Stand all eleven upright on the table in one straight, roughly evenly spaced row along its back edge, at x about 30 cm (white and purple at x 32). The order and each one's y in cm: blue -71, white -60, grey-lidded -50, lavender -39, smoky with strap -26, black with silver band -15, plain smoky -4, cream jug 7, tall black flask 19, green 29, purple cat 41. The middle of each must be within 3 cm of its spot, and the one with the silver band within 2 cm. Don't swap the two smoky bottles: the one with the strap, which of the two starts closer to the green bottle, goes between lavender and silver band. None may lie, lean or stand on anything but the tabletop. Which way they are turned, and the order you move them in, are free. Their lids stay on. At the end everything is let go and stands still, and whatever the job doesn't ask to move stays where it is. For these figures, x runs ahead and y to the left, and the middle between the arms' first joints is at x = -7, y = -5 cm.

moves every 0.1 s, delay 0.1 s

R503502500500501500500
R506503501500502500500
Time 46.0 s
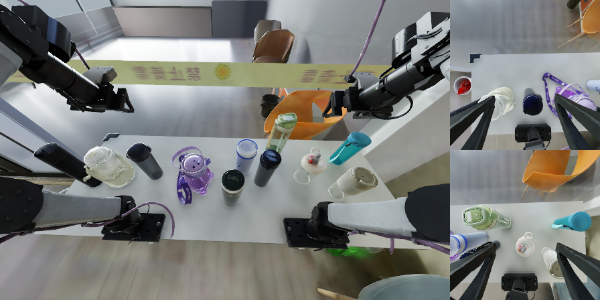C551 R592567341502589546600502493090 L415566349503588548600500495090

R514508501501506500500
R522511503501509500500
R531516504502512499500
R537515507504515498500
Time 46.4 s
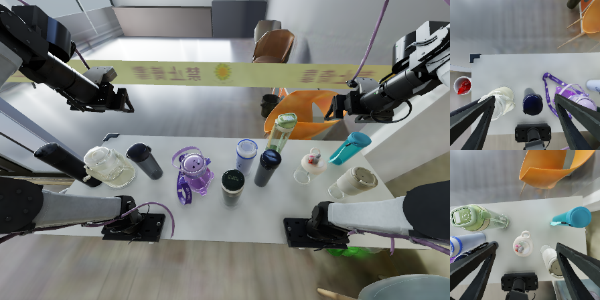C551 R597571340504590543599502487090 L415566349503588548600500495090

R530512507505512498500
R532510509506513498500
R535511510506514497500
R538512509505515497500
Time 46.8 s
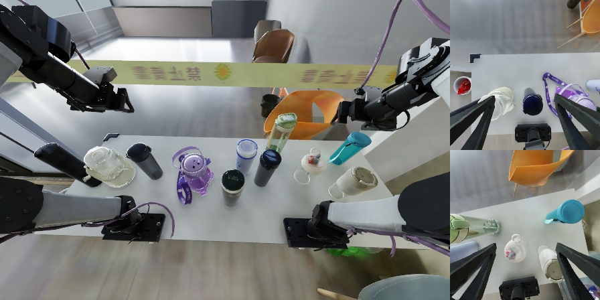C551 R606577340509590543597502474090 L415566349503588548600500495090

R540515509505516497500
R542517510505517497500
R541517509504516497500
R541515510504516496500
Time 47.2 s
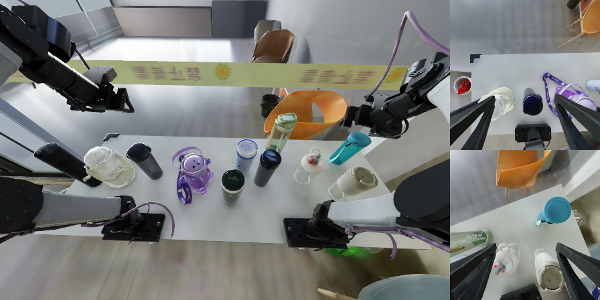C551 R617584340517589542591502459090 L415566349503588548600500495090

R539513510504515496500
R535511508504514496500
R531509507504512496500
R526507506504510497500
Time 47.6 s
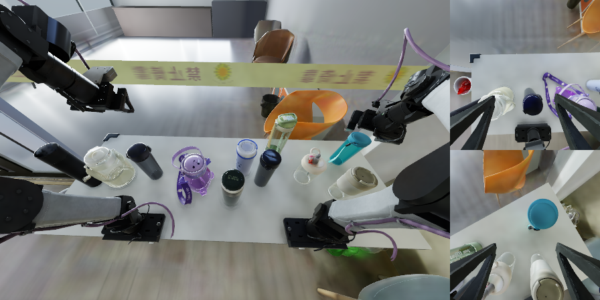C551 R627589341524588540585501447090 L415566349503588548600500495090

R522505505503509497500
R519504505503507497500
R516504504502506497500
R515504503502506498500
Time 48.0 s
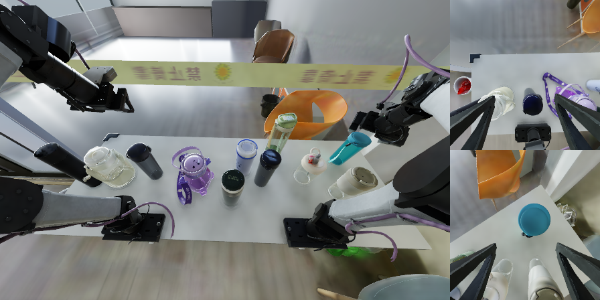C551 R632591342528587540581501441090 L415566349503588548600500495090

R515504503501506498500
R515505502501506498500
R514504502501506498500
R511502501502504498500
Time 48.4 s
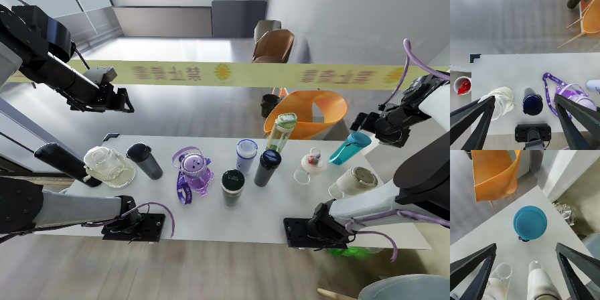C551 R635593343530587539579501438090 L415566349503588548600500495090

R508501501502503498500
R506500501501503498500
R505499502
R506498502
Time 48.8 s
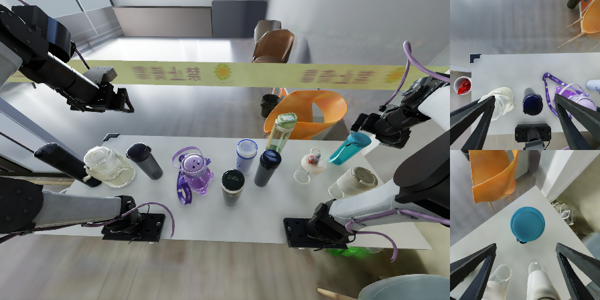C551 R636593342531587539577500437090 L415566349503588548600500495090

R505499502
R503499502
hold
hold
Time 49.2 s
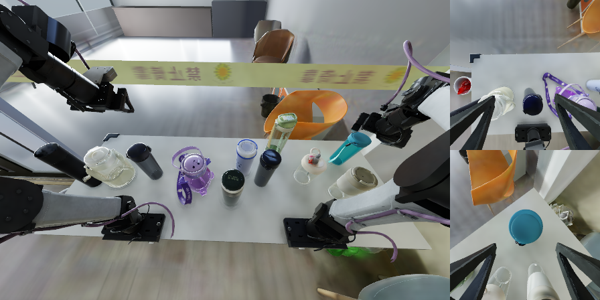C551 R638593343533586539576500435090 L415566349503588548600500495090

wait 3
R501503502
R503507504
R507516508
R509522512
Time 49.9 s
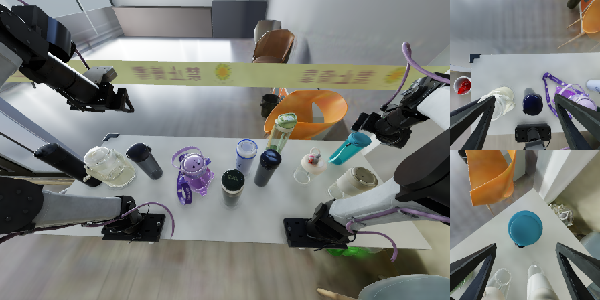C551 R639594344534586539576500435090 L415566349503588548600500495090

R508519510
R508517510
R507513509
R506513508
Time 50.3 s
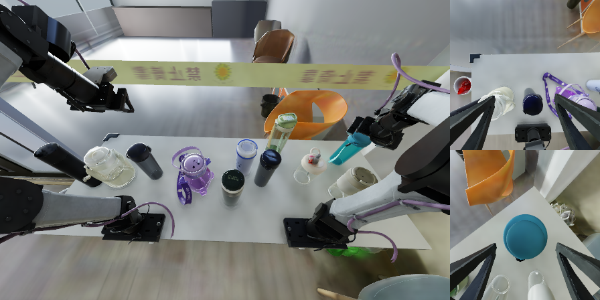C551 R641600347533587538576500435090 L415566349503588548600500495090

R505513506
R504510505
R503509505
R503509504
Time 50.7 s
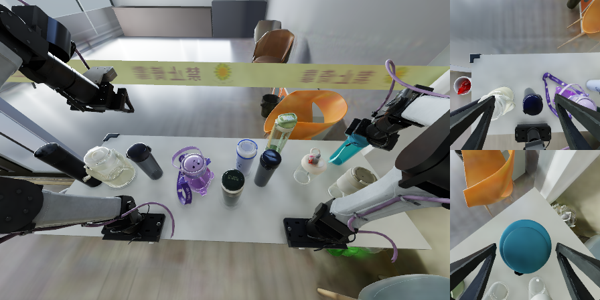C551 R643604349533586538576500435090 L415566349503588548600500495090

R503510503
R502510503
R502509503
R501507501
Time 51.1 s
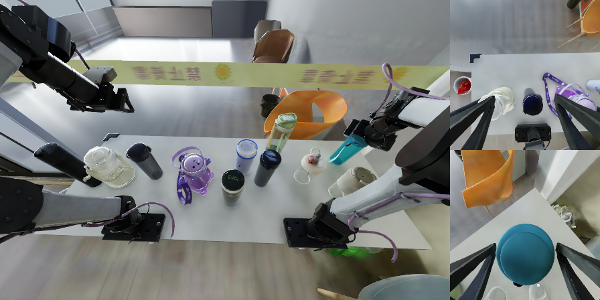C551 R644606350534586539576500435090 L415566349503588548600500495090

R500505500
R499503499
R499503499
R499503499
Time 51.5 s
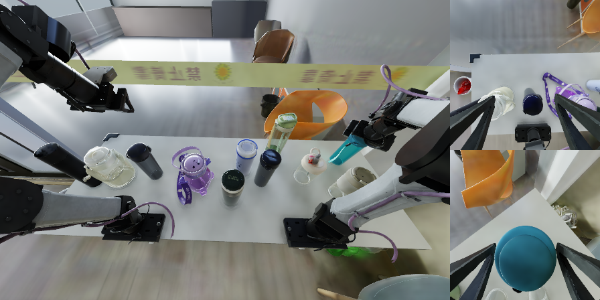C551 R644607350534586539576500435090 L415566349503588548600500495090

R499503499
hold
hold
hold
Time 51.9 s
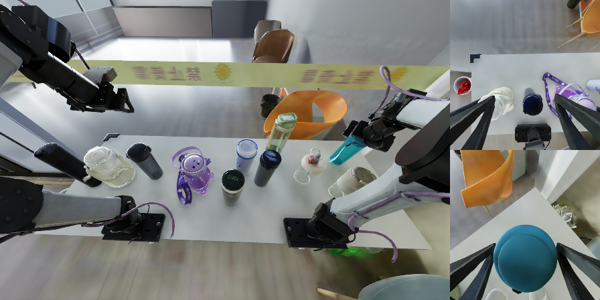C551 R644608350534586539576500435090 L415566349503588548600500495090

hold
R500500500500499501462
R500500500500499501462
R500500500500499501480
R500500500500499501481
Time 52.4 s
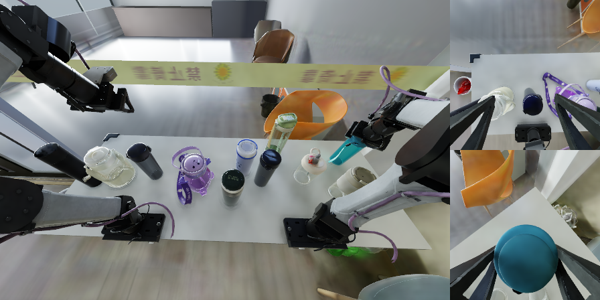C551 R644608350533586539576500435072 L415566349503588548600500495090

R501500500500500500481
R501500500
R500496500
R500492500
R505486502
R510479504
R523476510501502500490
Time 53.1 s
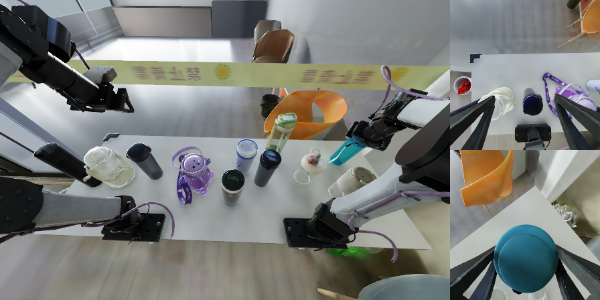C551 R645607350532587537576500435072 L415566349503588548600500495090

R532474516502504499490
R525481513502503499490
R525487513501503499490
R527490513501503500490
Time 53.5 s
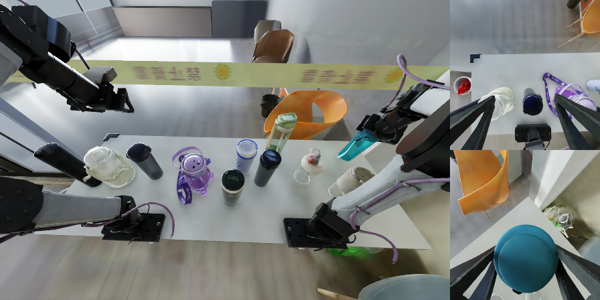C551 R654603353534587536573500432072 L415566349503588548600500495090

R526489514502503499490
R527490513503503498490
R523490512502502498490
R517488512502502498490
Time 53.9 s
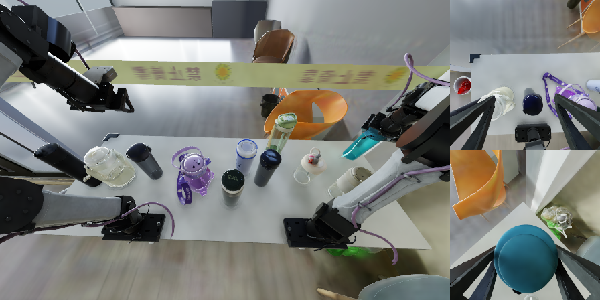C551 R662604356534588534571500429072 L415566349503588548600500495090

R516490511503502498490
R514492509502502498490
R512491508502501498490
R511493507502501498490
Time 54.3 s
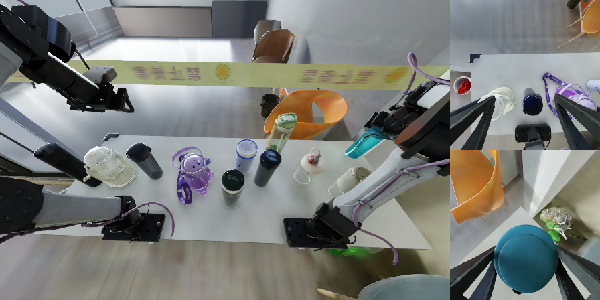C551 R667605358535588533570500429072 L415566349503588548600500495090

R509494506503501498490
R507492506503501498490
R507493507503501498490
R506493507503501497490
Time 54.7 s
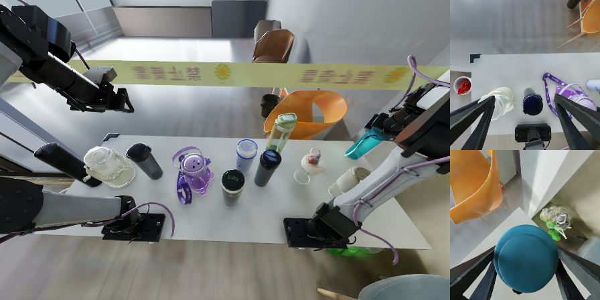C551 R669607358534588532569500428072 L415566349503588548600500495090

R505493507504500497490
R505493507504500497490
R504495507504500497490
R503498506503500497490
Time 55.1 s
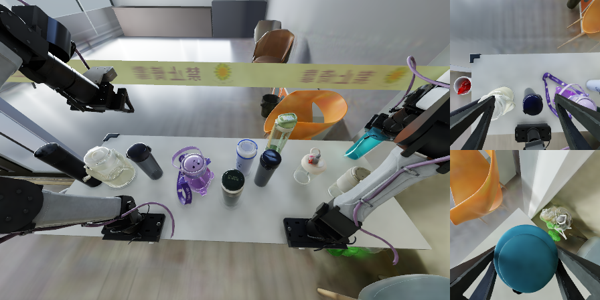C551 R670607358535588533569500428072 L415566349503588548600500495090

R502500505503500498490
R501501504502500498490
R501499504
R501499504
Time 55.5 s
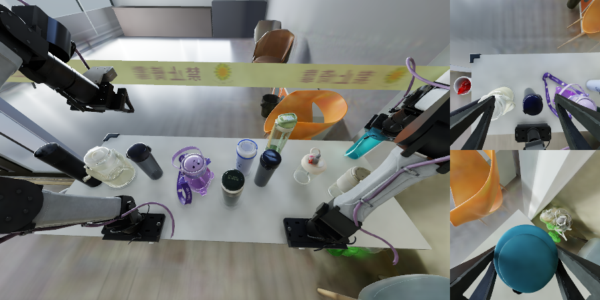C551 R670608359536587534569500428072 L415566349503588548600500495090

R500499503
R500499503
R500499503
R500499503
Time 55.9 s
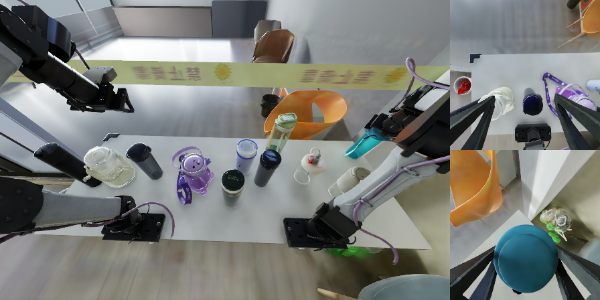C551 R670608359536587534569500428072 L415566349503588548600500495090

R499499502
R499499502
hold
hold
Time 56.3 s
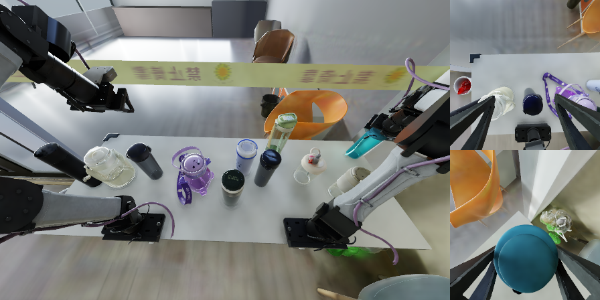C551 R671608359537586535569500428072 L415566349503588548600500495090

hold
R500499500501501500519
R500500500501501500519
R499499499500501500515
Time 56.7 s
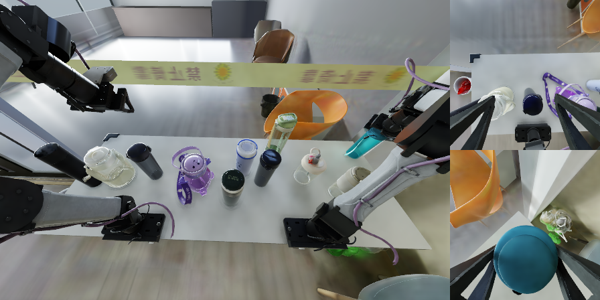C551 R671608360537586535569500428082 L415566349503588548600500495090

R499498499
R500497500
R499497500
R499497500
R499497500
R499497500
R499497500
R500497500
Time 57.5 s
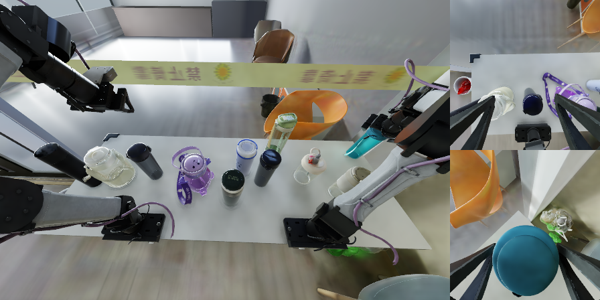C551 R671608359536587534568500427089 L415566349503588548600500495090

R500497500
R501497501
R501496501
R501496501
R501497501
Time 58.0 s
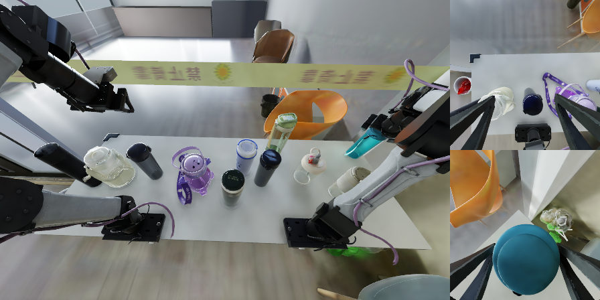C551 R670608359536587534569500427089 L415566349503588548600500495090

R501498500
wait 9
R499496499 L505500500
R498492498 L510501500501502500500
R494484493 L524502500502504500500
R490477490 L534502500503505500500
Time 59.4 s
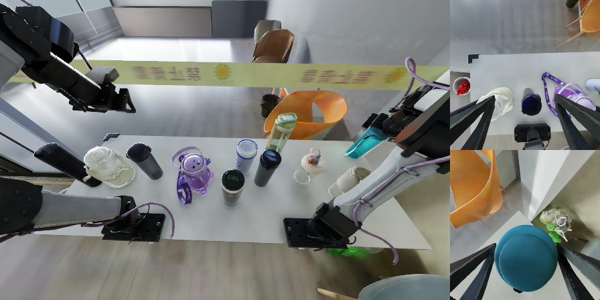C551 R670607359537586535568500427089 L417567349504588547600499493090

R488475488 L541499501505505500500
R488477487 L540497502507504500500
R489483489 L535497503507502500500
R491491491 L535498504507501500500
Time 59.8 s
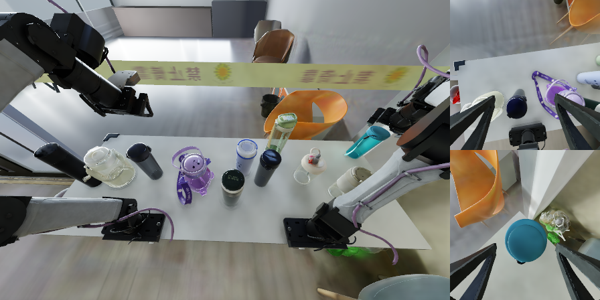C551 R667598357538585536568500427089 L432569348510587547598499482090

R493495493498499502500 L536497505507501499500
R494498494 L536497505507501499500
R496499496 L537497506507501499500
R498499497 L538498507507501499500
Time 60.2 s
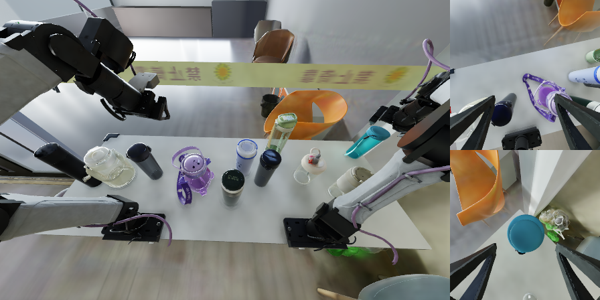C551 R666595355538586535568500427089 L446570347514586550597499474090

R498500498 L539500508507502499500
L526501508505500499500
L527501509505500499500
L532500508505501499500
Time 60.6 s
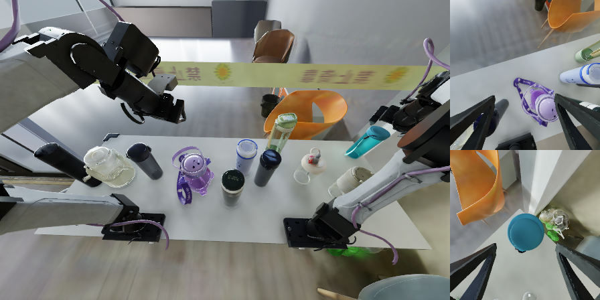C551 R665595355537586535568500427089 L459570346519583552595499468090

L541501508506503499500
L531499508505501499500
L530496509506501498500
L533494509507501498500
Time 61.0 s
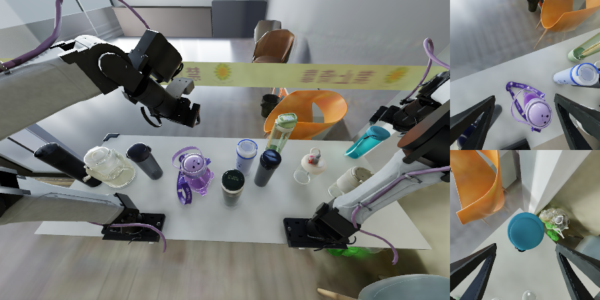C551 R665595354537586535569500427089 L470573346522583552592500462090

L541494509508503497500
L533492509507502497500
L533491511507502496500
L536489511508502496500
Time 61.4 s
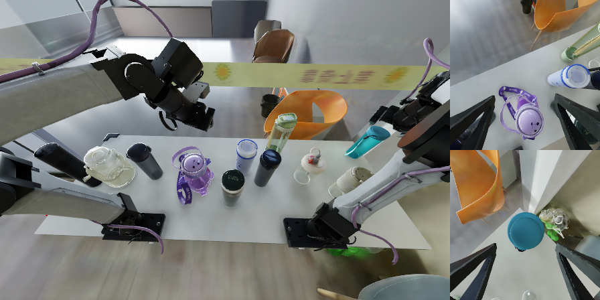C551 R665595354537586535569500428089 L481575345525582552590500456090

L545490510508504496500
L536491508507503496500
L535491509507503496500
L537490509507503496500
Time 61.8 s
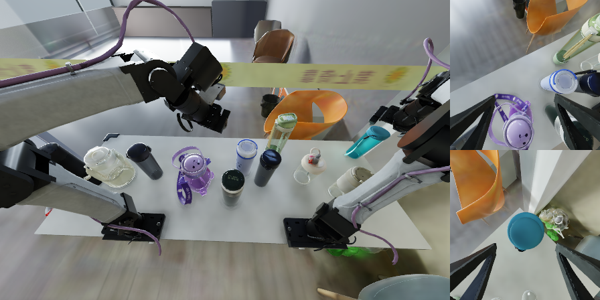C551 R665595354537586535569500428089 L493576345529580553587500451090

L545490510507504496500
L537491508506503496500
L536493508506503496500
L537492508507503495500
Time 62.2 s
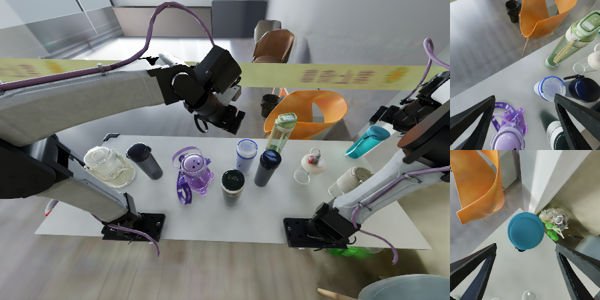C551 R665595354537586535569500428089 L504576346534578553584500445090

L546491508507505495500
L538492507506504496500
L538492508506504496500
L539491507507504496500
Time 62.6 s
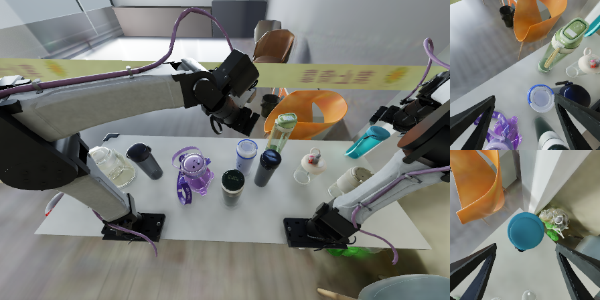C551 R665595354537586535569500428089 L516577346538576552581500441090

L547491507507506495500
L538493506506505496500
L538494507506505497500
L539493506506505496500
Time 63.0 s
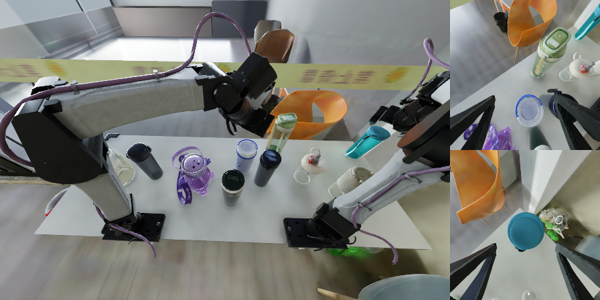C551 R665595354537586535569500428089 L527578346543574552577500437090

L544492505506506496500
L538495504505506496500
L532496504505505497500
L527495504504504497500
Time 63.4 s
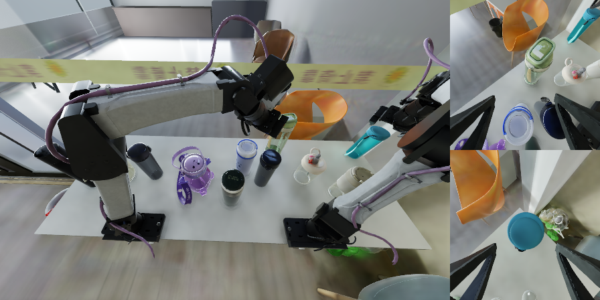C551 R665595354537586535569500428089 L538578346547571552574500433090

L526493503504504497500
L523493502503504497500
L520495502503504497500
L517496502502503497500
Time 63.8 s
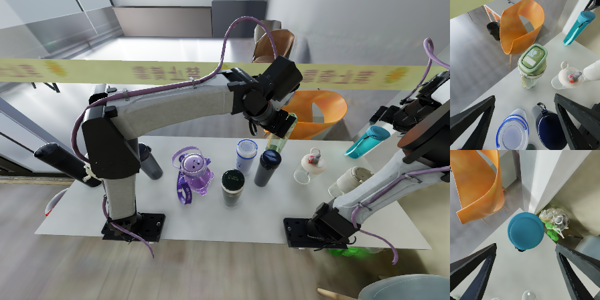C551 R665595354537586535569500428089 L544578347550570552572500430090

L517497501502503497500
L518496501502503497500
L519496500503503497500
L516495501502503497500
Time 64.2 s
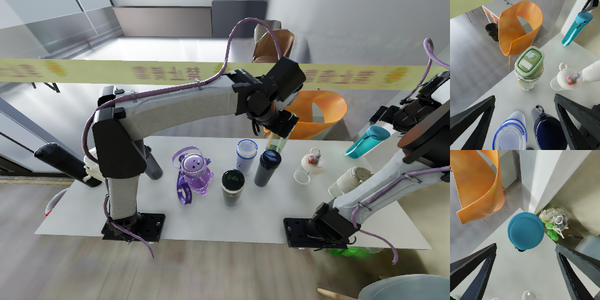C551 R665595354537586535569500428089 L547578347551569551571500429090

L512495501502503498500
L510495501502502498500
L508495501502501498500
L508497501
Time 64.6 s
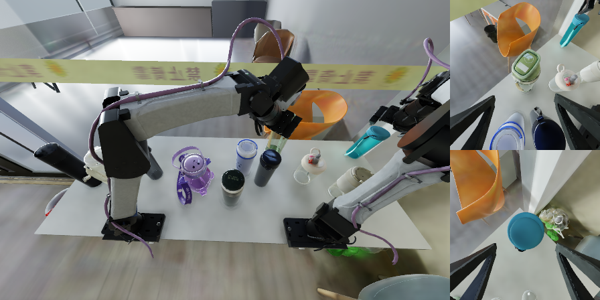C551 R665595354537586535569500428089 L548578347552568551570500428090

L507497501
L507497501
L505497501
L503497501
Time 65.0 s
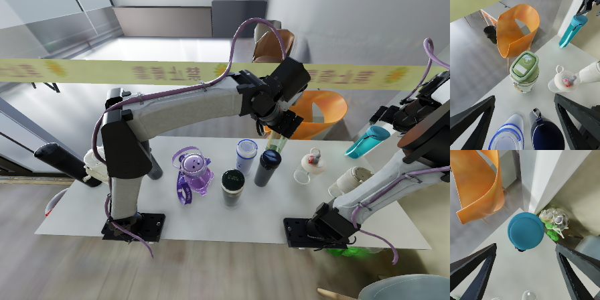C551 R665595354537586535569500428089 L550578347553568551569500428090

L501498501
hold
hold
hold
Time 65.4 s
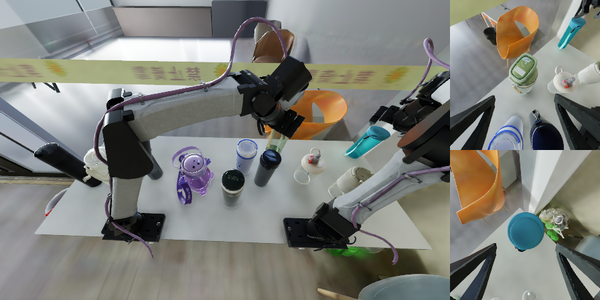C551 R665595354537586535569500428089 L551577347554567551569500428090

L499500502500502500500
L499500503500504500500
L498500507500510500500
L498501509499516500500
L495502511499518501500
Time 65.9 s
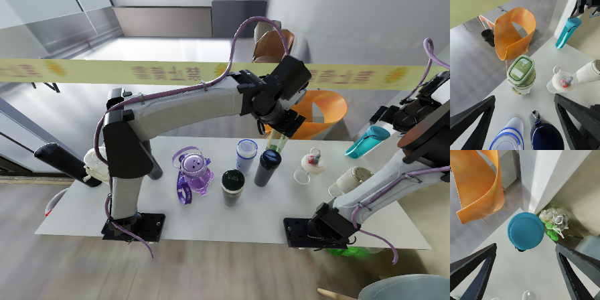C551 R665595354537586535569500428089 L551577347557566549565500424090

L495502510499519501500
L500504504499516500500
L506507499499513500500
L516516503498509500500
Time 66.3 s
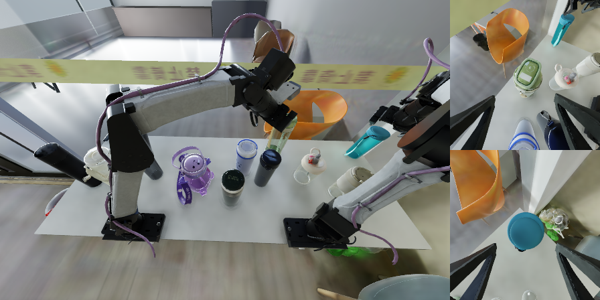C551 R665595354537586535569500428089 L550576352562566541554501416090

L522525508498506500500
L519524509498504500500
L515522509
L513512509
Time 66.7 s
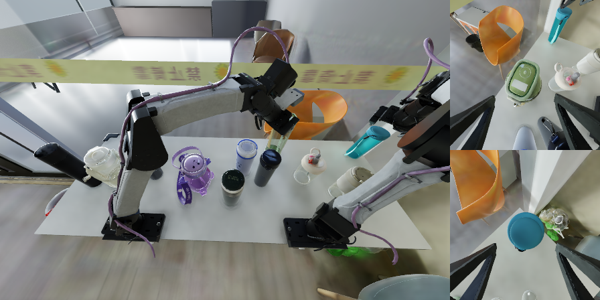C551 R665595354537586535569500428089 L556584354563568537550501413090

L514506510
L511506509
L508508507
L507508506
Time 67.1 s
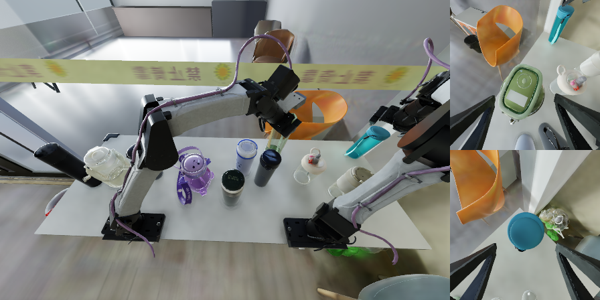C551 R665595354537586535569500428089 L560587356564567537549501413090

L506506506
L506506506
L505506506
L505507506
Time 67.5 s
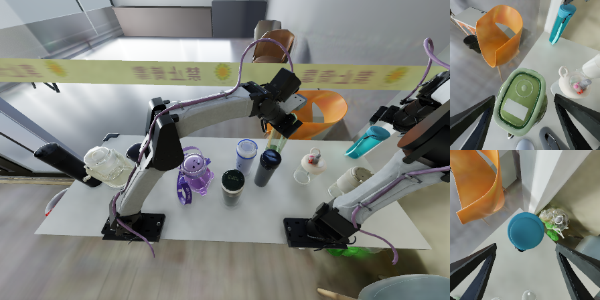C551 R665595354537586535569500428089 L563589357564567537549501413090

L504507505
L502505503
L499504502
L498502501
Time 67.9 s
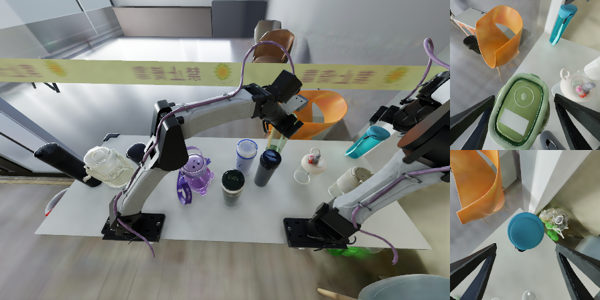C551 R665595354537586535569500428089 L564591358565566537549501413090

L498502501
L498502501
L498502502
L498502501
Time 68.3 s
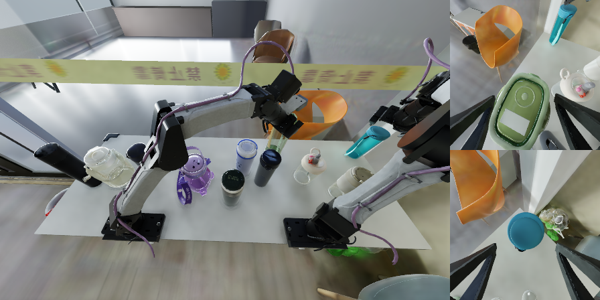C551 R665595354537586535569500428089 L564591358565566537549500413090

L499502500
L500502499
L500502498
L500502499
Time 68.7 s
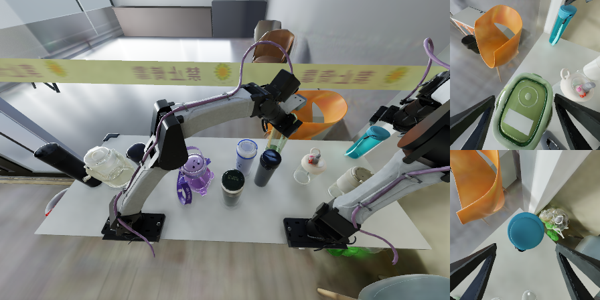C551 R665595354537586535569500428089 L564591359565567536549500413090

L500502499
L500502499
L500502499
hold
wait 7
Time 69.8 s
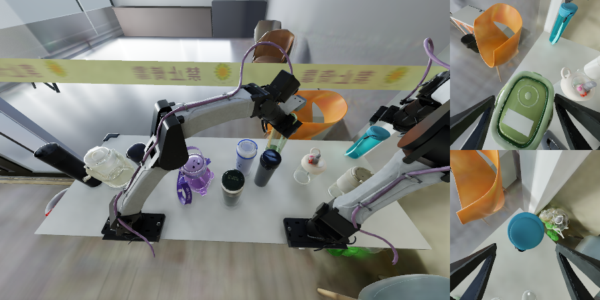C551 R665595354537586535569500428089 L564591359565567536549500413090

hold
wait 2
L500498500500499500463
L500499500500499500463
L500499501500499500480
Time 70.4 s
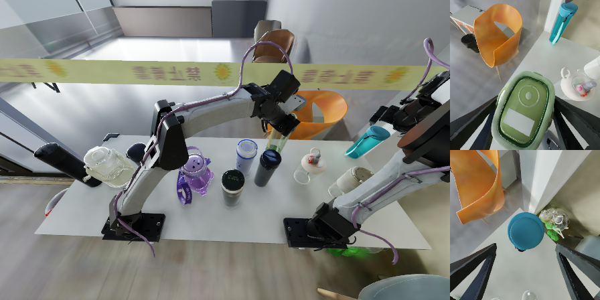C551 R665595354537586535569500428089 L564591359565567536549500413073

L499499501500500500480
L500499501500500500480
L500495500
L500491499
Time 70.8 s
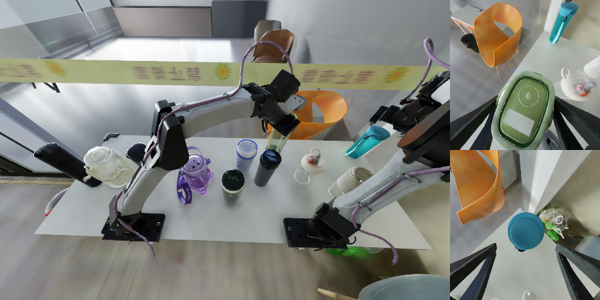C551 R665595354537586535569500428089 L564591359565567536549500413073

L493484501500499499490
L487478503501497499490
L475475505501495498490
L462473507501493498490
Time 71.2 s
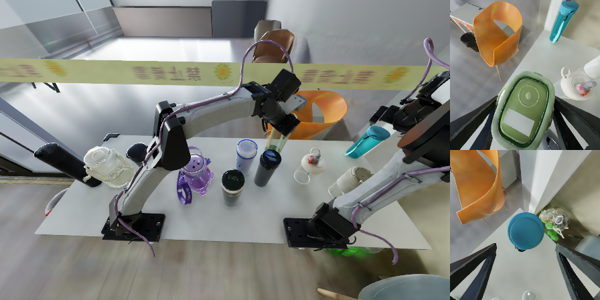C551 R665595354537586535569500428089 L563591359564568535549500413073

L449473509501491499490
L445473513502490498490
L461473512504492496490
L464473511505492495490
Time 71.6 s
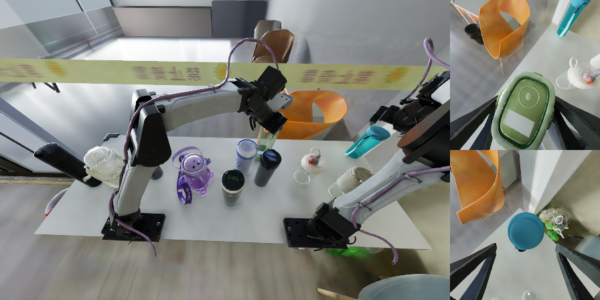C551 R665595354537586535569500428089 L550591360559572537555499416073

L464474510506492494490
L461474509506492494490
L454474512506490495490
L453474513506489495490
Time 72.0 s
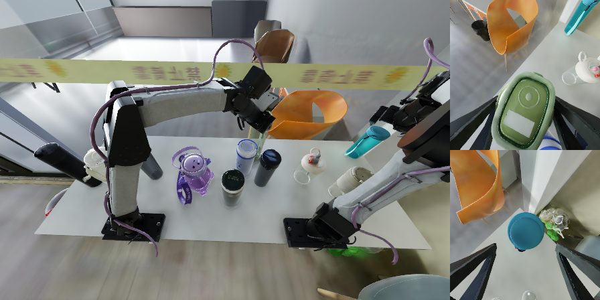C551 R665595354537586535569500428089 L539591362556572541560498420073

L452474512506489495490
L465473509506492495490
L465474509507492495490
L463474507507492495490
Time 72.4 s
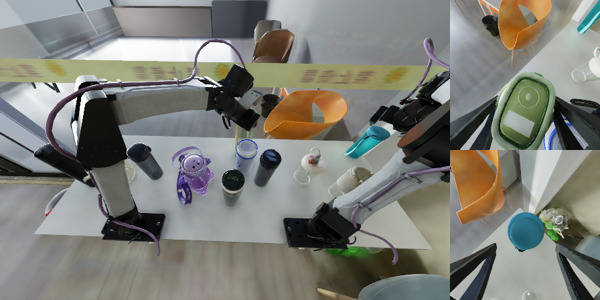C551 R665595354537586535569500428089 L526591365552573545567499426073

L455474506507492495490
L464474506507493495490
L464474507507493495490
L464474506507493494490
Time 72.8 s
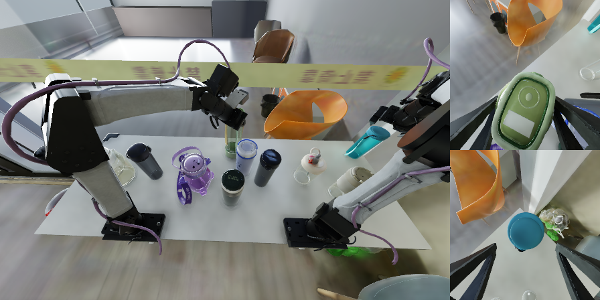C551 R665595354537586535569500428089 L514591367548573549572499431073

L457474504507492494490
L466474505507494494490
L467474505508494495490
L467475504508495495490
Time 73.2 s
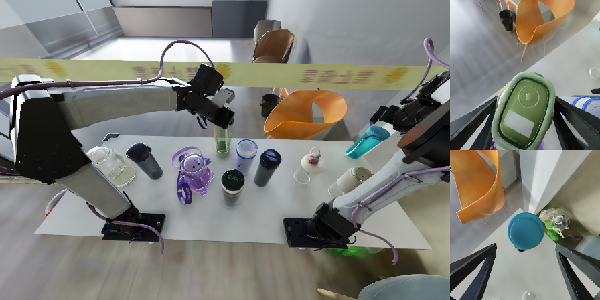C551 R665595354537586535569500428089 L502591368544573553578499437073

L459475502508494495490
L468474503508495495490
L468474504509495495490
L467476502508496495490
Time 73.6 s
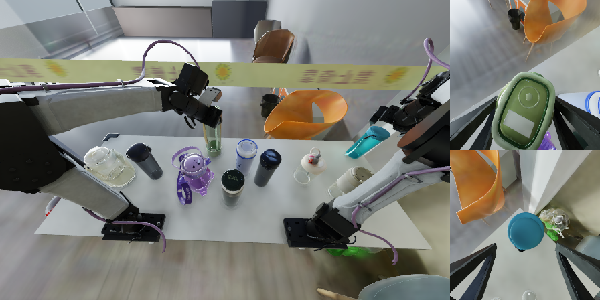C551 R665595354537586535569500428089 L490590369539573556582500443073

L459479501508495496490
L468477503508496495490
L470477502508496496490
L469479500508497496490
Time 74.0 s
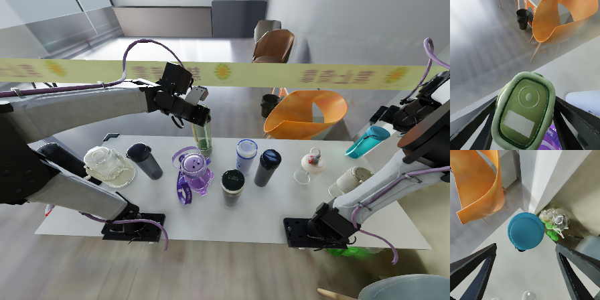C551 R665595354537586535569500428089 L478589371535572560586500449073

L462482498507496496490
L470481499507497496490
L471480500508497497490
L470482499507498497490
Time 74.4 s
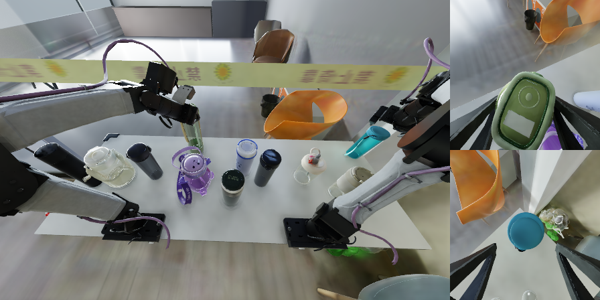C551 R665595354537586535569500428089 L466589372531572562590500456073

L463484498507497497490
L470483499507498497490
L472483498507498498490
L471484498507498498490
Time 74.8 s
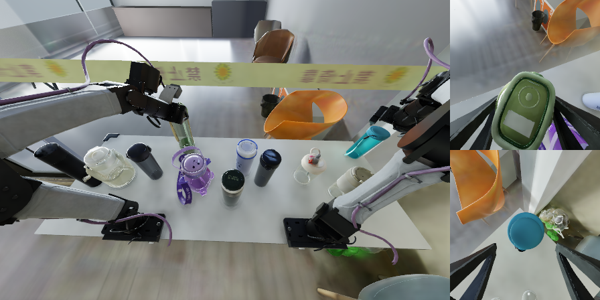C551 R665595354537586535569500428089 L454588372527571565593500462073

L464486497506497497490
L471486498507498498490
L473485498507499499490
L472485497507499499490
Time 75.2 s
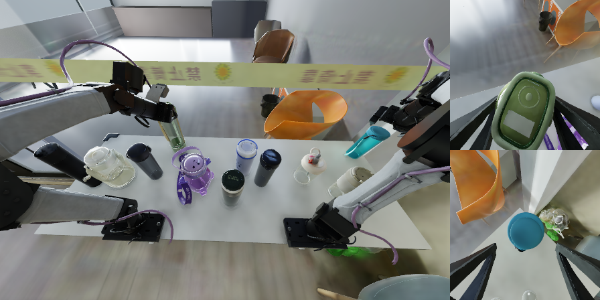C551 R665595354537586535569500428089 L442588373522571566595499469073

L469485498507499498490
L463486498507497499490
L468487498507498499490
L481487497507501499490
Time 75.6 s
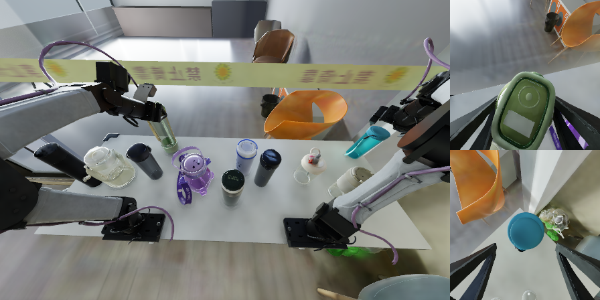C551 R665595354537586535569500428089 L430588374518571568597499476073

L486488497507502499490
L488489498507502499490
L492489498507502499490
L492491499507502500490
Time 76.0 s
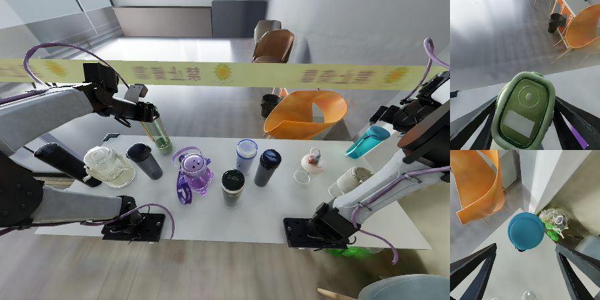C551 R665595354537586535569500428089 L423589374516571569598498479073

L495493500507502500490
L497492500507502500490
L499492502508502500490
L502492504508503500490
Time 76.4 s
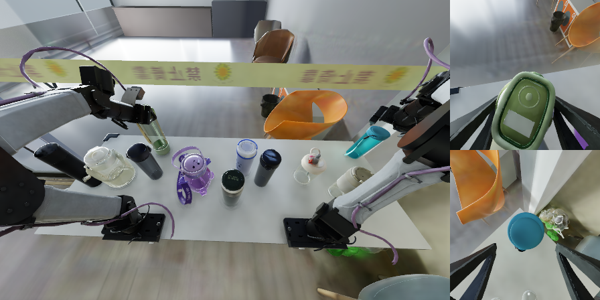C551 R665595354537586535569500428089 L420591373515572568598498480073

L502492504508503500490
L502494503508503500490
L502496502507503500490
L502498501507502500490
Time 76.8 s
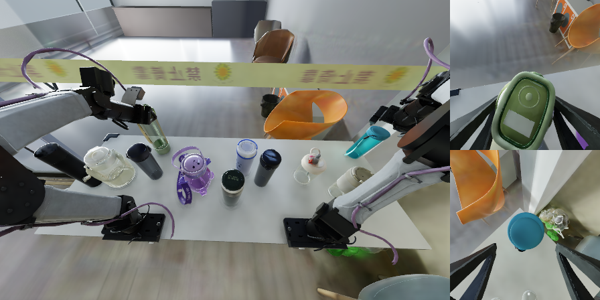C551 R665595354537586535569500428089 L420591374516570569598499479073

L502499500506502500490
L502501499505502500490
L502503499504502499490
L502503498503502499490
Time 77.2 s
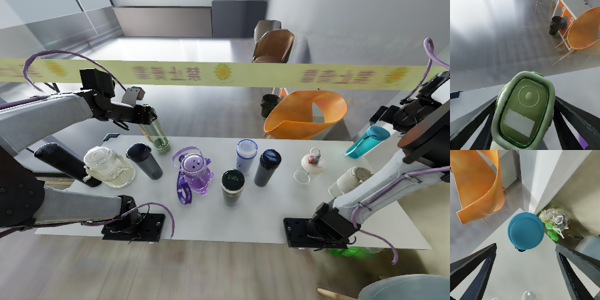C551 R665595354537586535569500428089 L420591374516568571598499479073

L502503497
L502503496
L502503496
L502503496
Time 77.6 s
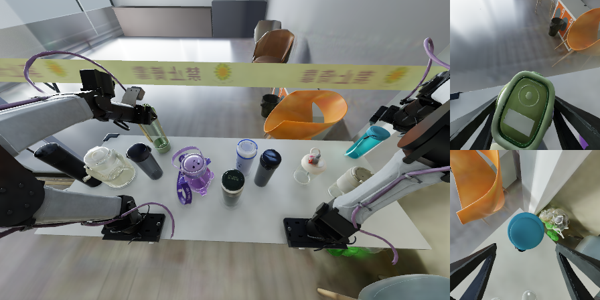C551 R665595354537586535569500428089 L420591375516567572598499479073

L502503496
L502503497
L502503497
L501503497
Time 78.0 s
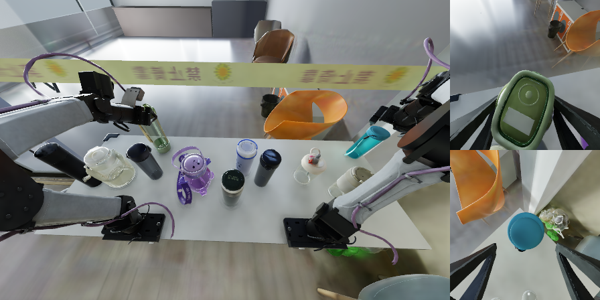C551 R665595354537586535569500428089 L420591374517566574597500478073

L501503497
L501503497
L501503498
L501503498
L501503498
L501503498
L501503498
L501503498
L501503498
L500503498
L500503498
L500503498
L501502498
L500503498
L500502498
L500502498
L500502498499500500518
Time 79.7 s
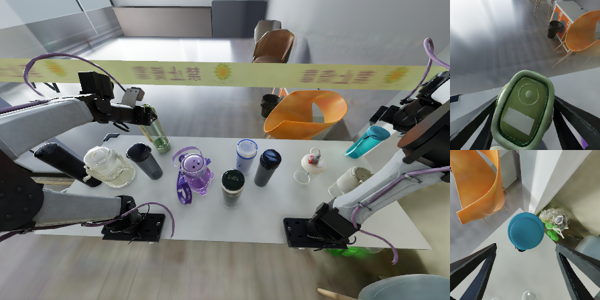C551 R665595354537586535569500428089 L420591374518565574597500477073

L500501499499500500518
L500501499499500500514
L499490508505500501500
L498485512508500502500
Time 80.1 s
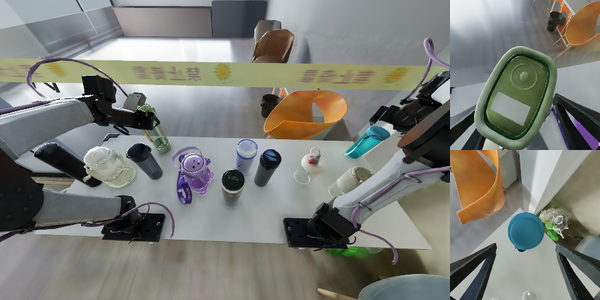C551 R665595354537586535569500428089 L421595371518571568597496477089

L497485512508500502500
L497486512507500502500
L497488510506499502500
L498490508505500501500
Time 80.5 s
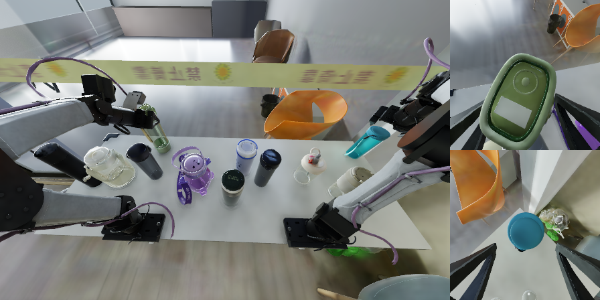C551 R665595354537586535569500428089 L420594372518569570597498477089

L498492505503499501500
L498494503
L500497502
L499499500
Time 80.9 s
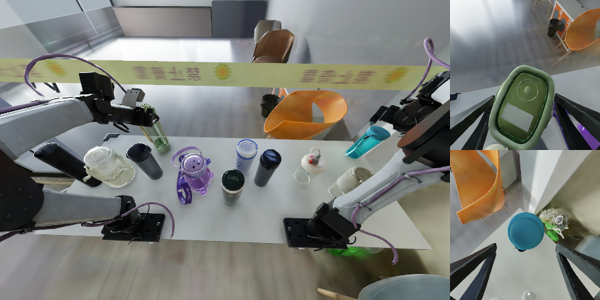C551 R665595354537586535569500428089 L420591374518566573597499477089

L499502499
L499502499
L500502499
L500502499
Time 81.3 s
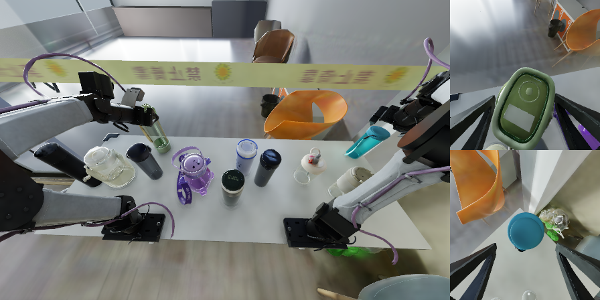C551 R665595354537586535569500428089 L420591374517566573597500478089

L500502499
L501502499
L501502499
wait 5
L499497495
L499494491
L496484481
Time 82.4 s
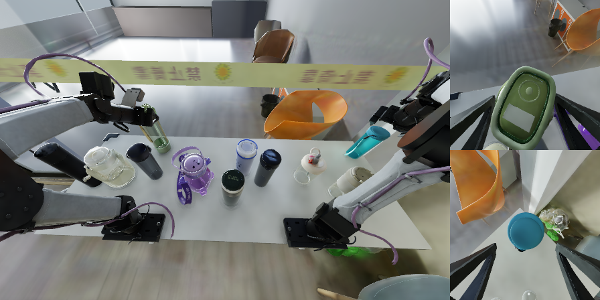C551 R665595354537586535569500428089 L420592373517567572598499478089

L495472472
L493461463
L495458458502502500500
L501472452498504500500
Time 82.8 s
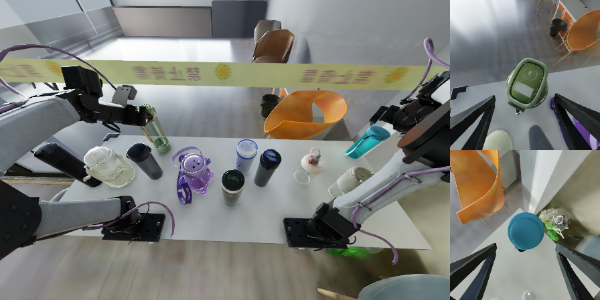C551 R665595354537586535569500428089 L417584366514567573598500481089

L506487449493505500500
L509499459492505499500
L510506459490505500500
L510508456490504500500
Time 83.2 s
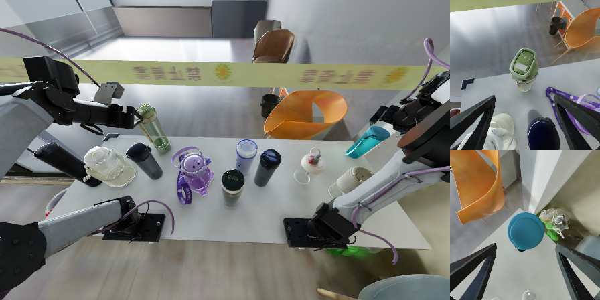C551 R665595354537586535569500428089 L416578354514569571598501480089

L509507456490503501500
L509509454490503501500
L508514455489503501500
L506517457489502502500
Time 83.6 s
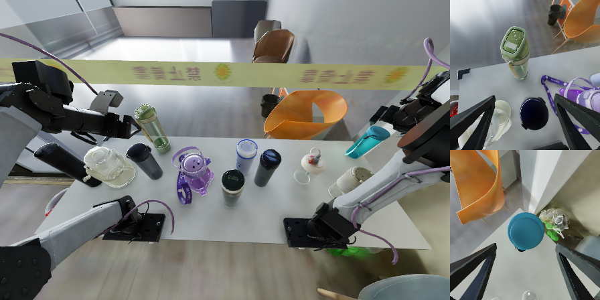C551 R665595354537586535569500428089 L418579342515575564597500478089

L505518462489502502500
L504520467490502501500
L503520472490501501500
L503519475491501501500
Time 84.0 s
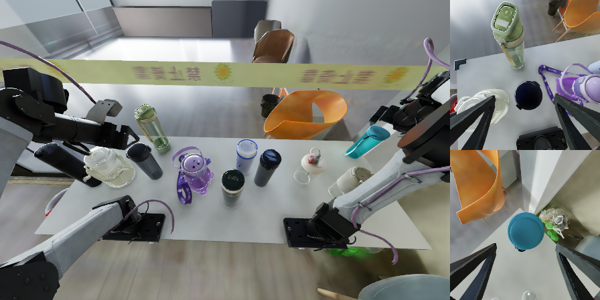C551 R665595354537586535569500428089 L419582333514580559597500477089

L503515479493501501500
L502514481494501501500
L502513483495501500500
L502513484495501500500
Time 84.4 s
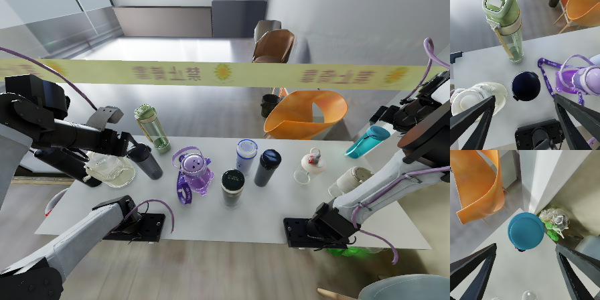C551 R665595354537586535569500428089 L420584328513583555597500476089

L502513485495501500500
L503512486495501500500
L502511488496501500500
L501509491497501500500
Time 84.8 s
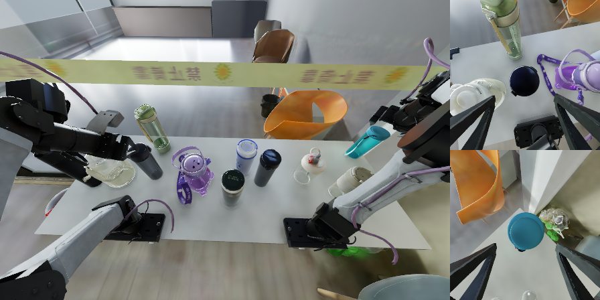C551 R665595354537586535569500428089 L420586326513584553597500476089

L501508492
L501508493
L502507494
L502507494
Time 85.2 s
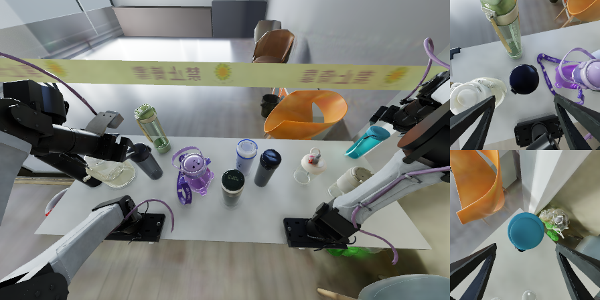C551 R665595354537586535569500428089 L420586325513584553597501476089

L501506495
L501503497
L501502498
hold
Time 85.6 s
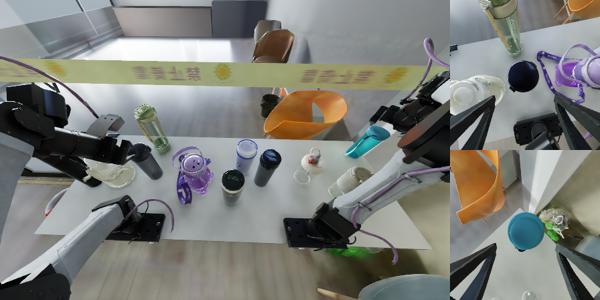C551 R665595354537586535569500428089 L420587323513585551597500476089

hold
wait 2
L501503503
L501507506
L501516513
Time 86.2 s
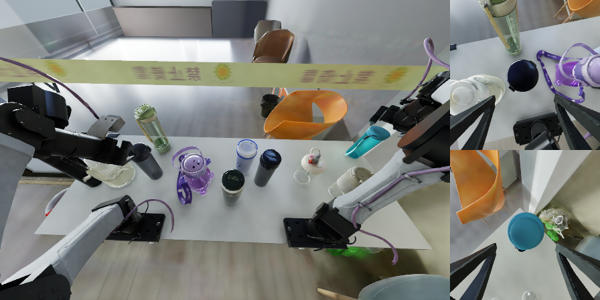C551 R665595354537586535569500428089 L420588323513585550597500475089

L500520520
L498516519502498501500
L496513520503496502500
L495510520504496502500
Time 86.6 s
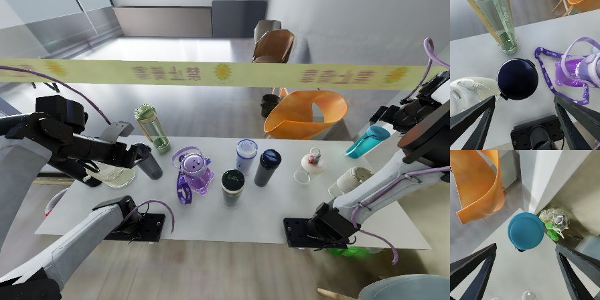C551 R665595354537586535569500428089 L422596325516587548596498473089

L496511519504497502500
L495508517503497501500
L496506516504497501500
L496504515504497501500
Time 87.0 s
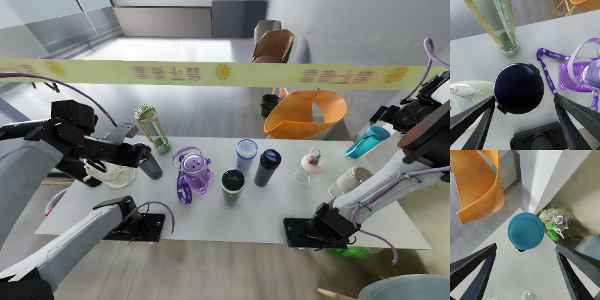C551 R665595354537586535569500428089 L422600328515586548596498474089

L497505513503497502500
L497504513503498502500
L497505513502498502500
L497504512502497501500
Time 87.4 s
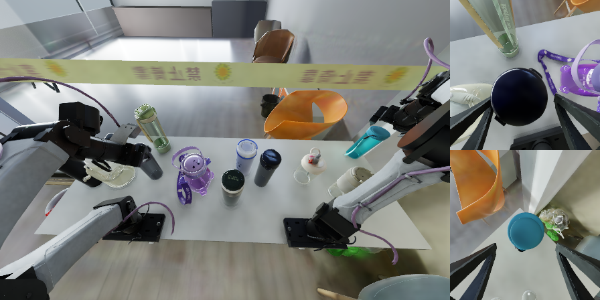C551 R665595354537586535569500428089 L422602330515586549597498474089

L497502510502497501500
L496499508503497501500
L496499507503498501500
L496498506503498501500
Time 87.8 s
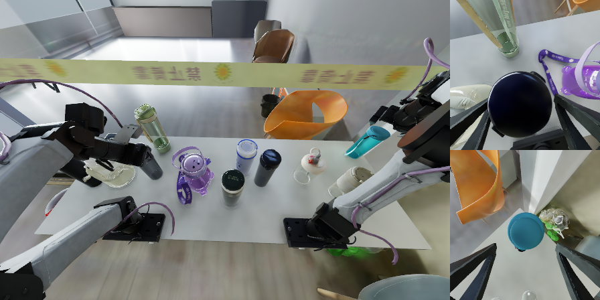C551 R665595354537586535569500428089 L423604332515586548597498474089

L497498506502498501500
L498497505
L498498503
L498499502
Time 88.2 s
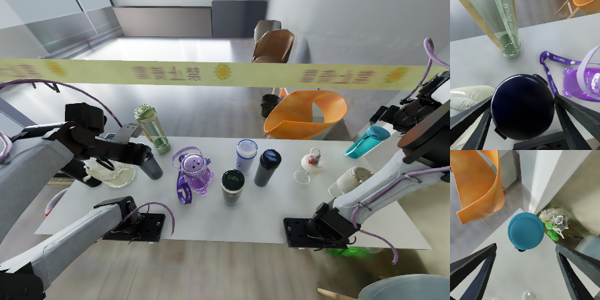C551 R665595354537586535569500428089 L422604333514586550597499476089

hold
hold
hold
hold
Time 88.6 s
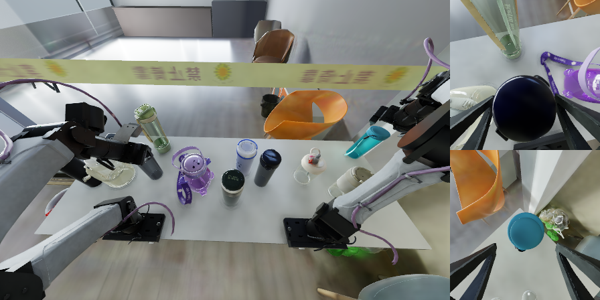C551 R665595354537586535569500428089 L422604333513586550597499476089

hold
L500499500501500500461
L501499500500501500461
L501499500500501500479
L501499500500501500480
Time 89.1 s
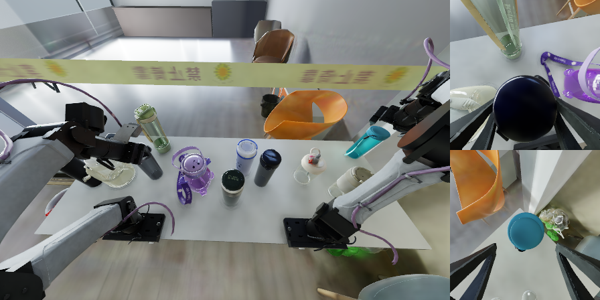C551 R665595354537586535569500428089 L422604333513586550597499476071

L500499500500500500480
L500499500500500500480
L500495500
L500490500
L505484505
L509478511501501500490
L517480521501502500490
L522484528501501500490
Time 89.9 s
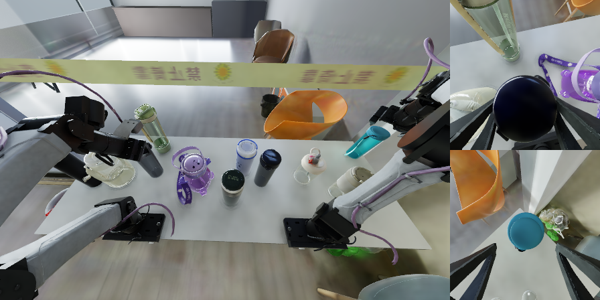C551 R665595354537586535569500428089 L424600335514586549596499474071

L519490525
L519491530503499500490
L520491534504498500490
L525490541505499500490
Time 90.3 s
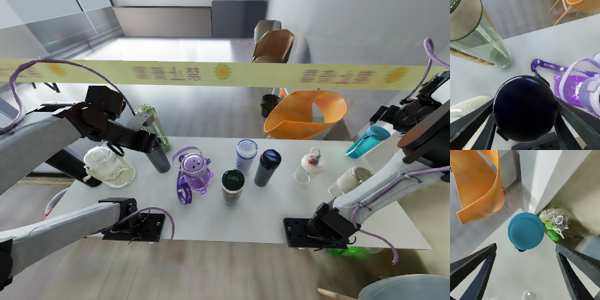C551 R665595354537586535569500428089 L432599341516588545595498469071

L518490533506499500490
L518489532506498500490
L522489532506499499490
L530490537505500500490
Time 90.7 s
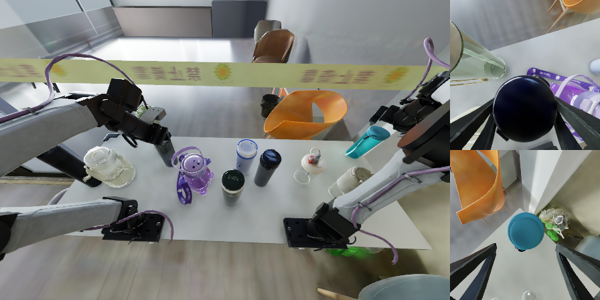C551 R665595354537586535569500428089 L440599349517588544594499467071

L523491530506500499490
L524491527506499499490
L527490526506499499490
L535490530505500499490
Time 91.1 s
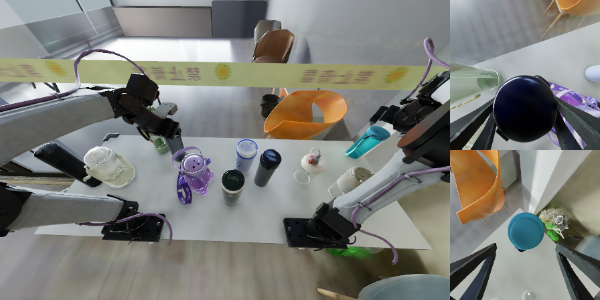C551 R665595354537586535569500428089 L449599356518588544593499464071

L527491525505500499490
L527492522505499499490
L531492519504499499490
L539492521504500499490
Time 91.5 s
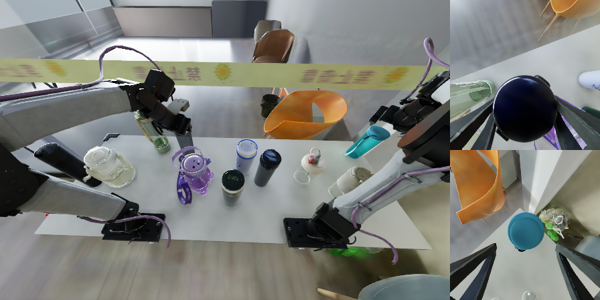C551 R665595354537586535569500428089 L459598361520588544592499461071

L530492517504499499490
L529493515504498499490
L531493514504498499490
L539493515504499500490
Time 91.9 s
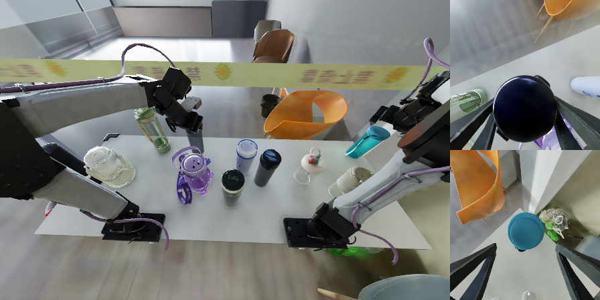C551 R665595354537586535569500428089 L470598364522587544591499458071

L531494511503500499490
L530495510503499499490
L532495510503499500490
L536494512503499500490
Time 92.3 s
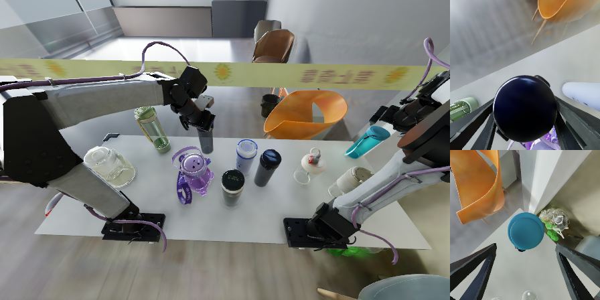C551 R665595354537586535569500428089 L482597366523587544589499455071

L540497509
L535498506501499500490
L522499505
L518501505501498501490
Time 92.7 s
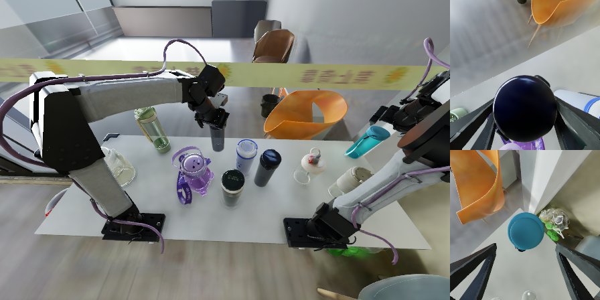C551 R665595354537586535569500428089 L495597367526586544588498453071

L515502504
L511501505
L511503504501499501490
L509504504
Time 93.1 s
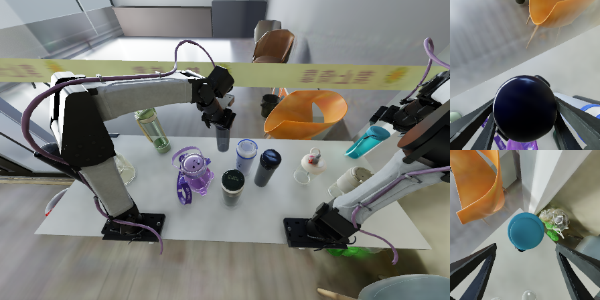C551 R665595354537586535569500428089 L501598368526586544588498452071

L507503505
L505505504
L503505504
L502504504503498501490
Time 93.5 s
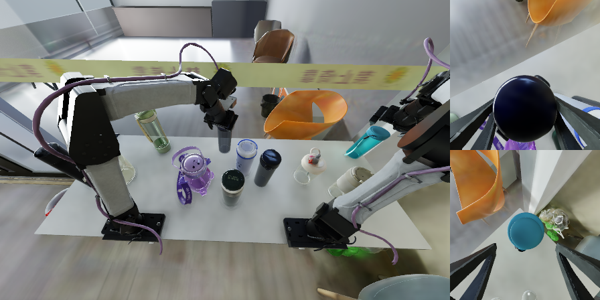C551 R665595354537586535569500428089 L502599367525587543588498452071

L502506504503498501490
L501508504
L500511504
L499512504
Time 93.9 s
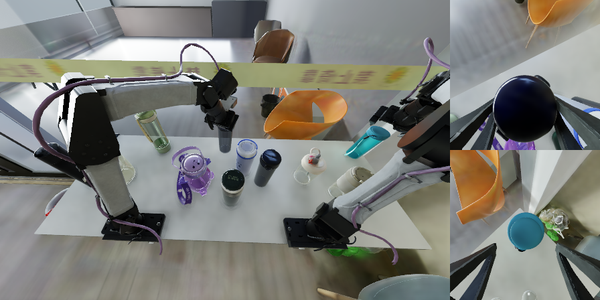C551 R665595354537586535569500428089 L503600368525586544588499452071

L500511504
L500511504
L500509504
L500508504
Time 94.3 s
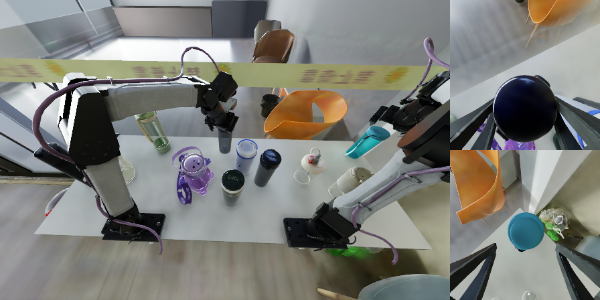C551 R665595354537586535569500428089 L503601368525586544588499452071

L500506504
L500506504
L500506504
L500506504
L499506503
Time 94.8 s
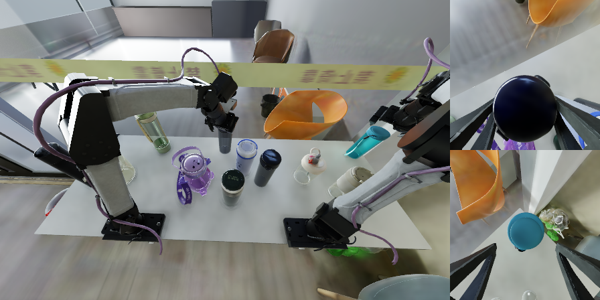C551 R665595354537586535569500428089 L503602368525586545588499453071

L499504501
hold
hold
hold
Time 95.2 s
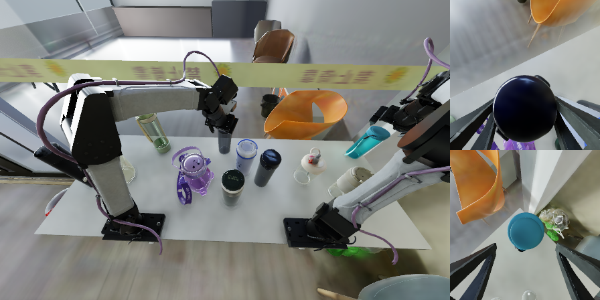C551 R665595354537586535569500428089 L503604368524586545589500454071

hold
hold
hold
L500499500500501500520
L500499500500501500520
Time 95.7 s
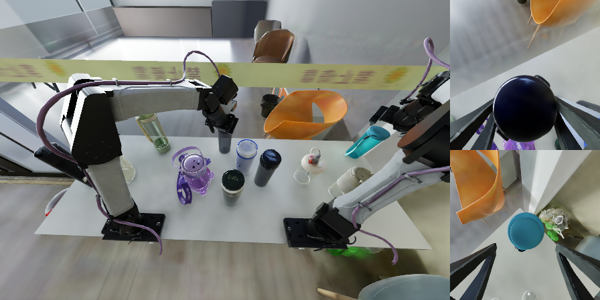C551 R665595354537586535569500428089 L503603369524586546589500454072

L500499500499501500516
hold
L499500498
L499500498
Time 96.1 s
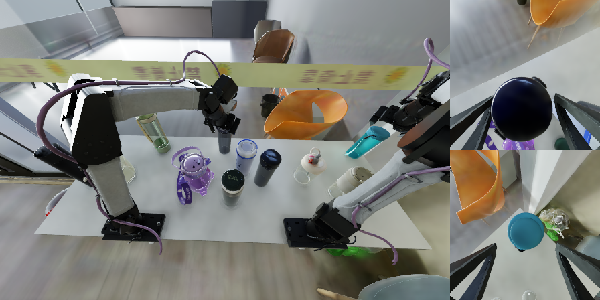C551 R665595354537586535569500428089 L503603369524585546589500454089

L499500498
hold
L501500498
hold
hold
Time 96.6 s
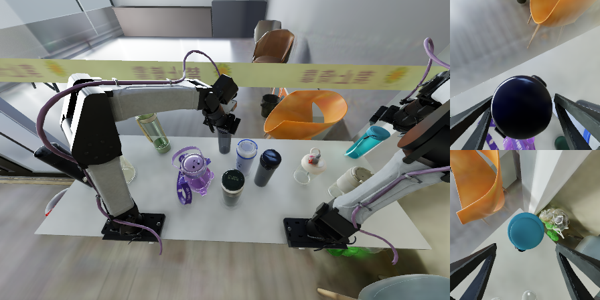C551 R665595354537586535569500428089 L503603368524586545588500453089

hold
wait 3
R496499498 L499496498
R492498495500499500500 L497491495
R480494488500496501500 L494479489
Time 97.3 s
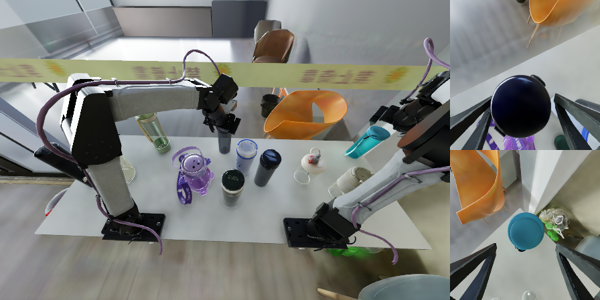C551 R665595354537586535569500428089 L503603368524586545588500453089

R469489482500494501500 L490467483
R474488486501494500500 L492467485
R470487486500493500500 L487461483503498498500
R466492485499492501500 L482462483503497498500
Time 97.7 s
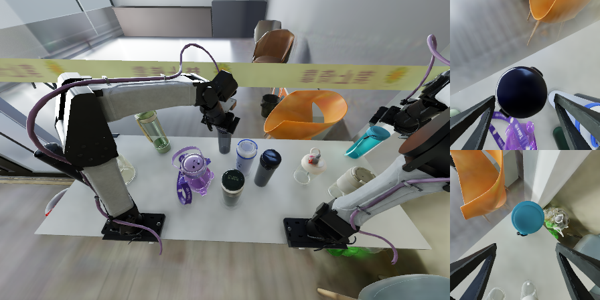C551 R659591349537586536571500430089 L501599365523587543588500452089

R458496480498490502500 L476463480502496498500
R467497484498492502500 L480471484502496499500
R467495484499492502500 L472476484502495499500
R466496484498492502500 L463482484501493501500
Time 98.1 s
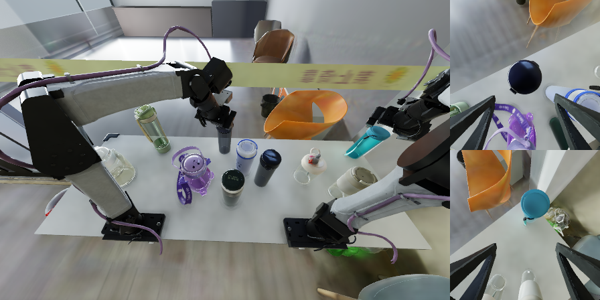C551 R649588345535585539576499435089 L497589361525586545588499453089

R458499480497490503500 L455482481500492501500
R465498483498492503500 L460484485501492501500
R465497482498492503500 L458485486501491501500
R463500481497491503500 L456489484501491501500
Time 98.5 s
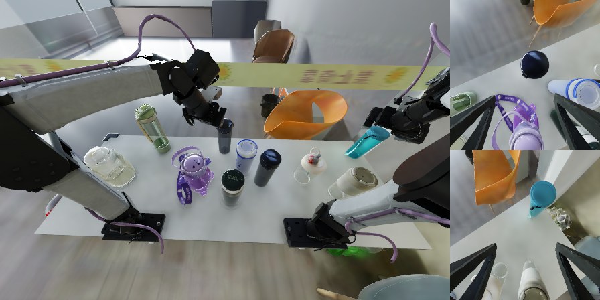C551 R639584340532585542580499440089 L488584357523586546590499457089

R457502478496490503500 L450490483500490502500
R463502482497491503500 L458490485501492501500
R464502481497492503500 L459489486501492501500
R463505481497491504500 L457493485500492502500
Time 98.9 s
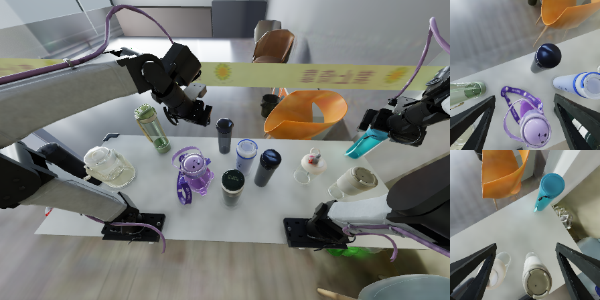C551 R629582335529585544584499446089 L476580353521585548593498463089

R457507478496490504500 L451494483500491502500
R464506481496492504500 L460495484500493502500
R464508481496492503500 L461493483500494501500
R463512481496491503500 L460494483500494501500
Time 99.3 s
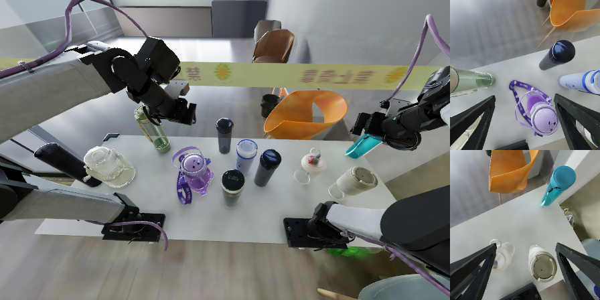C551 R618581330526585546588499453089 L464576350516585550596499471089

R458516478495490504500 L454495481499493502500
R467512481496492503500 L463497482499495501500
R468516482496493503500 L465496481499496501500
R467523482495493503500 L463498481498496501500
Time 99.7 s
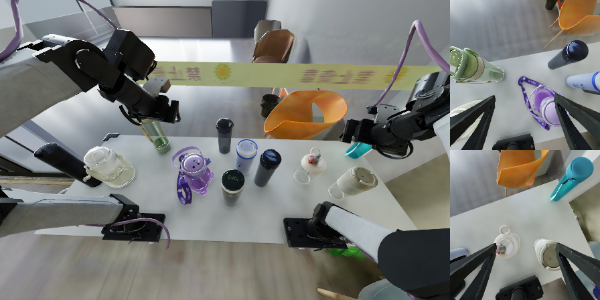C551 R607582325521585548592499461089 L451573348512585552598499479089

R464528481494492503500 L459498480498495501500
R473522483495495502500 L468499482498497501500
R479520486496497501500 L476500483498499501500
R484520488496499501500 L482502486498500500500
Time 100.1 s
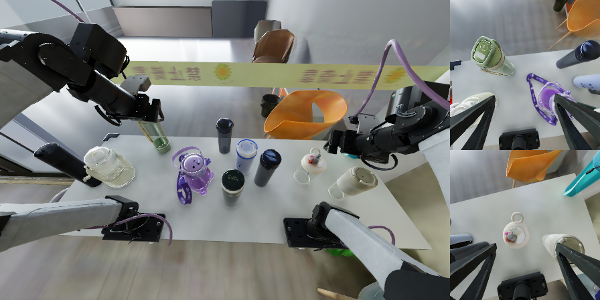C551 R596588321514586548596500472089 L439571345508585553599500486089

R485521489496499501500 L482501488
R489518491497500501500 L485500488499500500500
R492516493497500500500 L489500489500500500500
R494514495 L492500490
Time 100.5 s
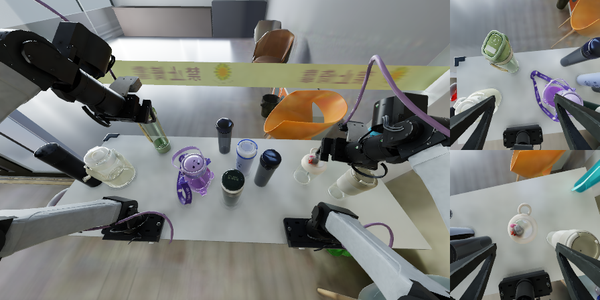C551 R590592319511587548597501476089 L433570343506586551599500488089

R496511497497500500500 L493499492
R499508498 L493499492
R501506499 L492499492500499499500
R501506499 L492499492
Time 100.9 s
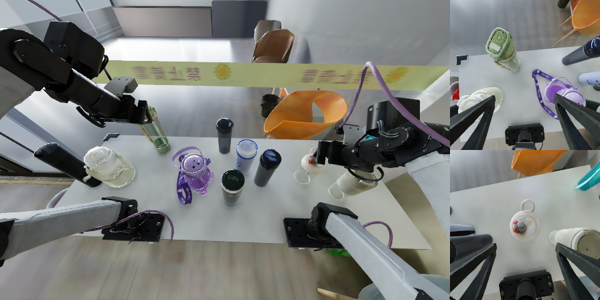C551 R589594318511587548597501477089 L431570342506586551599500488089

R501506499 L493498493
R501506499 L497497494
R501506499 L499497494
R501504499 L500497495
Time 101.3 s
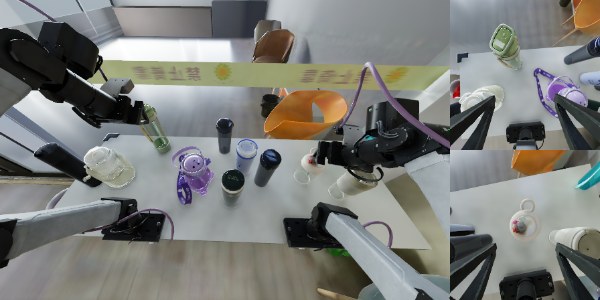C551 R589594318511588547597501476089 L429571341505587550599500489089

R501502500 L500497496
L500497496
L500497496
L500497496
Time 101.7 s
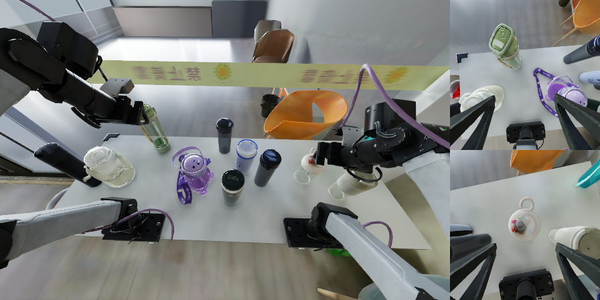C551 R589595317511588546597500476089 L429570340506586550599500489089

L500499498
L500502499
L500503500
L500503500
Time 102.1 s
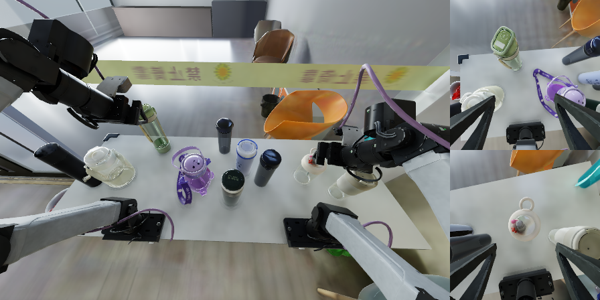C551 R589595317511588546597500476089 L429569340506585552599499489089

L500503500
L500503500
L500502500
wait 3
R500505503
R500510505
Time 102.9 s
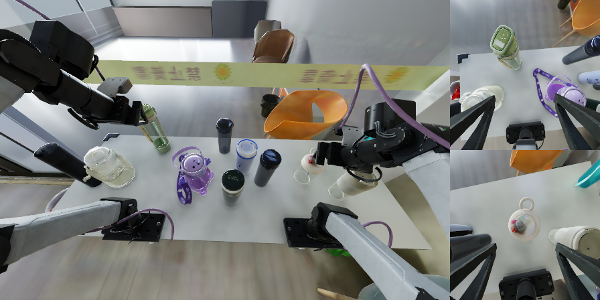C551 R589595317511588546597500476089 L429569340506586551599499489089

R500520511
R501525515
R502518514
R503514515504501499500
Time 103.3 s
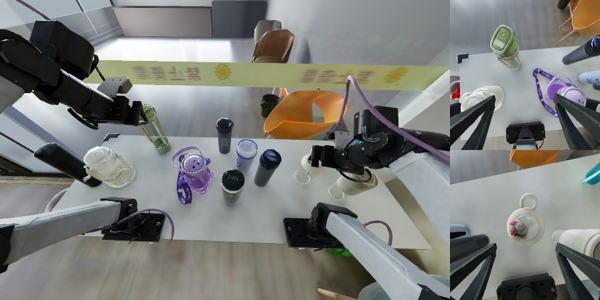C551 R589603319510590543597501477089 L429569340506586551599499489089

R504511516505501499500
R503510513504501499500
R503509512503501499500
R503508512503501499500
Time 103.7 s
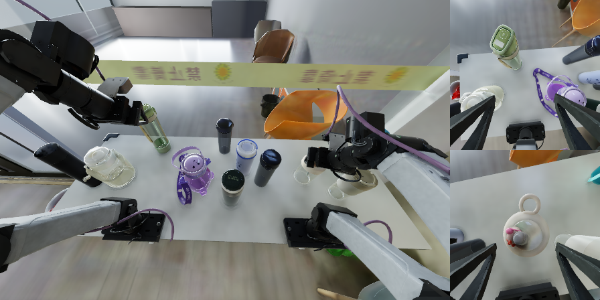C551 R589607323510589545597501476089 L429570340506586551599499489089

R503509510
R503505507
R503504507
R502503506
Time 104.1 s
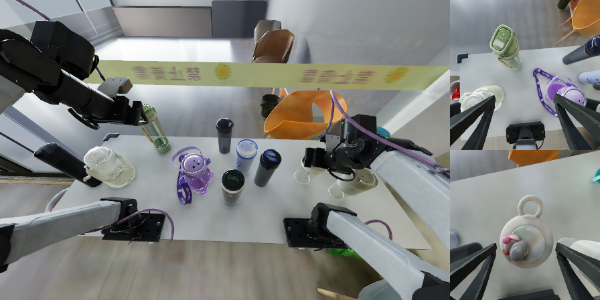C551 R590611325511589545597500476089 L429570340506586551599499489089

R502506506
R502508505
R502506505
R501505504
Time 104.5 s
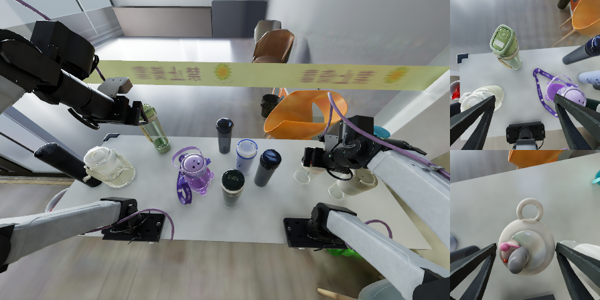C551 R590612327512588546597500476089 L429570340506586551599499489089

R500505501
R499504499
R498504498
R498504498
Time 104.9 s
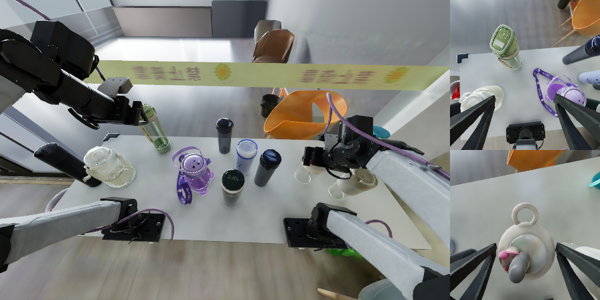C551 R591612328513587547597499475089 L429570340506586551599499489089

R498504498
R498504497
R498504497
R498504497
R498504497
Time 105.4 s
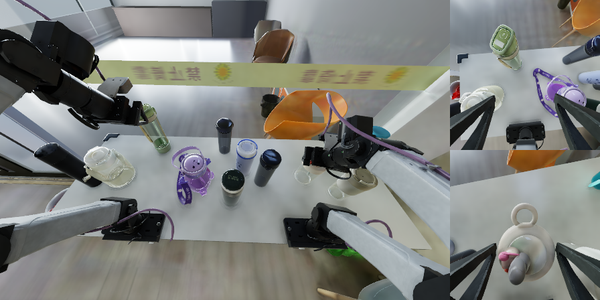C551 R591613328513588546597499475089 L429570340506586551599499489089

hold
R500496501
R500496501
R500496501501500500474
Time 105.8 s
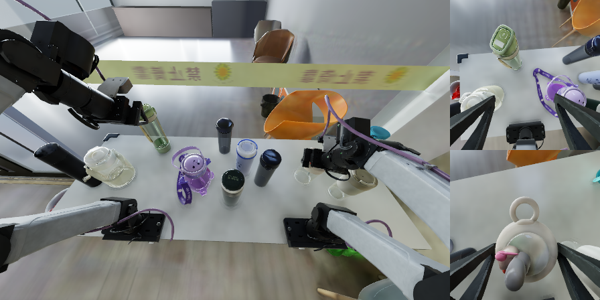C551 R591614327512588545597499475089 L429570340506586551599499489089

R499496501501499500474
R500496501501500500478
R500496501501500500478
R500496502501500500478
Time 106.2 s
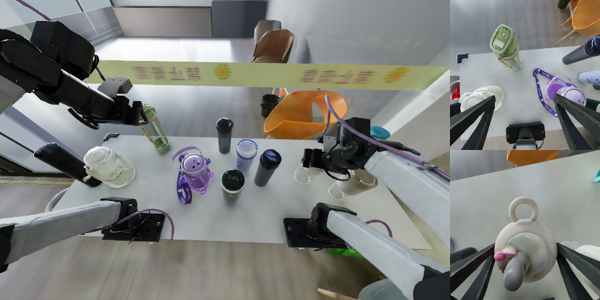C551 R591614327512589545597500475087 L429570340506586551599499489089

R500492502
R501488502
R506482507501502499490
R512476513503503498490
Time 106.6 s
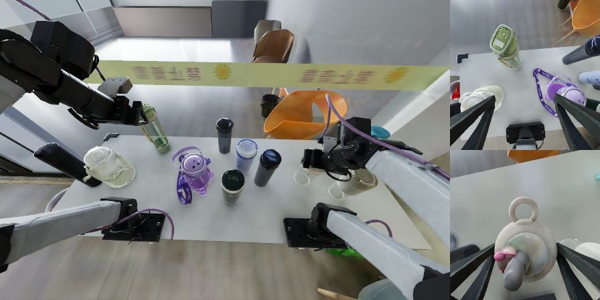C551 R590614325510590542597501476087 L429570340506586551599499489089

R523474525505507498490
R533475532505510497490
R539482536505512497490
R541485538505513496490
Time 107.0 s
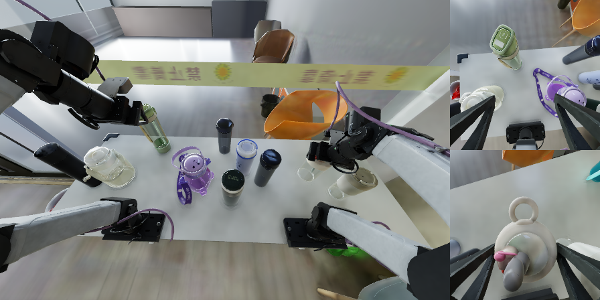C551 R595609329512591540595502468087 L429570340506586551599499489089

R540487538507512495490
R542486540508513495490
R544485542508514494490
R547485543508515494490
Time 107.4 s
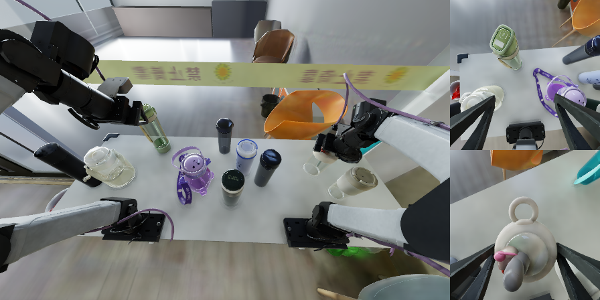C551 R605609337515592536591502458087 L429570340506586551599499489089

R549485543508515493490
R550486541507515493490
R551486540506516492490
R551487539506516492490
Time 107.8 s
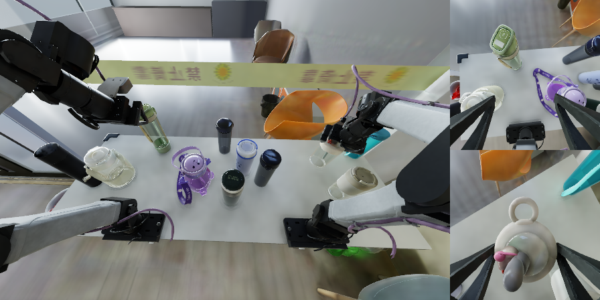C551 R617608346519592534584503446087 L429570340506586551599499489089

R551488538506516492490
R546488532506515493490
R544489530505514493490
R542490528504514493490
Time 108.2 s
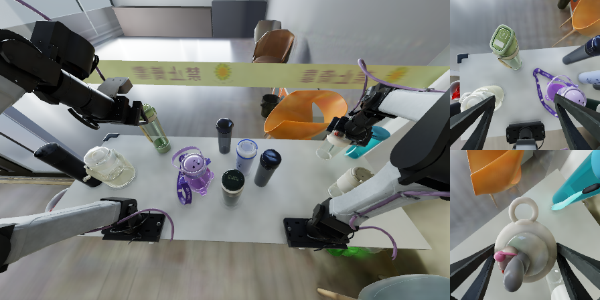C551 R628608356524591532577502436087 L429570340506586551599499489089

R534491521504511493490
R530494517503510493490
R528496513502509494490
R526494513502508493490
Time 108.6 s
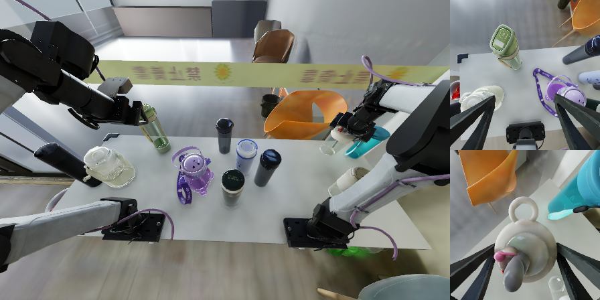C551 R635608361527591531571502430087 L429570340506586551599499489089

R526496513503508493490
R524497511503507493490
R522496510503506493490
R520498509503505493490
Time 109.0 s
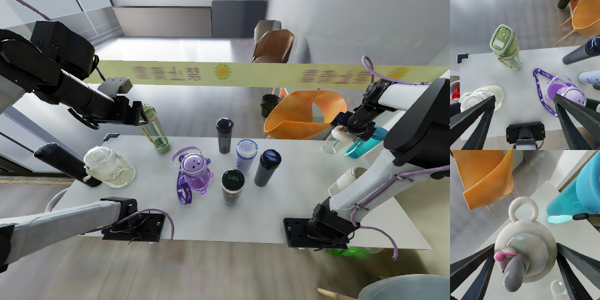C551 R638610363528591529568502427087 L429570340506586551599499489089

R518498508504504493490
R518496509504504492490
R517498508504504493490
R517501507503504493490
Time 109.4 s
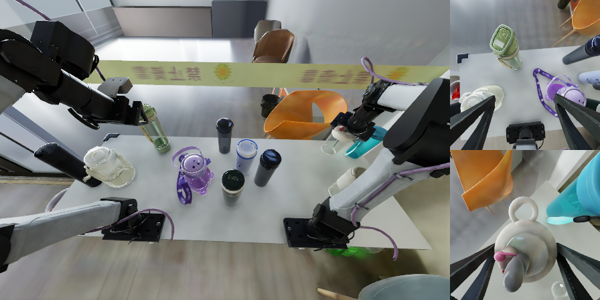C551 R638610363529591529567502426087 L429570340506586551599499489089

R516503506502503493490
R515505505502503493490
R515506504502503493490
R514506503502503494490
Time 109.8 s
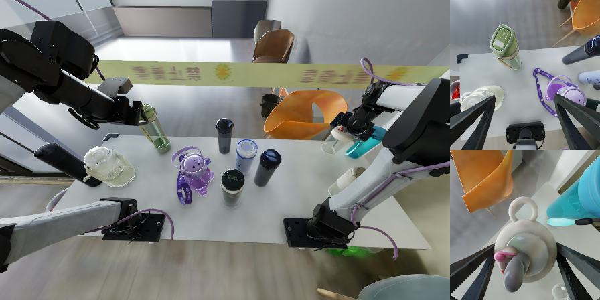C551 R639611364529591530567503426087 L429570340506586551599499489089

R514504504502503494490
R515502504502503493490
R515501504502503494490
R514501503502503494490
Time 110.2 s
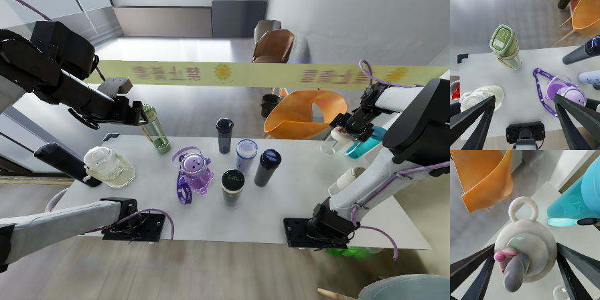C551 R639612364529591530567503426087 L429570340506586551599499489089

R514501503501503494490
R512501503501503494490
R509500503501502495490
R506499502501501497490
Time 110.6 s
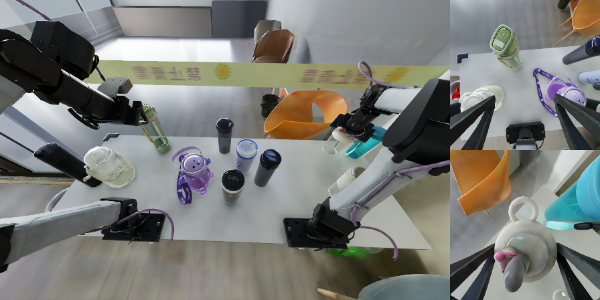C551 R641613364533590529566500425087 L429570340506586551599499489089

R503498501
hold
hold
hold
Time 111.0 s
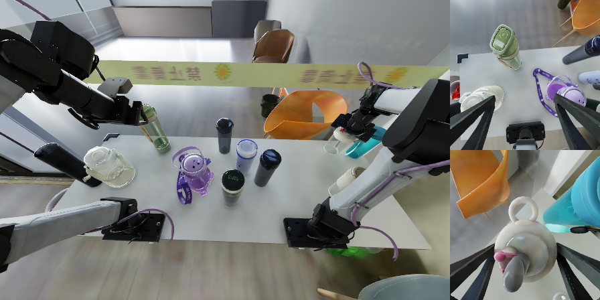C551 R643612365535589530565499424087 L429570340506586551599499489089

hold
R499500500500500500514
R499499500500500500505
hold
R498501499
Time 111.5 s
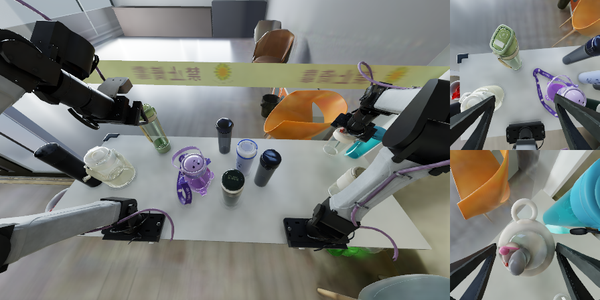C551 R643612365536588531565500424089 L429570340506586551599499489089

R497502497
R497502497
R497502497
R497502497
R497501497
R497501498
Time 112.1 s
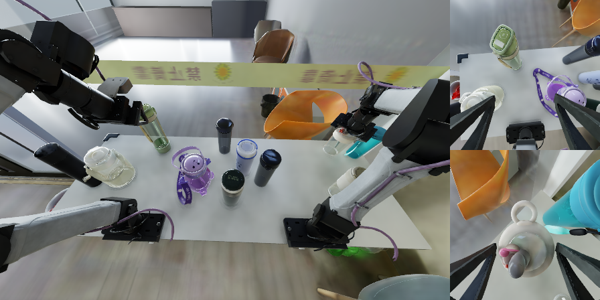C551 R643612365536588531565499424089 L429570340506586551599499489089

R498501499
hold
hold
hold
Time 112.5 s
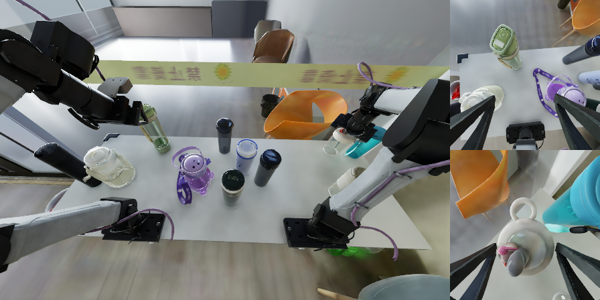C551 R643612365536589530565499424089 L429570340506586551599499489089

R497495499
R496490497
R491478492
R488465488
R484460479
R482462472502499499500
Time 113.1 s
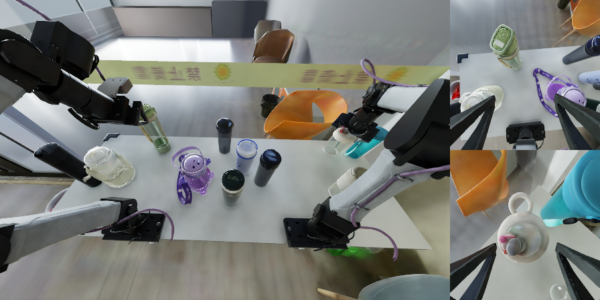C551 R641608361535589529564499424089 L429570340506586551599499489089

R484473472
R483489465499498501500
R483498461497498502500
R481501456497497502500
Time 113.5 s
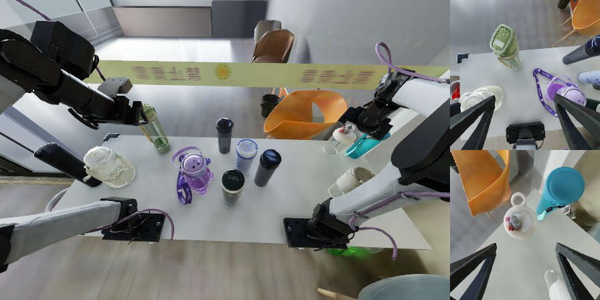C551 R635598353537587532565501424089 L429570340506586551599499489089

R487498468498497501500
R488496468500497500500
R488498467500496501500
R485501459499497501500
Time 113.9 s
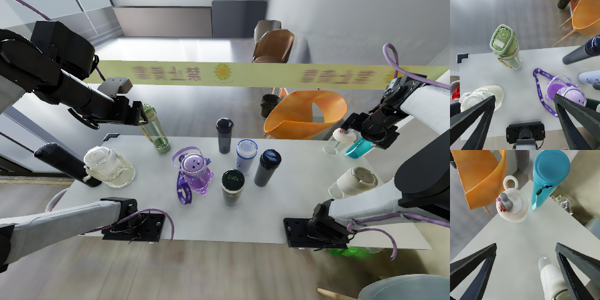C551 R631596342537588531565500424089 L429570340506586551599499489089

R489499469499497501500
R487499470499497501500
R487501467498497501500
R484502458498498502500
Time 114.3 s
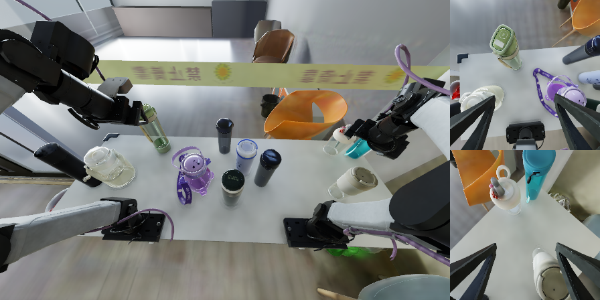C551 R627594331537587532565500424089 L429570340506586551599499489089

R487501468498497502500
R486502469499498502500
R485506467498498503500
R483508462497499503500
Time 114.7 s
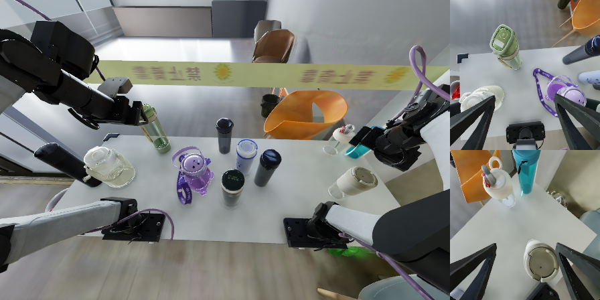C551 R624592320538587532564500423089 L429570340506586551599499489089

R485505469498498502500
R486507476498498502500
R487511480497498503500
R488513482497498504500
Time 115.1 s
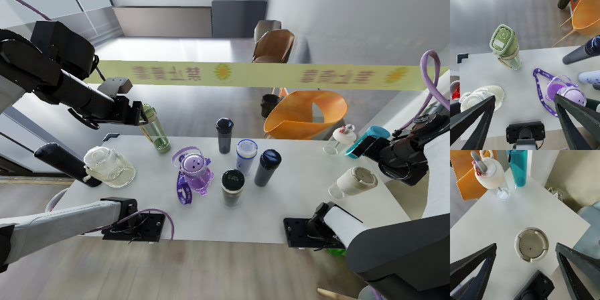C551 R620592310539586531563500422089 L429570340506586551599499489089

R490511485498498503500
R492509488499498503500
R492508491499498502500
R493508493499498502500
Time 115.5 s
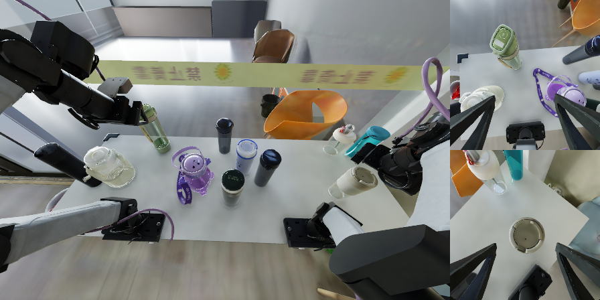C551 R618594305539587530561499421089 L429570340506586551599499489089

R493508493499498502500
R494508492499498503500
R495507494499498502500
R495507497499497502500
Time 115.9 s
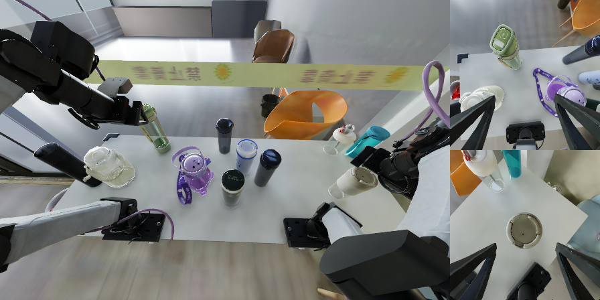C551 R617594302539587529561499421089 L429570340506586551599499489089

R495506500499497502500
R496506501499497502500
R497505501499498502500
R497505501500498502500
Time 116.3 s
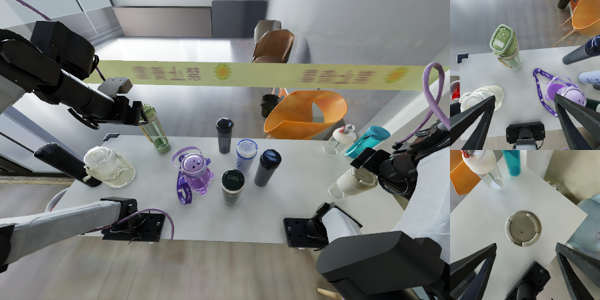C551 R616595301539587529561499421089 L429570340506586551599499489089

R498504501
R498503501
hold
hold
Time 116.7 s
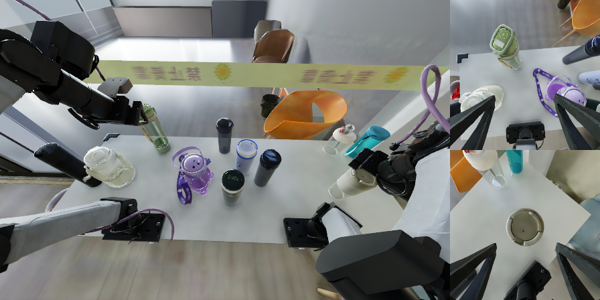C551 R615596302537588530563500422089 L429570340506586551599499489089

hold
hold
R503504502
R504507503
R508515507
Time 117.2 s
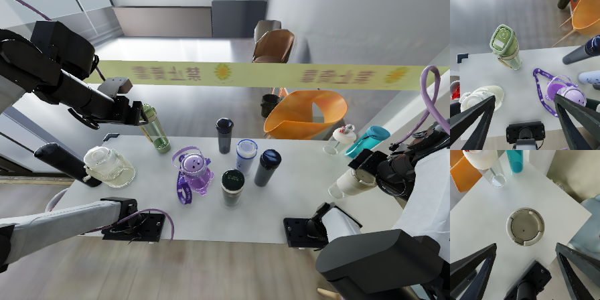C551 R615597302536588529563500422089 L429570340506586551599499489089

R511518511
R513520512
R514517513
R512508511502500497500
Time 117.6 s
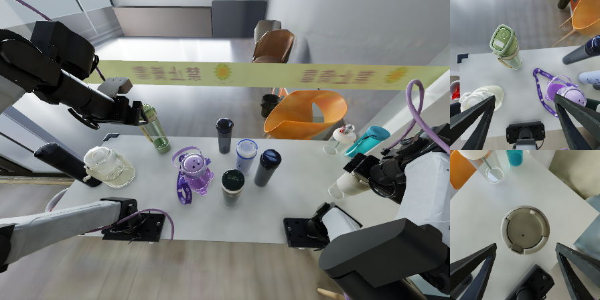C551 R617604303535590528563500422089 L429570340506586551599499489089

R512505511502500497500
R510504510502500497500
R509507508502500497500
R507504506
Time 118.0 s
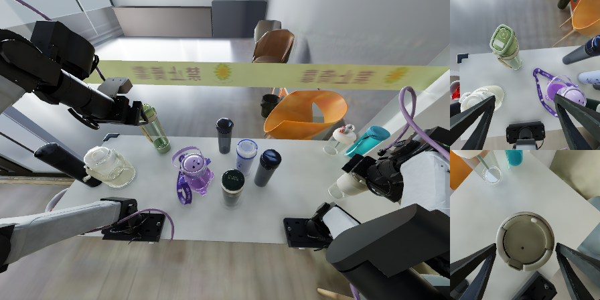C551 R619608305535589528563500422089 L429570340506586551599499489089

R507503506
R507503506
R507506506
R506507506
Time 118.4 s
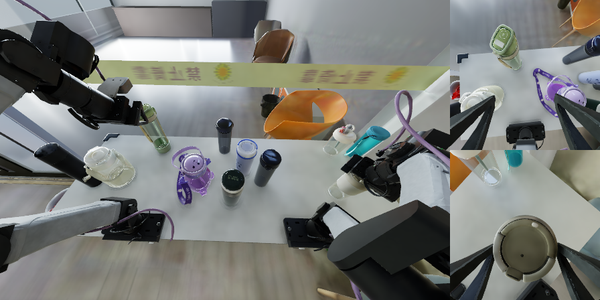C551 R620609306536589529563500422089 L429570340506586551599499489089

R505504505
R505501505
R504499504
R503499503
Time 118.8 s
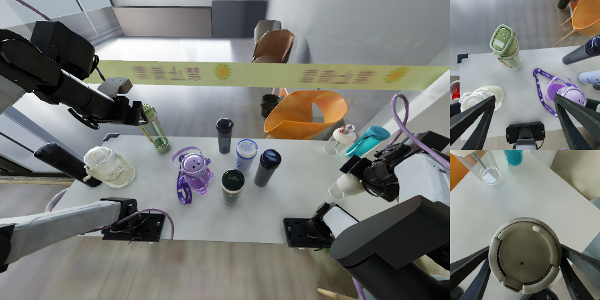C551 R621611307536589529563500422089 L429570340506586551599499489089

R502499503
R502500502
R502500502
hold
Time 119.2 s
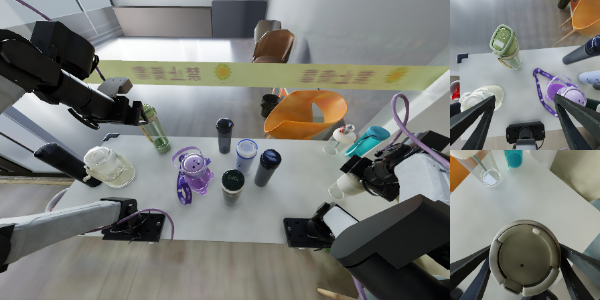C551 R622611307536588530563500422089 L429570340506586551599499489089

hold
hold
hold
hold
R499500500500500500471
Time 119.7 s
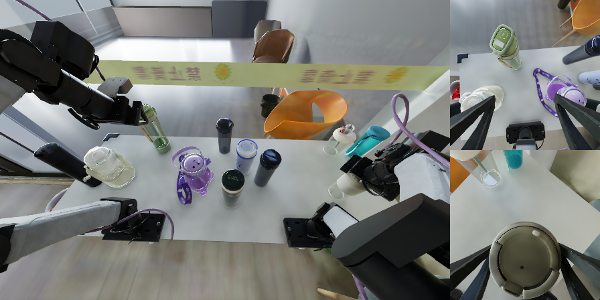C551 R622611307537588530563500422089 L429570340506586551599499489089

R499500500500500500471
R500500499499501500478
R500500499500501500479
R500500499500501500479
R500496499
R500492499
R499485505500500500490
R497478511500499500490
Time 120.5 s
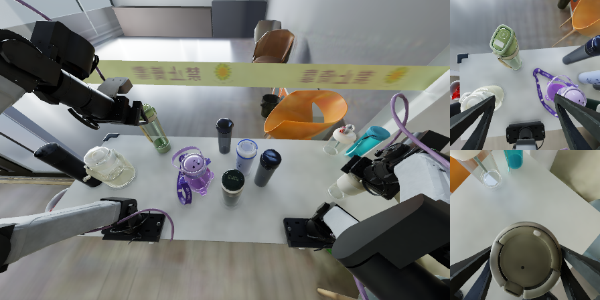C551 R622611307537588530563500422083 L429570340506586551599499489089

R496476525500497500490
R498474538502497498490
R503476535504499496490
R505478537505500495490
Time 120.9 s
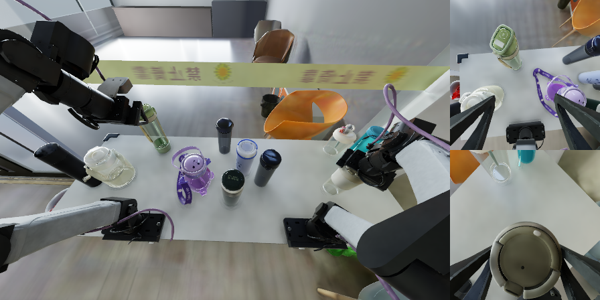C551 R617609314530591528568500427083 L429570340506586551599499489089

R506480540506500494490
R506480549506499494490
R506479555508498494490
R508477557509499494490
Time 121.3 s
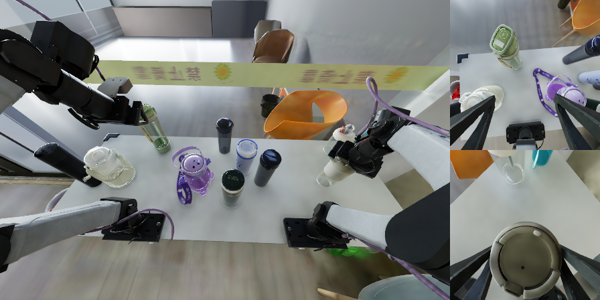C551 R615610324527593526572499431083 L429570340506586551599499489089

R508477558509499494490
R508477558509498494490
R508478559509498494490
R508479553509498494490
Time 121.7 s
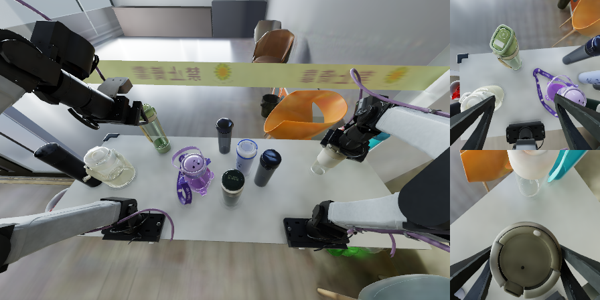C551 R614609339526592528575499434082 L429570340506586551599499489089

R509480550509498494490
R509481547508498495490
R510481537508499495490
R509482535508500495490
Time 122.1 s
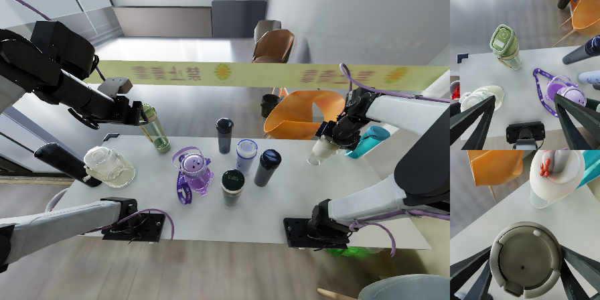C551 R614609351525592530578499438082 L429570340506586551599499489089

R508483532508500495490
R508483528507500496490
R509485527507500496490
R509486525507500496490
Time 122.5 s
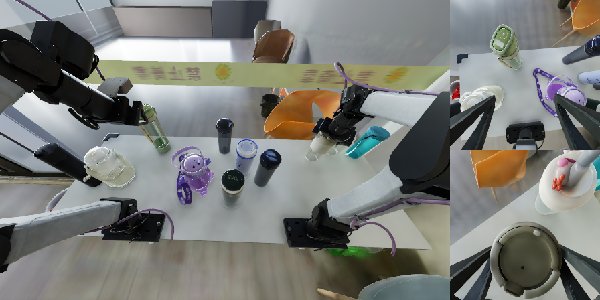C551 R614610356525592531579499439082 L429570340506586551599499489089

R509485523508500496490
R508487521508500496490
R508489518507500496490
R507489516507500496490
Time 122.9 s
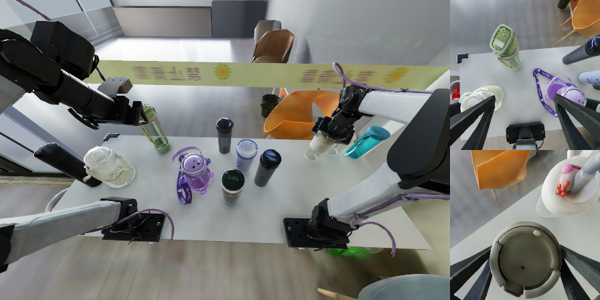C551 R615611358525591532579499439082 L429570340506586551599499489089

R507491515506500496490
R506493513506500497490
R506495512505500497490
R506497511505500497490
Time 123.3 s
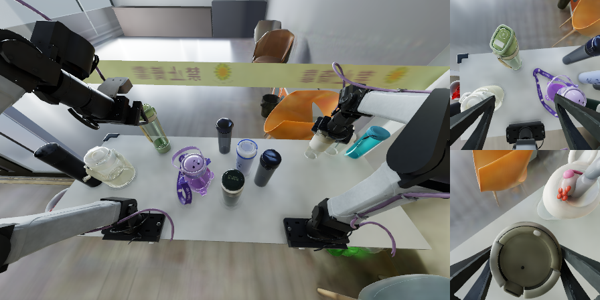C551 R615611360526591533579500439082 L429570340506586551599499489089

R506499510504500497490
R505500509504500497490
R505500507503500497490
R505500506503500498490
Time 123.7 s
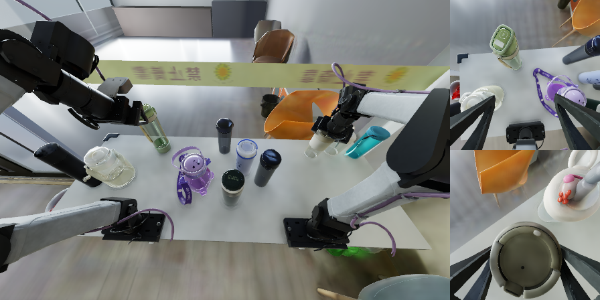C551 R615611361527590535579500439082 L429570340506586551599499489089

R504500505
R504500504
R504500504
R503500503
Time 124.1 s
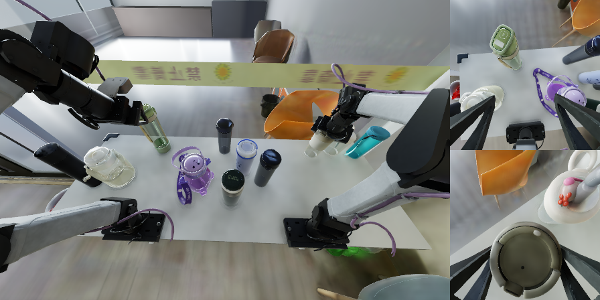C551 R616611361527589536579500439082 L429570340506586551599499489089

R503500502
R502500502
R502500501
hold
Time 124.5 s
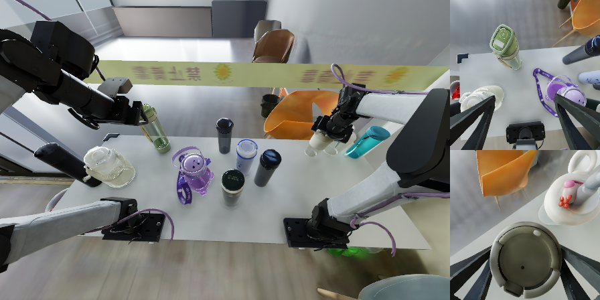C551 R616611362528589537579501439082 L429570340506586551599499489089

hold
hold
hold
R500499500499501499514
R500499500499501499509
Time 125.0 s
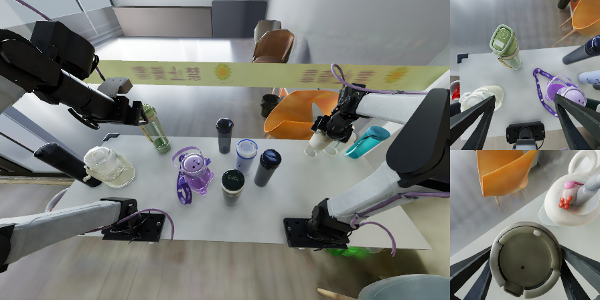C551 R616611362528588537580501439083 L429570340506586551599499489089

R501500500499501500507
hold
R499498500
R499497500
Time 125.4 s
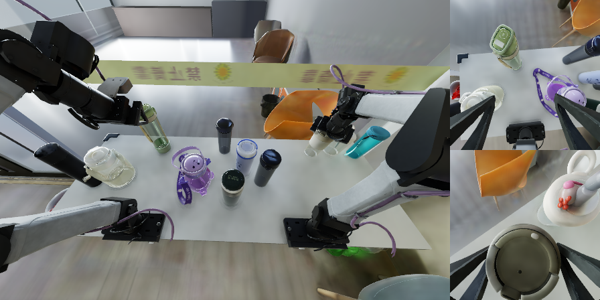C551 R617611362529588537579499439089 L429570340506586551599499489089

R499498499
R499499498
R499500498
hold
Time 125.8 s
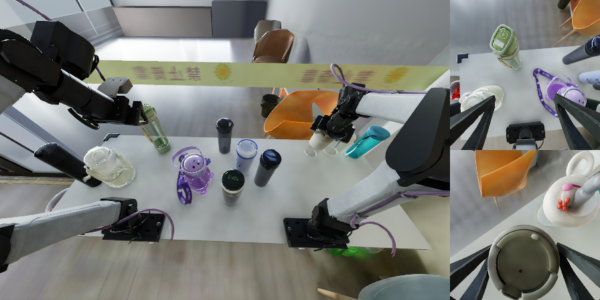C551 R617611362529588536579499439089 L429570340506586551599499489089

hold
hold
hold
R498497499 L496502499500498500500
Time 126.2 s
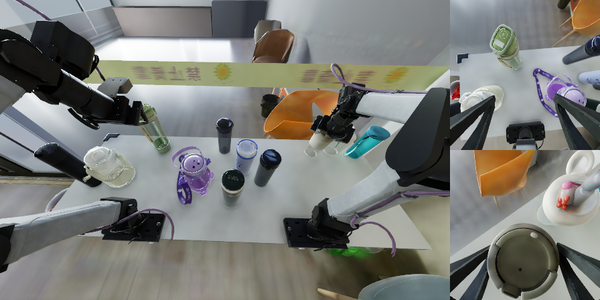C551 R616611362529589536579499439089 L429570340506586551599499489089

R497493498 L493503498500496500500
R494484494 L485507494500492500500
R492474490 L478511490499488500500
R490467487 L469515486499483500500
R489463486 L464517485500480500500
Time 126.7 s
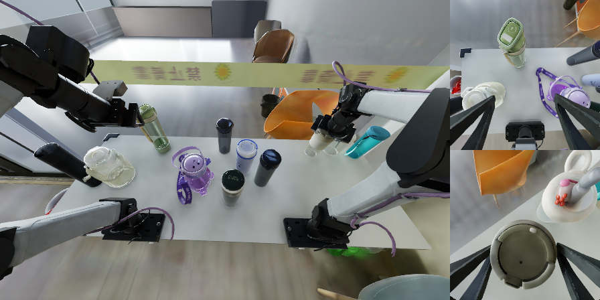C551 R615608361528590535579499439089 L424572338502586551600499497089

R492472488 L471514489500484501500
R493482489 L470514490500484501500
R495489490 L467513491500483501500
R496491493 L470513491500484501500
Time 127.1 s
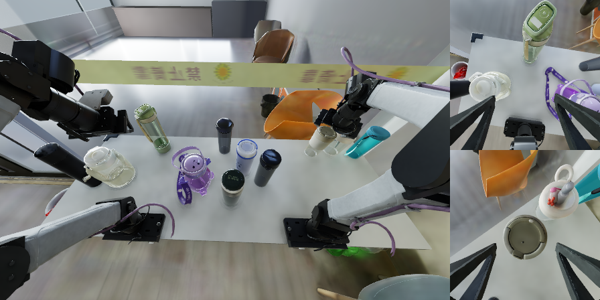C551 R613600358528589536579500439089 L414576333493587548599499516089

R497490496 L470514490501484501500
R498491497 L467514490501483501500
R499491498502499498500 L470513491501484501500
R499492498502500498500 L472512492501486501500
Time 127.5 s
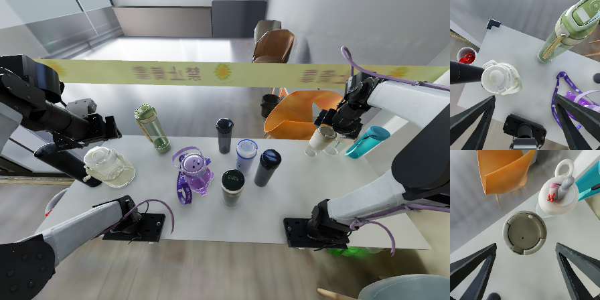C551 R612600357527590535579500439089 L403581329483588545593499536089

R500492499502500498500 L475511494501488501500
R500494499 L474511493501487501500
R501497499 L480509495501491501500
L483508496501493501500
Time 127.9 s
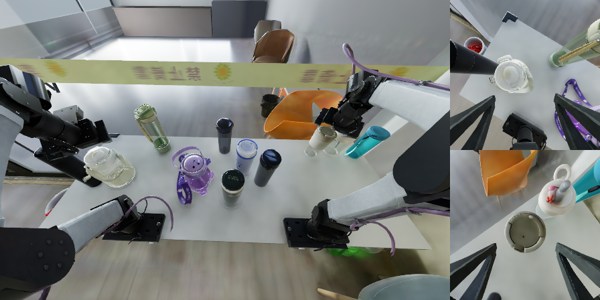C551 R612598357528589537579500439089 L395584326477588541586499550089

L485507497501494501500
L487507498501495501500
L489507499500496501500
L490507499500497501500
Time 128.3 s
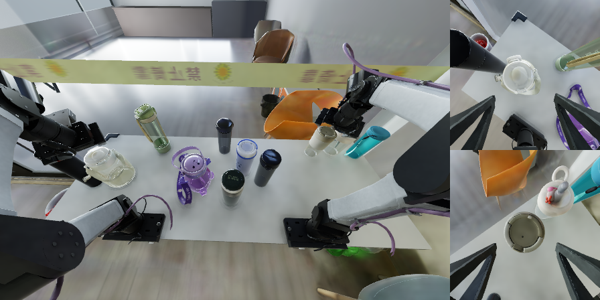C551 R612598357529589536579500439089 L390585325473588539582499557089

L490507499500496500500
L490508498500496500500
L491507499500497500500
L494506500
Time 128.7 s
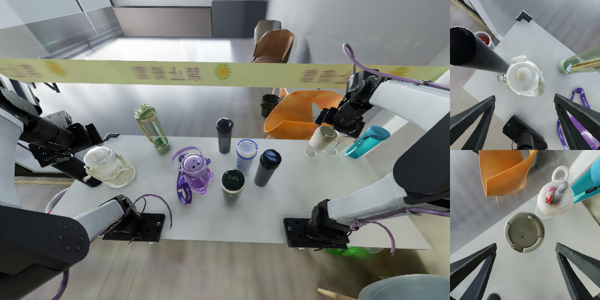C551 R612598357529589536579500439089 L388586324472588538579499561089

L496505501
L498505501
L498505501
L498505501
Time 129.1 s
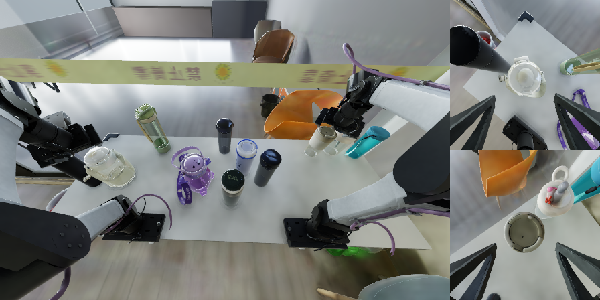C551 R612598357529589536579500439089 L387587324471588538579499562089

L498504501
L499503501
hold
hold
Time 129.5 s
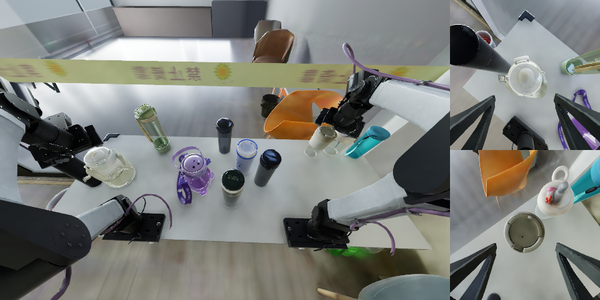C551 R612598357529589536579500439089 L387588324471588538579500562089

hold
hold
hold
L499504501
L498508503
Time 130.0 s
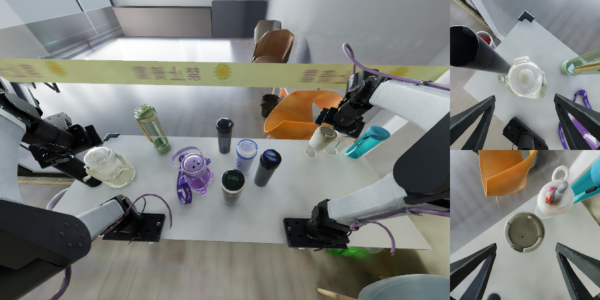C551 R612598357529589536579500439089 L386588324471588538579500561089

L494516507
L492520511
L490520512
L490517512
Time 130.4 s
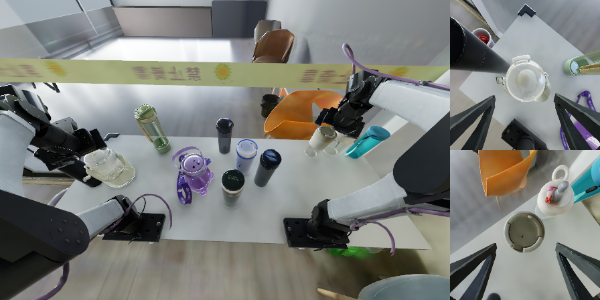C551 R612598357529589536579500439089 L385594325472589536579500561089

L492508510502500502500
L493506510
L494505509
L495508507
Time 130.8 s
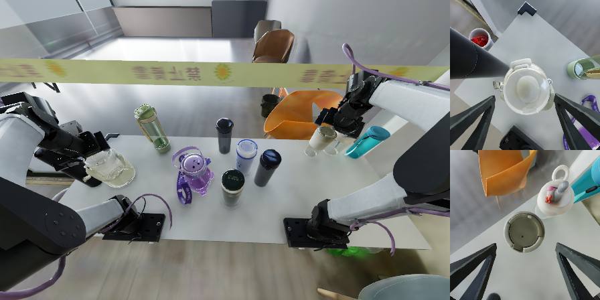C551 R612598357529589536579500439089 L383598328472589536579500562089

L496506505
L497504504
L497504505
L497506505
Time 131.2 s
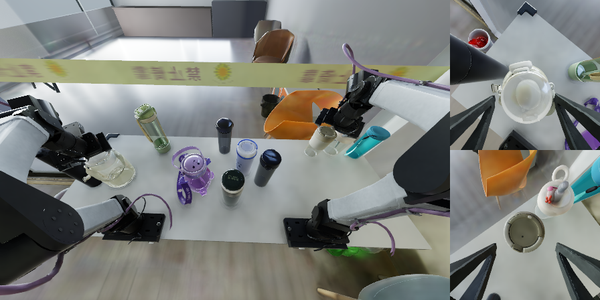C551 R612598357529589536579500439089 L382601329471588537579500561089

L497508505
L497505504
L498502502
hold
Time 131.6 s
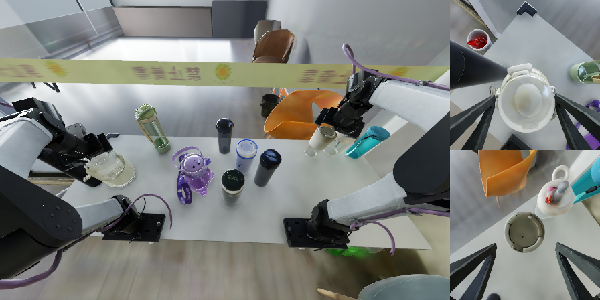C551 R612598357529589536579500439089 L382603330471588537579500561089

hold
hold
L500501500500500500469
L500501500500500500469
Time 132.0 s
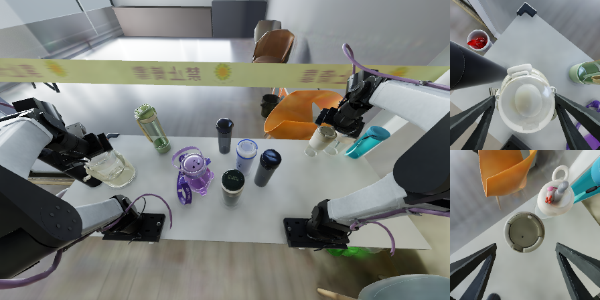C551 R612598357529589536579500439089 L381602331471588538579499561086

L500503498499500500478
L500502499499499500478
L501502499499500499478
L501498499
L500493498
L504487493499498500490
L508480488499497500490
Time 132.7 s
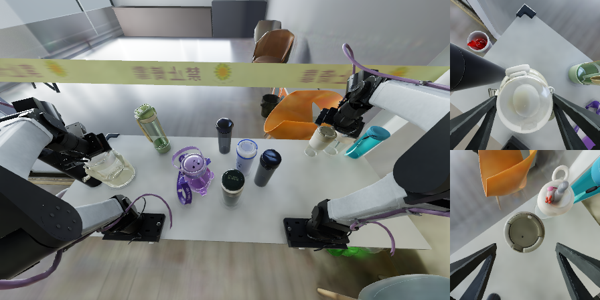C551 R612598357529589536579500439089 L381602331471588538579499561082

L517478477499493500490
L524476469500490501490
L519477476502491502490
L521482479502490502490
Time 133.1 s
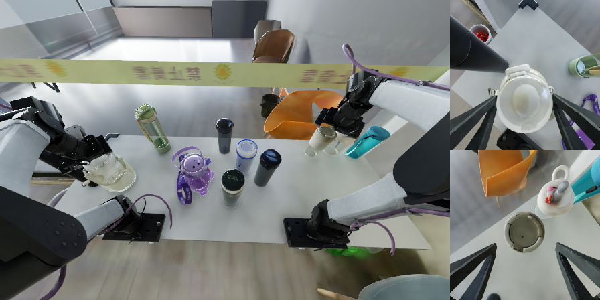C551 R612598357529589536579500439089 L387600324471589535577500564082

L524488482501489501490
L529490488502490501490
L529491492502490501490
L525493498502489502490
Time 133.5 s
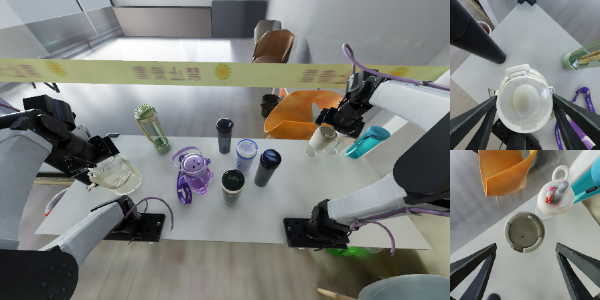C551 R612598357529589536579500439089 L397597321470589534575500566082

L522494502501489502490
L521492509502489503490
L521490515503489503490
L522487522505490503490
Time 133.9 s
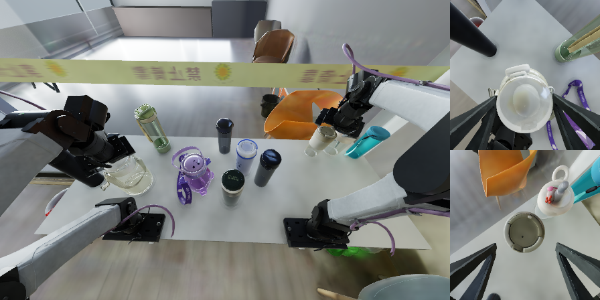C551 R612598357529589536579500439089 L408599322471590532576501565082

L521483528507491503490
L519482529508492503490
L519481532509493503490
L520482535508495503490
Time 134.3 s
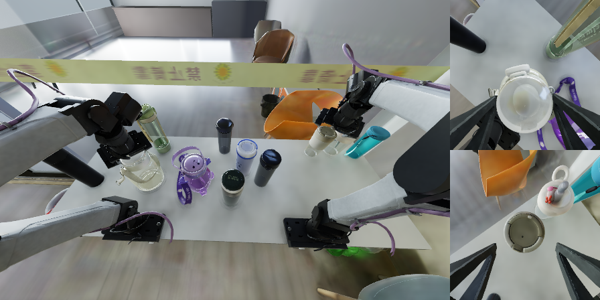C551 R612598357529589536579500439089 L418600329470591528575504566082

L522483538508497503490
L514483529508497503490
L514483530508499503490
L516482531508500503490
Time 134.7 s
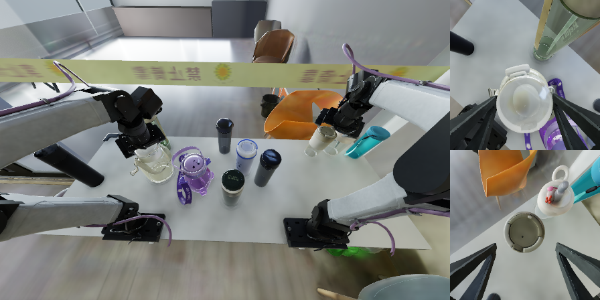C551 R612598357529589536579500439089 L427600338470591529575503566082

L516483531507501503490
L518484533507501502490
L517483532507502502490
L519483533506503502490
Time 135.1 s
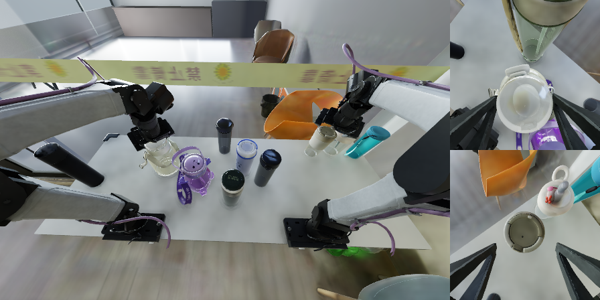C551 R612598357529589536579500439089 L434600346471591531578503563082

L520484533506504502490
L521484534506505502490
L523484534506506502490
L526484536506509502490
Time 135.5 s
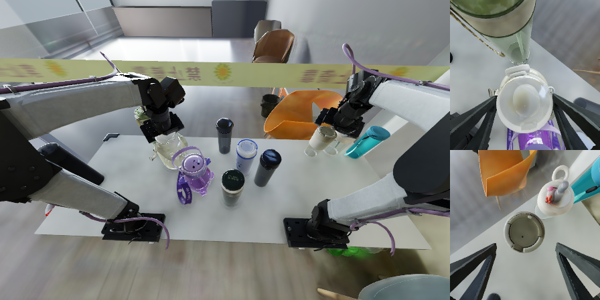C551 R612598357529589536579500439089 L441600354473590533581502559082

L529484537505511502490
L525484532505510502490
L528485531505512501490
L531485530504515501490
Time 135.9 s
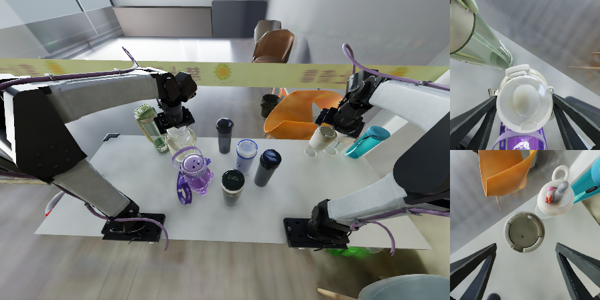C551 R612598357529589536579500439089 L451600364476590537586502551082

L530485528504516501490
L533486526504520500490
L533486522504523499490
L532485517504526499490
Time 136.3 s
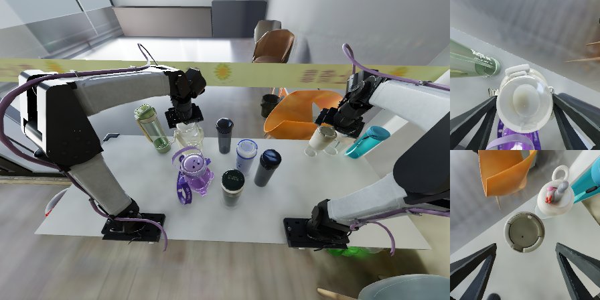C551 R612598357529589536579500439089 L460600371482590541593503536082

L532484515504528498490
L528484511504529498490
L526484509505529498490
L523484505505530498490
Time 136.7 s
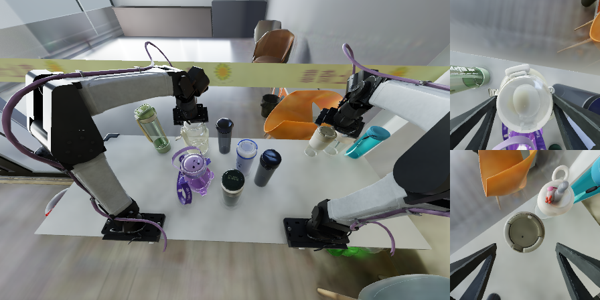C551 R612598357529589536579500439089 L467600373493590543599502511082

L520484502505530498490
L517483498505530497490
L516479497506530496490
L515481495505530495490
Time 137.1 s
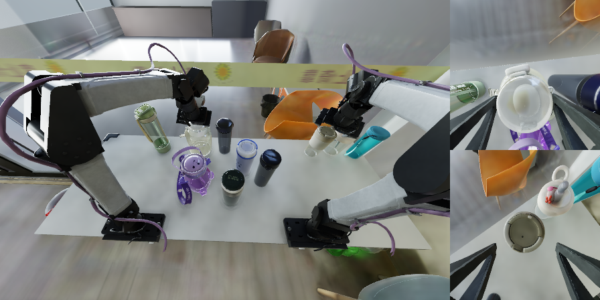C551 R612598357529589536579500439089 L472602372505591542598503483082

L513482496505528495490
L511484497505524496490
L510486497505521496490
L510489497505515495490
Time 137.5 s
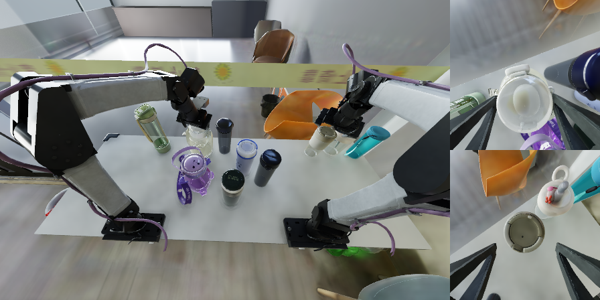C551 R612598357529589536579500439089 L474602370515591540592502460082

L508492498504510495490
L508492499503506495490
L508494499502504495490
L507496499501503495490
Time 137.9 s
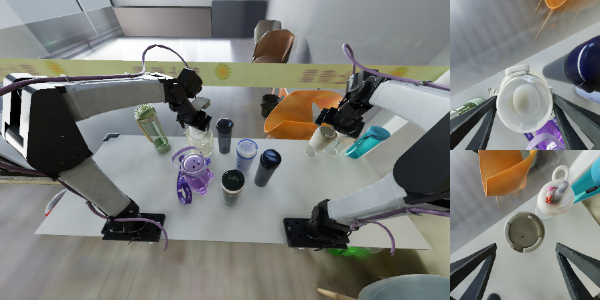C551 R612598357529589536579500439089 L474602370519590540588503453082

L507498499501503496490
L506500499501503496490
L506501499500502496490
L505503499500502497490
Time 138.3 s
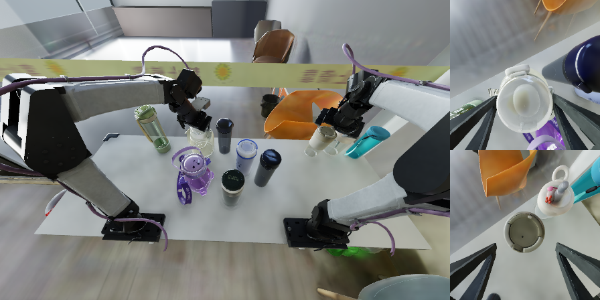C551 R612598357529589536579500439089 L475602370520589541588502452082

L505502499500502497490
L505502499500502497490
L505502498499502498490
L505502498499502498490
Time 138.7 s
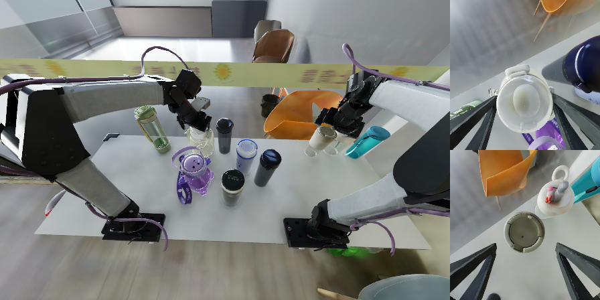C551 R612598357529589536579500439089 L475602370521588542588502452082

L505502498
L504502499
L504502499
L504502498
L504502498499501498514
L504502498499501498509
L503502498499501499508
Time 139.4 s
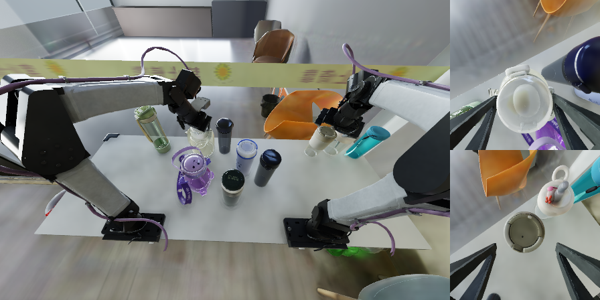C551 R612598357529589536579500439089 L475603370522588542587501451085

L502500499
L501500499
hold
hold
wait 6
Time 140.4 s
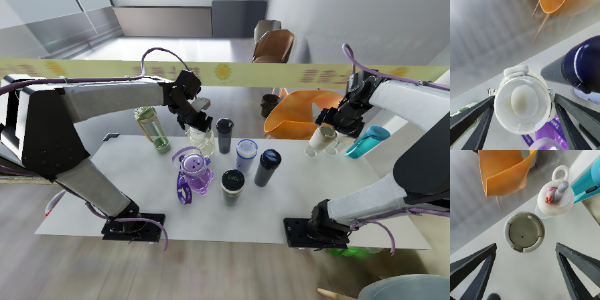C551 R612598357529589536579500439089 L476603370523588542587501451089

hold
hold
hold
hold
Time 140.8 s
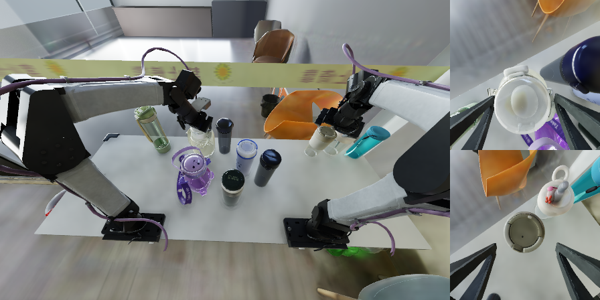C551 R612598357529589536579500439089 L476603370523588541587500450089

R496498497500498500500 L498498498
R493497495500496500500 L498494496
R483492487501492500500 L495485492
R474486480501489499500 L493476488
R467481475501486499500 L492470487
R465481472501484500500 L491464488503499499500
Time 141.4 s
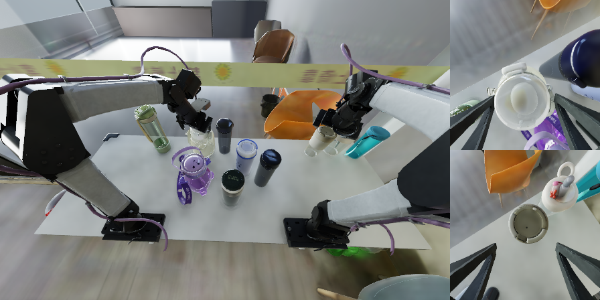C551 R607596354526588539583500444089 L475602368523590537586499450089

R466485470499484500500 L492460490505499499500
R465489468497483500500 L492463494506499499500
R464490468497483500500 L493470497506498500500
R464490468497483500500 L493476498506498500500
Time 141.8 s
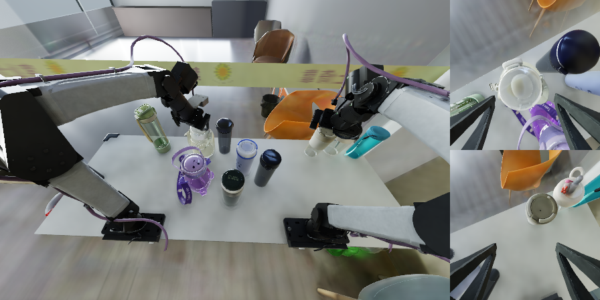C551 R595589347520586546591501459089 L474596364524590535586497449089

R473494473497487500500 L493479500506498500500
R473494473497487500500 L494479502507498500500
R471496472497487500500 L495479504508498500500
R466494469497484500500 L495479505508498500500
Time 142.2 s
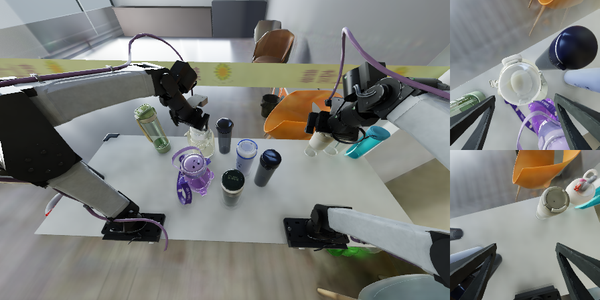C551 R585585340513586549596501474089 L474596363523591534586497449089

R475495474497488500500 L496479505508498499500
R476497474497488499500 L496479505509498499500
R473498473497487499500 L496481505508498500500
R467497471498485499500 L497487505506498500500
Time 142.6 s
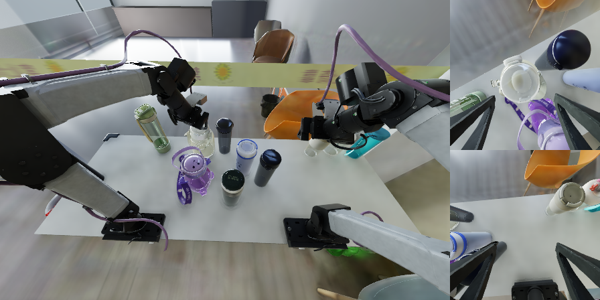C551 R574583333504586550599501490089 L473592363525590536586497449089

R468499470499486499500 L498495506504498501500
R470502471499487498500 L499501504
R478504476499491498500 L500502503
R481507479499492498500 L501503502
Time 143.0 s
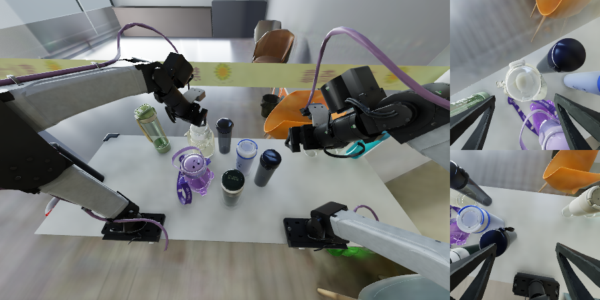C551 R560582325492586551599501512089 L472589364524588541587500450089

R483509482500493498500 L501503500
R482509483500493498500 L500504500
R489506489500496498500 L500504499
R493505493501498499500 L500504499
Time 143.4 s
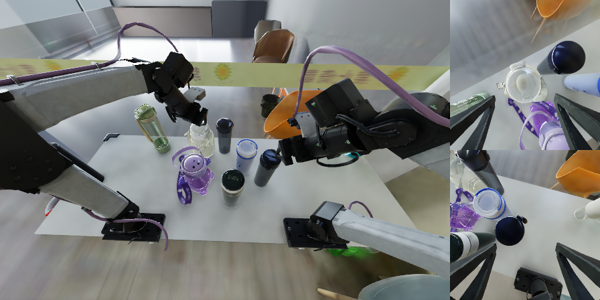C551 R552584318486586548597501526089 L473589364524588542587500451089

R495506495501499499500 L500504498
R493506495501498499500 L499504499
R493503498502499499500 L499504498
R494501500503500499500 L500504499
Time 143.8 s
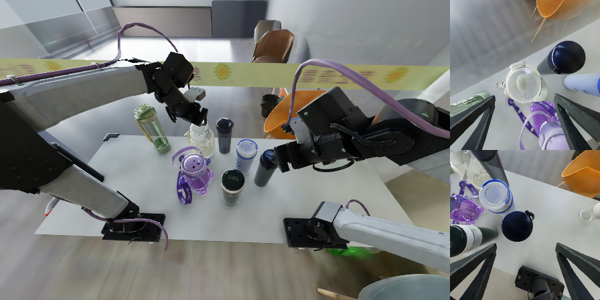C551 R549587315484587547595501531089 L473589364524588542587500451089

R495502500503500499500 L500503499
R496503500502500499500
R496503500502500499500
R498501501
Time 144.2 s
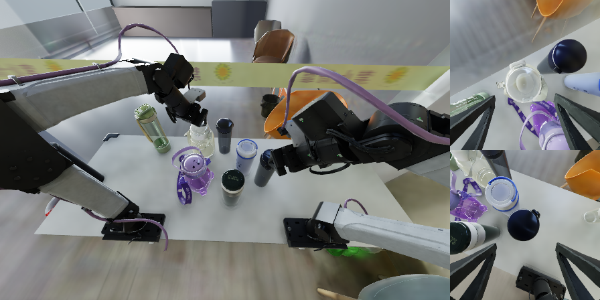C551 R546587314482587547594501534089 L473590364524588541587500451089

R499501503
R501500504
R502500504
R502500504
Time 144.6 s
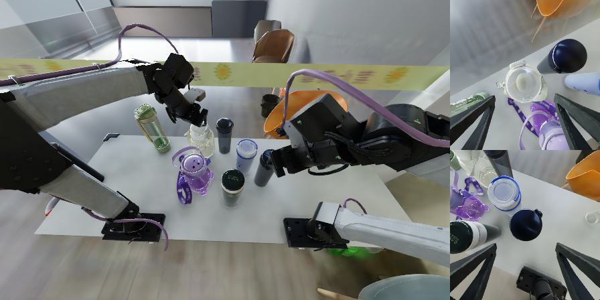C551 R545588314482586547594501535089 L473590364523588541587500451089

R502500504
R502500503
R501500502
hold
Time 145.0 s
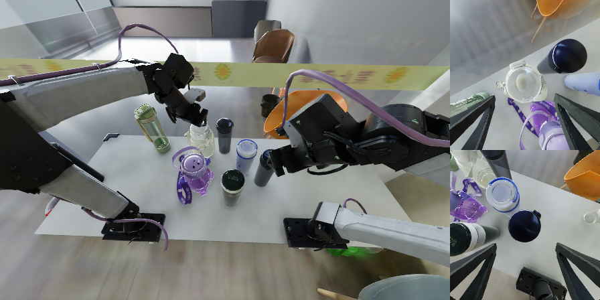C551 R545588314483586548594500534089 L473590364523588541587500451089

hold
hold
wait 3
R499504502
R498507504
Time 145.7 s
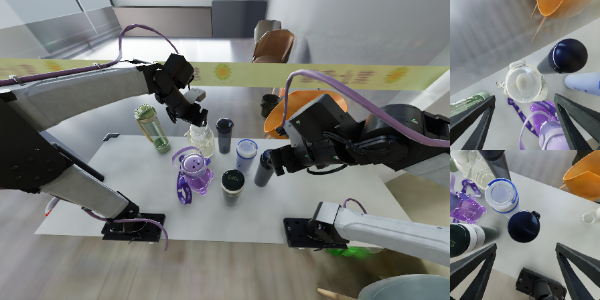C551 R545588315484586549594499533089 L473590364523588541587500451089

R495516509500499501500
R492521513
R493517512
R490513512500497502500
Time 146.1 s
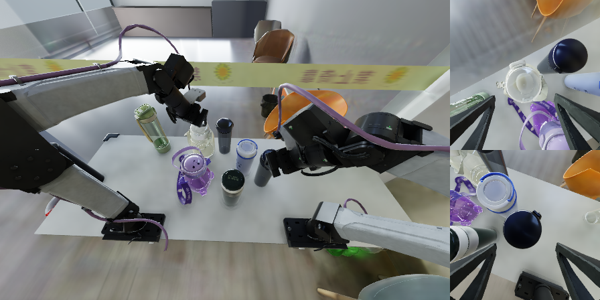C551 R545594317486587548595498532089 L473590364523588541587500451089

R490509511501497503500
R491511510500497503500
R493510507500498503500
R493507507500498503500
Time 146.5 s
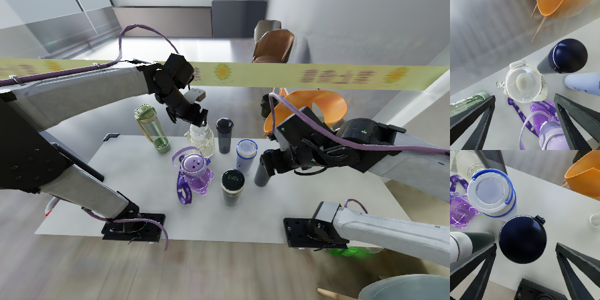C551 R544598320485586548595498533089 L473590364523588541587500451089

R493506506500498502500
R494506506
R495507505
R496507505
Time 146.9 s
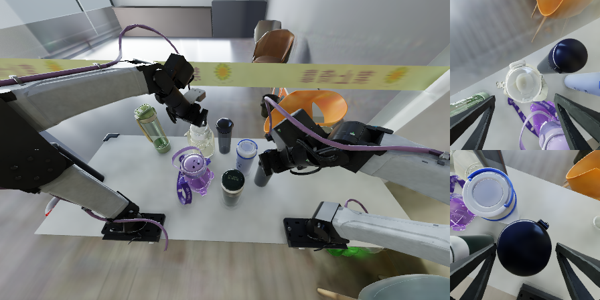C551 R543601322485586549594498533089 L473590364523588541587500451089

R496506504
R496503503500498502500
R496501502500498502500
R497500501
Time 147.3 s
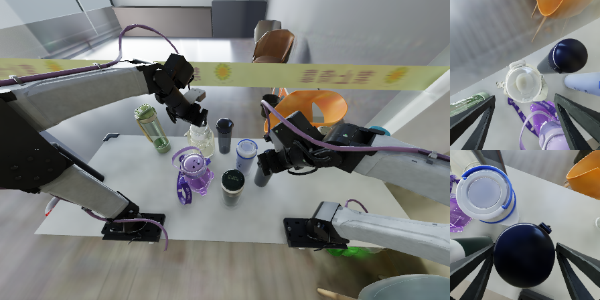C551 R542603323485586549594498533089 L473590364523588541587500451089

R498500500
hold
hold
hold
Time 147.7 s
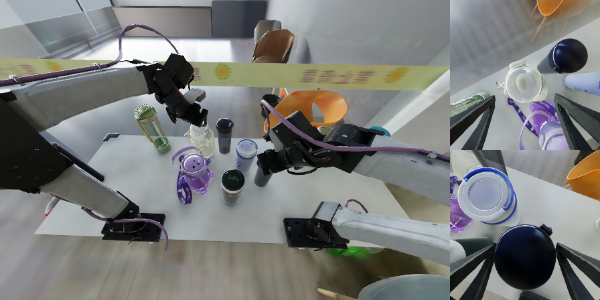C551 R542603323484586549594499533089 L473590364523588541587500451089

hold
hold
hold
R500499500500500500461
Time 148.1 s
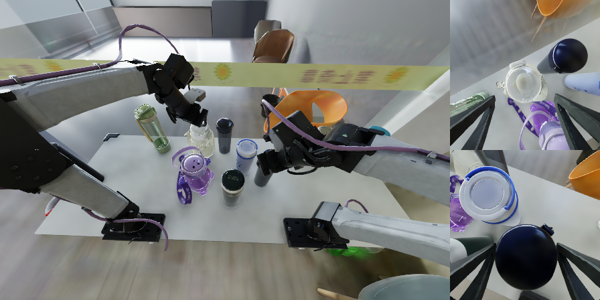C551 R542603323483586548594499534089 L473590364523588541587500451089

R500499500500500500461
R500499500500500500479
R501499501500500500480
R501499501500500500480
R500499500500500500480
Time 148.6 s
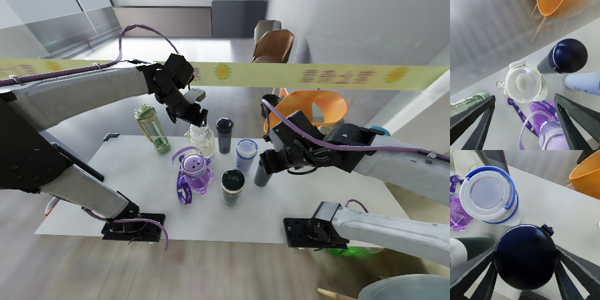C551 R542603323482586548594500535071 L473590364523588541587500451089

R500495500
R500491500
R505484505
R509476510500501500490
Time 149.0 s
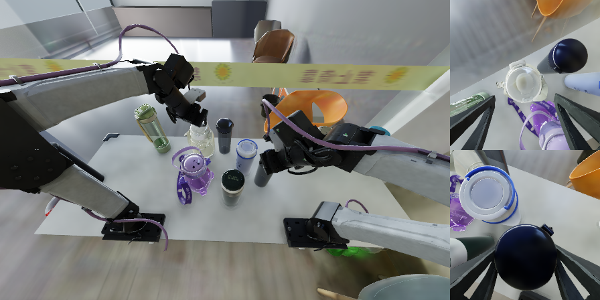C551 R542603323483586547594500535071 L473590364523588541587500451089

R516474522501502501490
R519477529502502501490
R515485525
R510490528501498500490
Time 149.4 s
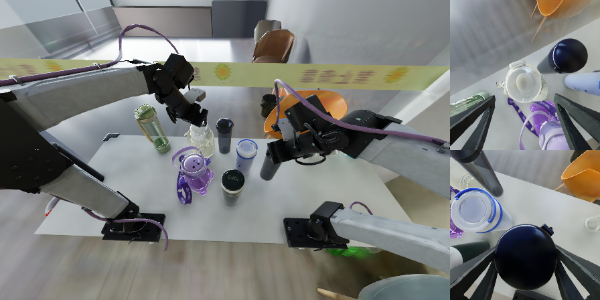C551 R549597329486587548596499528071 L473590364523588541587500451089

R506491535501498501490
R506490543502499502490
R503488550505500503490
R499486552506499504490
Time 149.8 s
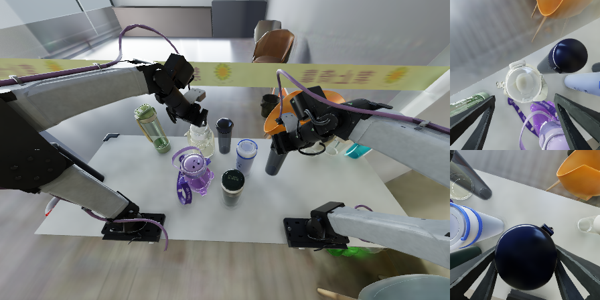C551 R555599338490589544597498525071 L473590364523588541587500451089

R495485551507499504490
R494486550507500503490
R494487547506500503490
R494487536506500503490
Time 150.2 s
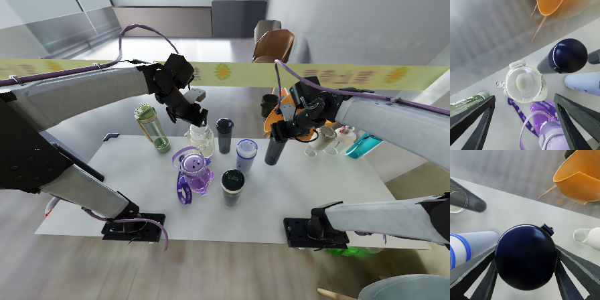C551 R557599351490589545597499523071 L473590364523588541587500451089

R495489532506500503490
R495490529505500502490
R495491525505500502490
R495493524505501502490
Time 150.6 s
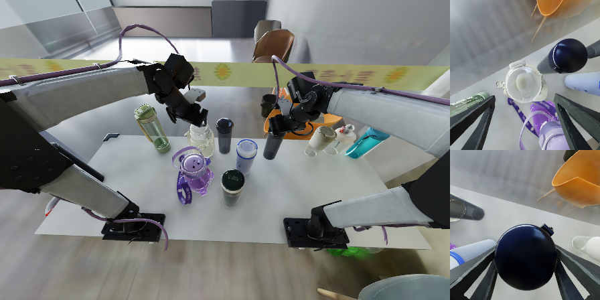C551 R557599359490588546597499522071 L473590364523588541587500451089

R496494521505501502490
R496493519505501502490
R497495517505500502490
R497495514505500502490
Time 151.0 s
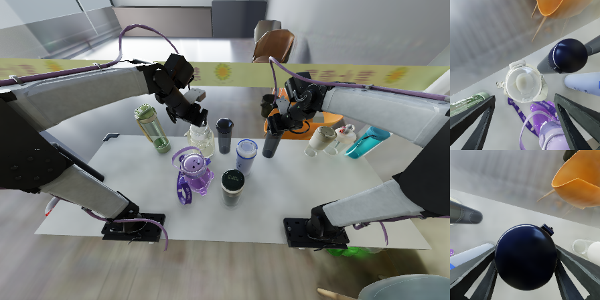C551 R557601362491588546598499522071 L473590364523588541587500451089

R497495513505500502490
R496498511504500502490
R496501509503500502490
R497503507503500502490
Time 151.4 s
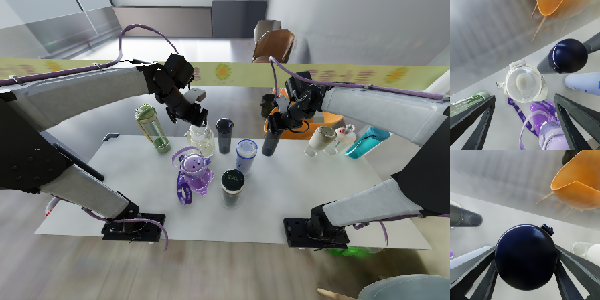C551 R557600364490587548598499522071 L473590364523588541587500451089

R497505506
R497506505
R497504506
R497502507
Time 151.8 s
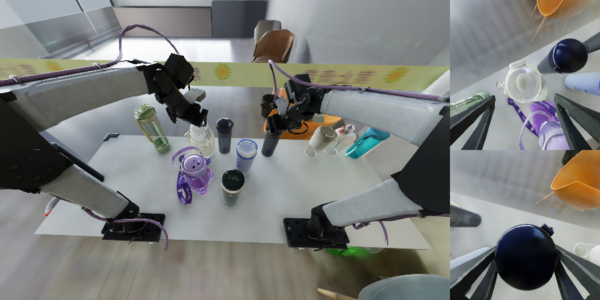C551 R557602364490587548598499522071 L473590364523588541587500451089

R497500506
R497499506
R497500505
R497500505
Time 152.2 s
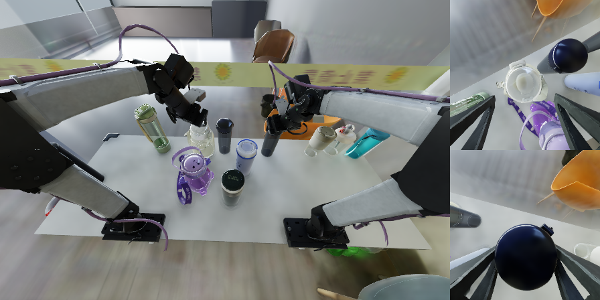C551 R556602364490587549598499522071 L473590364523588541587500451089

R498500504
R498500503
hold
hold
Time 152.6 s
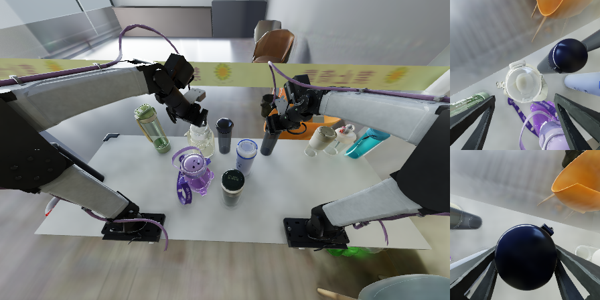C551 R556602365489586550598500522071 L473590364523588541587500451089

hold
hold
hold
R500500500499500500521
R500500500499500500521
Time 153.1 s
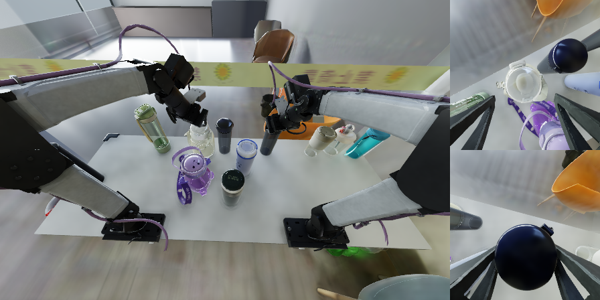C551 R556602365489586550598500522072 L473590364523588541587500451089

R500500500500500500517
hold
hold
hold
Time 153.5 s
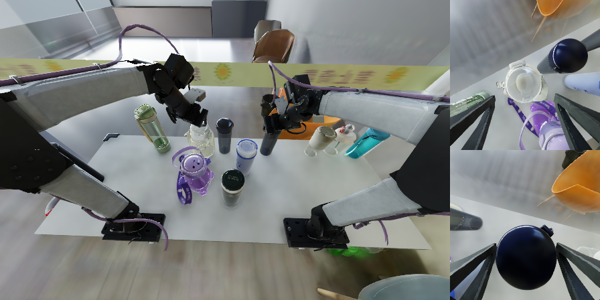C551 R556602366489586551598500522089 L473590364523588541587500451089

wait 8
R502496496
R502491494
R504479488
R505466483
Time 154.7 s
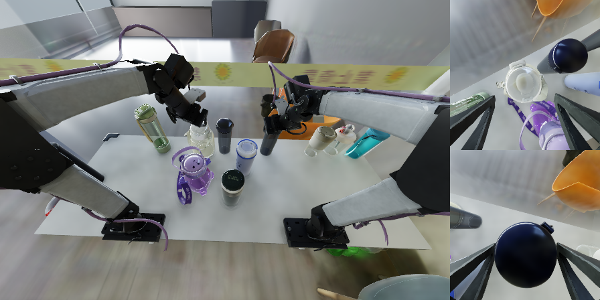C551 R556603364489587548598500522089 L473590364523588541587500451089

R500458479
R494458475502499501500
R483471470
R472482466498498499500
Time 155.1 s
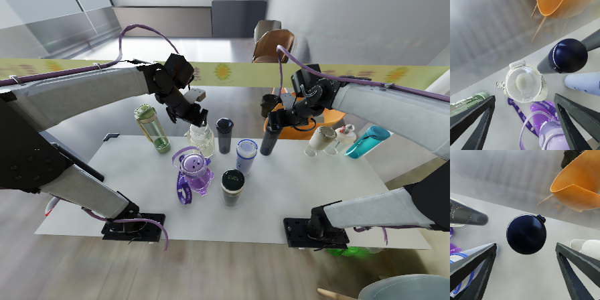C551 R556592359488586550598501522089 L473590364523588541587500451089

R473488469498498498500
R474490472499499498500
R475489474500500499500
R471489472501499499500
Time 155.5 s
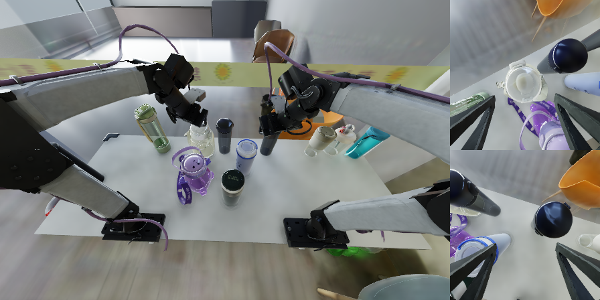C551 R545591350486588545596501527089 L473590364523588541587500451089

R480489481
R482490480504499500500
R483490479504497500500
R481491475505495500500
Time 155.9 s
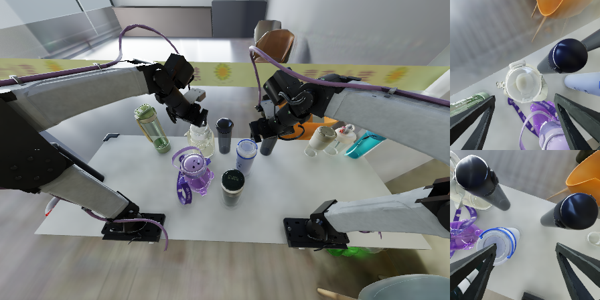C551 R536590343485589544595501531089 L473590364523588541587500451089

R484495476503495500500
R492499479503497499500
R496500482503498499500
R498500484503498499500
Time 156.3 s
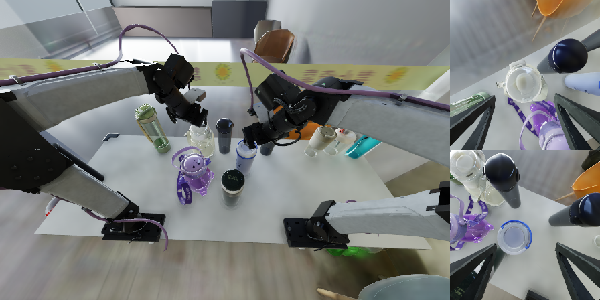C551 R529589336480587544592501538089 L473590364523588541587500451089

R499498487503498499500
R500499489503498499500
R501500490503498499500
R501500490503498499500
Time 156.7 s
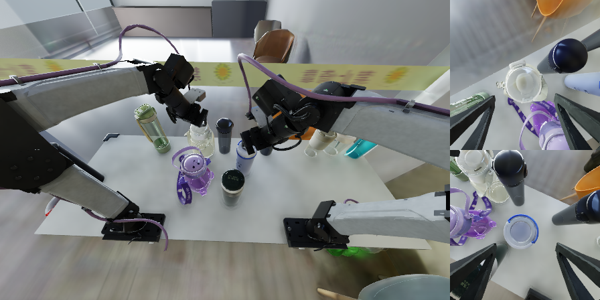C551 R527589332479587544591501541089 L473590364523588541587500451089

R500498490503498500500
R500498492503499500500
R501498495
R502499497
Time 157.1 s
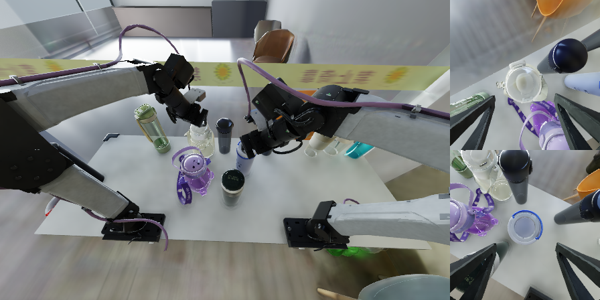C551 R526589329477587544590501543089 L473590364523588541587500451089

R503499498
R503499498
R503499498
R503499498
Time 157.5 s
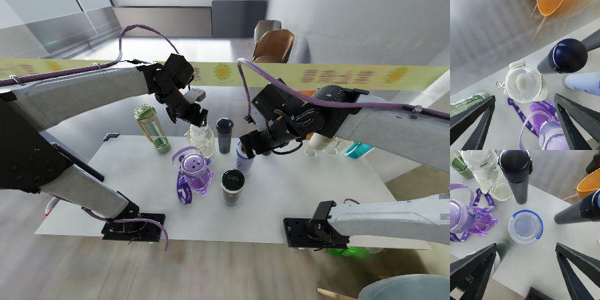C551 R526589329478587545590501543089 L473590364523588541587500451089

R502499499
hold
hold
hold
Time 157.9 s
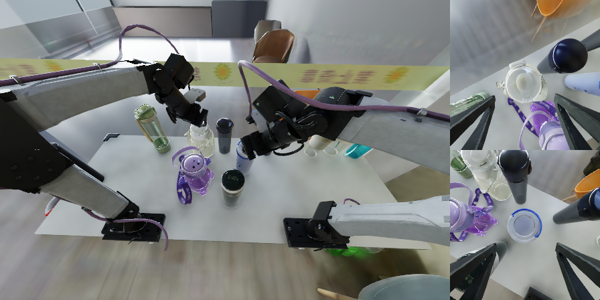C551 R527589328478586546590500543089 L473590364523588541587500451089

hold
hold
R498503502
R497506504
R493515510
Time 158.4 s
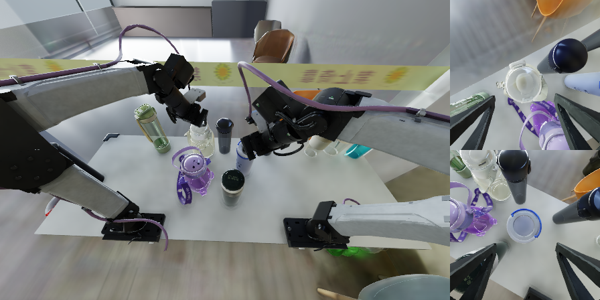C551 R527589329479586546591500543089 L473590364523588541587500451089

R490520515
R490519514
R491518514
R492515513
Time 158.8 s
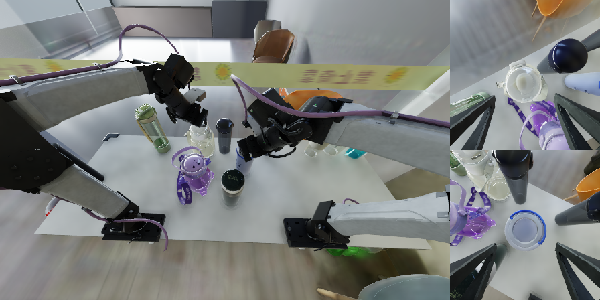C551 R525595331479586546591499542089 L473590364523588541587500451089

R493515513
R494514511
R494512509
R494510508
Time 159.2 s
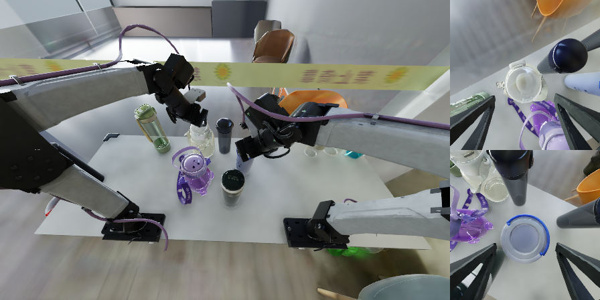C551 R524599334479586547591499542089 L473590364523588541587500451089

R494511508
R495512507
R495512507
R496511506
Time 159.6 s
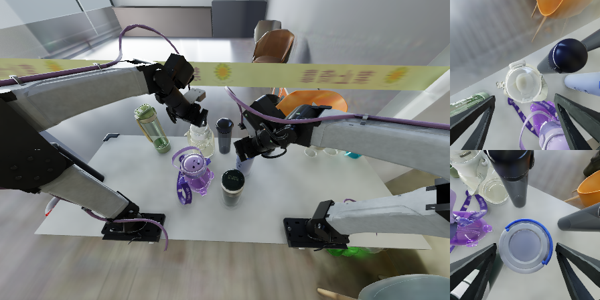C551 R523601335479585548591499542089 L473590364523588541587500451089

R497508504
R497506503
R498505502
R498505502
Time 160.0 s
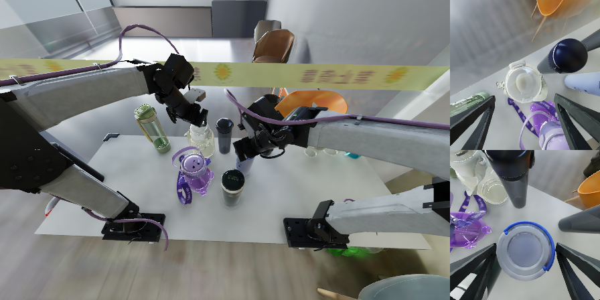C551 R523602336479585548591499542089 L473590364523588541587500451089

R498505501
R498505501
R499502500
hold
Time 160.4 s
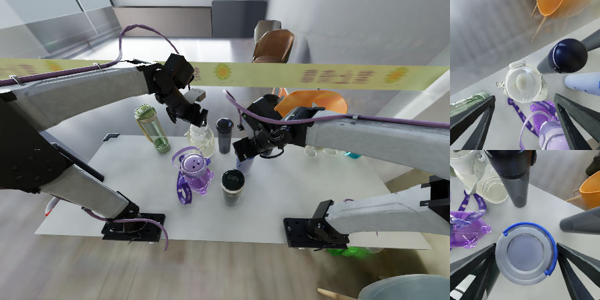C551 R522603337478586547590500543089 L473590364523588541587500451089

hold
hold
hold
R500499500500500500464
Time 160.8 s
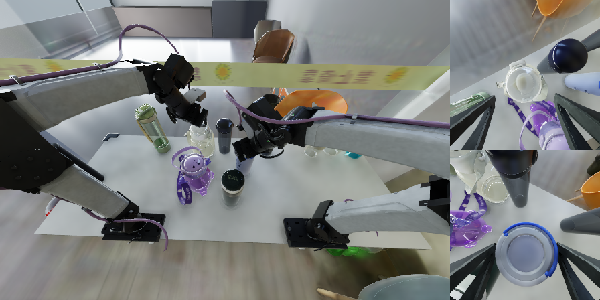C551 R522603337478586546590500543089 L473590364523588541587500451089

R500499500500500500464
R500500500500500500479
R500500500500500500479
R500500500500500500479
R500496500
R500492500
R506485499
R512478499500501500490
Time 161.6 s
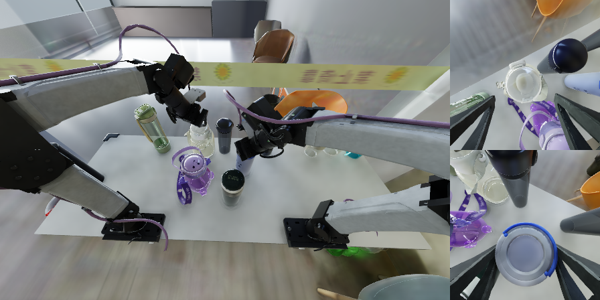C551 R522603337478586546590500543075 L473590364523588541587500451089

R526476500501503500490
R536474500502504501490
R531474502504503502490
R532480501504503502490
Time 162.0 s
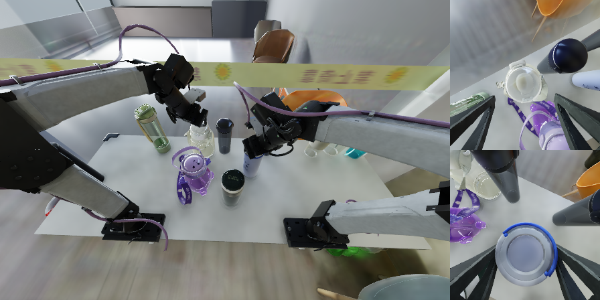C551 R531600336482588544592499539075 L473590364523588541587500451089

R535489500503502502490
R541494499502503501490
R529493499503501501490
R526491501504500501490
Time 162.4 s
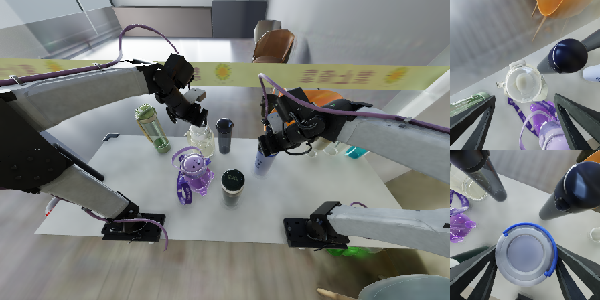C551 R544598336485588545595499533075 L473590364523588541587500451089

R528491504504500502490
R534491506504501502490
R538491509504502501490
R536491511504501501490
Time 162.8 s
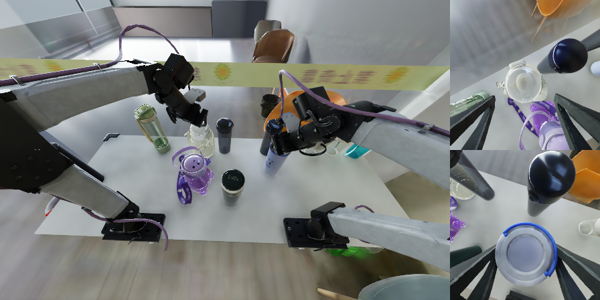C551 R556598337487588546596499528075 L473590364523588541587500451089

R530492511504499502490
R528492516504499502490
R526492521504499502490
R526491527504500501490
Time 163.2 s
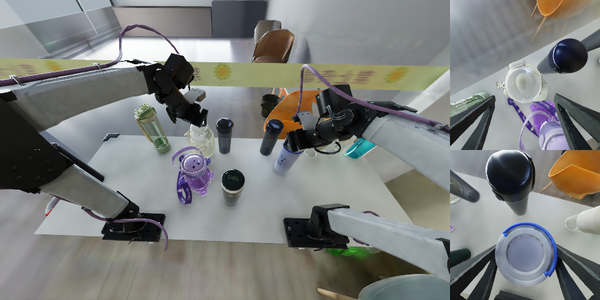C551 R569599339490588546598500521075 L473590364523588541587500451089

R524486536506500501490
R522480544509500501490
R519478546511500501490
R517480547511501501490
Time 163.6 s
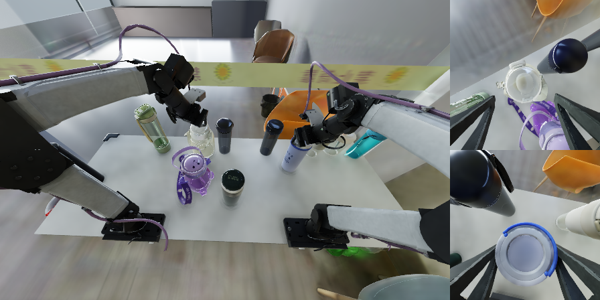C551 R579601346492590542599501517075 L473590364523588541587500451089

R515482545510501501490
R509482537509500501490
R508483533509500501490
R506483530509500501490
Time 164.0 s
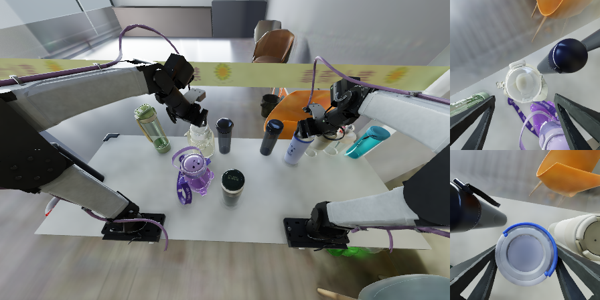C551 R585601355493590544599501514075 L473590364523588541587500451089

R504483526509500501490
R504486526509500500490
R503487524509500500490
R503486522508500500490
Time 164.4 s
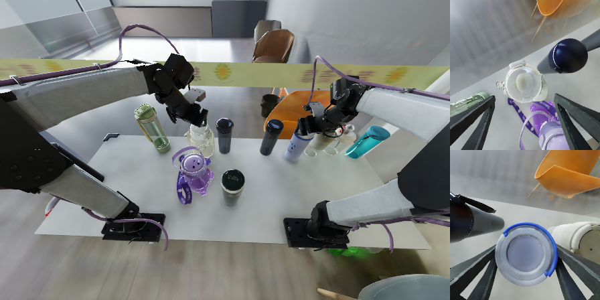C551 R587602359493589544599501513075 L473590364523588541587500451089

R502487520508500500490
R502490516508500500490
R501490514507500500490
R501492513507500500490
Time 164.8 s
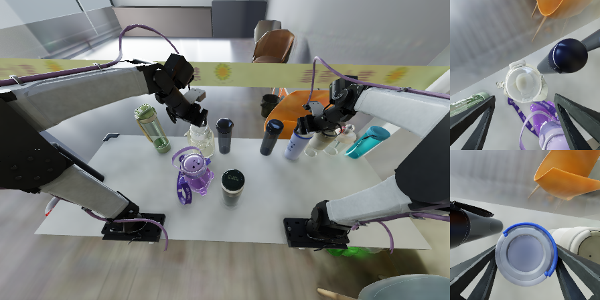C551 R588603361494589546599501512075 L473590364523588541587500451089

R500495511506499500490
R500497510506499500490
R500499509505499501490
R500499508505500501490
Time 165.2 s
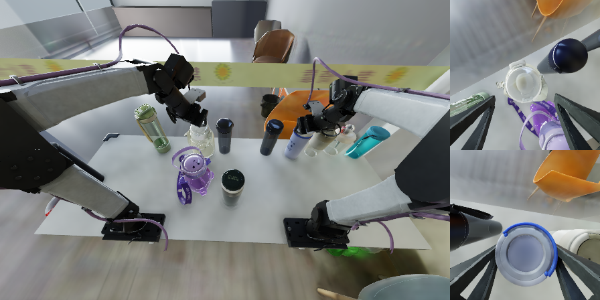C551 R588603362494588547599500512075 L473590364523588541587500451089

R499501507504500501490
R499501506503499500490
R498501504
R498500504
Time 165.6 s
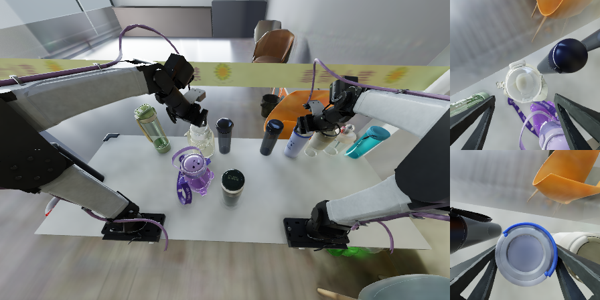C551 R588603363494587549599500512075 L473590364523588541587500451089

R498500503
R498500503
R498500503
R499500503
R499500502
hold
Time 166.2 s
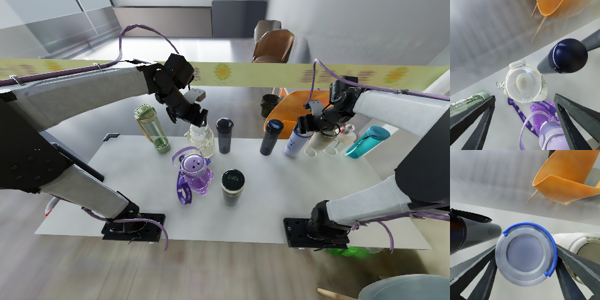C551 R588603364494586550599500512075 L473590364523588541587500451089

hold
hold
hold
R500500500500500501516
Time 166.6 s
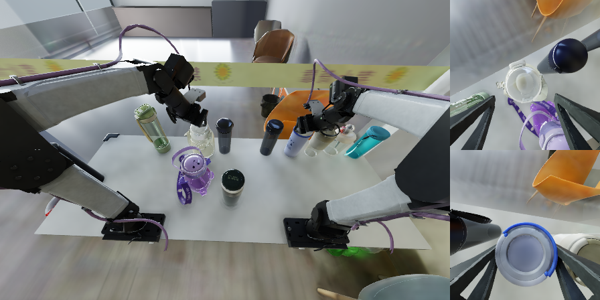C551 R588603364494586550599499513075 L473590364523588541587500451089

R500500500500500501516
R499500500500500501513
R499502498
R500502498
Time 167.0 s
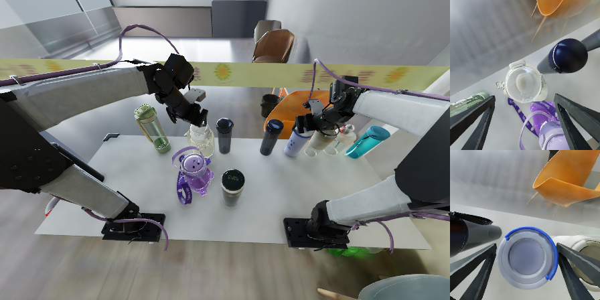C551 R588602365493585552599500513089 L473590364523588541587500451089

R500502498
R500502498
R500502498
R500501498
R500501498
R500501498
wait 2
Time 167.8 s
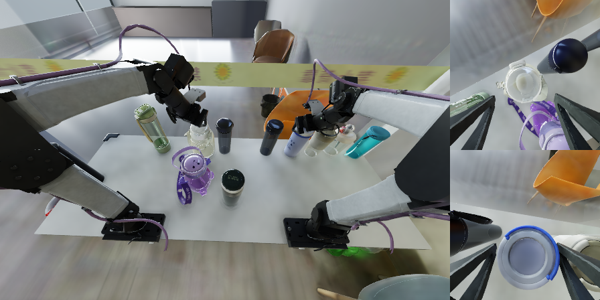C551 R588603364493586551599500513089 L473590364523588541587500451089

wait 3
R500497498 L496499498500499500500
R501493497 L492498496500498500500
R502484491 L480495489500494500500
R503474487 L471492482500490500500
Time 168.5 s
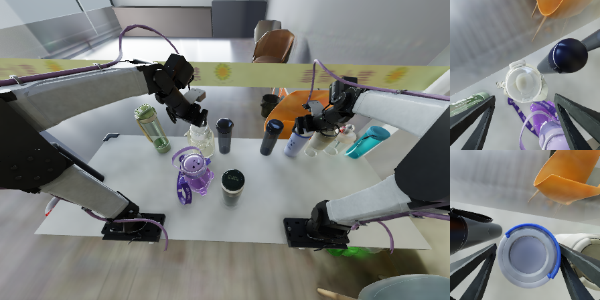C551 R588604363493587549599501513089 L472590364523588541587500451089

R503467486 L460487477501487499500
R503462488505500499500 L456484476501485500500
R502465489504499499500 L455487476501484500500
R502473491 L455490476500484501500
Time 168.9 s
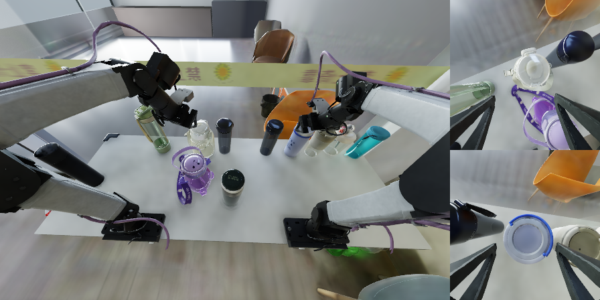C551 R588597359493587549599501512089 L462587358520588544592499460089

R502479493 L455493475499484501500
R502482494 L454492474499483501500
R501484496503500499500 L465495479499487501500
R501483499504500499500 L465496479499487502500
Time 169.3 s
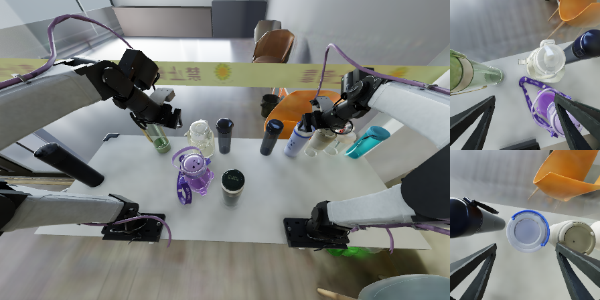C551 R589595357493588547599501512089 L449583352514587547597498475089

R501484501505500499500 L463497478499487502500
R501484502505500499500 L457496475499485502500
R501485502505500499500 L465495479499488501500
R501485502505500499500 L466495478499488501500
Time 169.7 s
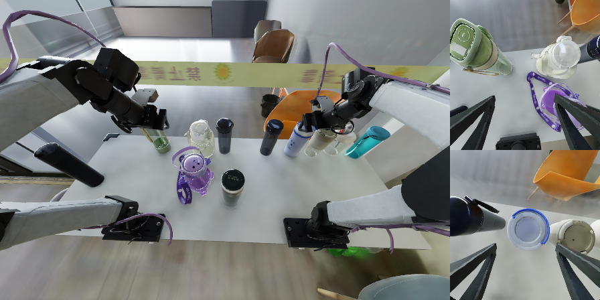C551 R589594356493588547599501512089 L438581347507587549599499488089

R501486502504500499500 L464497478498488501500
R501491502 L459497475498486501500
R501497500 L470498478499490501500
R501502499 L471499478498492501500
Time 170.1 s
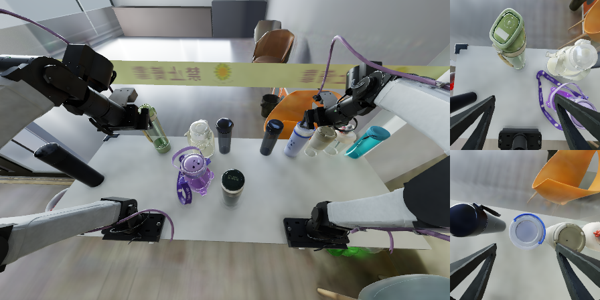C551 R589590357494586551599500512089 L426578342499587550600499504089

R501502499 L469500477498492501500
R500502499 L466499478498490500500
R500502499 L466498477499491500500
L467498477499492500500
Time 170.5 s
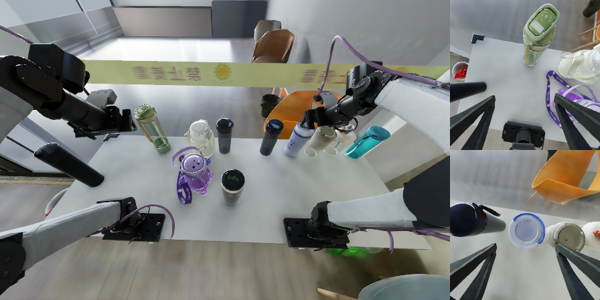C551 R589590357494586551599500512089 L414577337491587549599500517089

L475499482499494500500
L476499483500495500500
L473498483500494499500
L477497486501495499500
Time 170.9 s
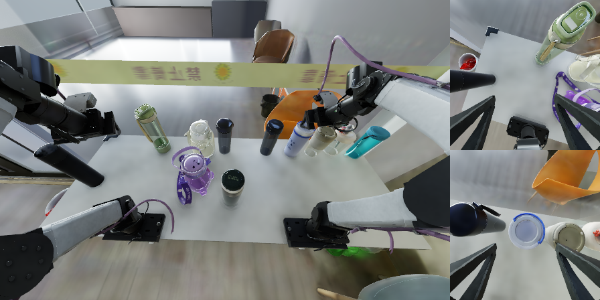C551 R589590357494586551599500512089 L403577331485587547596501529089

L476497487501495500500
L474497489502496500500
L475497490502495500500
L472497492502495500500
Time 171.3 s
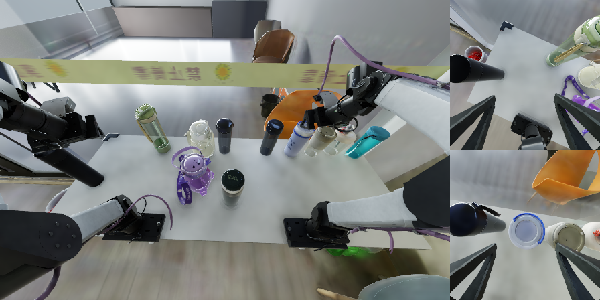C551 R589590357494586551599500512089 L392578326480588544591500541089

L469497494503495501500
L463496493504492502500
L460496494504492503500
L460496497505493503500
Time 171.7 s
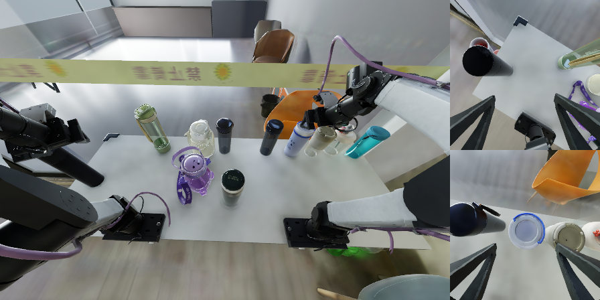C551 R589590357494586551599500512089 L382579322477589540586499551089

L461495498505493504500
L465495500505495504500
L471493502505496505500
L475492502504497505500
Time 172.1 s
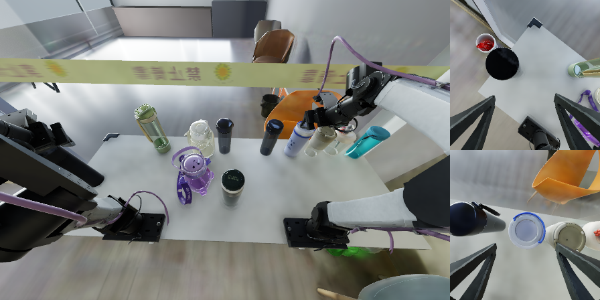C551 R589591357494586550599500512089 L371581319473589538580499560089

L479492503504497504500
L481492502504498504500
L483493502504498504500
L485493502504498503500
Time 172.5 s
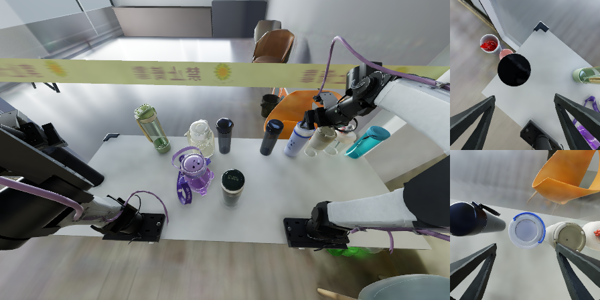C551 R589591357494586550599500512089 L365582319470588537577499563089

L486493503503498503500
L486493503503498503500
L487493502503498503500
L489493501503499503500
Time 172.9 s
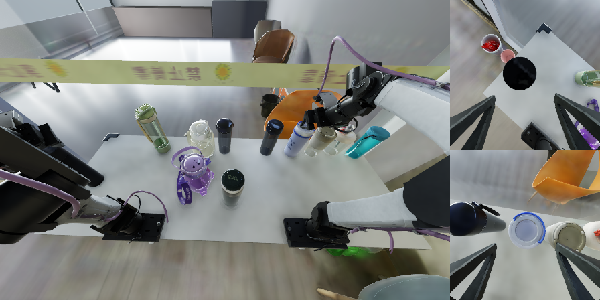C551 R589591357494586550599500512089 L362582319469588537576499565089

L491492502503499503500
L493492503503500503500
L494492503503500503500
L495492503503500503500
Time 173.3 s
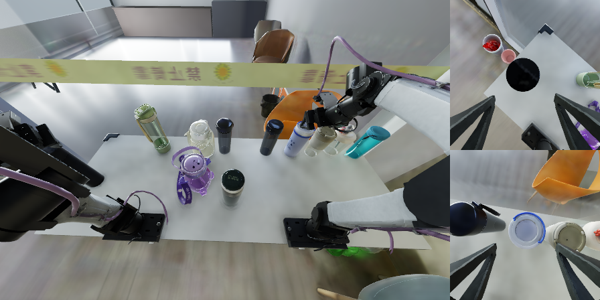C551 R589591357494586550599500512089 L361582318469588537576500566089

L495492503503500503500
L496493503503500502500
L497495502
L499498501
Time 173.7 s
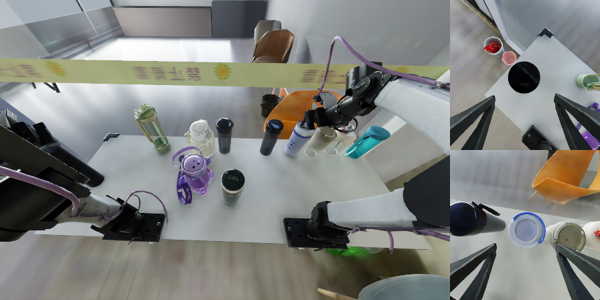C551 R589591357494586550599500512089 L360581319467586538575500566089

hold
hold
hold
hold
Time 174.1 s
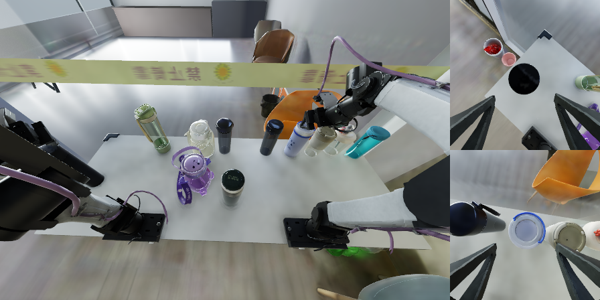C551 R589591357494586550599500512089 L360580319467586539576499566089

L499504501
L498507503
L493517507
L491525510
L493526508
L493524509
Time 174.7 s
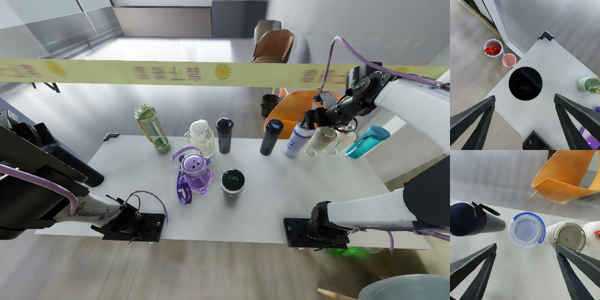C551 R589591357494586550599500512089 L358584321467585540576499565089

L493519508
L493520507
L495518505
L496517504
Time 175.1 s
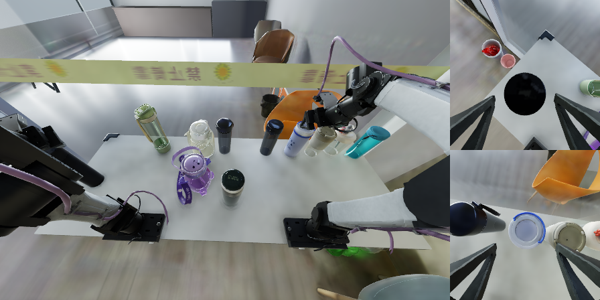C551 R589591357494586550599500512089 L356588323467585541576499565089

L497515503
L497516502
L497517502
L498517502
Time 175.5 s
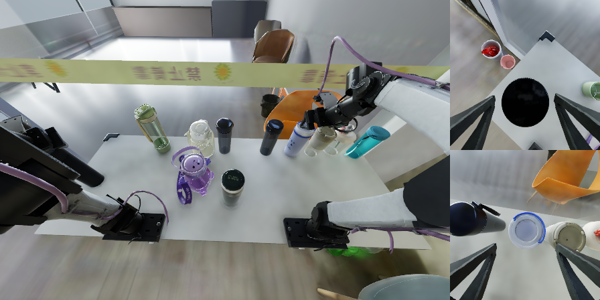C551 R589591357494586550599500512089 L354590325466585541576498565089

L499515501497499500500
L500512499497499500500
L500510498497498499500
L501509498497498499500
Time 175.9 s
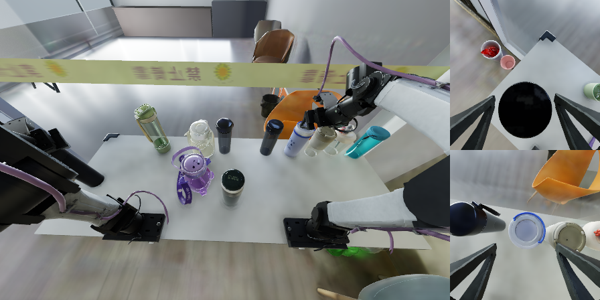C551 R589591357494586550599500512089 L354592326466584541576499565089

L501509498497499499500
L501509498497499499500
L501509497
L501506498
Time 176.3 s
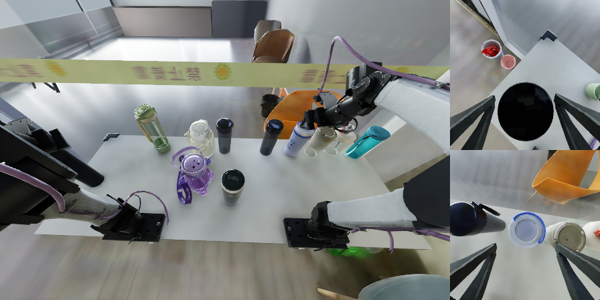C551 R589591357494586550599500512089 L354593326466585540576499565089

L501503499
hold
hold
hold
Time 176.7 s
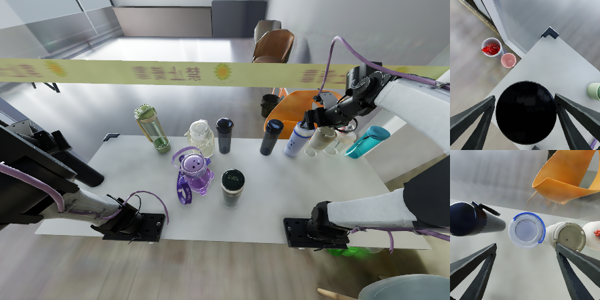C551 R589591357494586550599500512089 L354595325466586539575500566089

L500500500500500500460
L500500500500500500460
L500500500500500500469
L500500500500500500480
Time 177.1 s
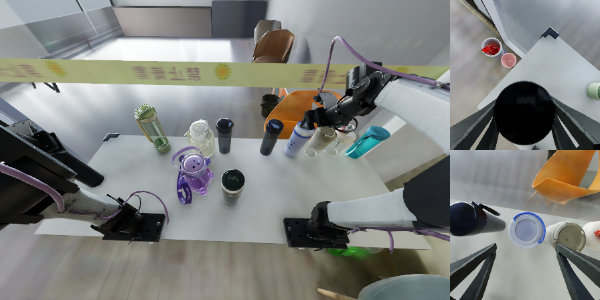C551 R589591357494586550599500512089 L354595325466586539575500566062

L500500500500500500480
L500500500500500500479
L500495500
L501491500
L507484502
L514477504
L526476508501501500490
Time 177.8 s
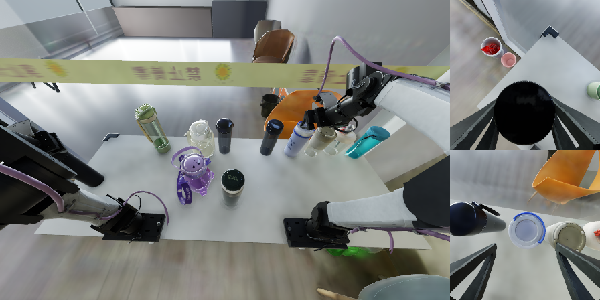C551 R589591357494586550599500512089 L355595326467587538575500566062

L535474511
L533473510503500504490
L534477509504499504490
L535486508503498503490
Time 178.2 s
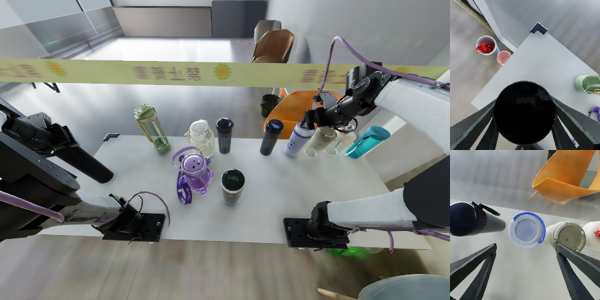C551 R589591357494586550599500512089 L366591330470587539578499562062

L539491508502498502490
L541491509502498502490
L539489509503497502490
L530489506503496503490
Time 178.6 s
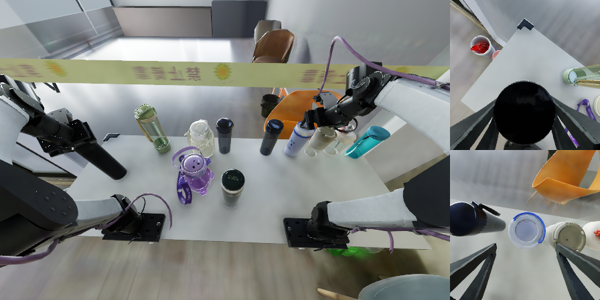C551 R589591357494586550599500512089 L380590334472588539581499559062

L529489506503495503490
L530490507503494503490
L525490505503494503490
L526490506503494502490
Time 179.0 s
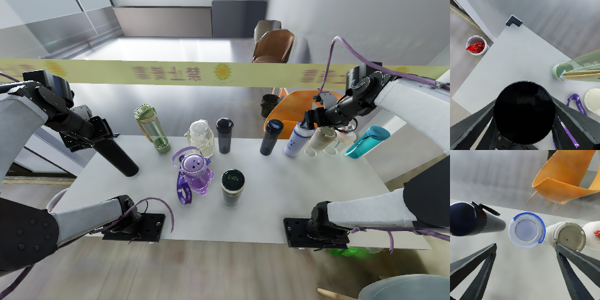C551 R589591357494586550599500512089 L393590337473588540582500557062

L526490505503493503490
L521489505503494504490
L523489508504494503490
L523488510504493503490
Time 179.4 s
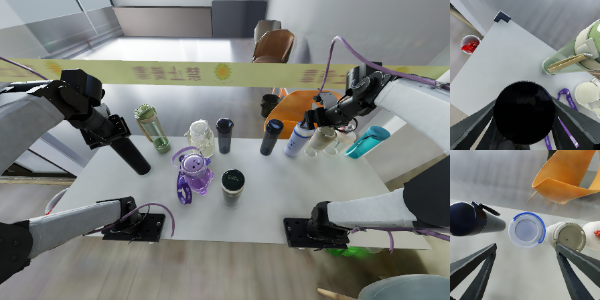C551 R589591357494586550599500512089 L405591340474588540583500555062

L521487510504494504490
L525484513505495503490
L525482515506494503490
L527482516506495504490
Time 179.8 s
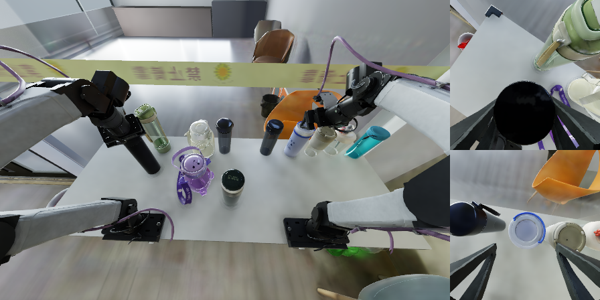C551 R589591357494586550599500512089 L416592342474589538584501555062

L529484518506495503490
L528484519505495503490
L528484521505495503490
L517484516505495503490
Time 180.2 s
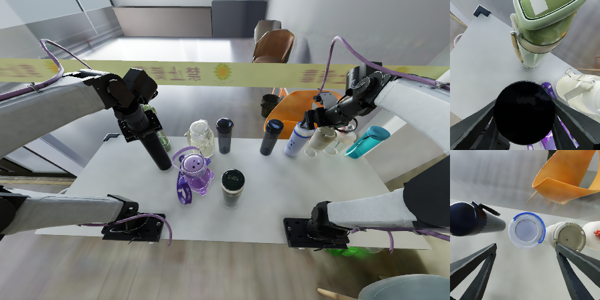C551 R589591357494586550599500512089 L429592347474588539585501553062

L515484519506495503490
L515484523505496503490
L517484527505497504490
L516486534505499503490
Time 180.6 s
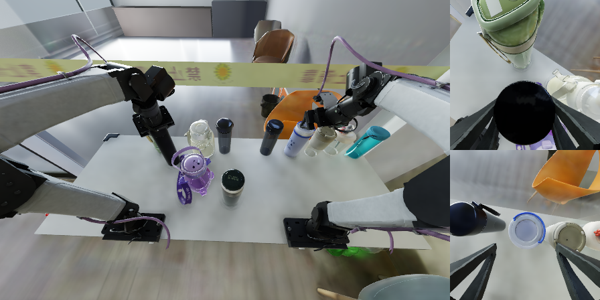C551 R589591357494586550599500512089 L438591353474588539584501554062

L510486535505499503490
L502485529506499503490
L499486528506500503490
L496487526505500503490
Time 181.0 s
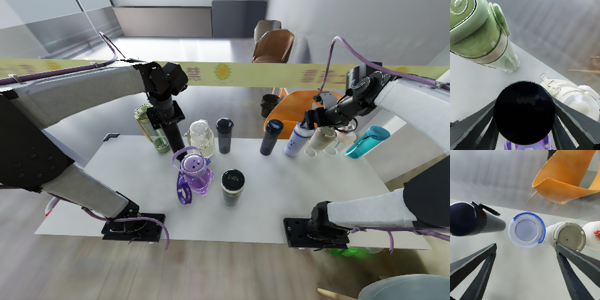C551 R589591357494586550599500512089 L445592362474588539585501553062

L495486522505500503490
L495489521505500503490
L495490518505501503490
L494489517505501503490
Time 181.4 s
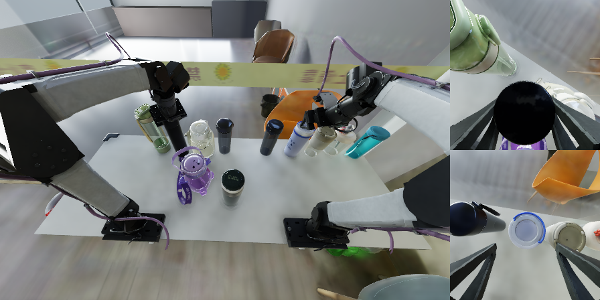C551 R589591357494586550599500512089 L445593366474588539585501553062

L495491515505500503490
L495491512505500502490
L495490510505500502490
L494492508505500502490
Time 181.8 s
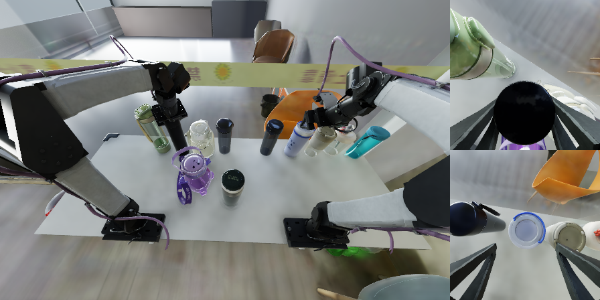C551 R589591357494586550599500512089 L445594369474588540585501552062

L494495506504500503490
L493497505503499503490
L493497504503499503490
L493499503502499503490
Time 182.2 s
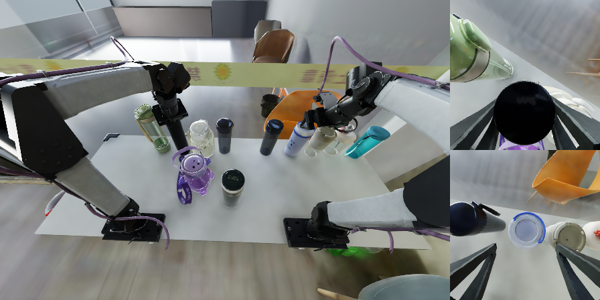C551 R589591357494586550599500512089 L446595370475587542585500552062

L493501503502499503490
L493501502502499503490
L493501501
L493501500
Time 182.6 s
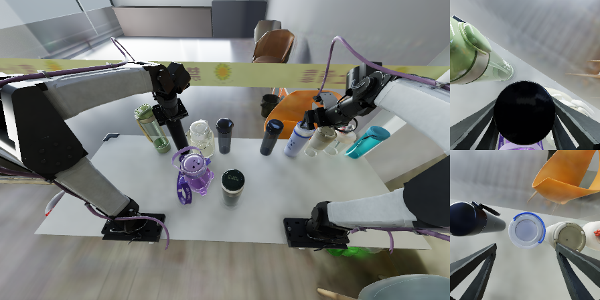C551 R589591357494586550599500512089 L445595370474587543585499553062

L494501500
L494501500
L494501500
L494501500
L494501500
L494501500
L494501500500500502518
L494501500500500502518
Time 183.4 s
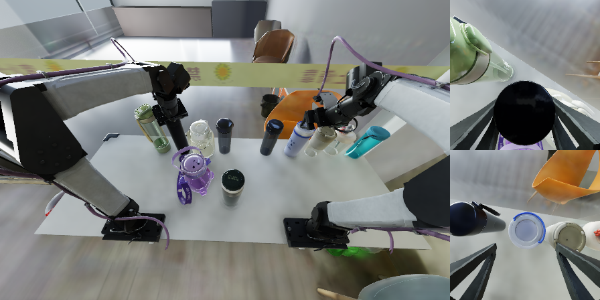C551 R589591357494586550599500512089 L445595371474586544585499553063

L494501499499500502515
L496497499
L497496499
L498496499
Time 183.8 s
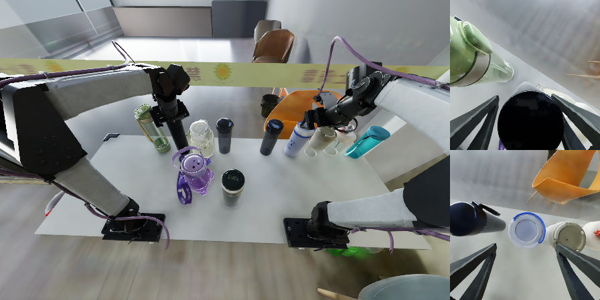C551 R589591357494586550599500512089 L444596371473586543585500553078

L498496499
L499496499
L499496500
L500497500
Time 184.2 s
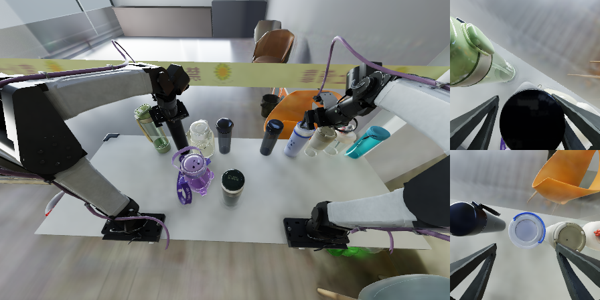C551 R589591357494586550599500512089 L444595370472586543585501553078

hold
hold
hold
hold
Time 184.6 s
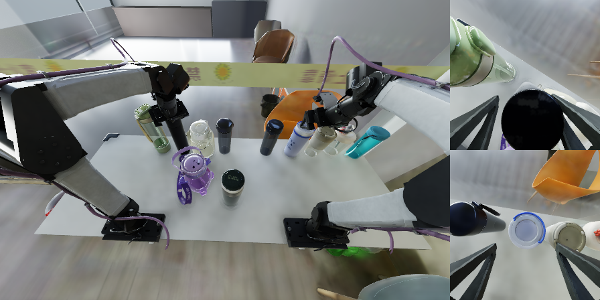C551 R589591357494586550599500512089 L444595370472586543585501553078

L502495498
L504490496
L508477489
L511467483
L516464475500503500500
L518466469500506500500
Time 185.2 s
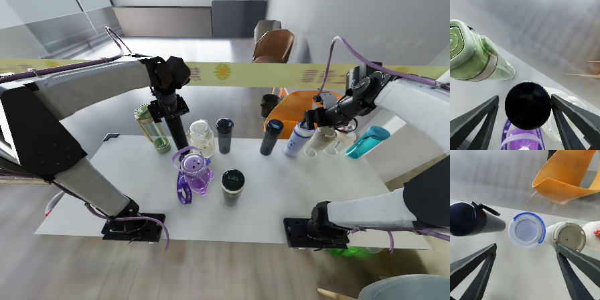C551 R589591357494586550599500512089 L446588369473586544586501551078

L519476462499512500512
L521483461499517500512
L523491462499522500506
L524500463497525501500
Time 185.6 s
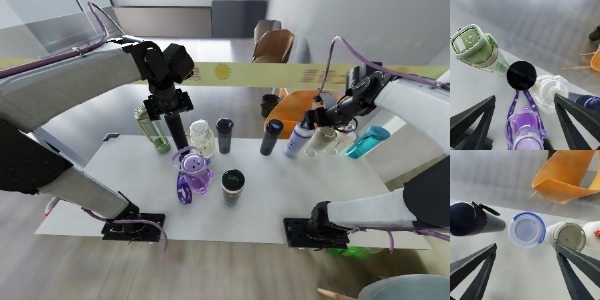C551 R589591357494586550599500512089 L453578359480585549592499540089

L526506465496526501500
L528508467496527500500
L530508469497528499500
L531507470498528498500
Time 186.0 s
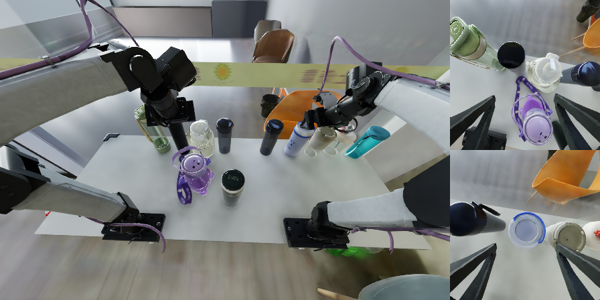C551 R589591357494586550599500512089 L459578348490585552599503516089

L532506471499529497500
L533507471499529497500
L533508471499529497500
L534508471498529497500
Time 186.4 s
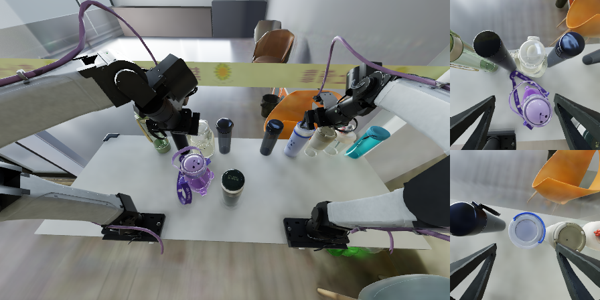C551 R589591357494586550599500512089 L467579339504585552599503488089

L533509471498529497500
L534508471498529497500
L533509470498529497500
L534509470498529496500
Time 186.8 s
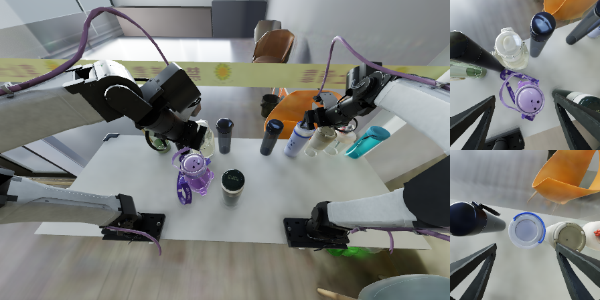C551 R589591357494586550599500512089 L474581330517586548592504461089

L534509469498529496500
L534509469498529496500
L535509468499530496500
L534509468498530496500
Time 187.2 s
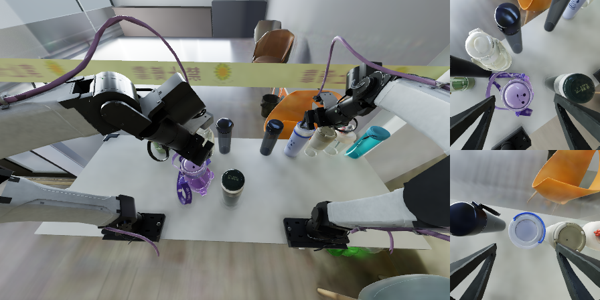C551 R589591357494586550599500512089 L482583321529587541578504438089

L534509468498530495500
L534508468498529495500
L526506476498522495500
L525505477498520495500
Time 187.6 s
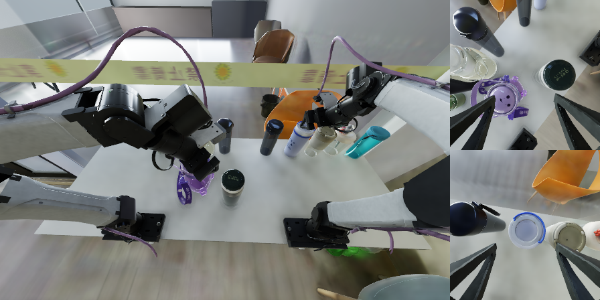C551 R589591357494586550599500512089 L489585313538587531559503419089

L523506479498519496500
L523508478498519496500
L520508480497516497500
L519509483497514497500
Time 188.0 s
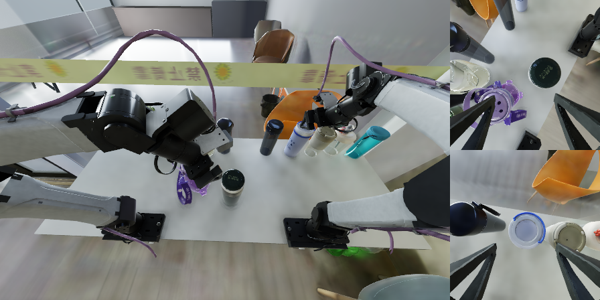C551 R589591357494586550599500512089 L493586308544586526546503411089

L518508484497512498500
L517508485497511498500
L517508485497511498500
L516507486497511497500
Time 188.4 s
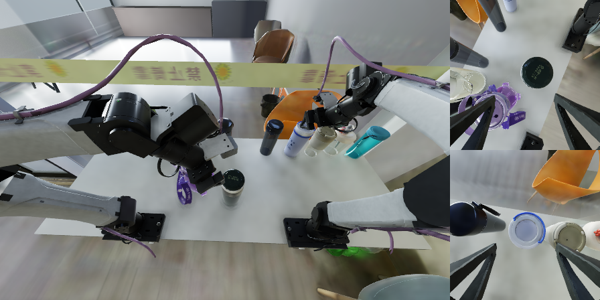C551 R589591357494586550599500512089 L496587305545587521538503407089

L516506485497511497500
L515506486497509497500
L513506488497507497500
L511506491496505497500
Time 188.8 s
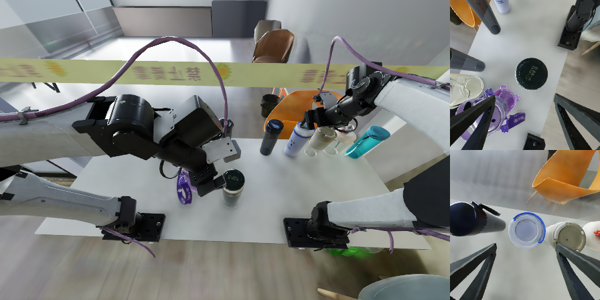C551 R589591357494586550599500512089 L498587303547586519532503405089

L510505492496504497500
L509506492496504497500
L509506492497504497500
L508505494497503498500
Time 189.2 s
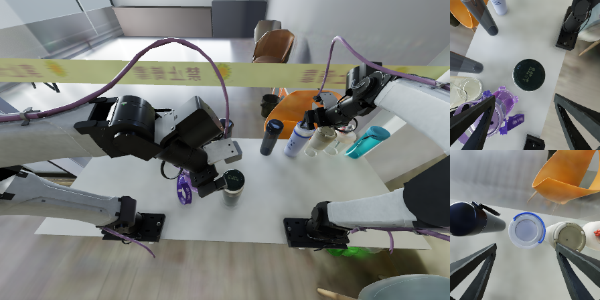C551 R589591357494586550599500512089 L499587302548586517530502405089

L506502496498502499500
L504500498
L501499499
hold
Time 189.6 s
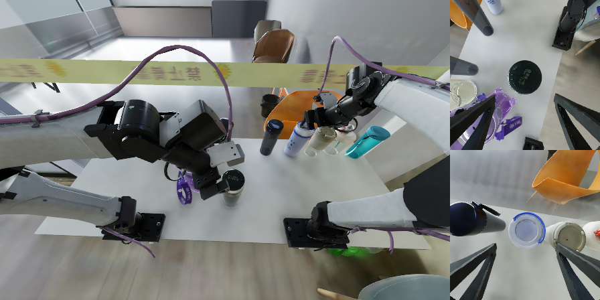C551 R589591357494586550599500512089 L500589301549586514528499404089

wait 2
L501502501
L504505502
L510514503
L515522505
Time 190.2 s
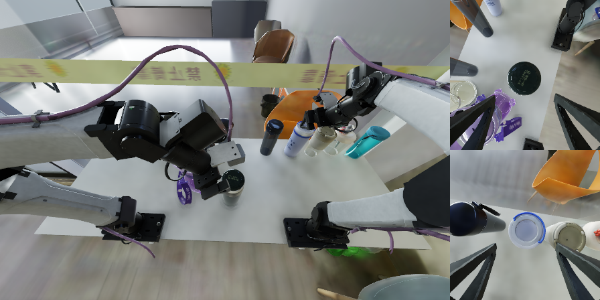C551 R589591357494586550599500512089 L501589301550586514527499404089

L513521505
L512519505
L511514505
L510514505
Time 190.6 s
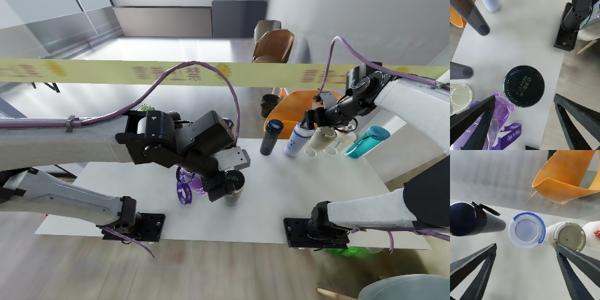C551 R589591357494586550599500512089 L505595302549586513527499404089

L508513504
L507512504
L506510503
L506511503
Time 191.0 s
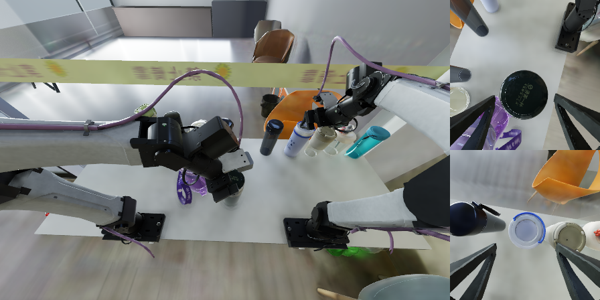C551 R589591357494586550599500512089 L507598302550586513527499404089

L505511503
L505512503
L503510503
L502508502
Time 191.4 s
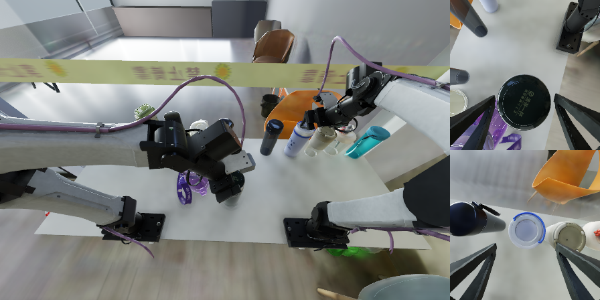C551 R589591357494586550599500512089 L509601303550586513527499404089

L501506502
L500505502
L499505501
L498505501
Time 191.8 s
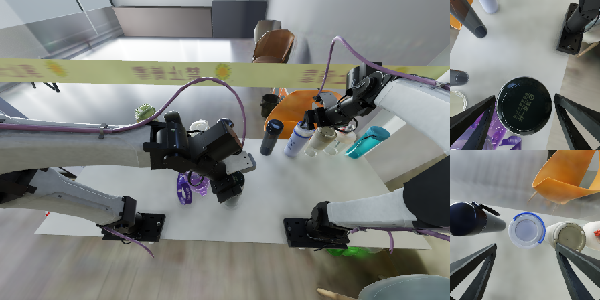C551 R589591357494586550599500512089 L510601303550585513527499404089

L498505501
L498505501
L499503501
L499501501
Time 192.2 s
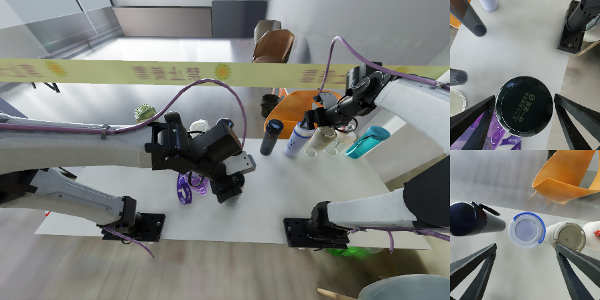C551 R589591357494586550599500512089 L509602303549586513527499404089

hold
hold
L500500501501500499465
L500500501501500499465
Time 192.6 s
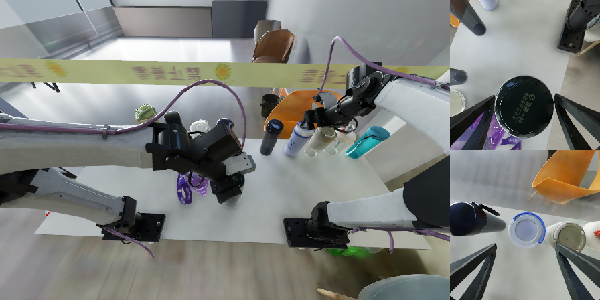C551 R589591357494586550599500512089 L509603303549586513527499404083

L500500500500500499478
L500500500500500499478
L500500500500500500478
L500495500
L500491500
L503484506
L505478512
L512475524500502499490
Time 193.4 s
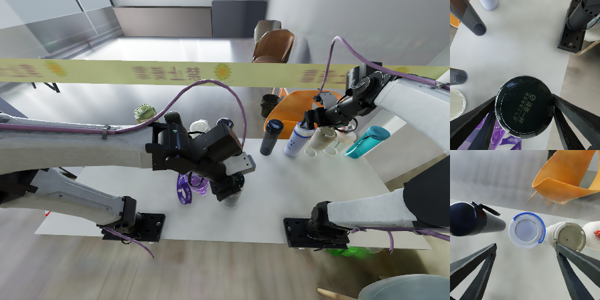C551 R589591357494586550599500512089 L509602303548587513527499404077

L519473536501502497490
L522473533502503495490
L525474533502504494490
L526475534502505493490
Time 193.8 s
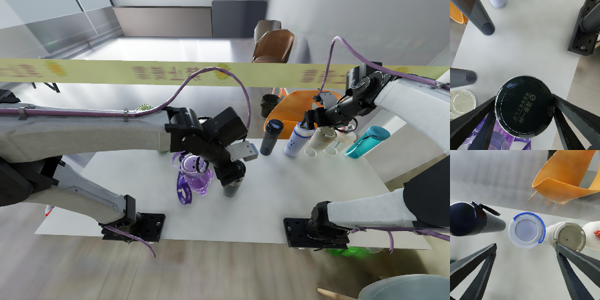C551 R589591357494586550599500512089 L511601313544589514529500404077

L528477538501506493490
L523478530502505493490
L523477530502505493490
L523476531502506493490
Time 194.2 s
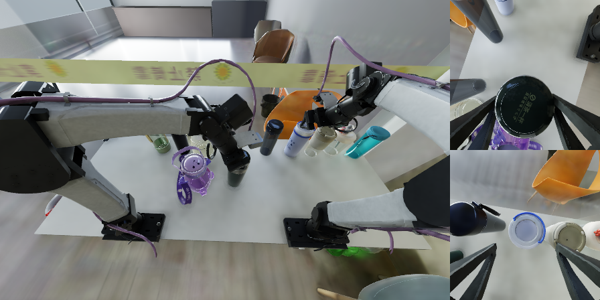C551 R589591357494586550599500512089 L516601324544589513528500404077

L528475538502506493490
L523476531502504492490
L519477532502504493490
L518477532501505493490
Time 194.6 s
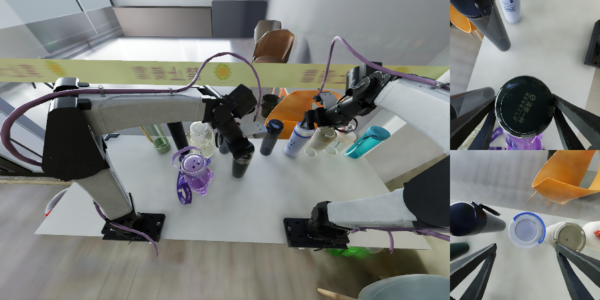C551 R589591357494586550599500512089 L521601335544589512526500404077

L522477537501506493490
L521477543502505493490
L517478543502505494490
L514478532501506494490
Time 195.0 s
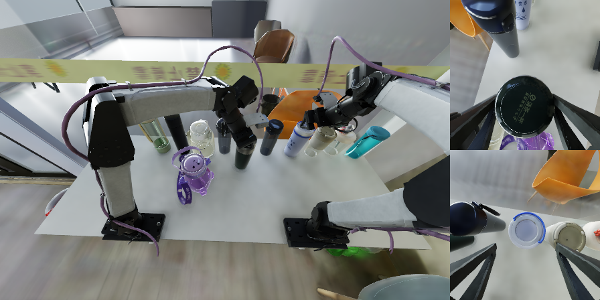C551 R589591357494586550599500512089 L526601347545588511525500403077

L512479530501506494490
L510480528500506495490
L510480520500505494490
L508482518501505494490
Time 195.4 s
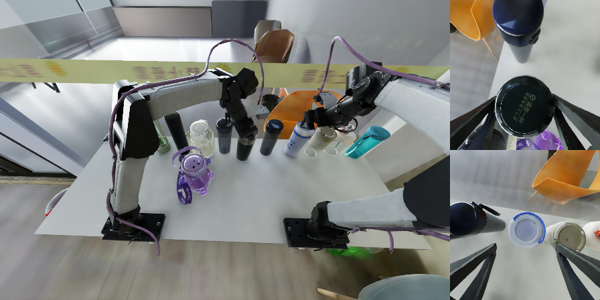C551 R589591357494586550599500512089 L528600358546588511523500403077

L506484515500505495490
L508482511500504494490
L508484512501504493490
L506485509501503494490
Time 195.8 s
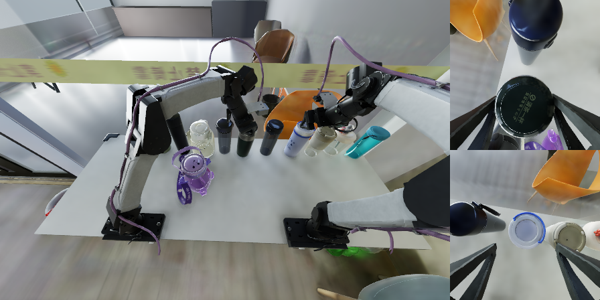C551 R589591357494586550599500512089 L529602364546588510521500402077

L508484508501503494490
L509485506501503493490
L508488503501503494490
L507488502501503494490
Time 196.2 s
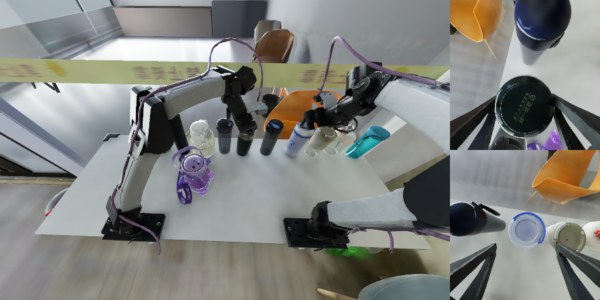C551 R589591357494586550599500512089 L529602365546588509521499402077

L507490502501502494490
L507493502501502494490
L507495501501502494490
L505496500500502495490
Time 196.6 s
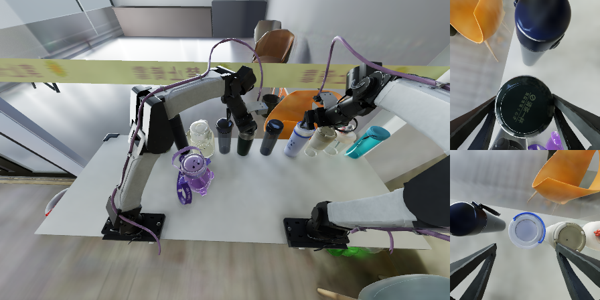C551 R589591357494586550599500512089 L529602366547588509520500402077

L504498500500502496490
L504500500500502497490
L503499499500502497490
L503499498
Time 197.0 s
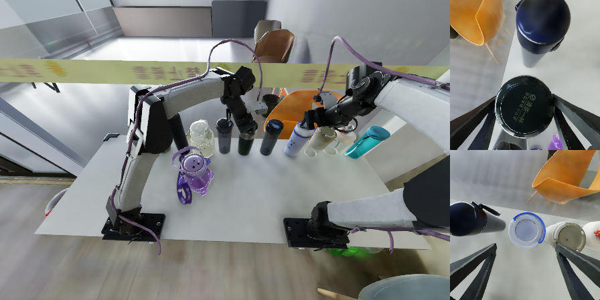C551 R589591357494586550599500512089 L530602366549587510520500402077

L502499498
L502499498
L502499498
L502499498
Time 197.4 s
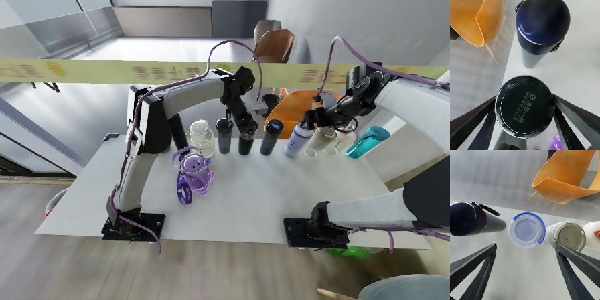C551 R589591357494586550599500512089 L530602366550586510520500402077

L502499498
L502499498
L501499498499501499514
L501499498499501499514
L501499498499500499512
L500498499
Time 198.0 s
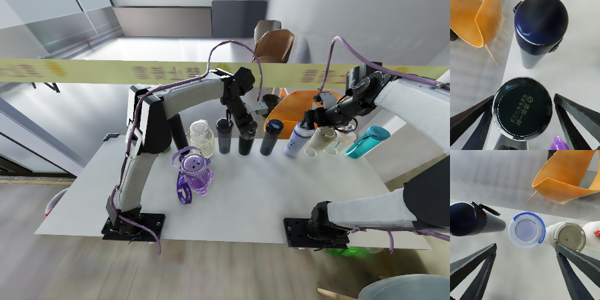C551 R589591357494586550599500512089 L531603366551586509518499402089

hold
L499498500
L499498500
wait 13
L500498501
L500498501
L500498501
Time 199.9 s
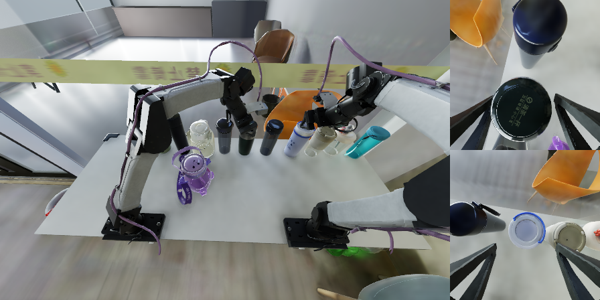C551 R589591357494586550599500512089 L530603366551586508519499402089

L500498501
L500498501
L500498501
L500498501
L500498501
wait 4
L498495499
L495490499
L488479497
L482468496
L473461494
L468459492500499501500
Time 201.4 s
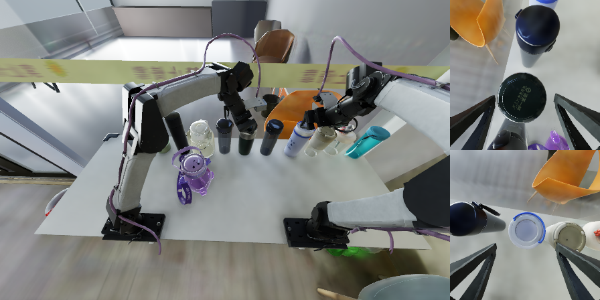C551 R589591357494586550599500512089 L527596366551586510520499402089

L463469487498498502500
L461479483497496503500
L461490482497495504500
L459502481496494505500
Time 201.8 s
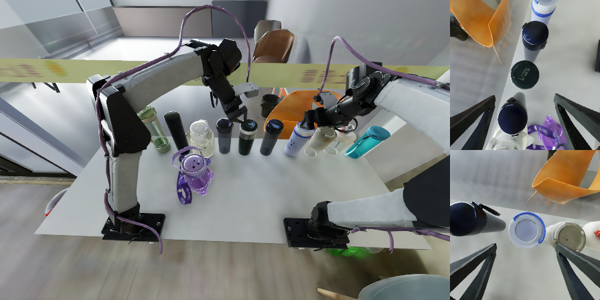C551 R589591357494586550599500512089 L517582363552585514524501403089

L458508483496492505500
L464511486496492505500
L465511489497491504482
L465512489498490503482
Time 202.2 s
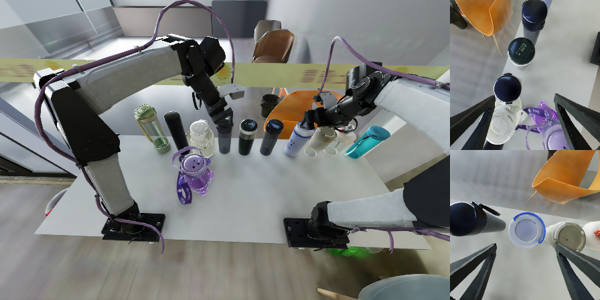C551 R589591357494586550599500512089 L503581357547587515530500405085

L467515489498491503490
L466515489499490503481
L466515490499490502481
L464517489498489502490
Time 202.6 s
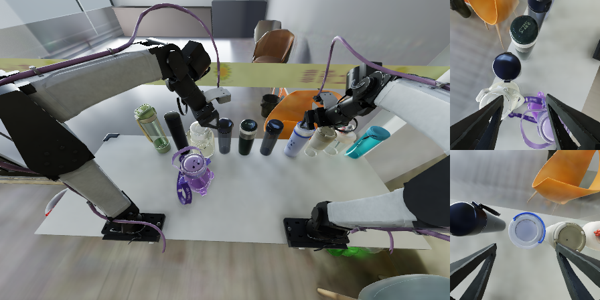C551 R589591357494586550599500512089 L491583352543589518539499408059

L463518489498489502480
L463519488498489503481
L462521487498489503490
L474518492498492503500
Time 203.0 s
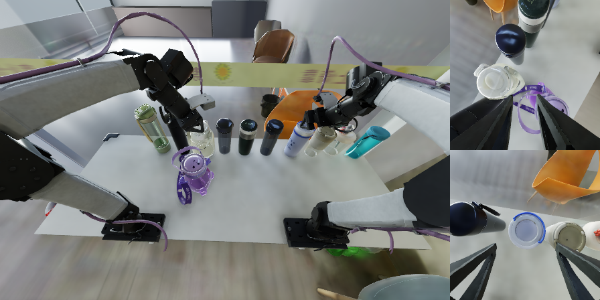C551 R589591357494586550599500512089 L478586347539590521549499413035

L474518492498492502500
L474520491498492502500
L469523488497492503500
L473519490497493503500
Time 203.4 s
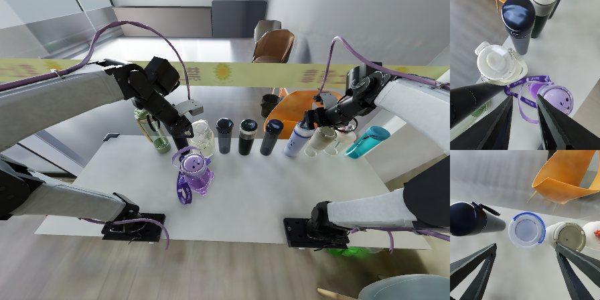C551 R589591357494586550599500512089 L469589344535590524556500417035

L479516493498494502500
L482517494497495502500
L485518493496496502500
L487516495497497502500
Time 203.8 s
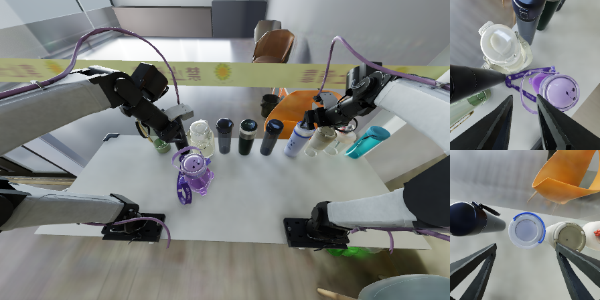C551 R589591357494586550599500512089 L462591341533591526562500421035

L490515495497498502500
L490515495497498502500
L491514496497498502500
L490515495496498502500
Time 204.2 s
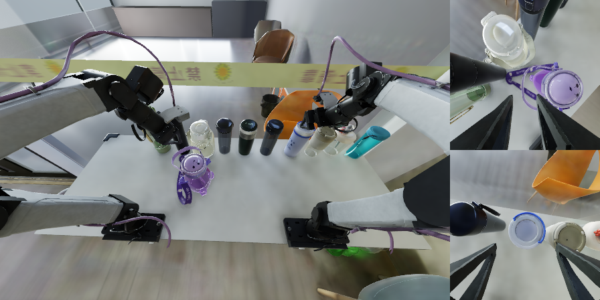C551 R589591357494586550599500512089 L458592340532591527564500423035

L491515496496498502500
L493514496496499502500
L496514496497500502500
L497513497497501502500
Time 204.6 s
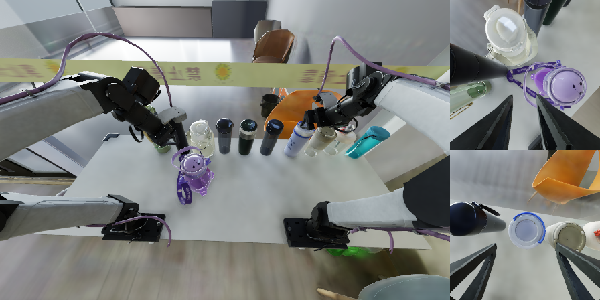C551 R589591357494586550599500512089 L456592340531591528566500425035

L498513497497501502500
L498512498497501502500
L498512498497501502500
L499511499497501502500
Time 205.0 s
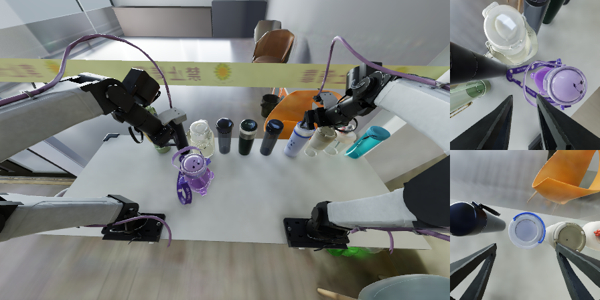C551 R589591357494586550599500512089 L456593339531591527566500425035

L499507500
L500505501
L500504501
L500502501
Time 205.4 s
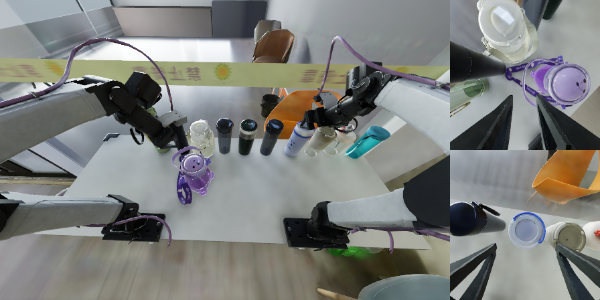C551 R589591357494586550599500512089 L456595339530592525565500424035

hold
hold
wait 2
L501504501
L502508502
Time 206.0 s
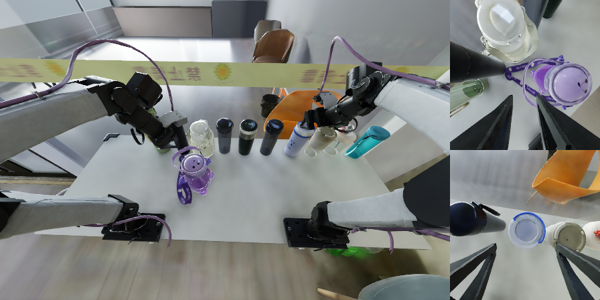C551 R589591357494586550599500512089 L456596339529592525565499424035

L503517504
L504524506
L505525507
L506522507501499499500
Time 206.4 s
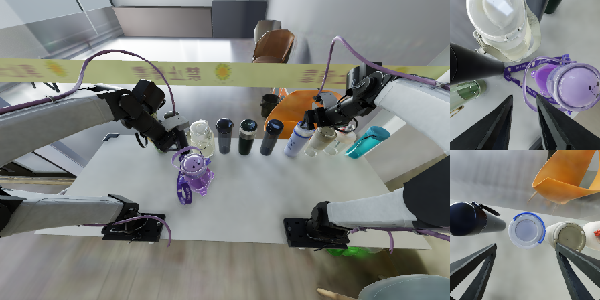C551 R589591357494586550599500512089 L456602339529593523565499424035

L505512507503499498500
L505510506503499498500
L505509505
L505509504
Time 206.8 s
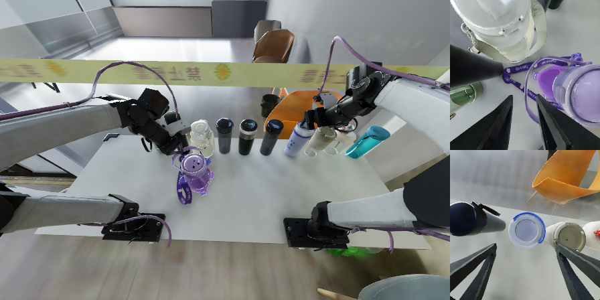C551 R589591357494586550599500512089 L456607341529593524565499424035

L504506503
L504506502
L504507501
L504509501
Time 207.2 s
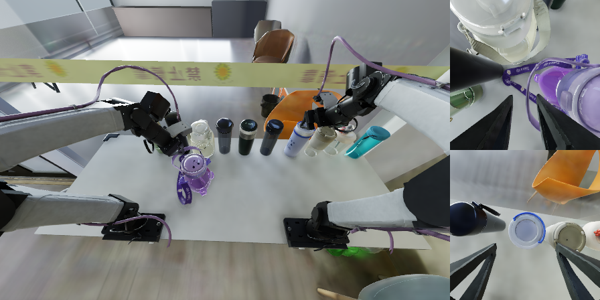C551 R589591357494586550599500512089 L457610342529592525566500425035

L505510501
L504507501
L504504500
L503501500
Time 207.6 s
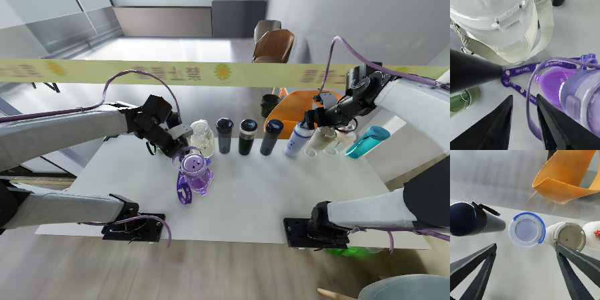C551 R589591357494586550599500512089 L457612342529592525566500425035

L503500499
L503500499
L502501498
L502501499
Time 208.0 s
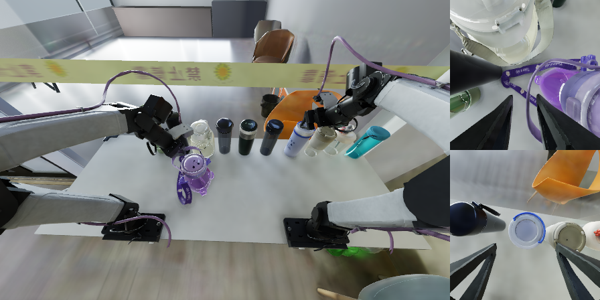C551 R589591357494586550599500512089 L458612342530592525566500425035

hold
hold
hold
hold
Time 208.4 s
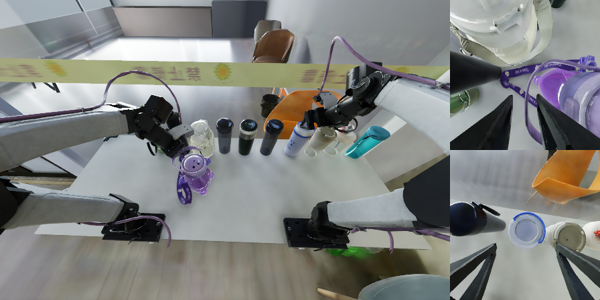C551 R589591357494586550599500512089 L458612342530592525566499425035

hold
L500500499500500500465
L500500499500500500465
L500500500500500500486
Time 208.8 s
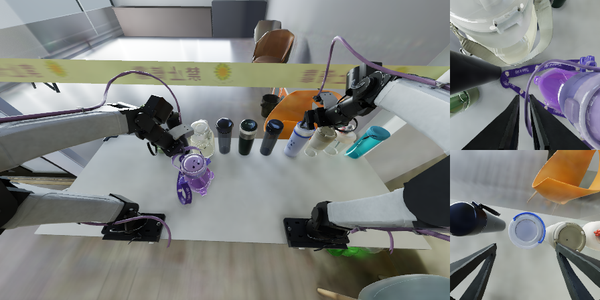C551 R589591357494586550599500512089 L458612342530592525566499425010

L498500501
L498500501
hold
L498498501499500500496
L498495500498500499496
L499491500496500497496
L500487500494500495496
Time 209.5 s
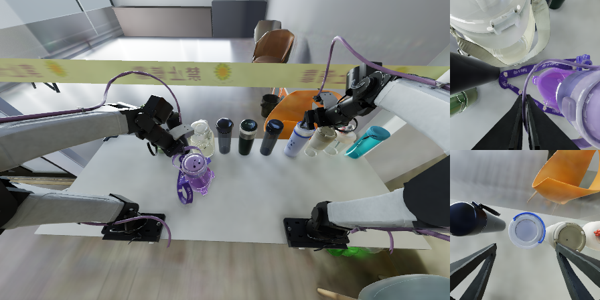C551 R589591357494586550599500512089 L459612342531592524566497425005

L500481500492501493496
L501475499491501491497
L499466497493501491497
L501457494494500490497
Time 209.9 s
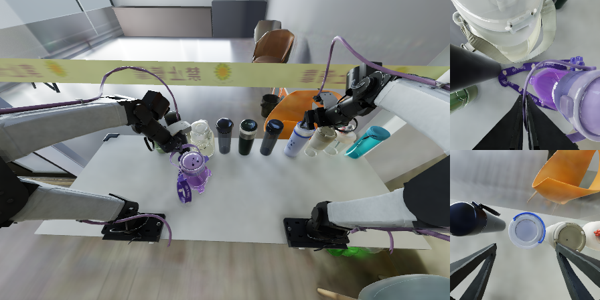C551 R589591357494586550599500512089 L456610343531593519568492427004

L494452489496496490497
L486450485497492491497
L477455480497488491497
L473457478498487492497
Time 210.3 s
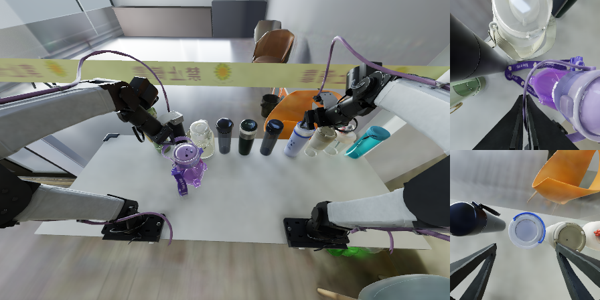C551 R589591357494586550599500512089 L450600344531593519573489433004

L481464480499489492497
L480470481499489492497
L478473481500487492497
L479475484501488492497
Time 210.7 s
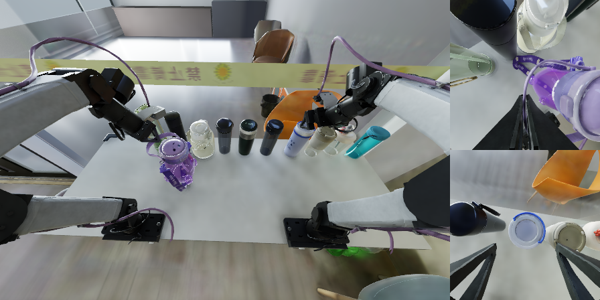C551 R589591357494586550599500512089 L438593340528593523583488446004

L478476485502488492497
L477478485503487492497
L480480486503488492497
L480481487504488493497
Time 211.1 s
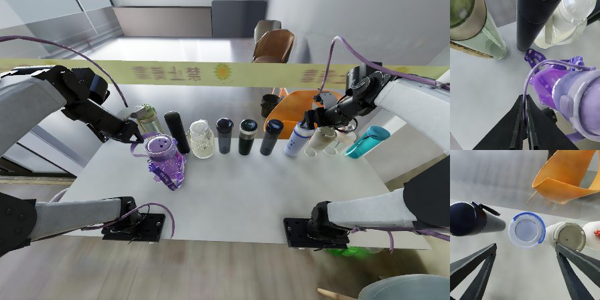C551 R589591357494586550599500512089 L425591337523593527592487463004

L478483487504488492497
L481484489504489492497
L479485490505488493497
L479484492506488494497
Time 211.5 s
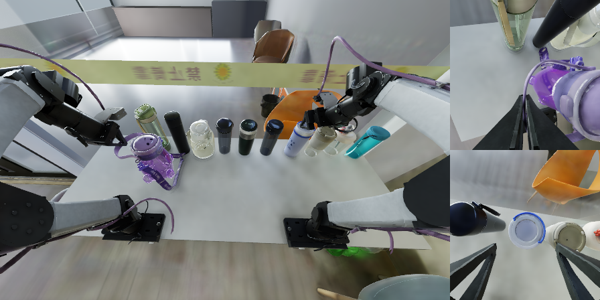C551 R589591357494586550599500512089 L413590333518594530597487481004

L482484493506489494497
L479484495506488494497
L476484496507488494497
L479486498507489494497
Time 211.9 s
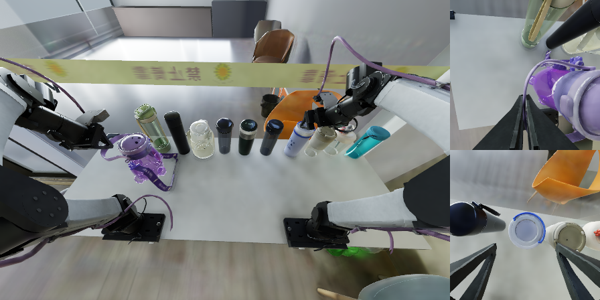C551 R589591357494586550599500512089 L402590330513594533599487497004

L477487500507489495497
L475486501507488495497
L476485503508489496497
L472485503508487497497
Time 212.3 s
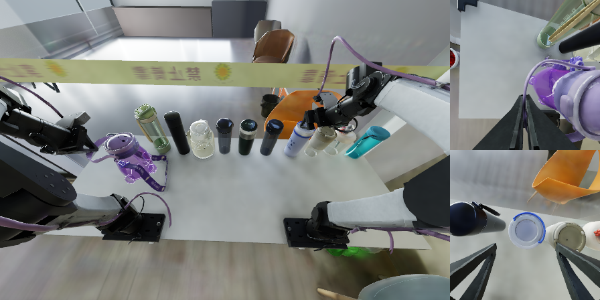C551 R589591357494586550599500512089 L390590327508594534598486514004

L470485504508487497497
L473485505508488497497
L469485506509487498497
L467485505509485498497
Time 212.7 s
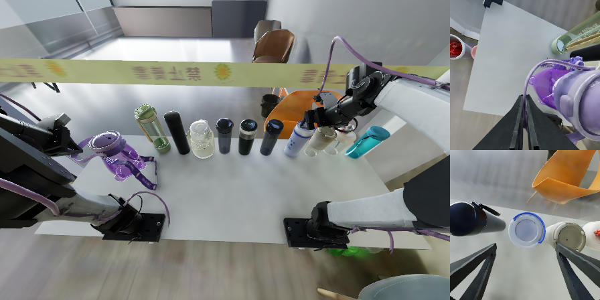C551 R589591357494586550599500512089 L379590325503594535595486528004

L470485505508486498497
L467485507508484499497
L465485508508483499497
L468485507508484499497
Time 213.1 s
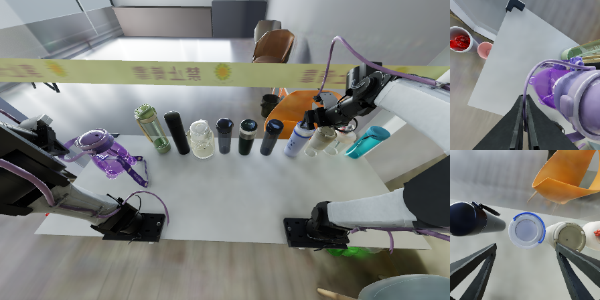C551 R589591357494586550599500512089 L368590324498593536589486542004

L463486508507483500497
L460486509507481501497
L470486509506485501497
L472486511506485501497
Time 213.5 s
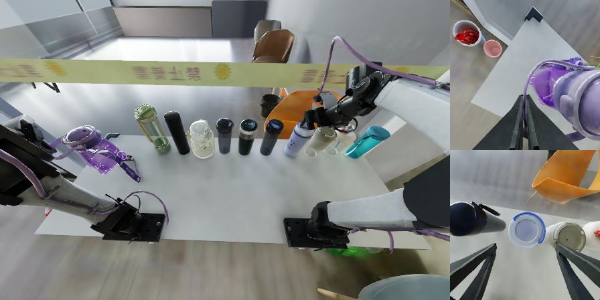C551 R589591357494586550599500512089 L357590325492593536581485556004

L475485514506485501497
L478486520506485501497
L482489525507485502497
L495495533507488501497
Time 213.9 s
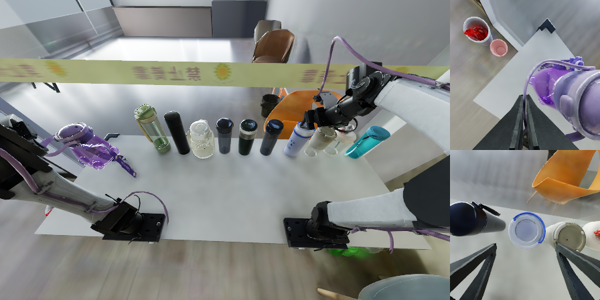C551 R589591357494586550599500512089 L349590327487593534572486568004

L504499539507489501497
L512508541507492501497
L516514539506493500497
L513510530506494501497
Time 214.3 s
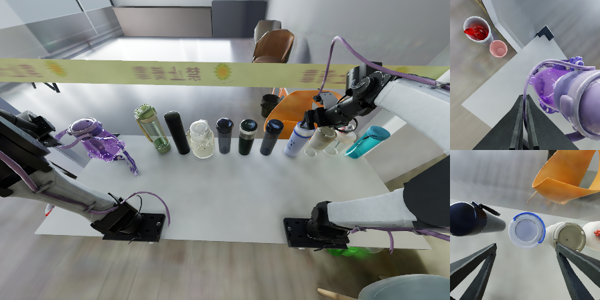C551 R589591357494586550599500512089 L352595337485593532568486572004

L511505530507494503497
L510505533508495504497
L507501528508495504497
L509499529509497503497
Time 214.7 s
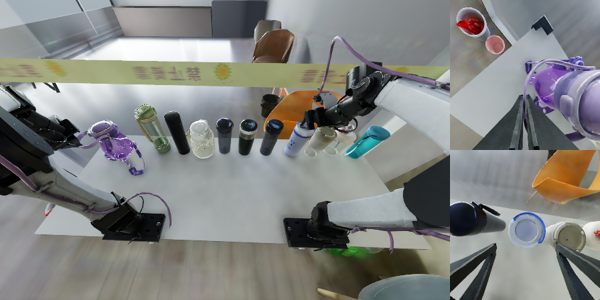C551 R589591357494586550599500512089 L359603344485594530566487574004

L509500529509496503497
L510501530509497503497
L512501531508498503497
L510498529508498502497
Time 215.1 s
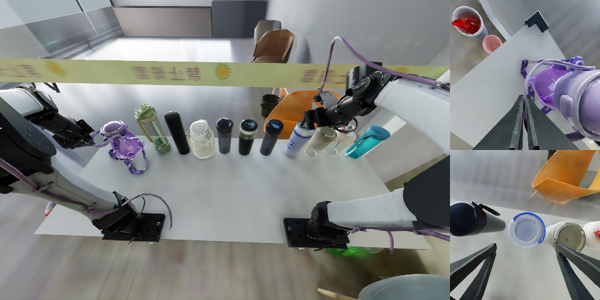C551 R589591357494586550599500512089 L364608350483594530565487575004

L507497528508497502497
L505498525508497501497
L506498524507497501497
L505497522507498501497
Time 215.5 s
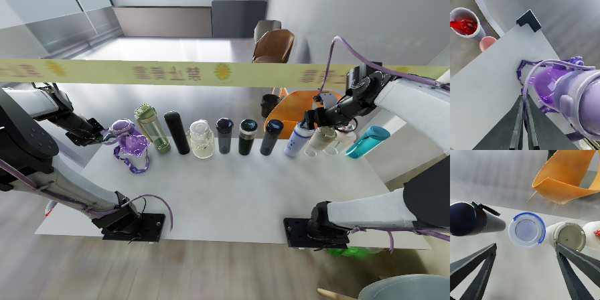C551 R589591357494586550599500512089 L368611355482593531565487575004

L505495521507498501497
L502494517506498500497
L501495515506499500497
L501496514505499500497
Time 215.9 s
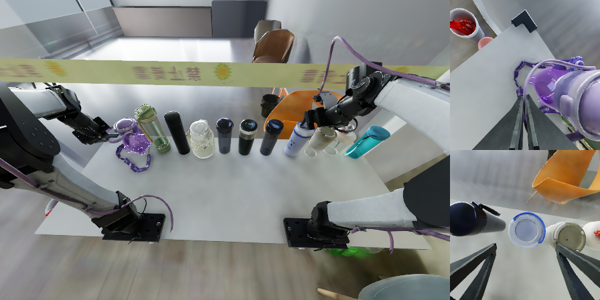C551 R589591357494586550599500512089 L370611358481593532564487575004

L501498513505499500497
L501500512505499500497
L500502510504500499497
L500503508504500499497
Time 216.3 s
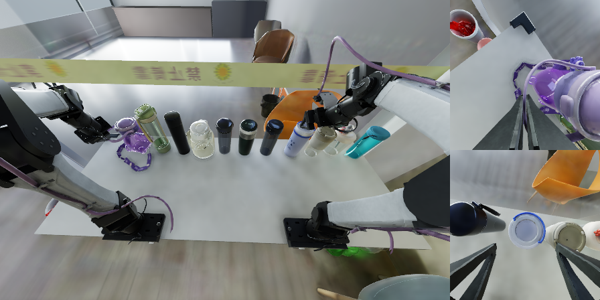C551 R589591357494586550599500512089 L371612360480592534564486576004

L500502507503500499497
L501502506503500499497
L502501505
L502501505
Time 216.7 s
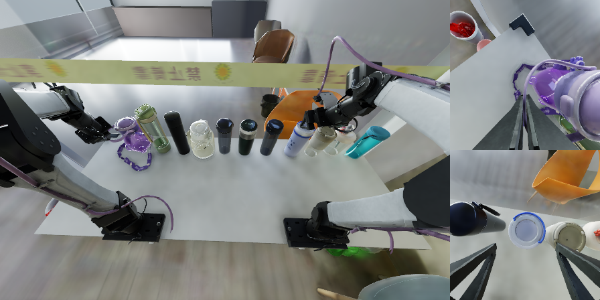C551 R589591357494586550599500512089 L370612361480591535564485575004

L502501504
L502501504
L502501504
L502501504
L502501503
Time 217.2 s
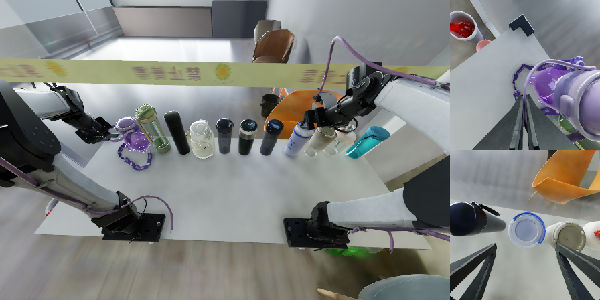C551 R589591357494586550599500512089 L370612361480591536564485576004

L502500503
L501500502
L501500502
L501500501500501499523
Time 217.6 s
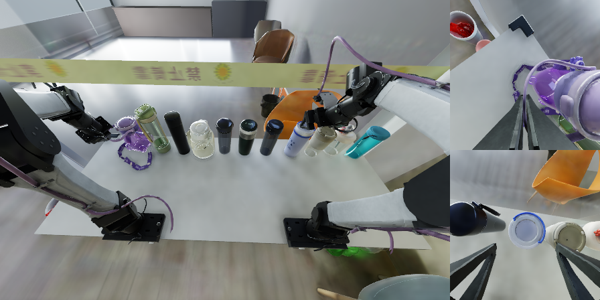C551 R589591357494586550599500512089 L370612361480591536563484576004

L501500501500501499523
L501500499499500499517
L499498497
L498497497
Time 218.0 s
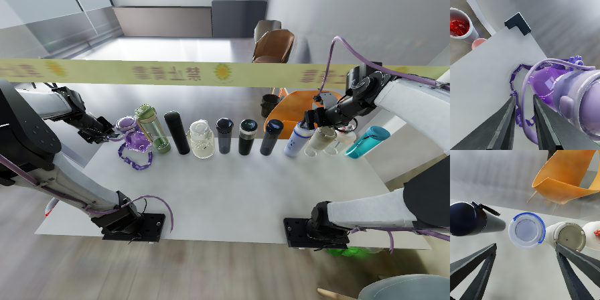C551 R589591357494586550599500512089 L371613363482591537564482575025

L498497497
L498493497
L499489496
L501477496
L503467495
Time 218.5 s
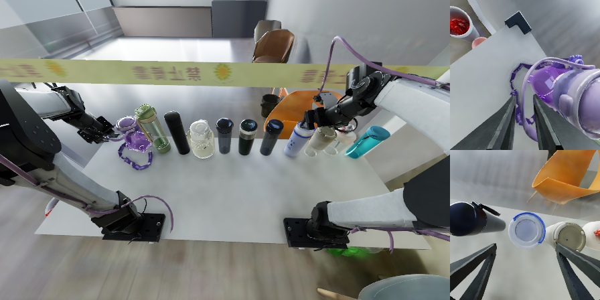C551 R589591357494586550599500512089 L372613362483592536564482575025

L505452493
L508441491
L508442489
L509450486
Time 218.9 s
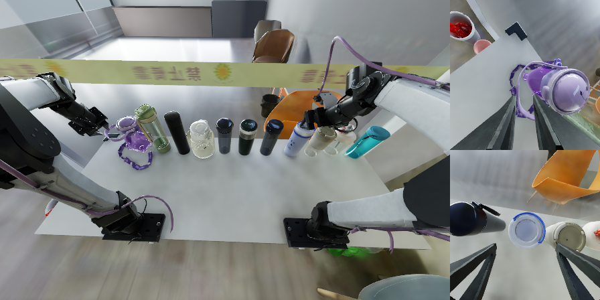C551 R589591357494586550599500512089 L372600363482591538564481574025

L509467484
L508479485497499500500
L506487488
L503489491
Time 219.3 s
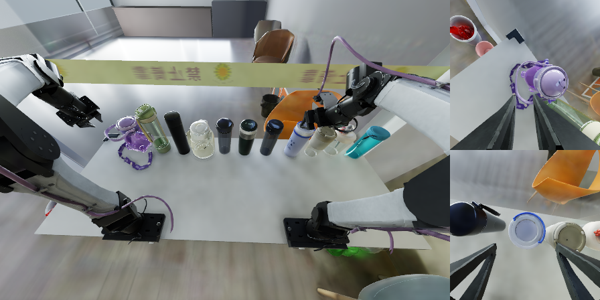C551 R589591357494586550599500512090 L374590361483591537564481575025

L501489494
L499488495
L499488496501499503500
L499488496501499503500
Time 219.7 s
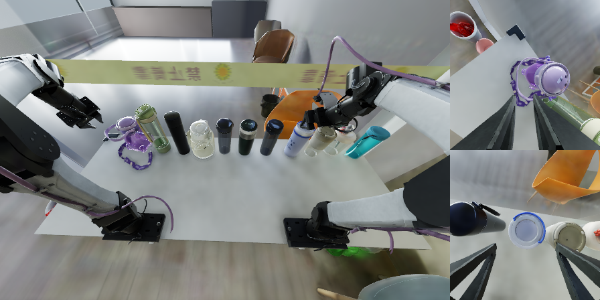C551 R589591357494586550599500512090 L375591360484592536564482575025

L499489497501499503500
L499493498
L499498499
hold
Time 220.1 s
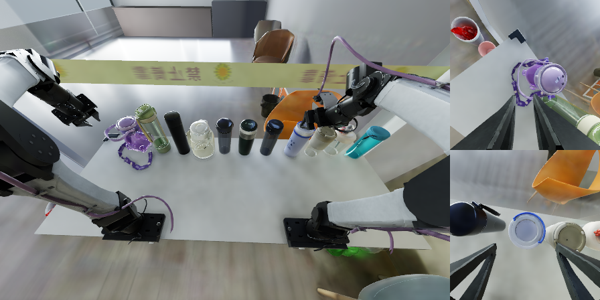C551 R589591357494586550599500512090 L375587359481591537564483575025

L500502500
L500502501
hold
hold
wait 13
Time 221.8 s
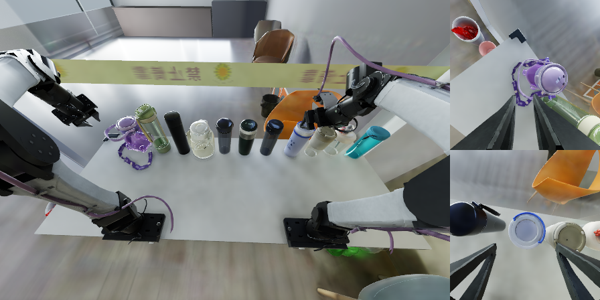C551 R589591357494586550599500512090 L375588359481591536563483575025

hold
hold
hold
hold
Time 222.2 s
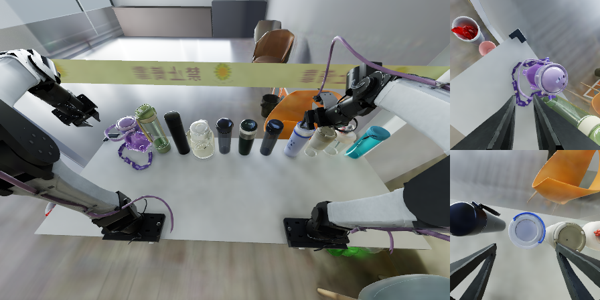C551 R589591357494586550599500512090 L375588359481591536563483575025

hold
hold
hold
hold
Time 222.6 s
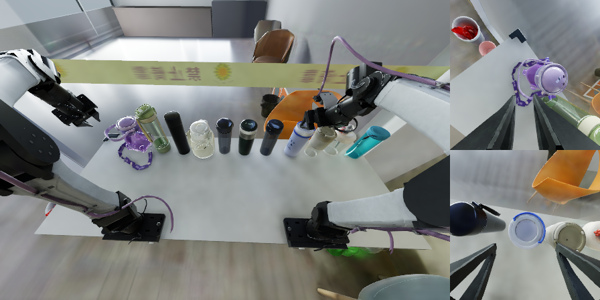C551 R589591357494586550599500512090 L375588359481591536563483575025

hold
hold
hold
hold
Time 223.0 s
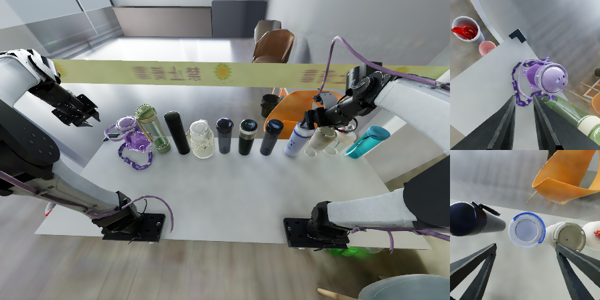C551 R589591357494586550599500512090 L375588359481591536563483575025

done
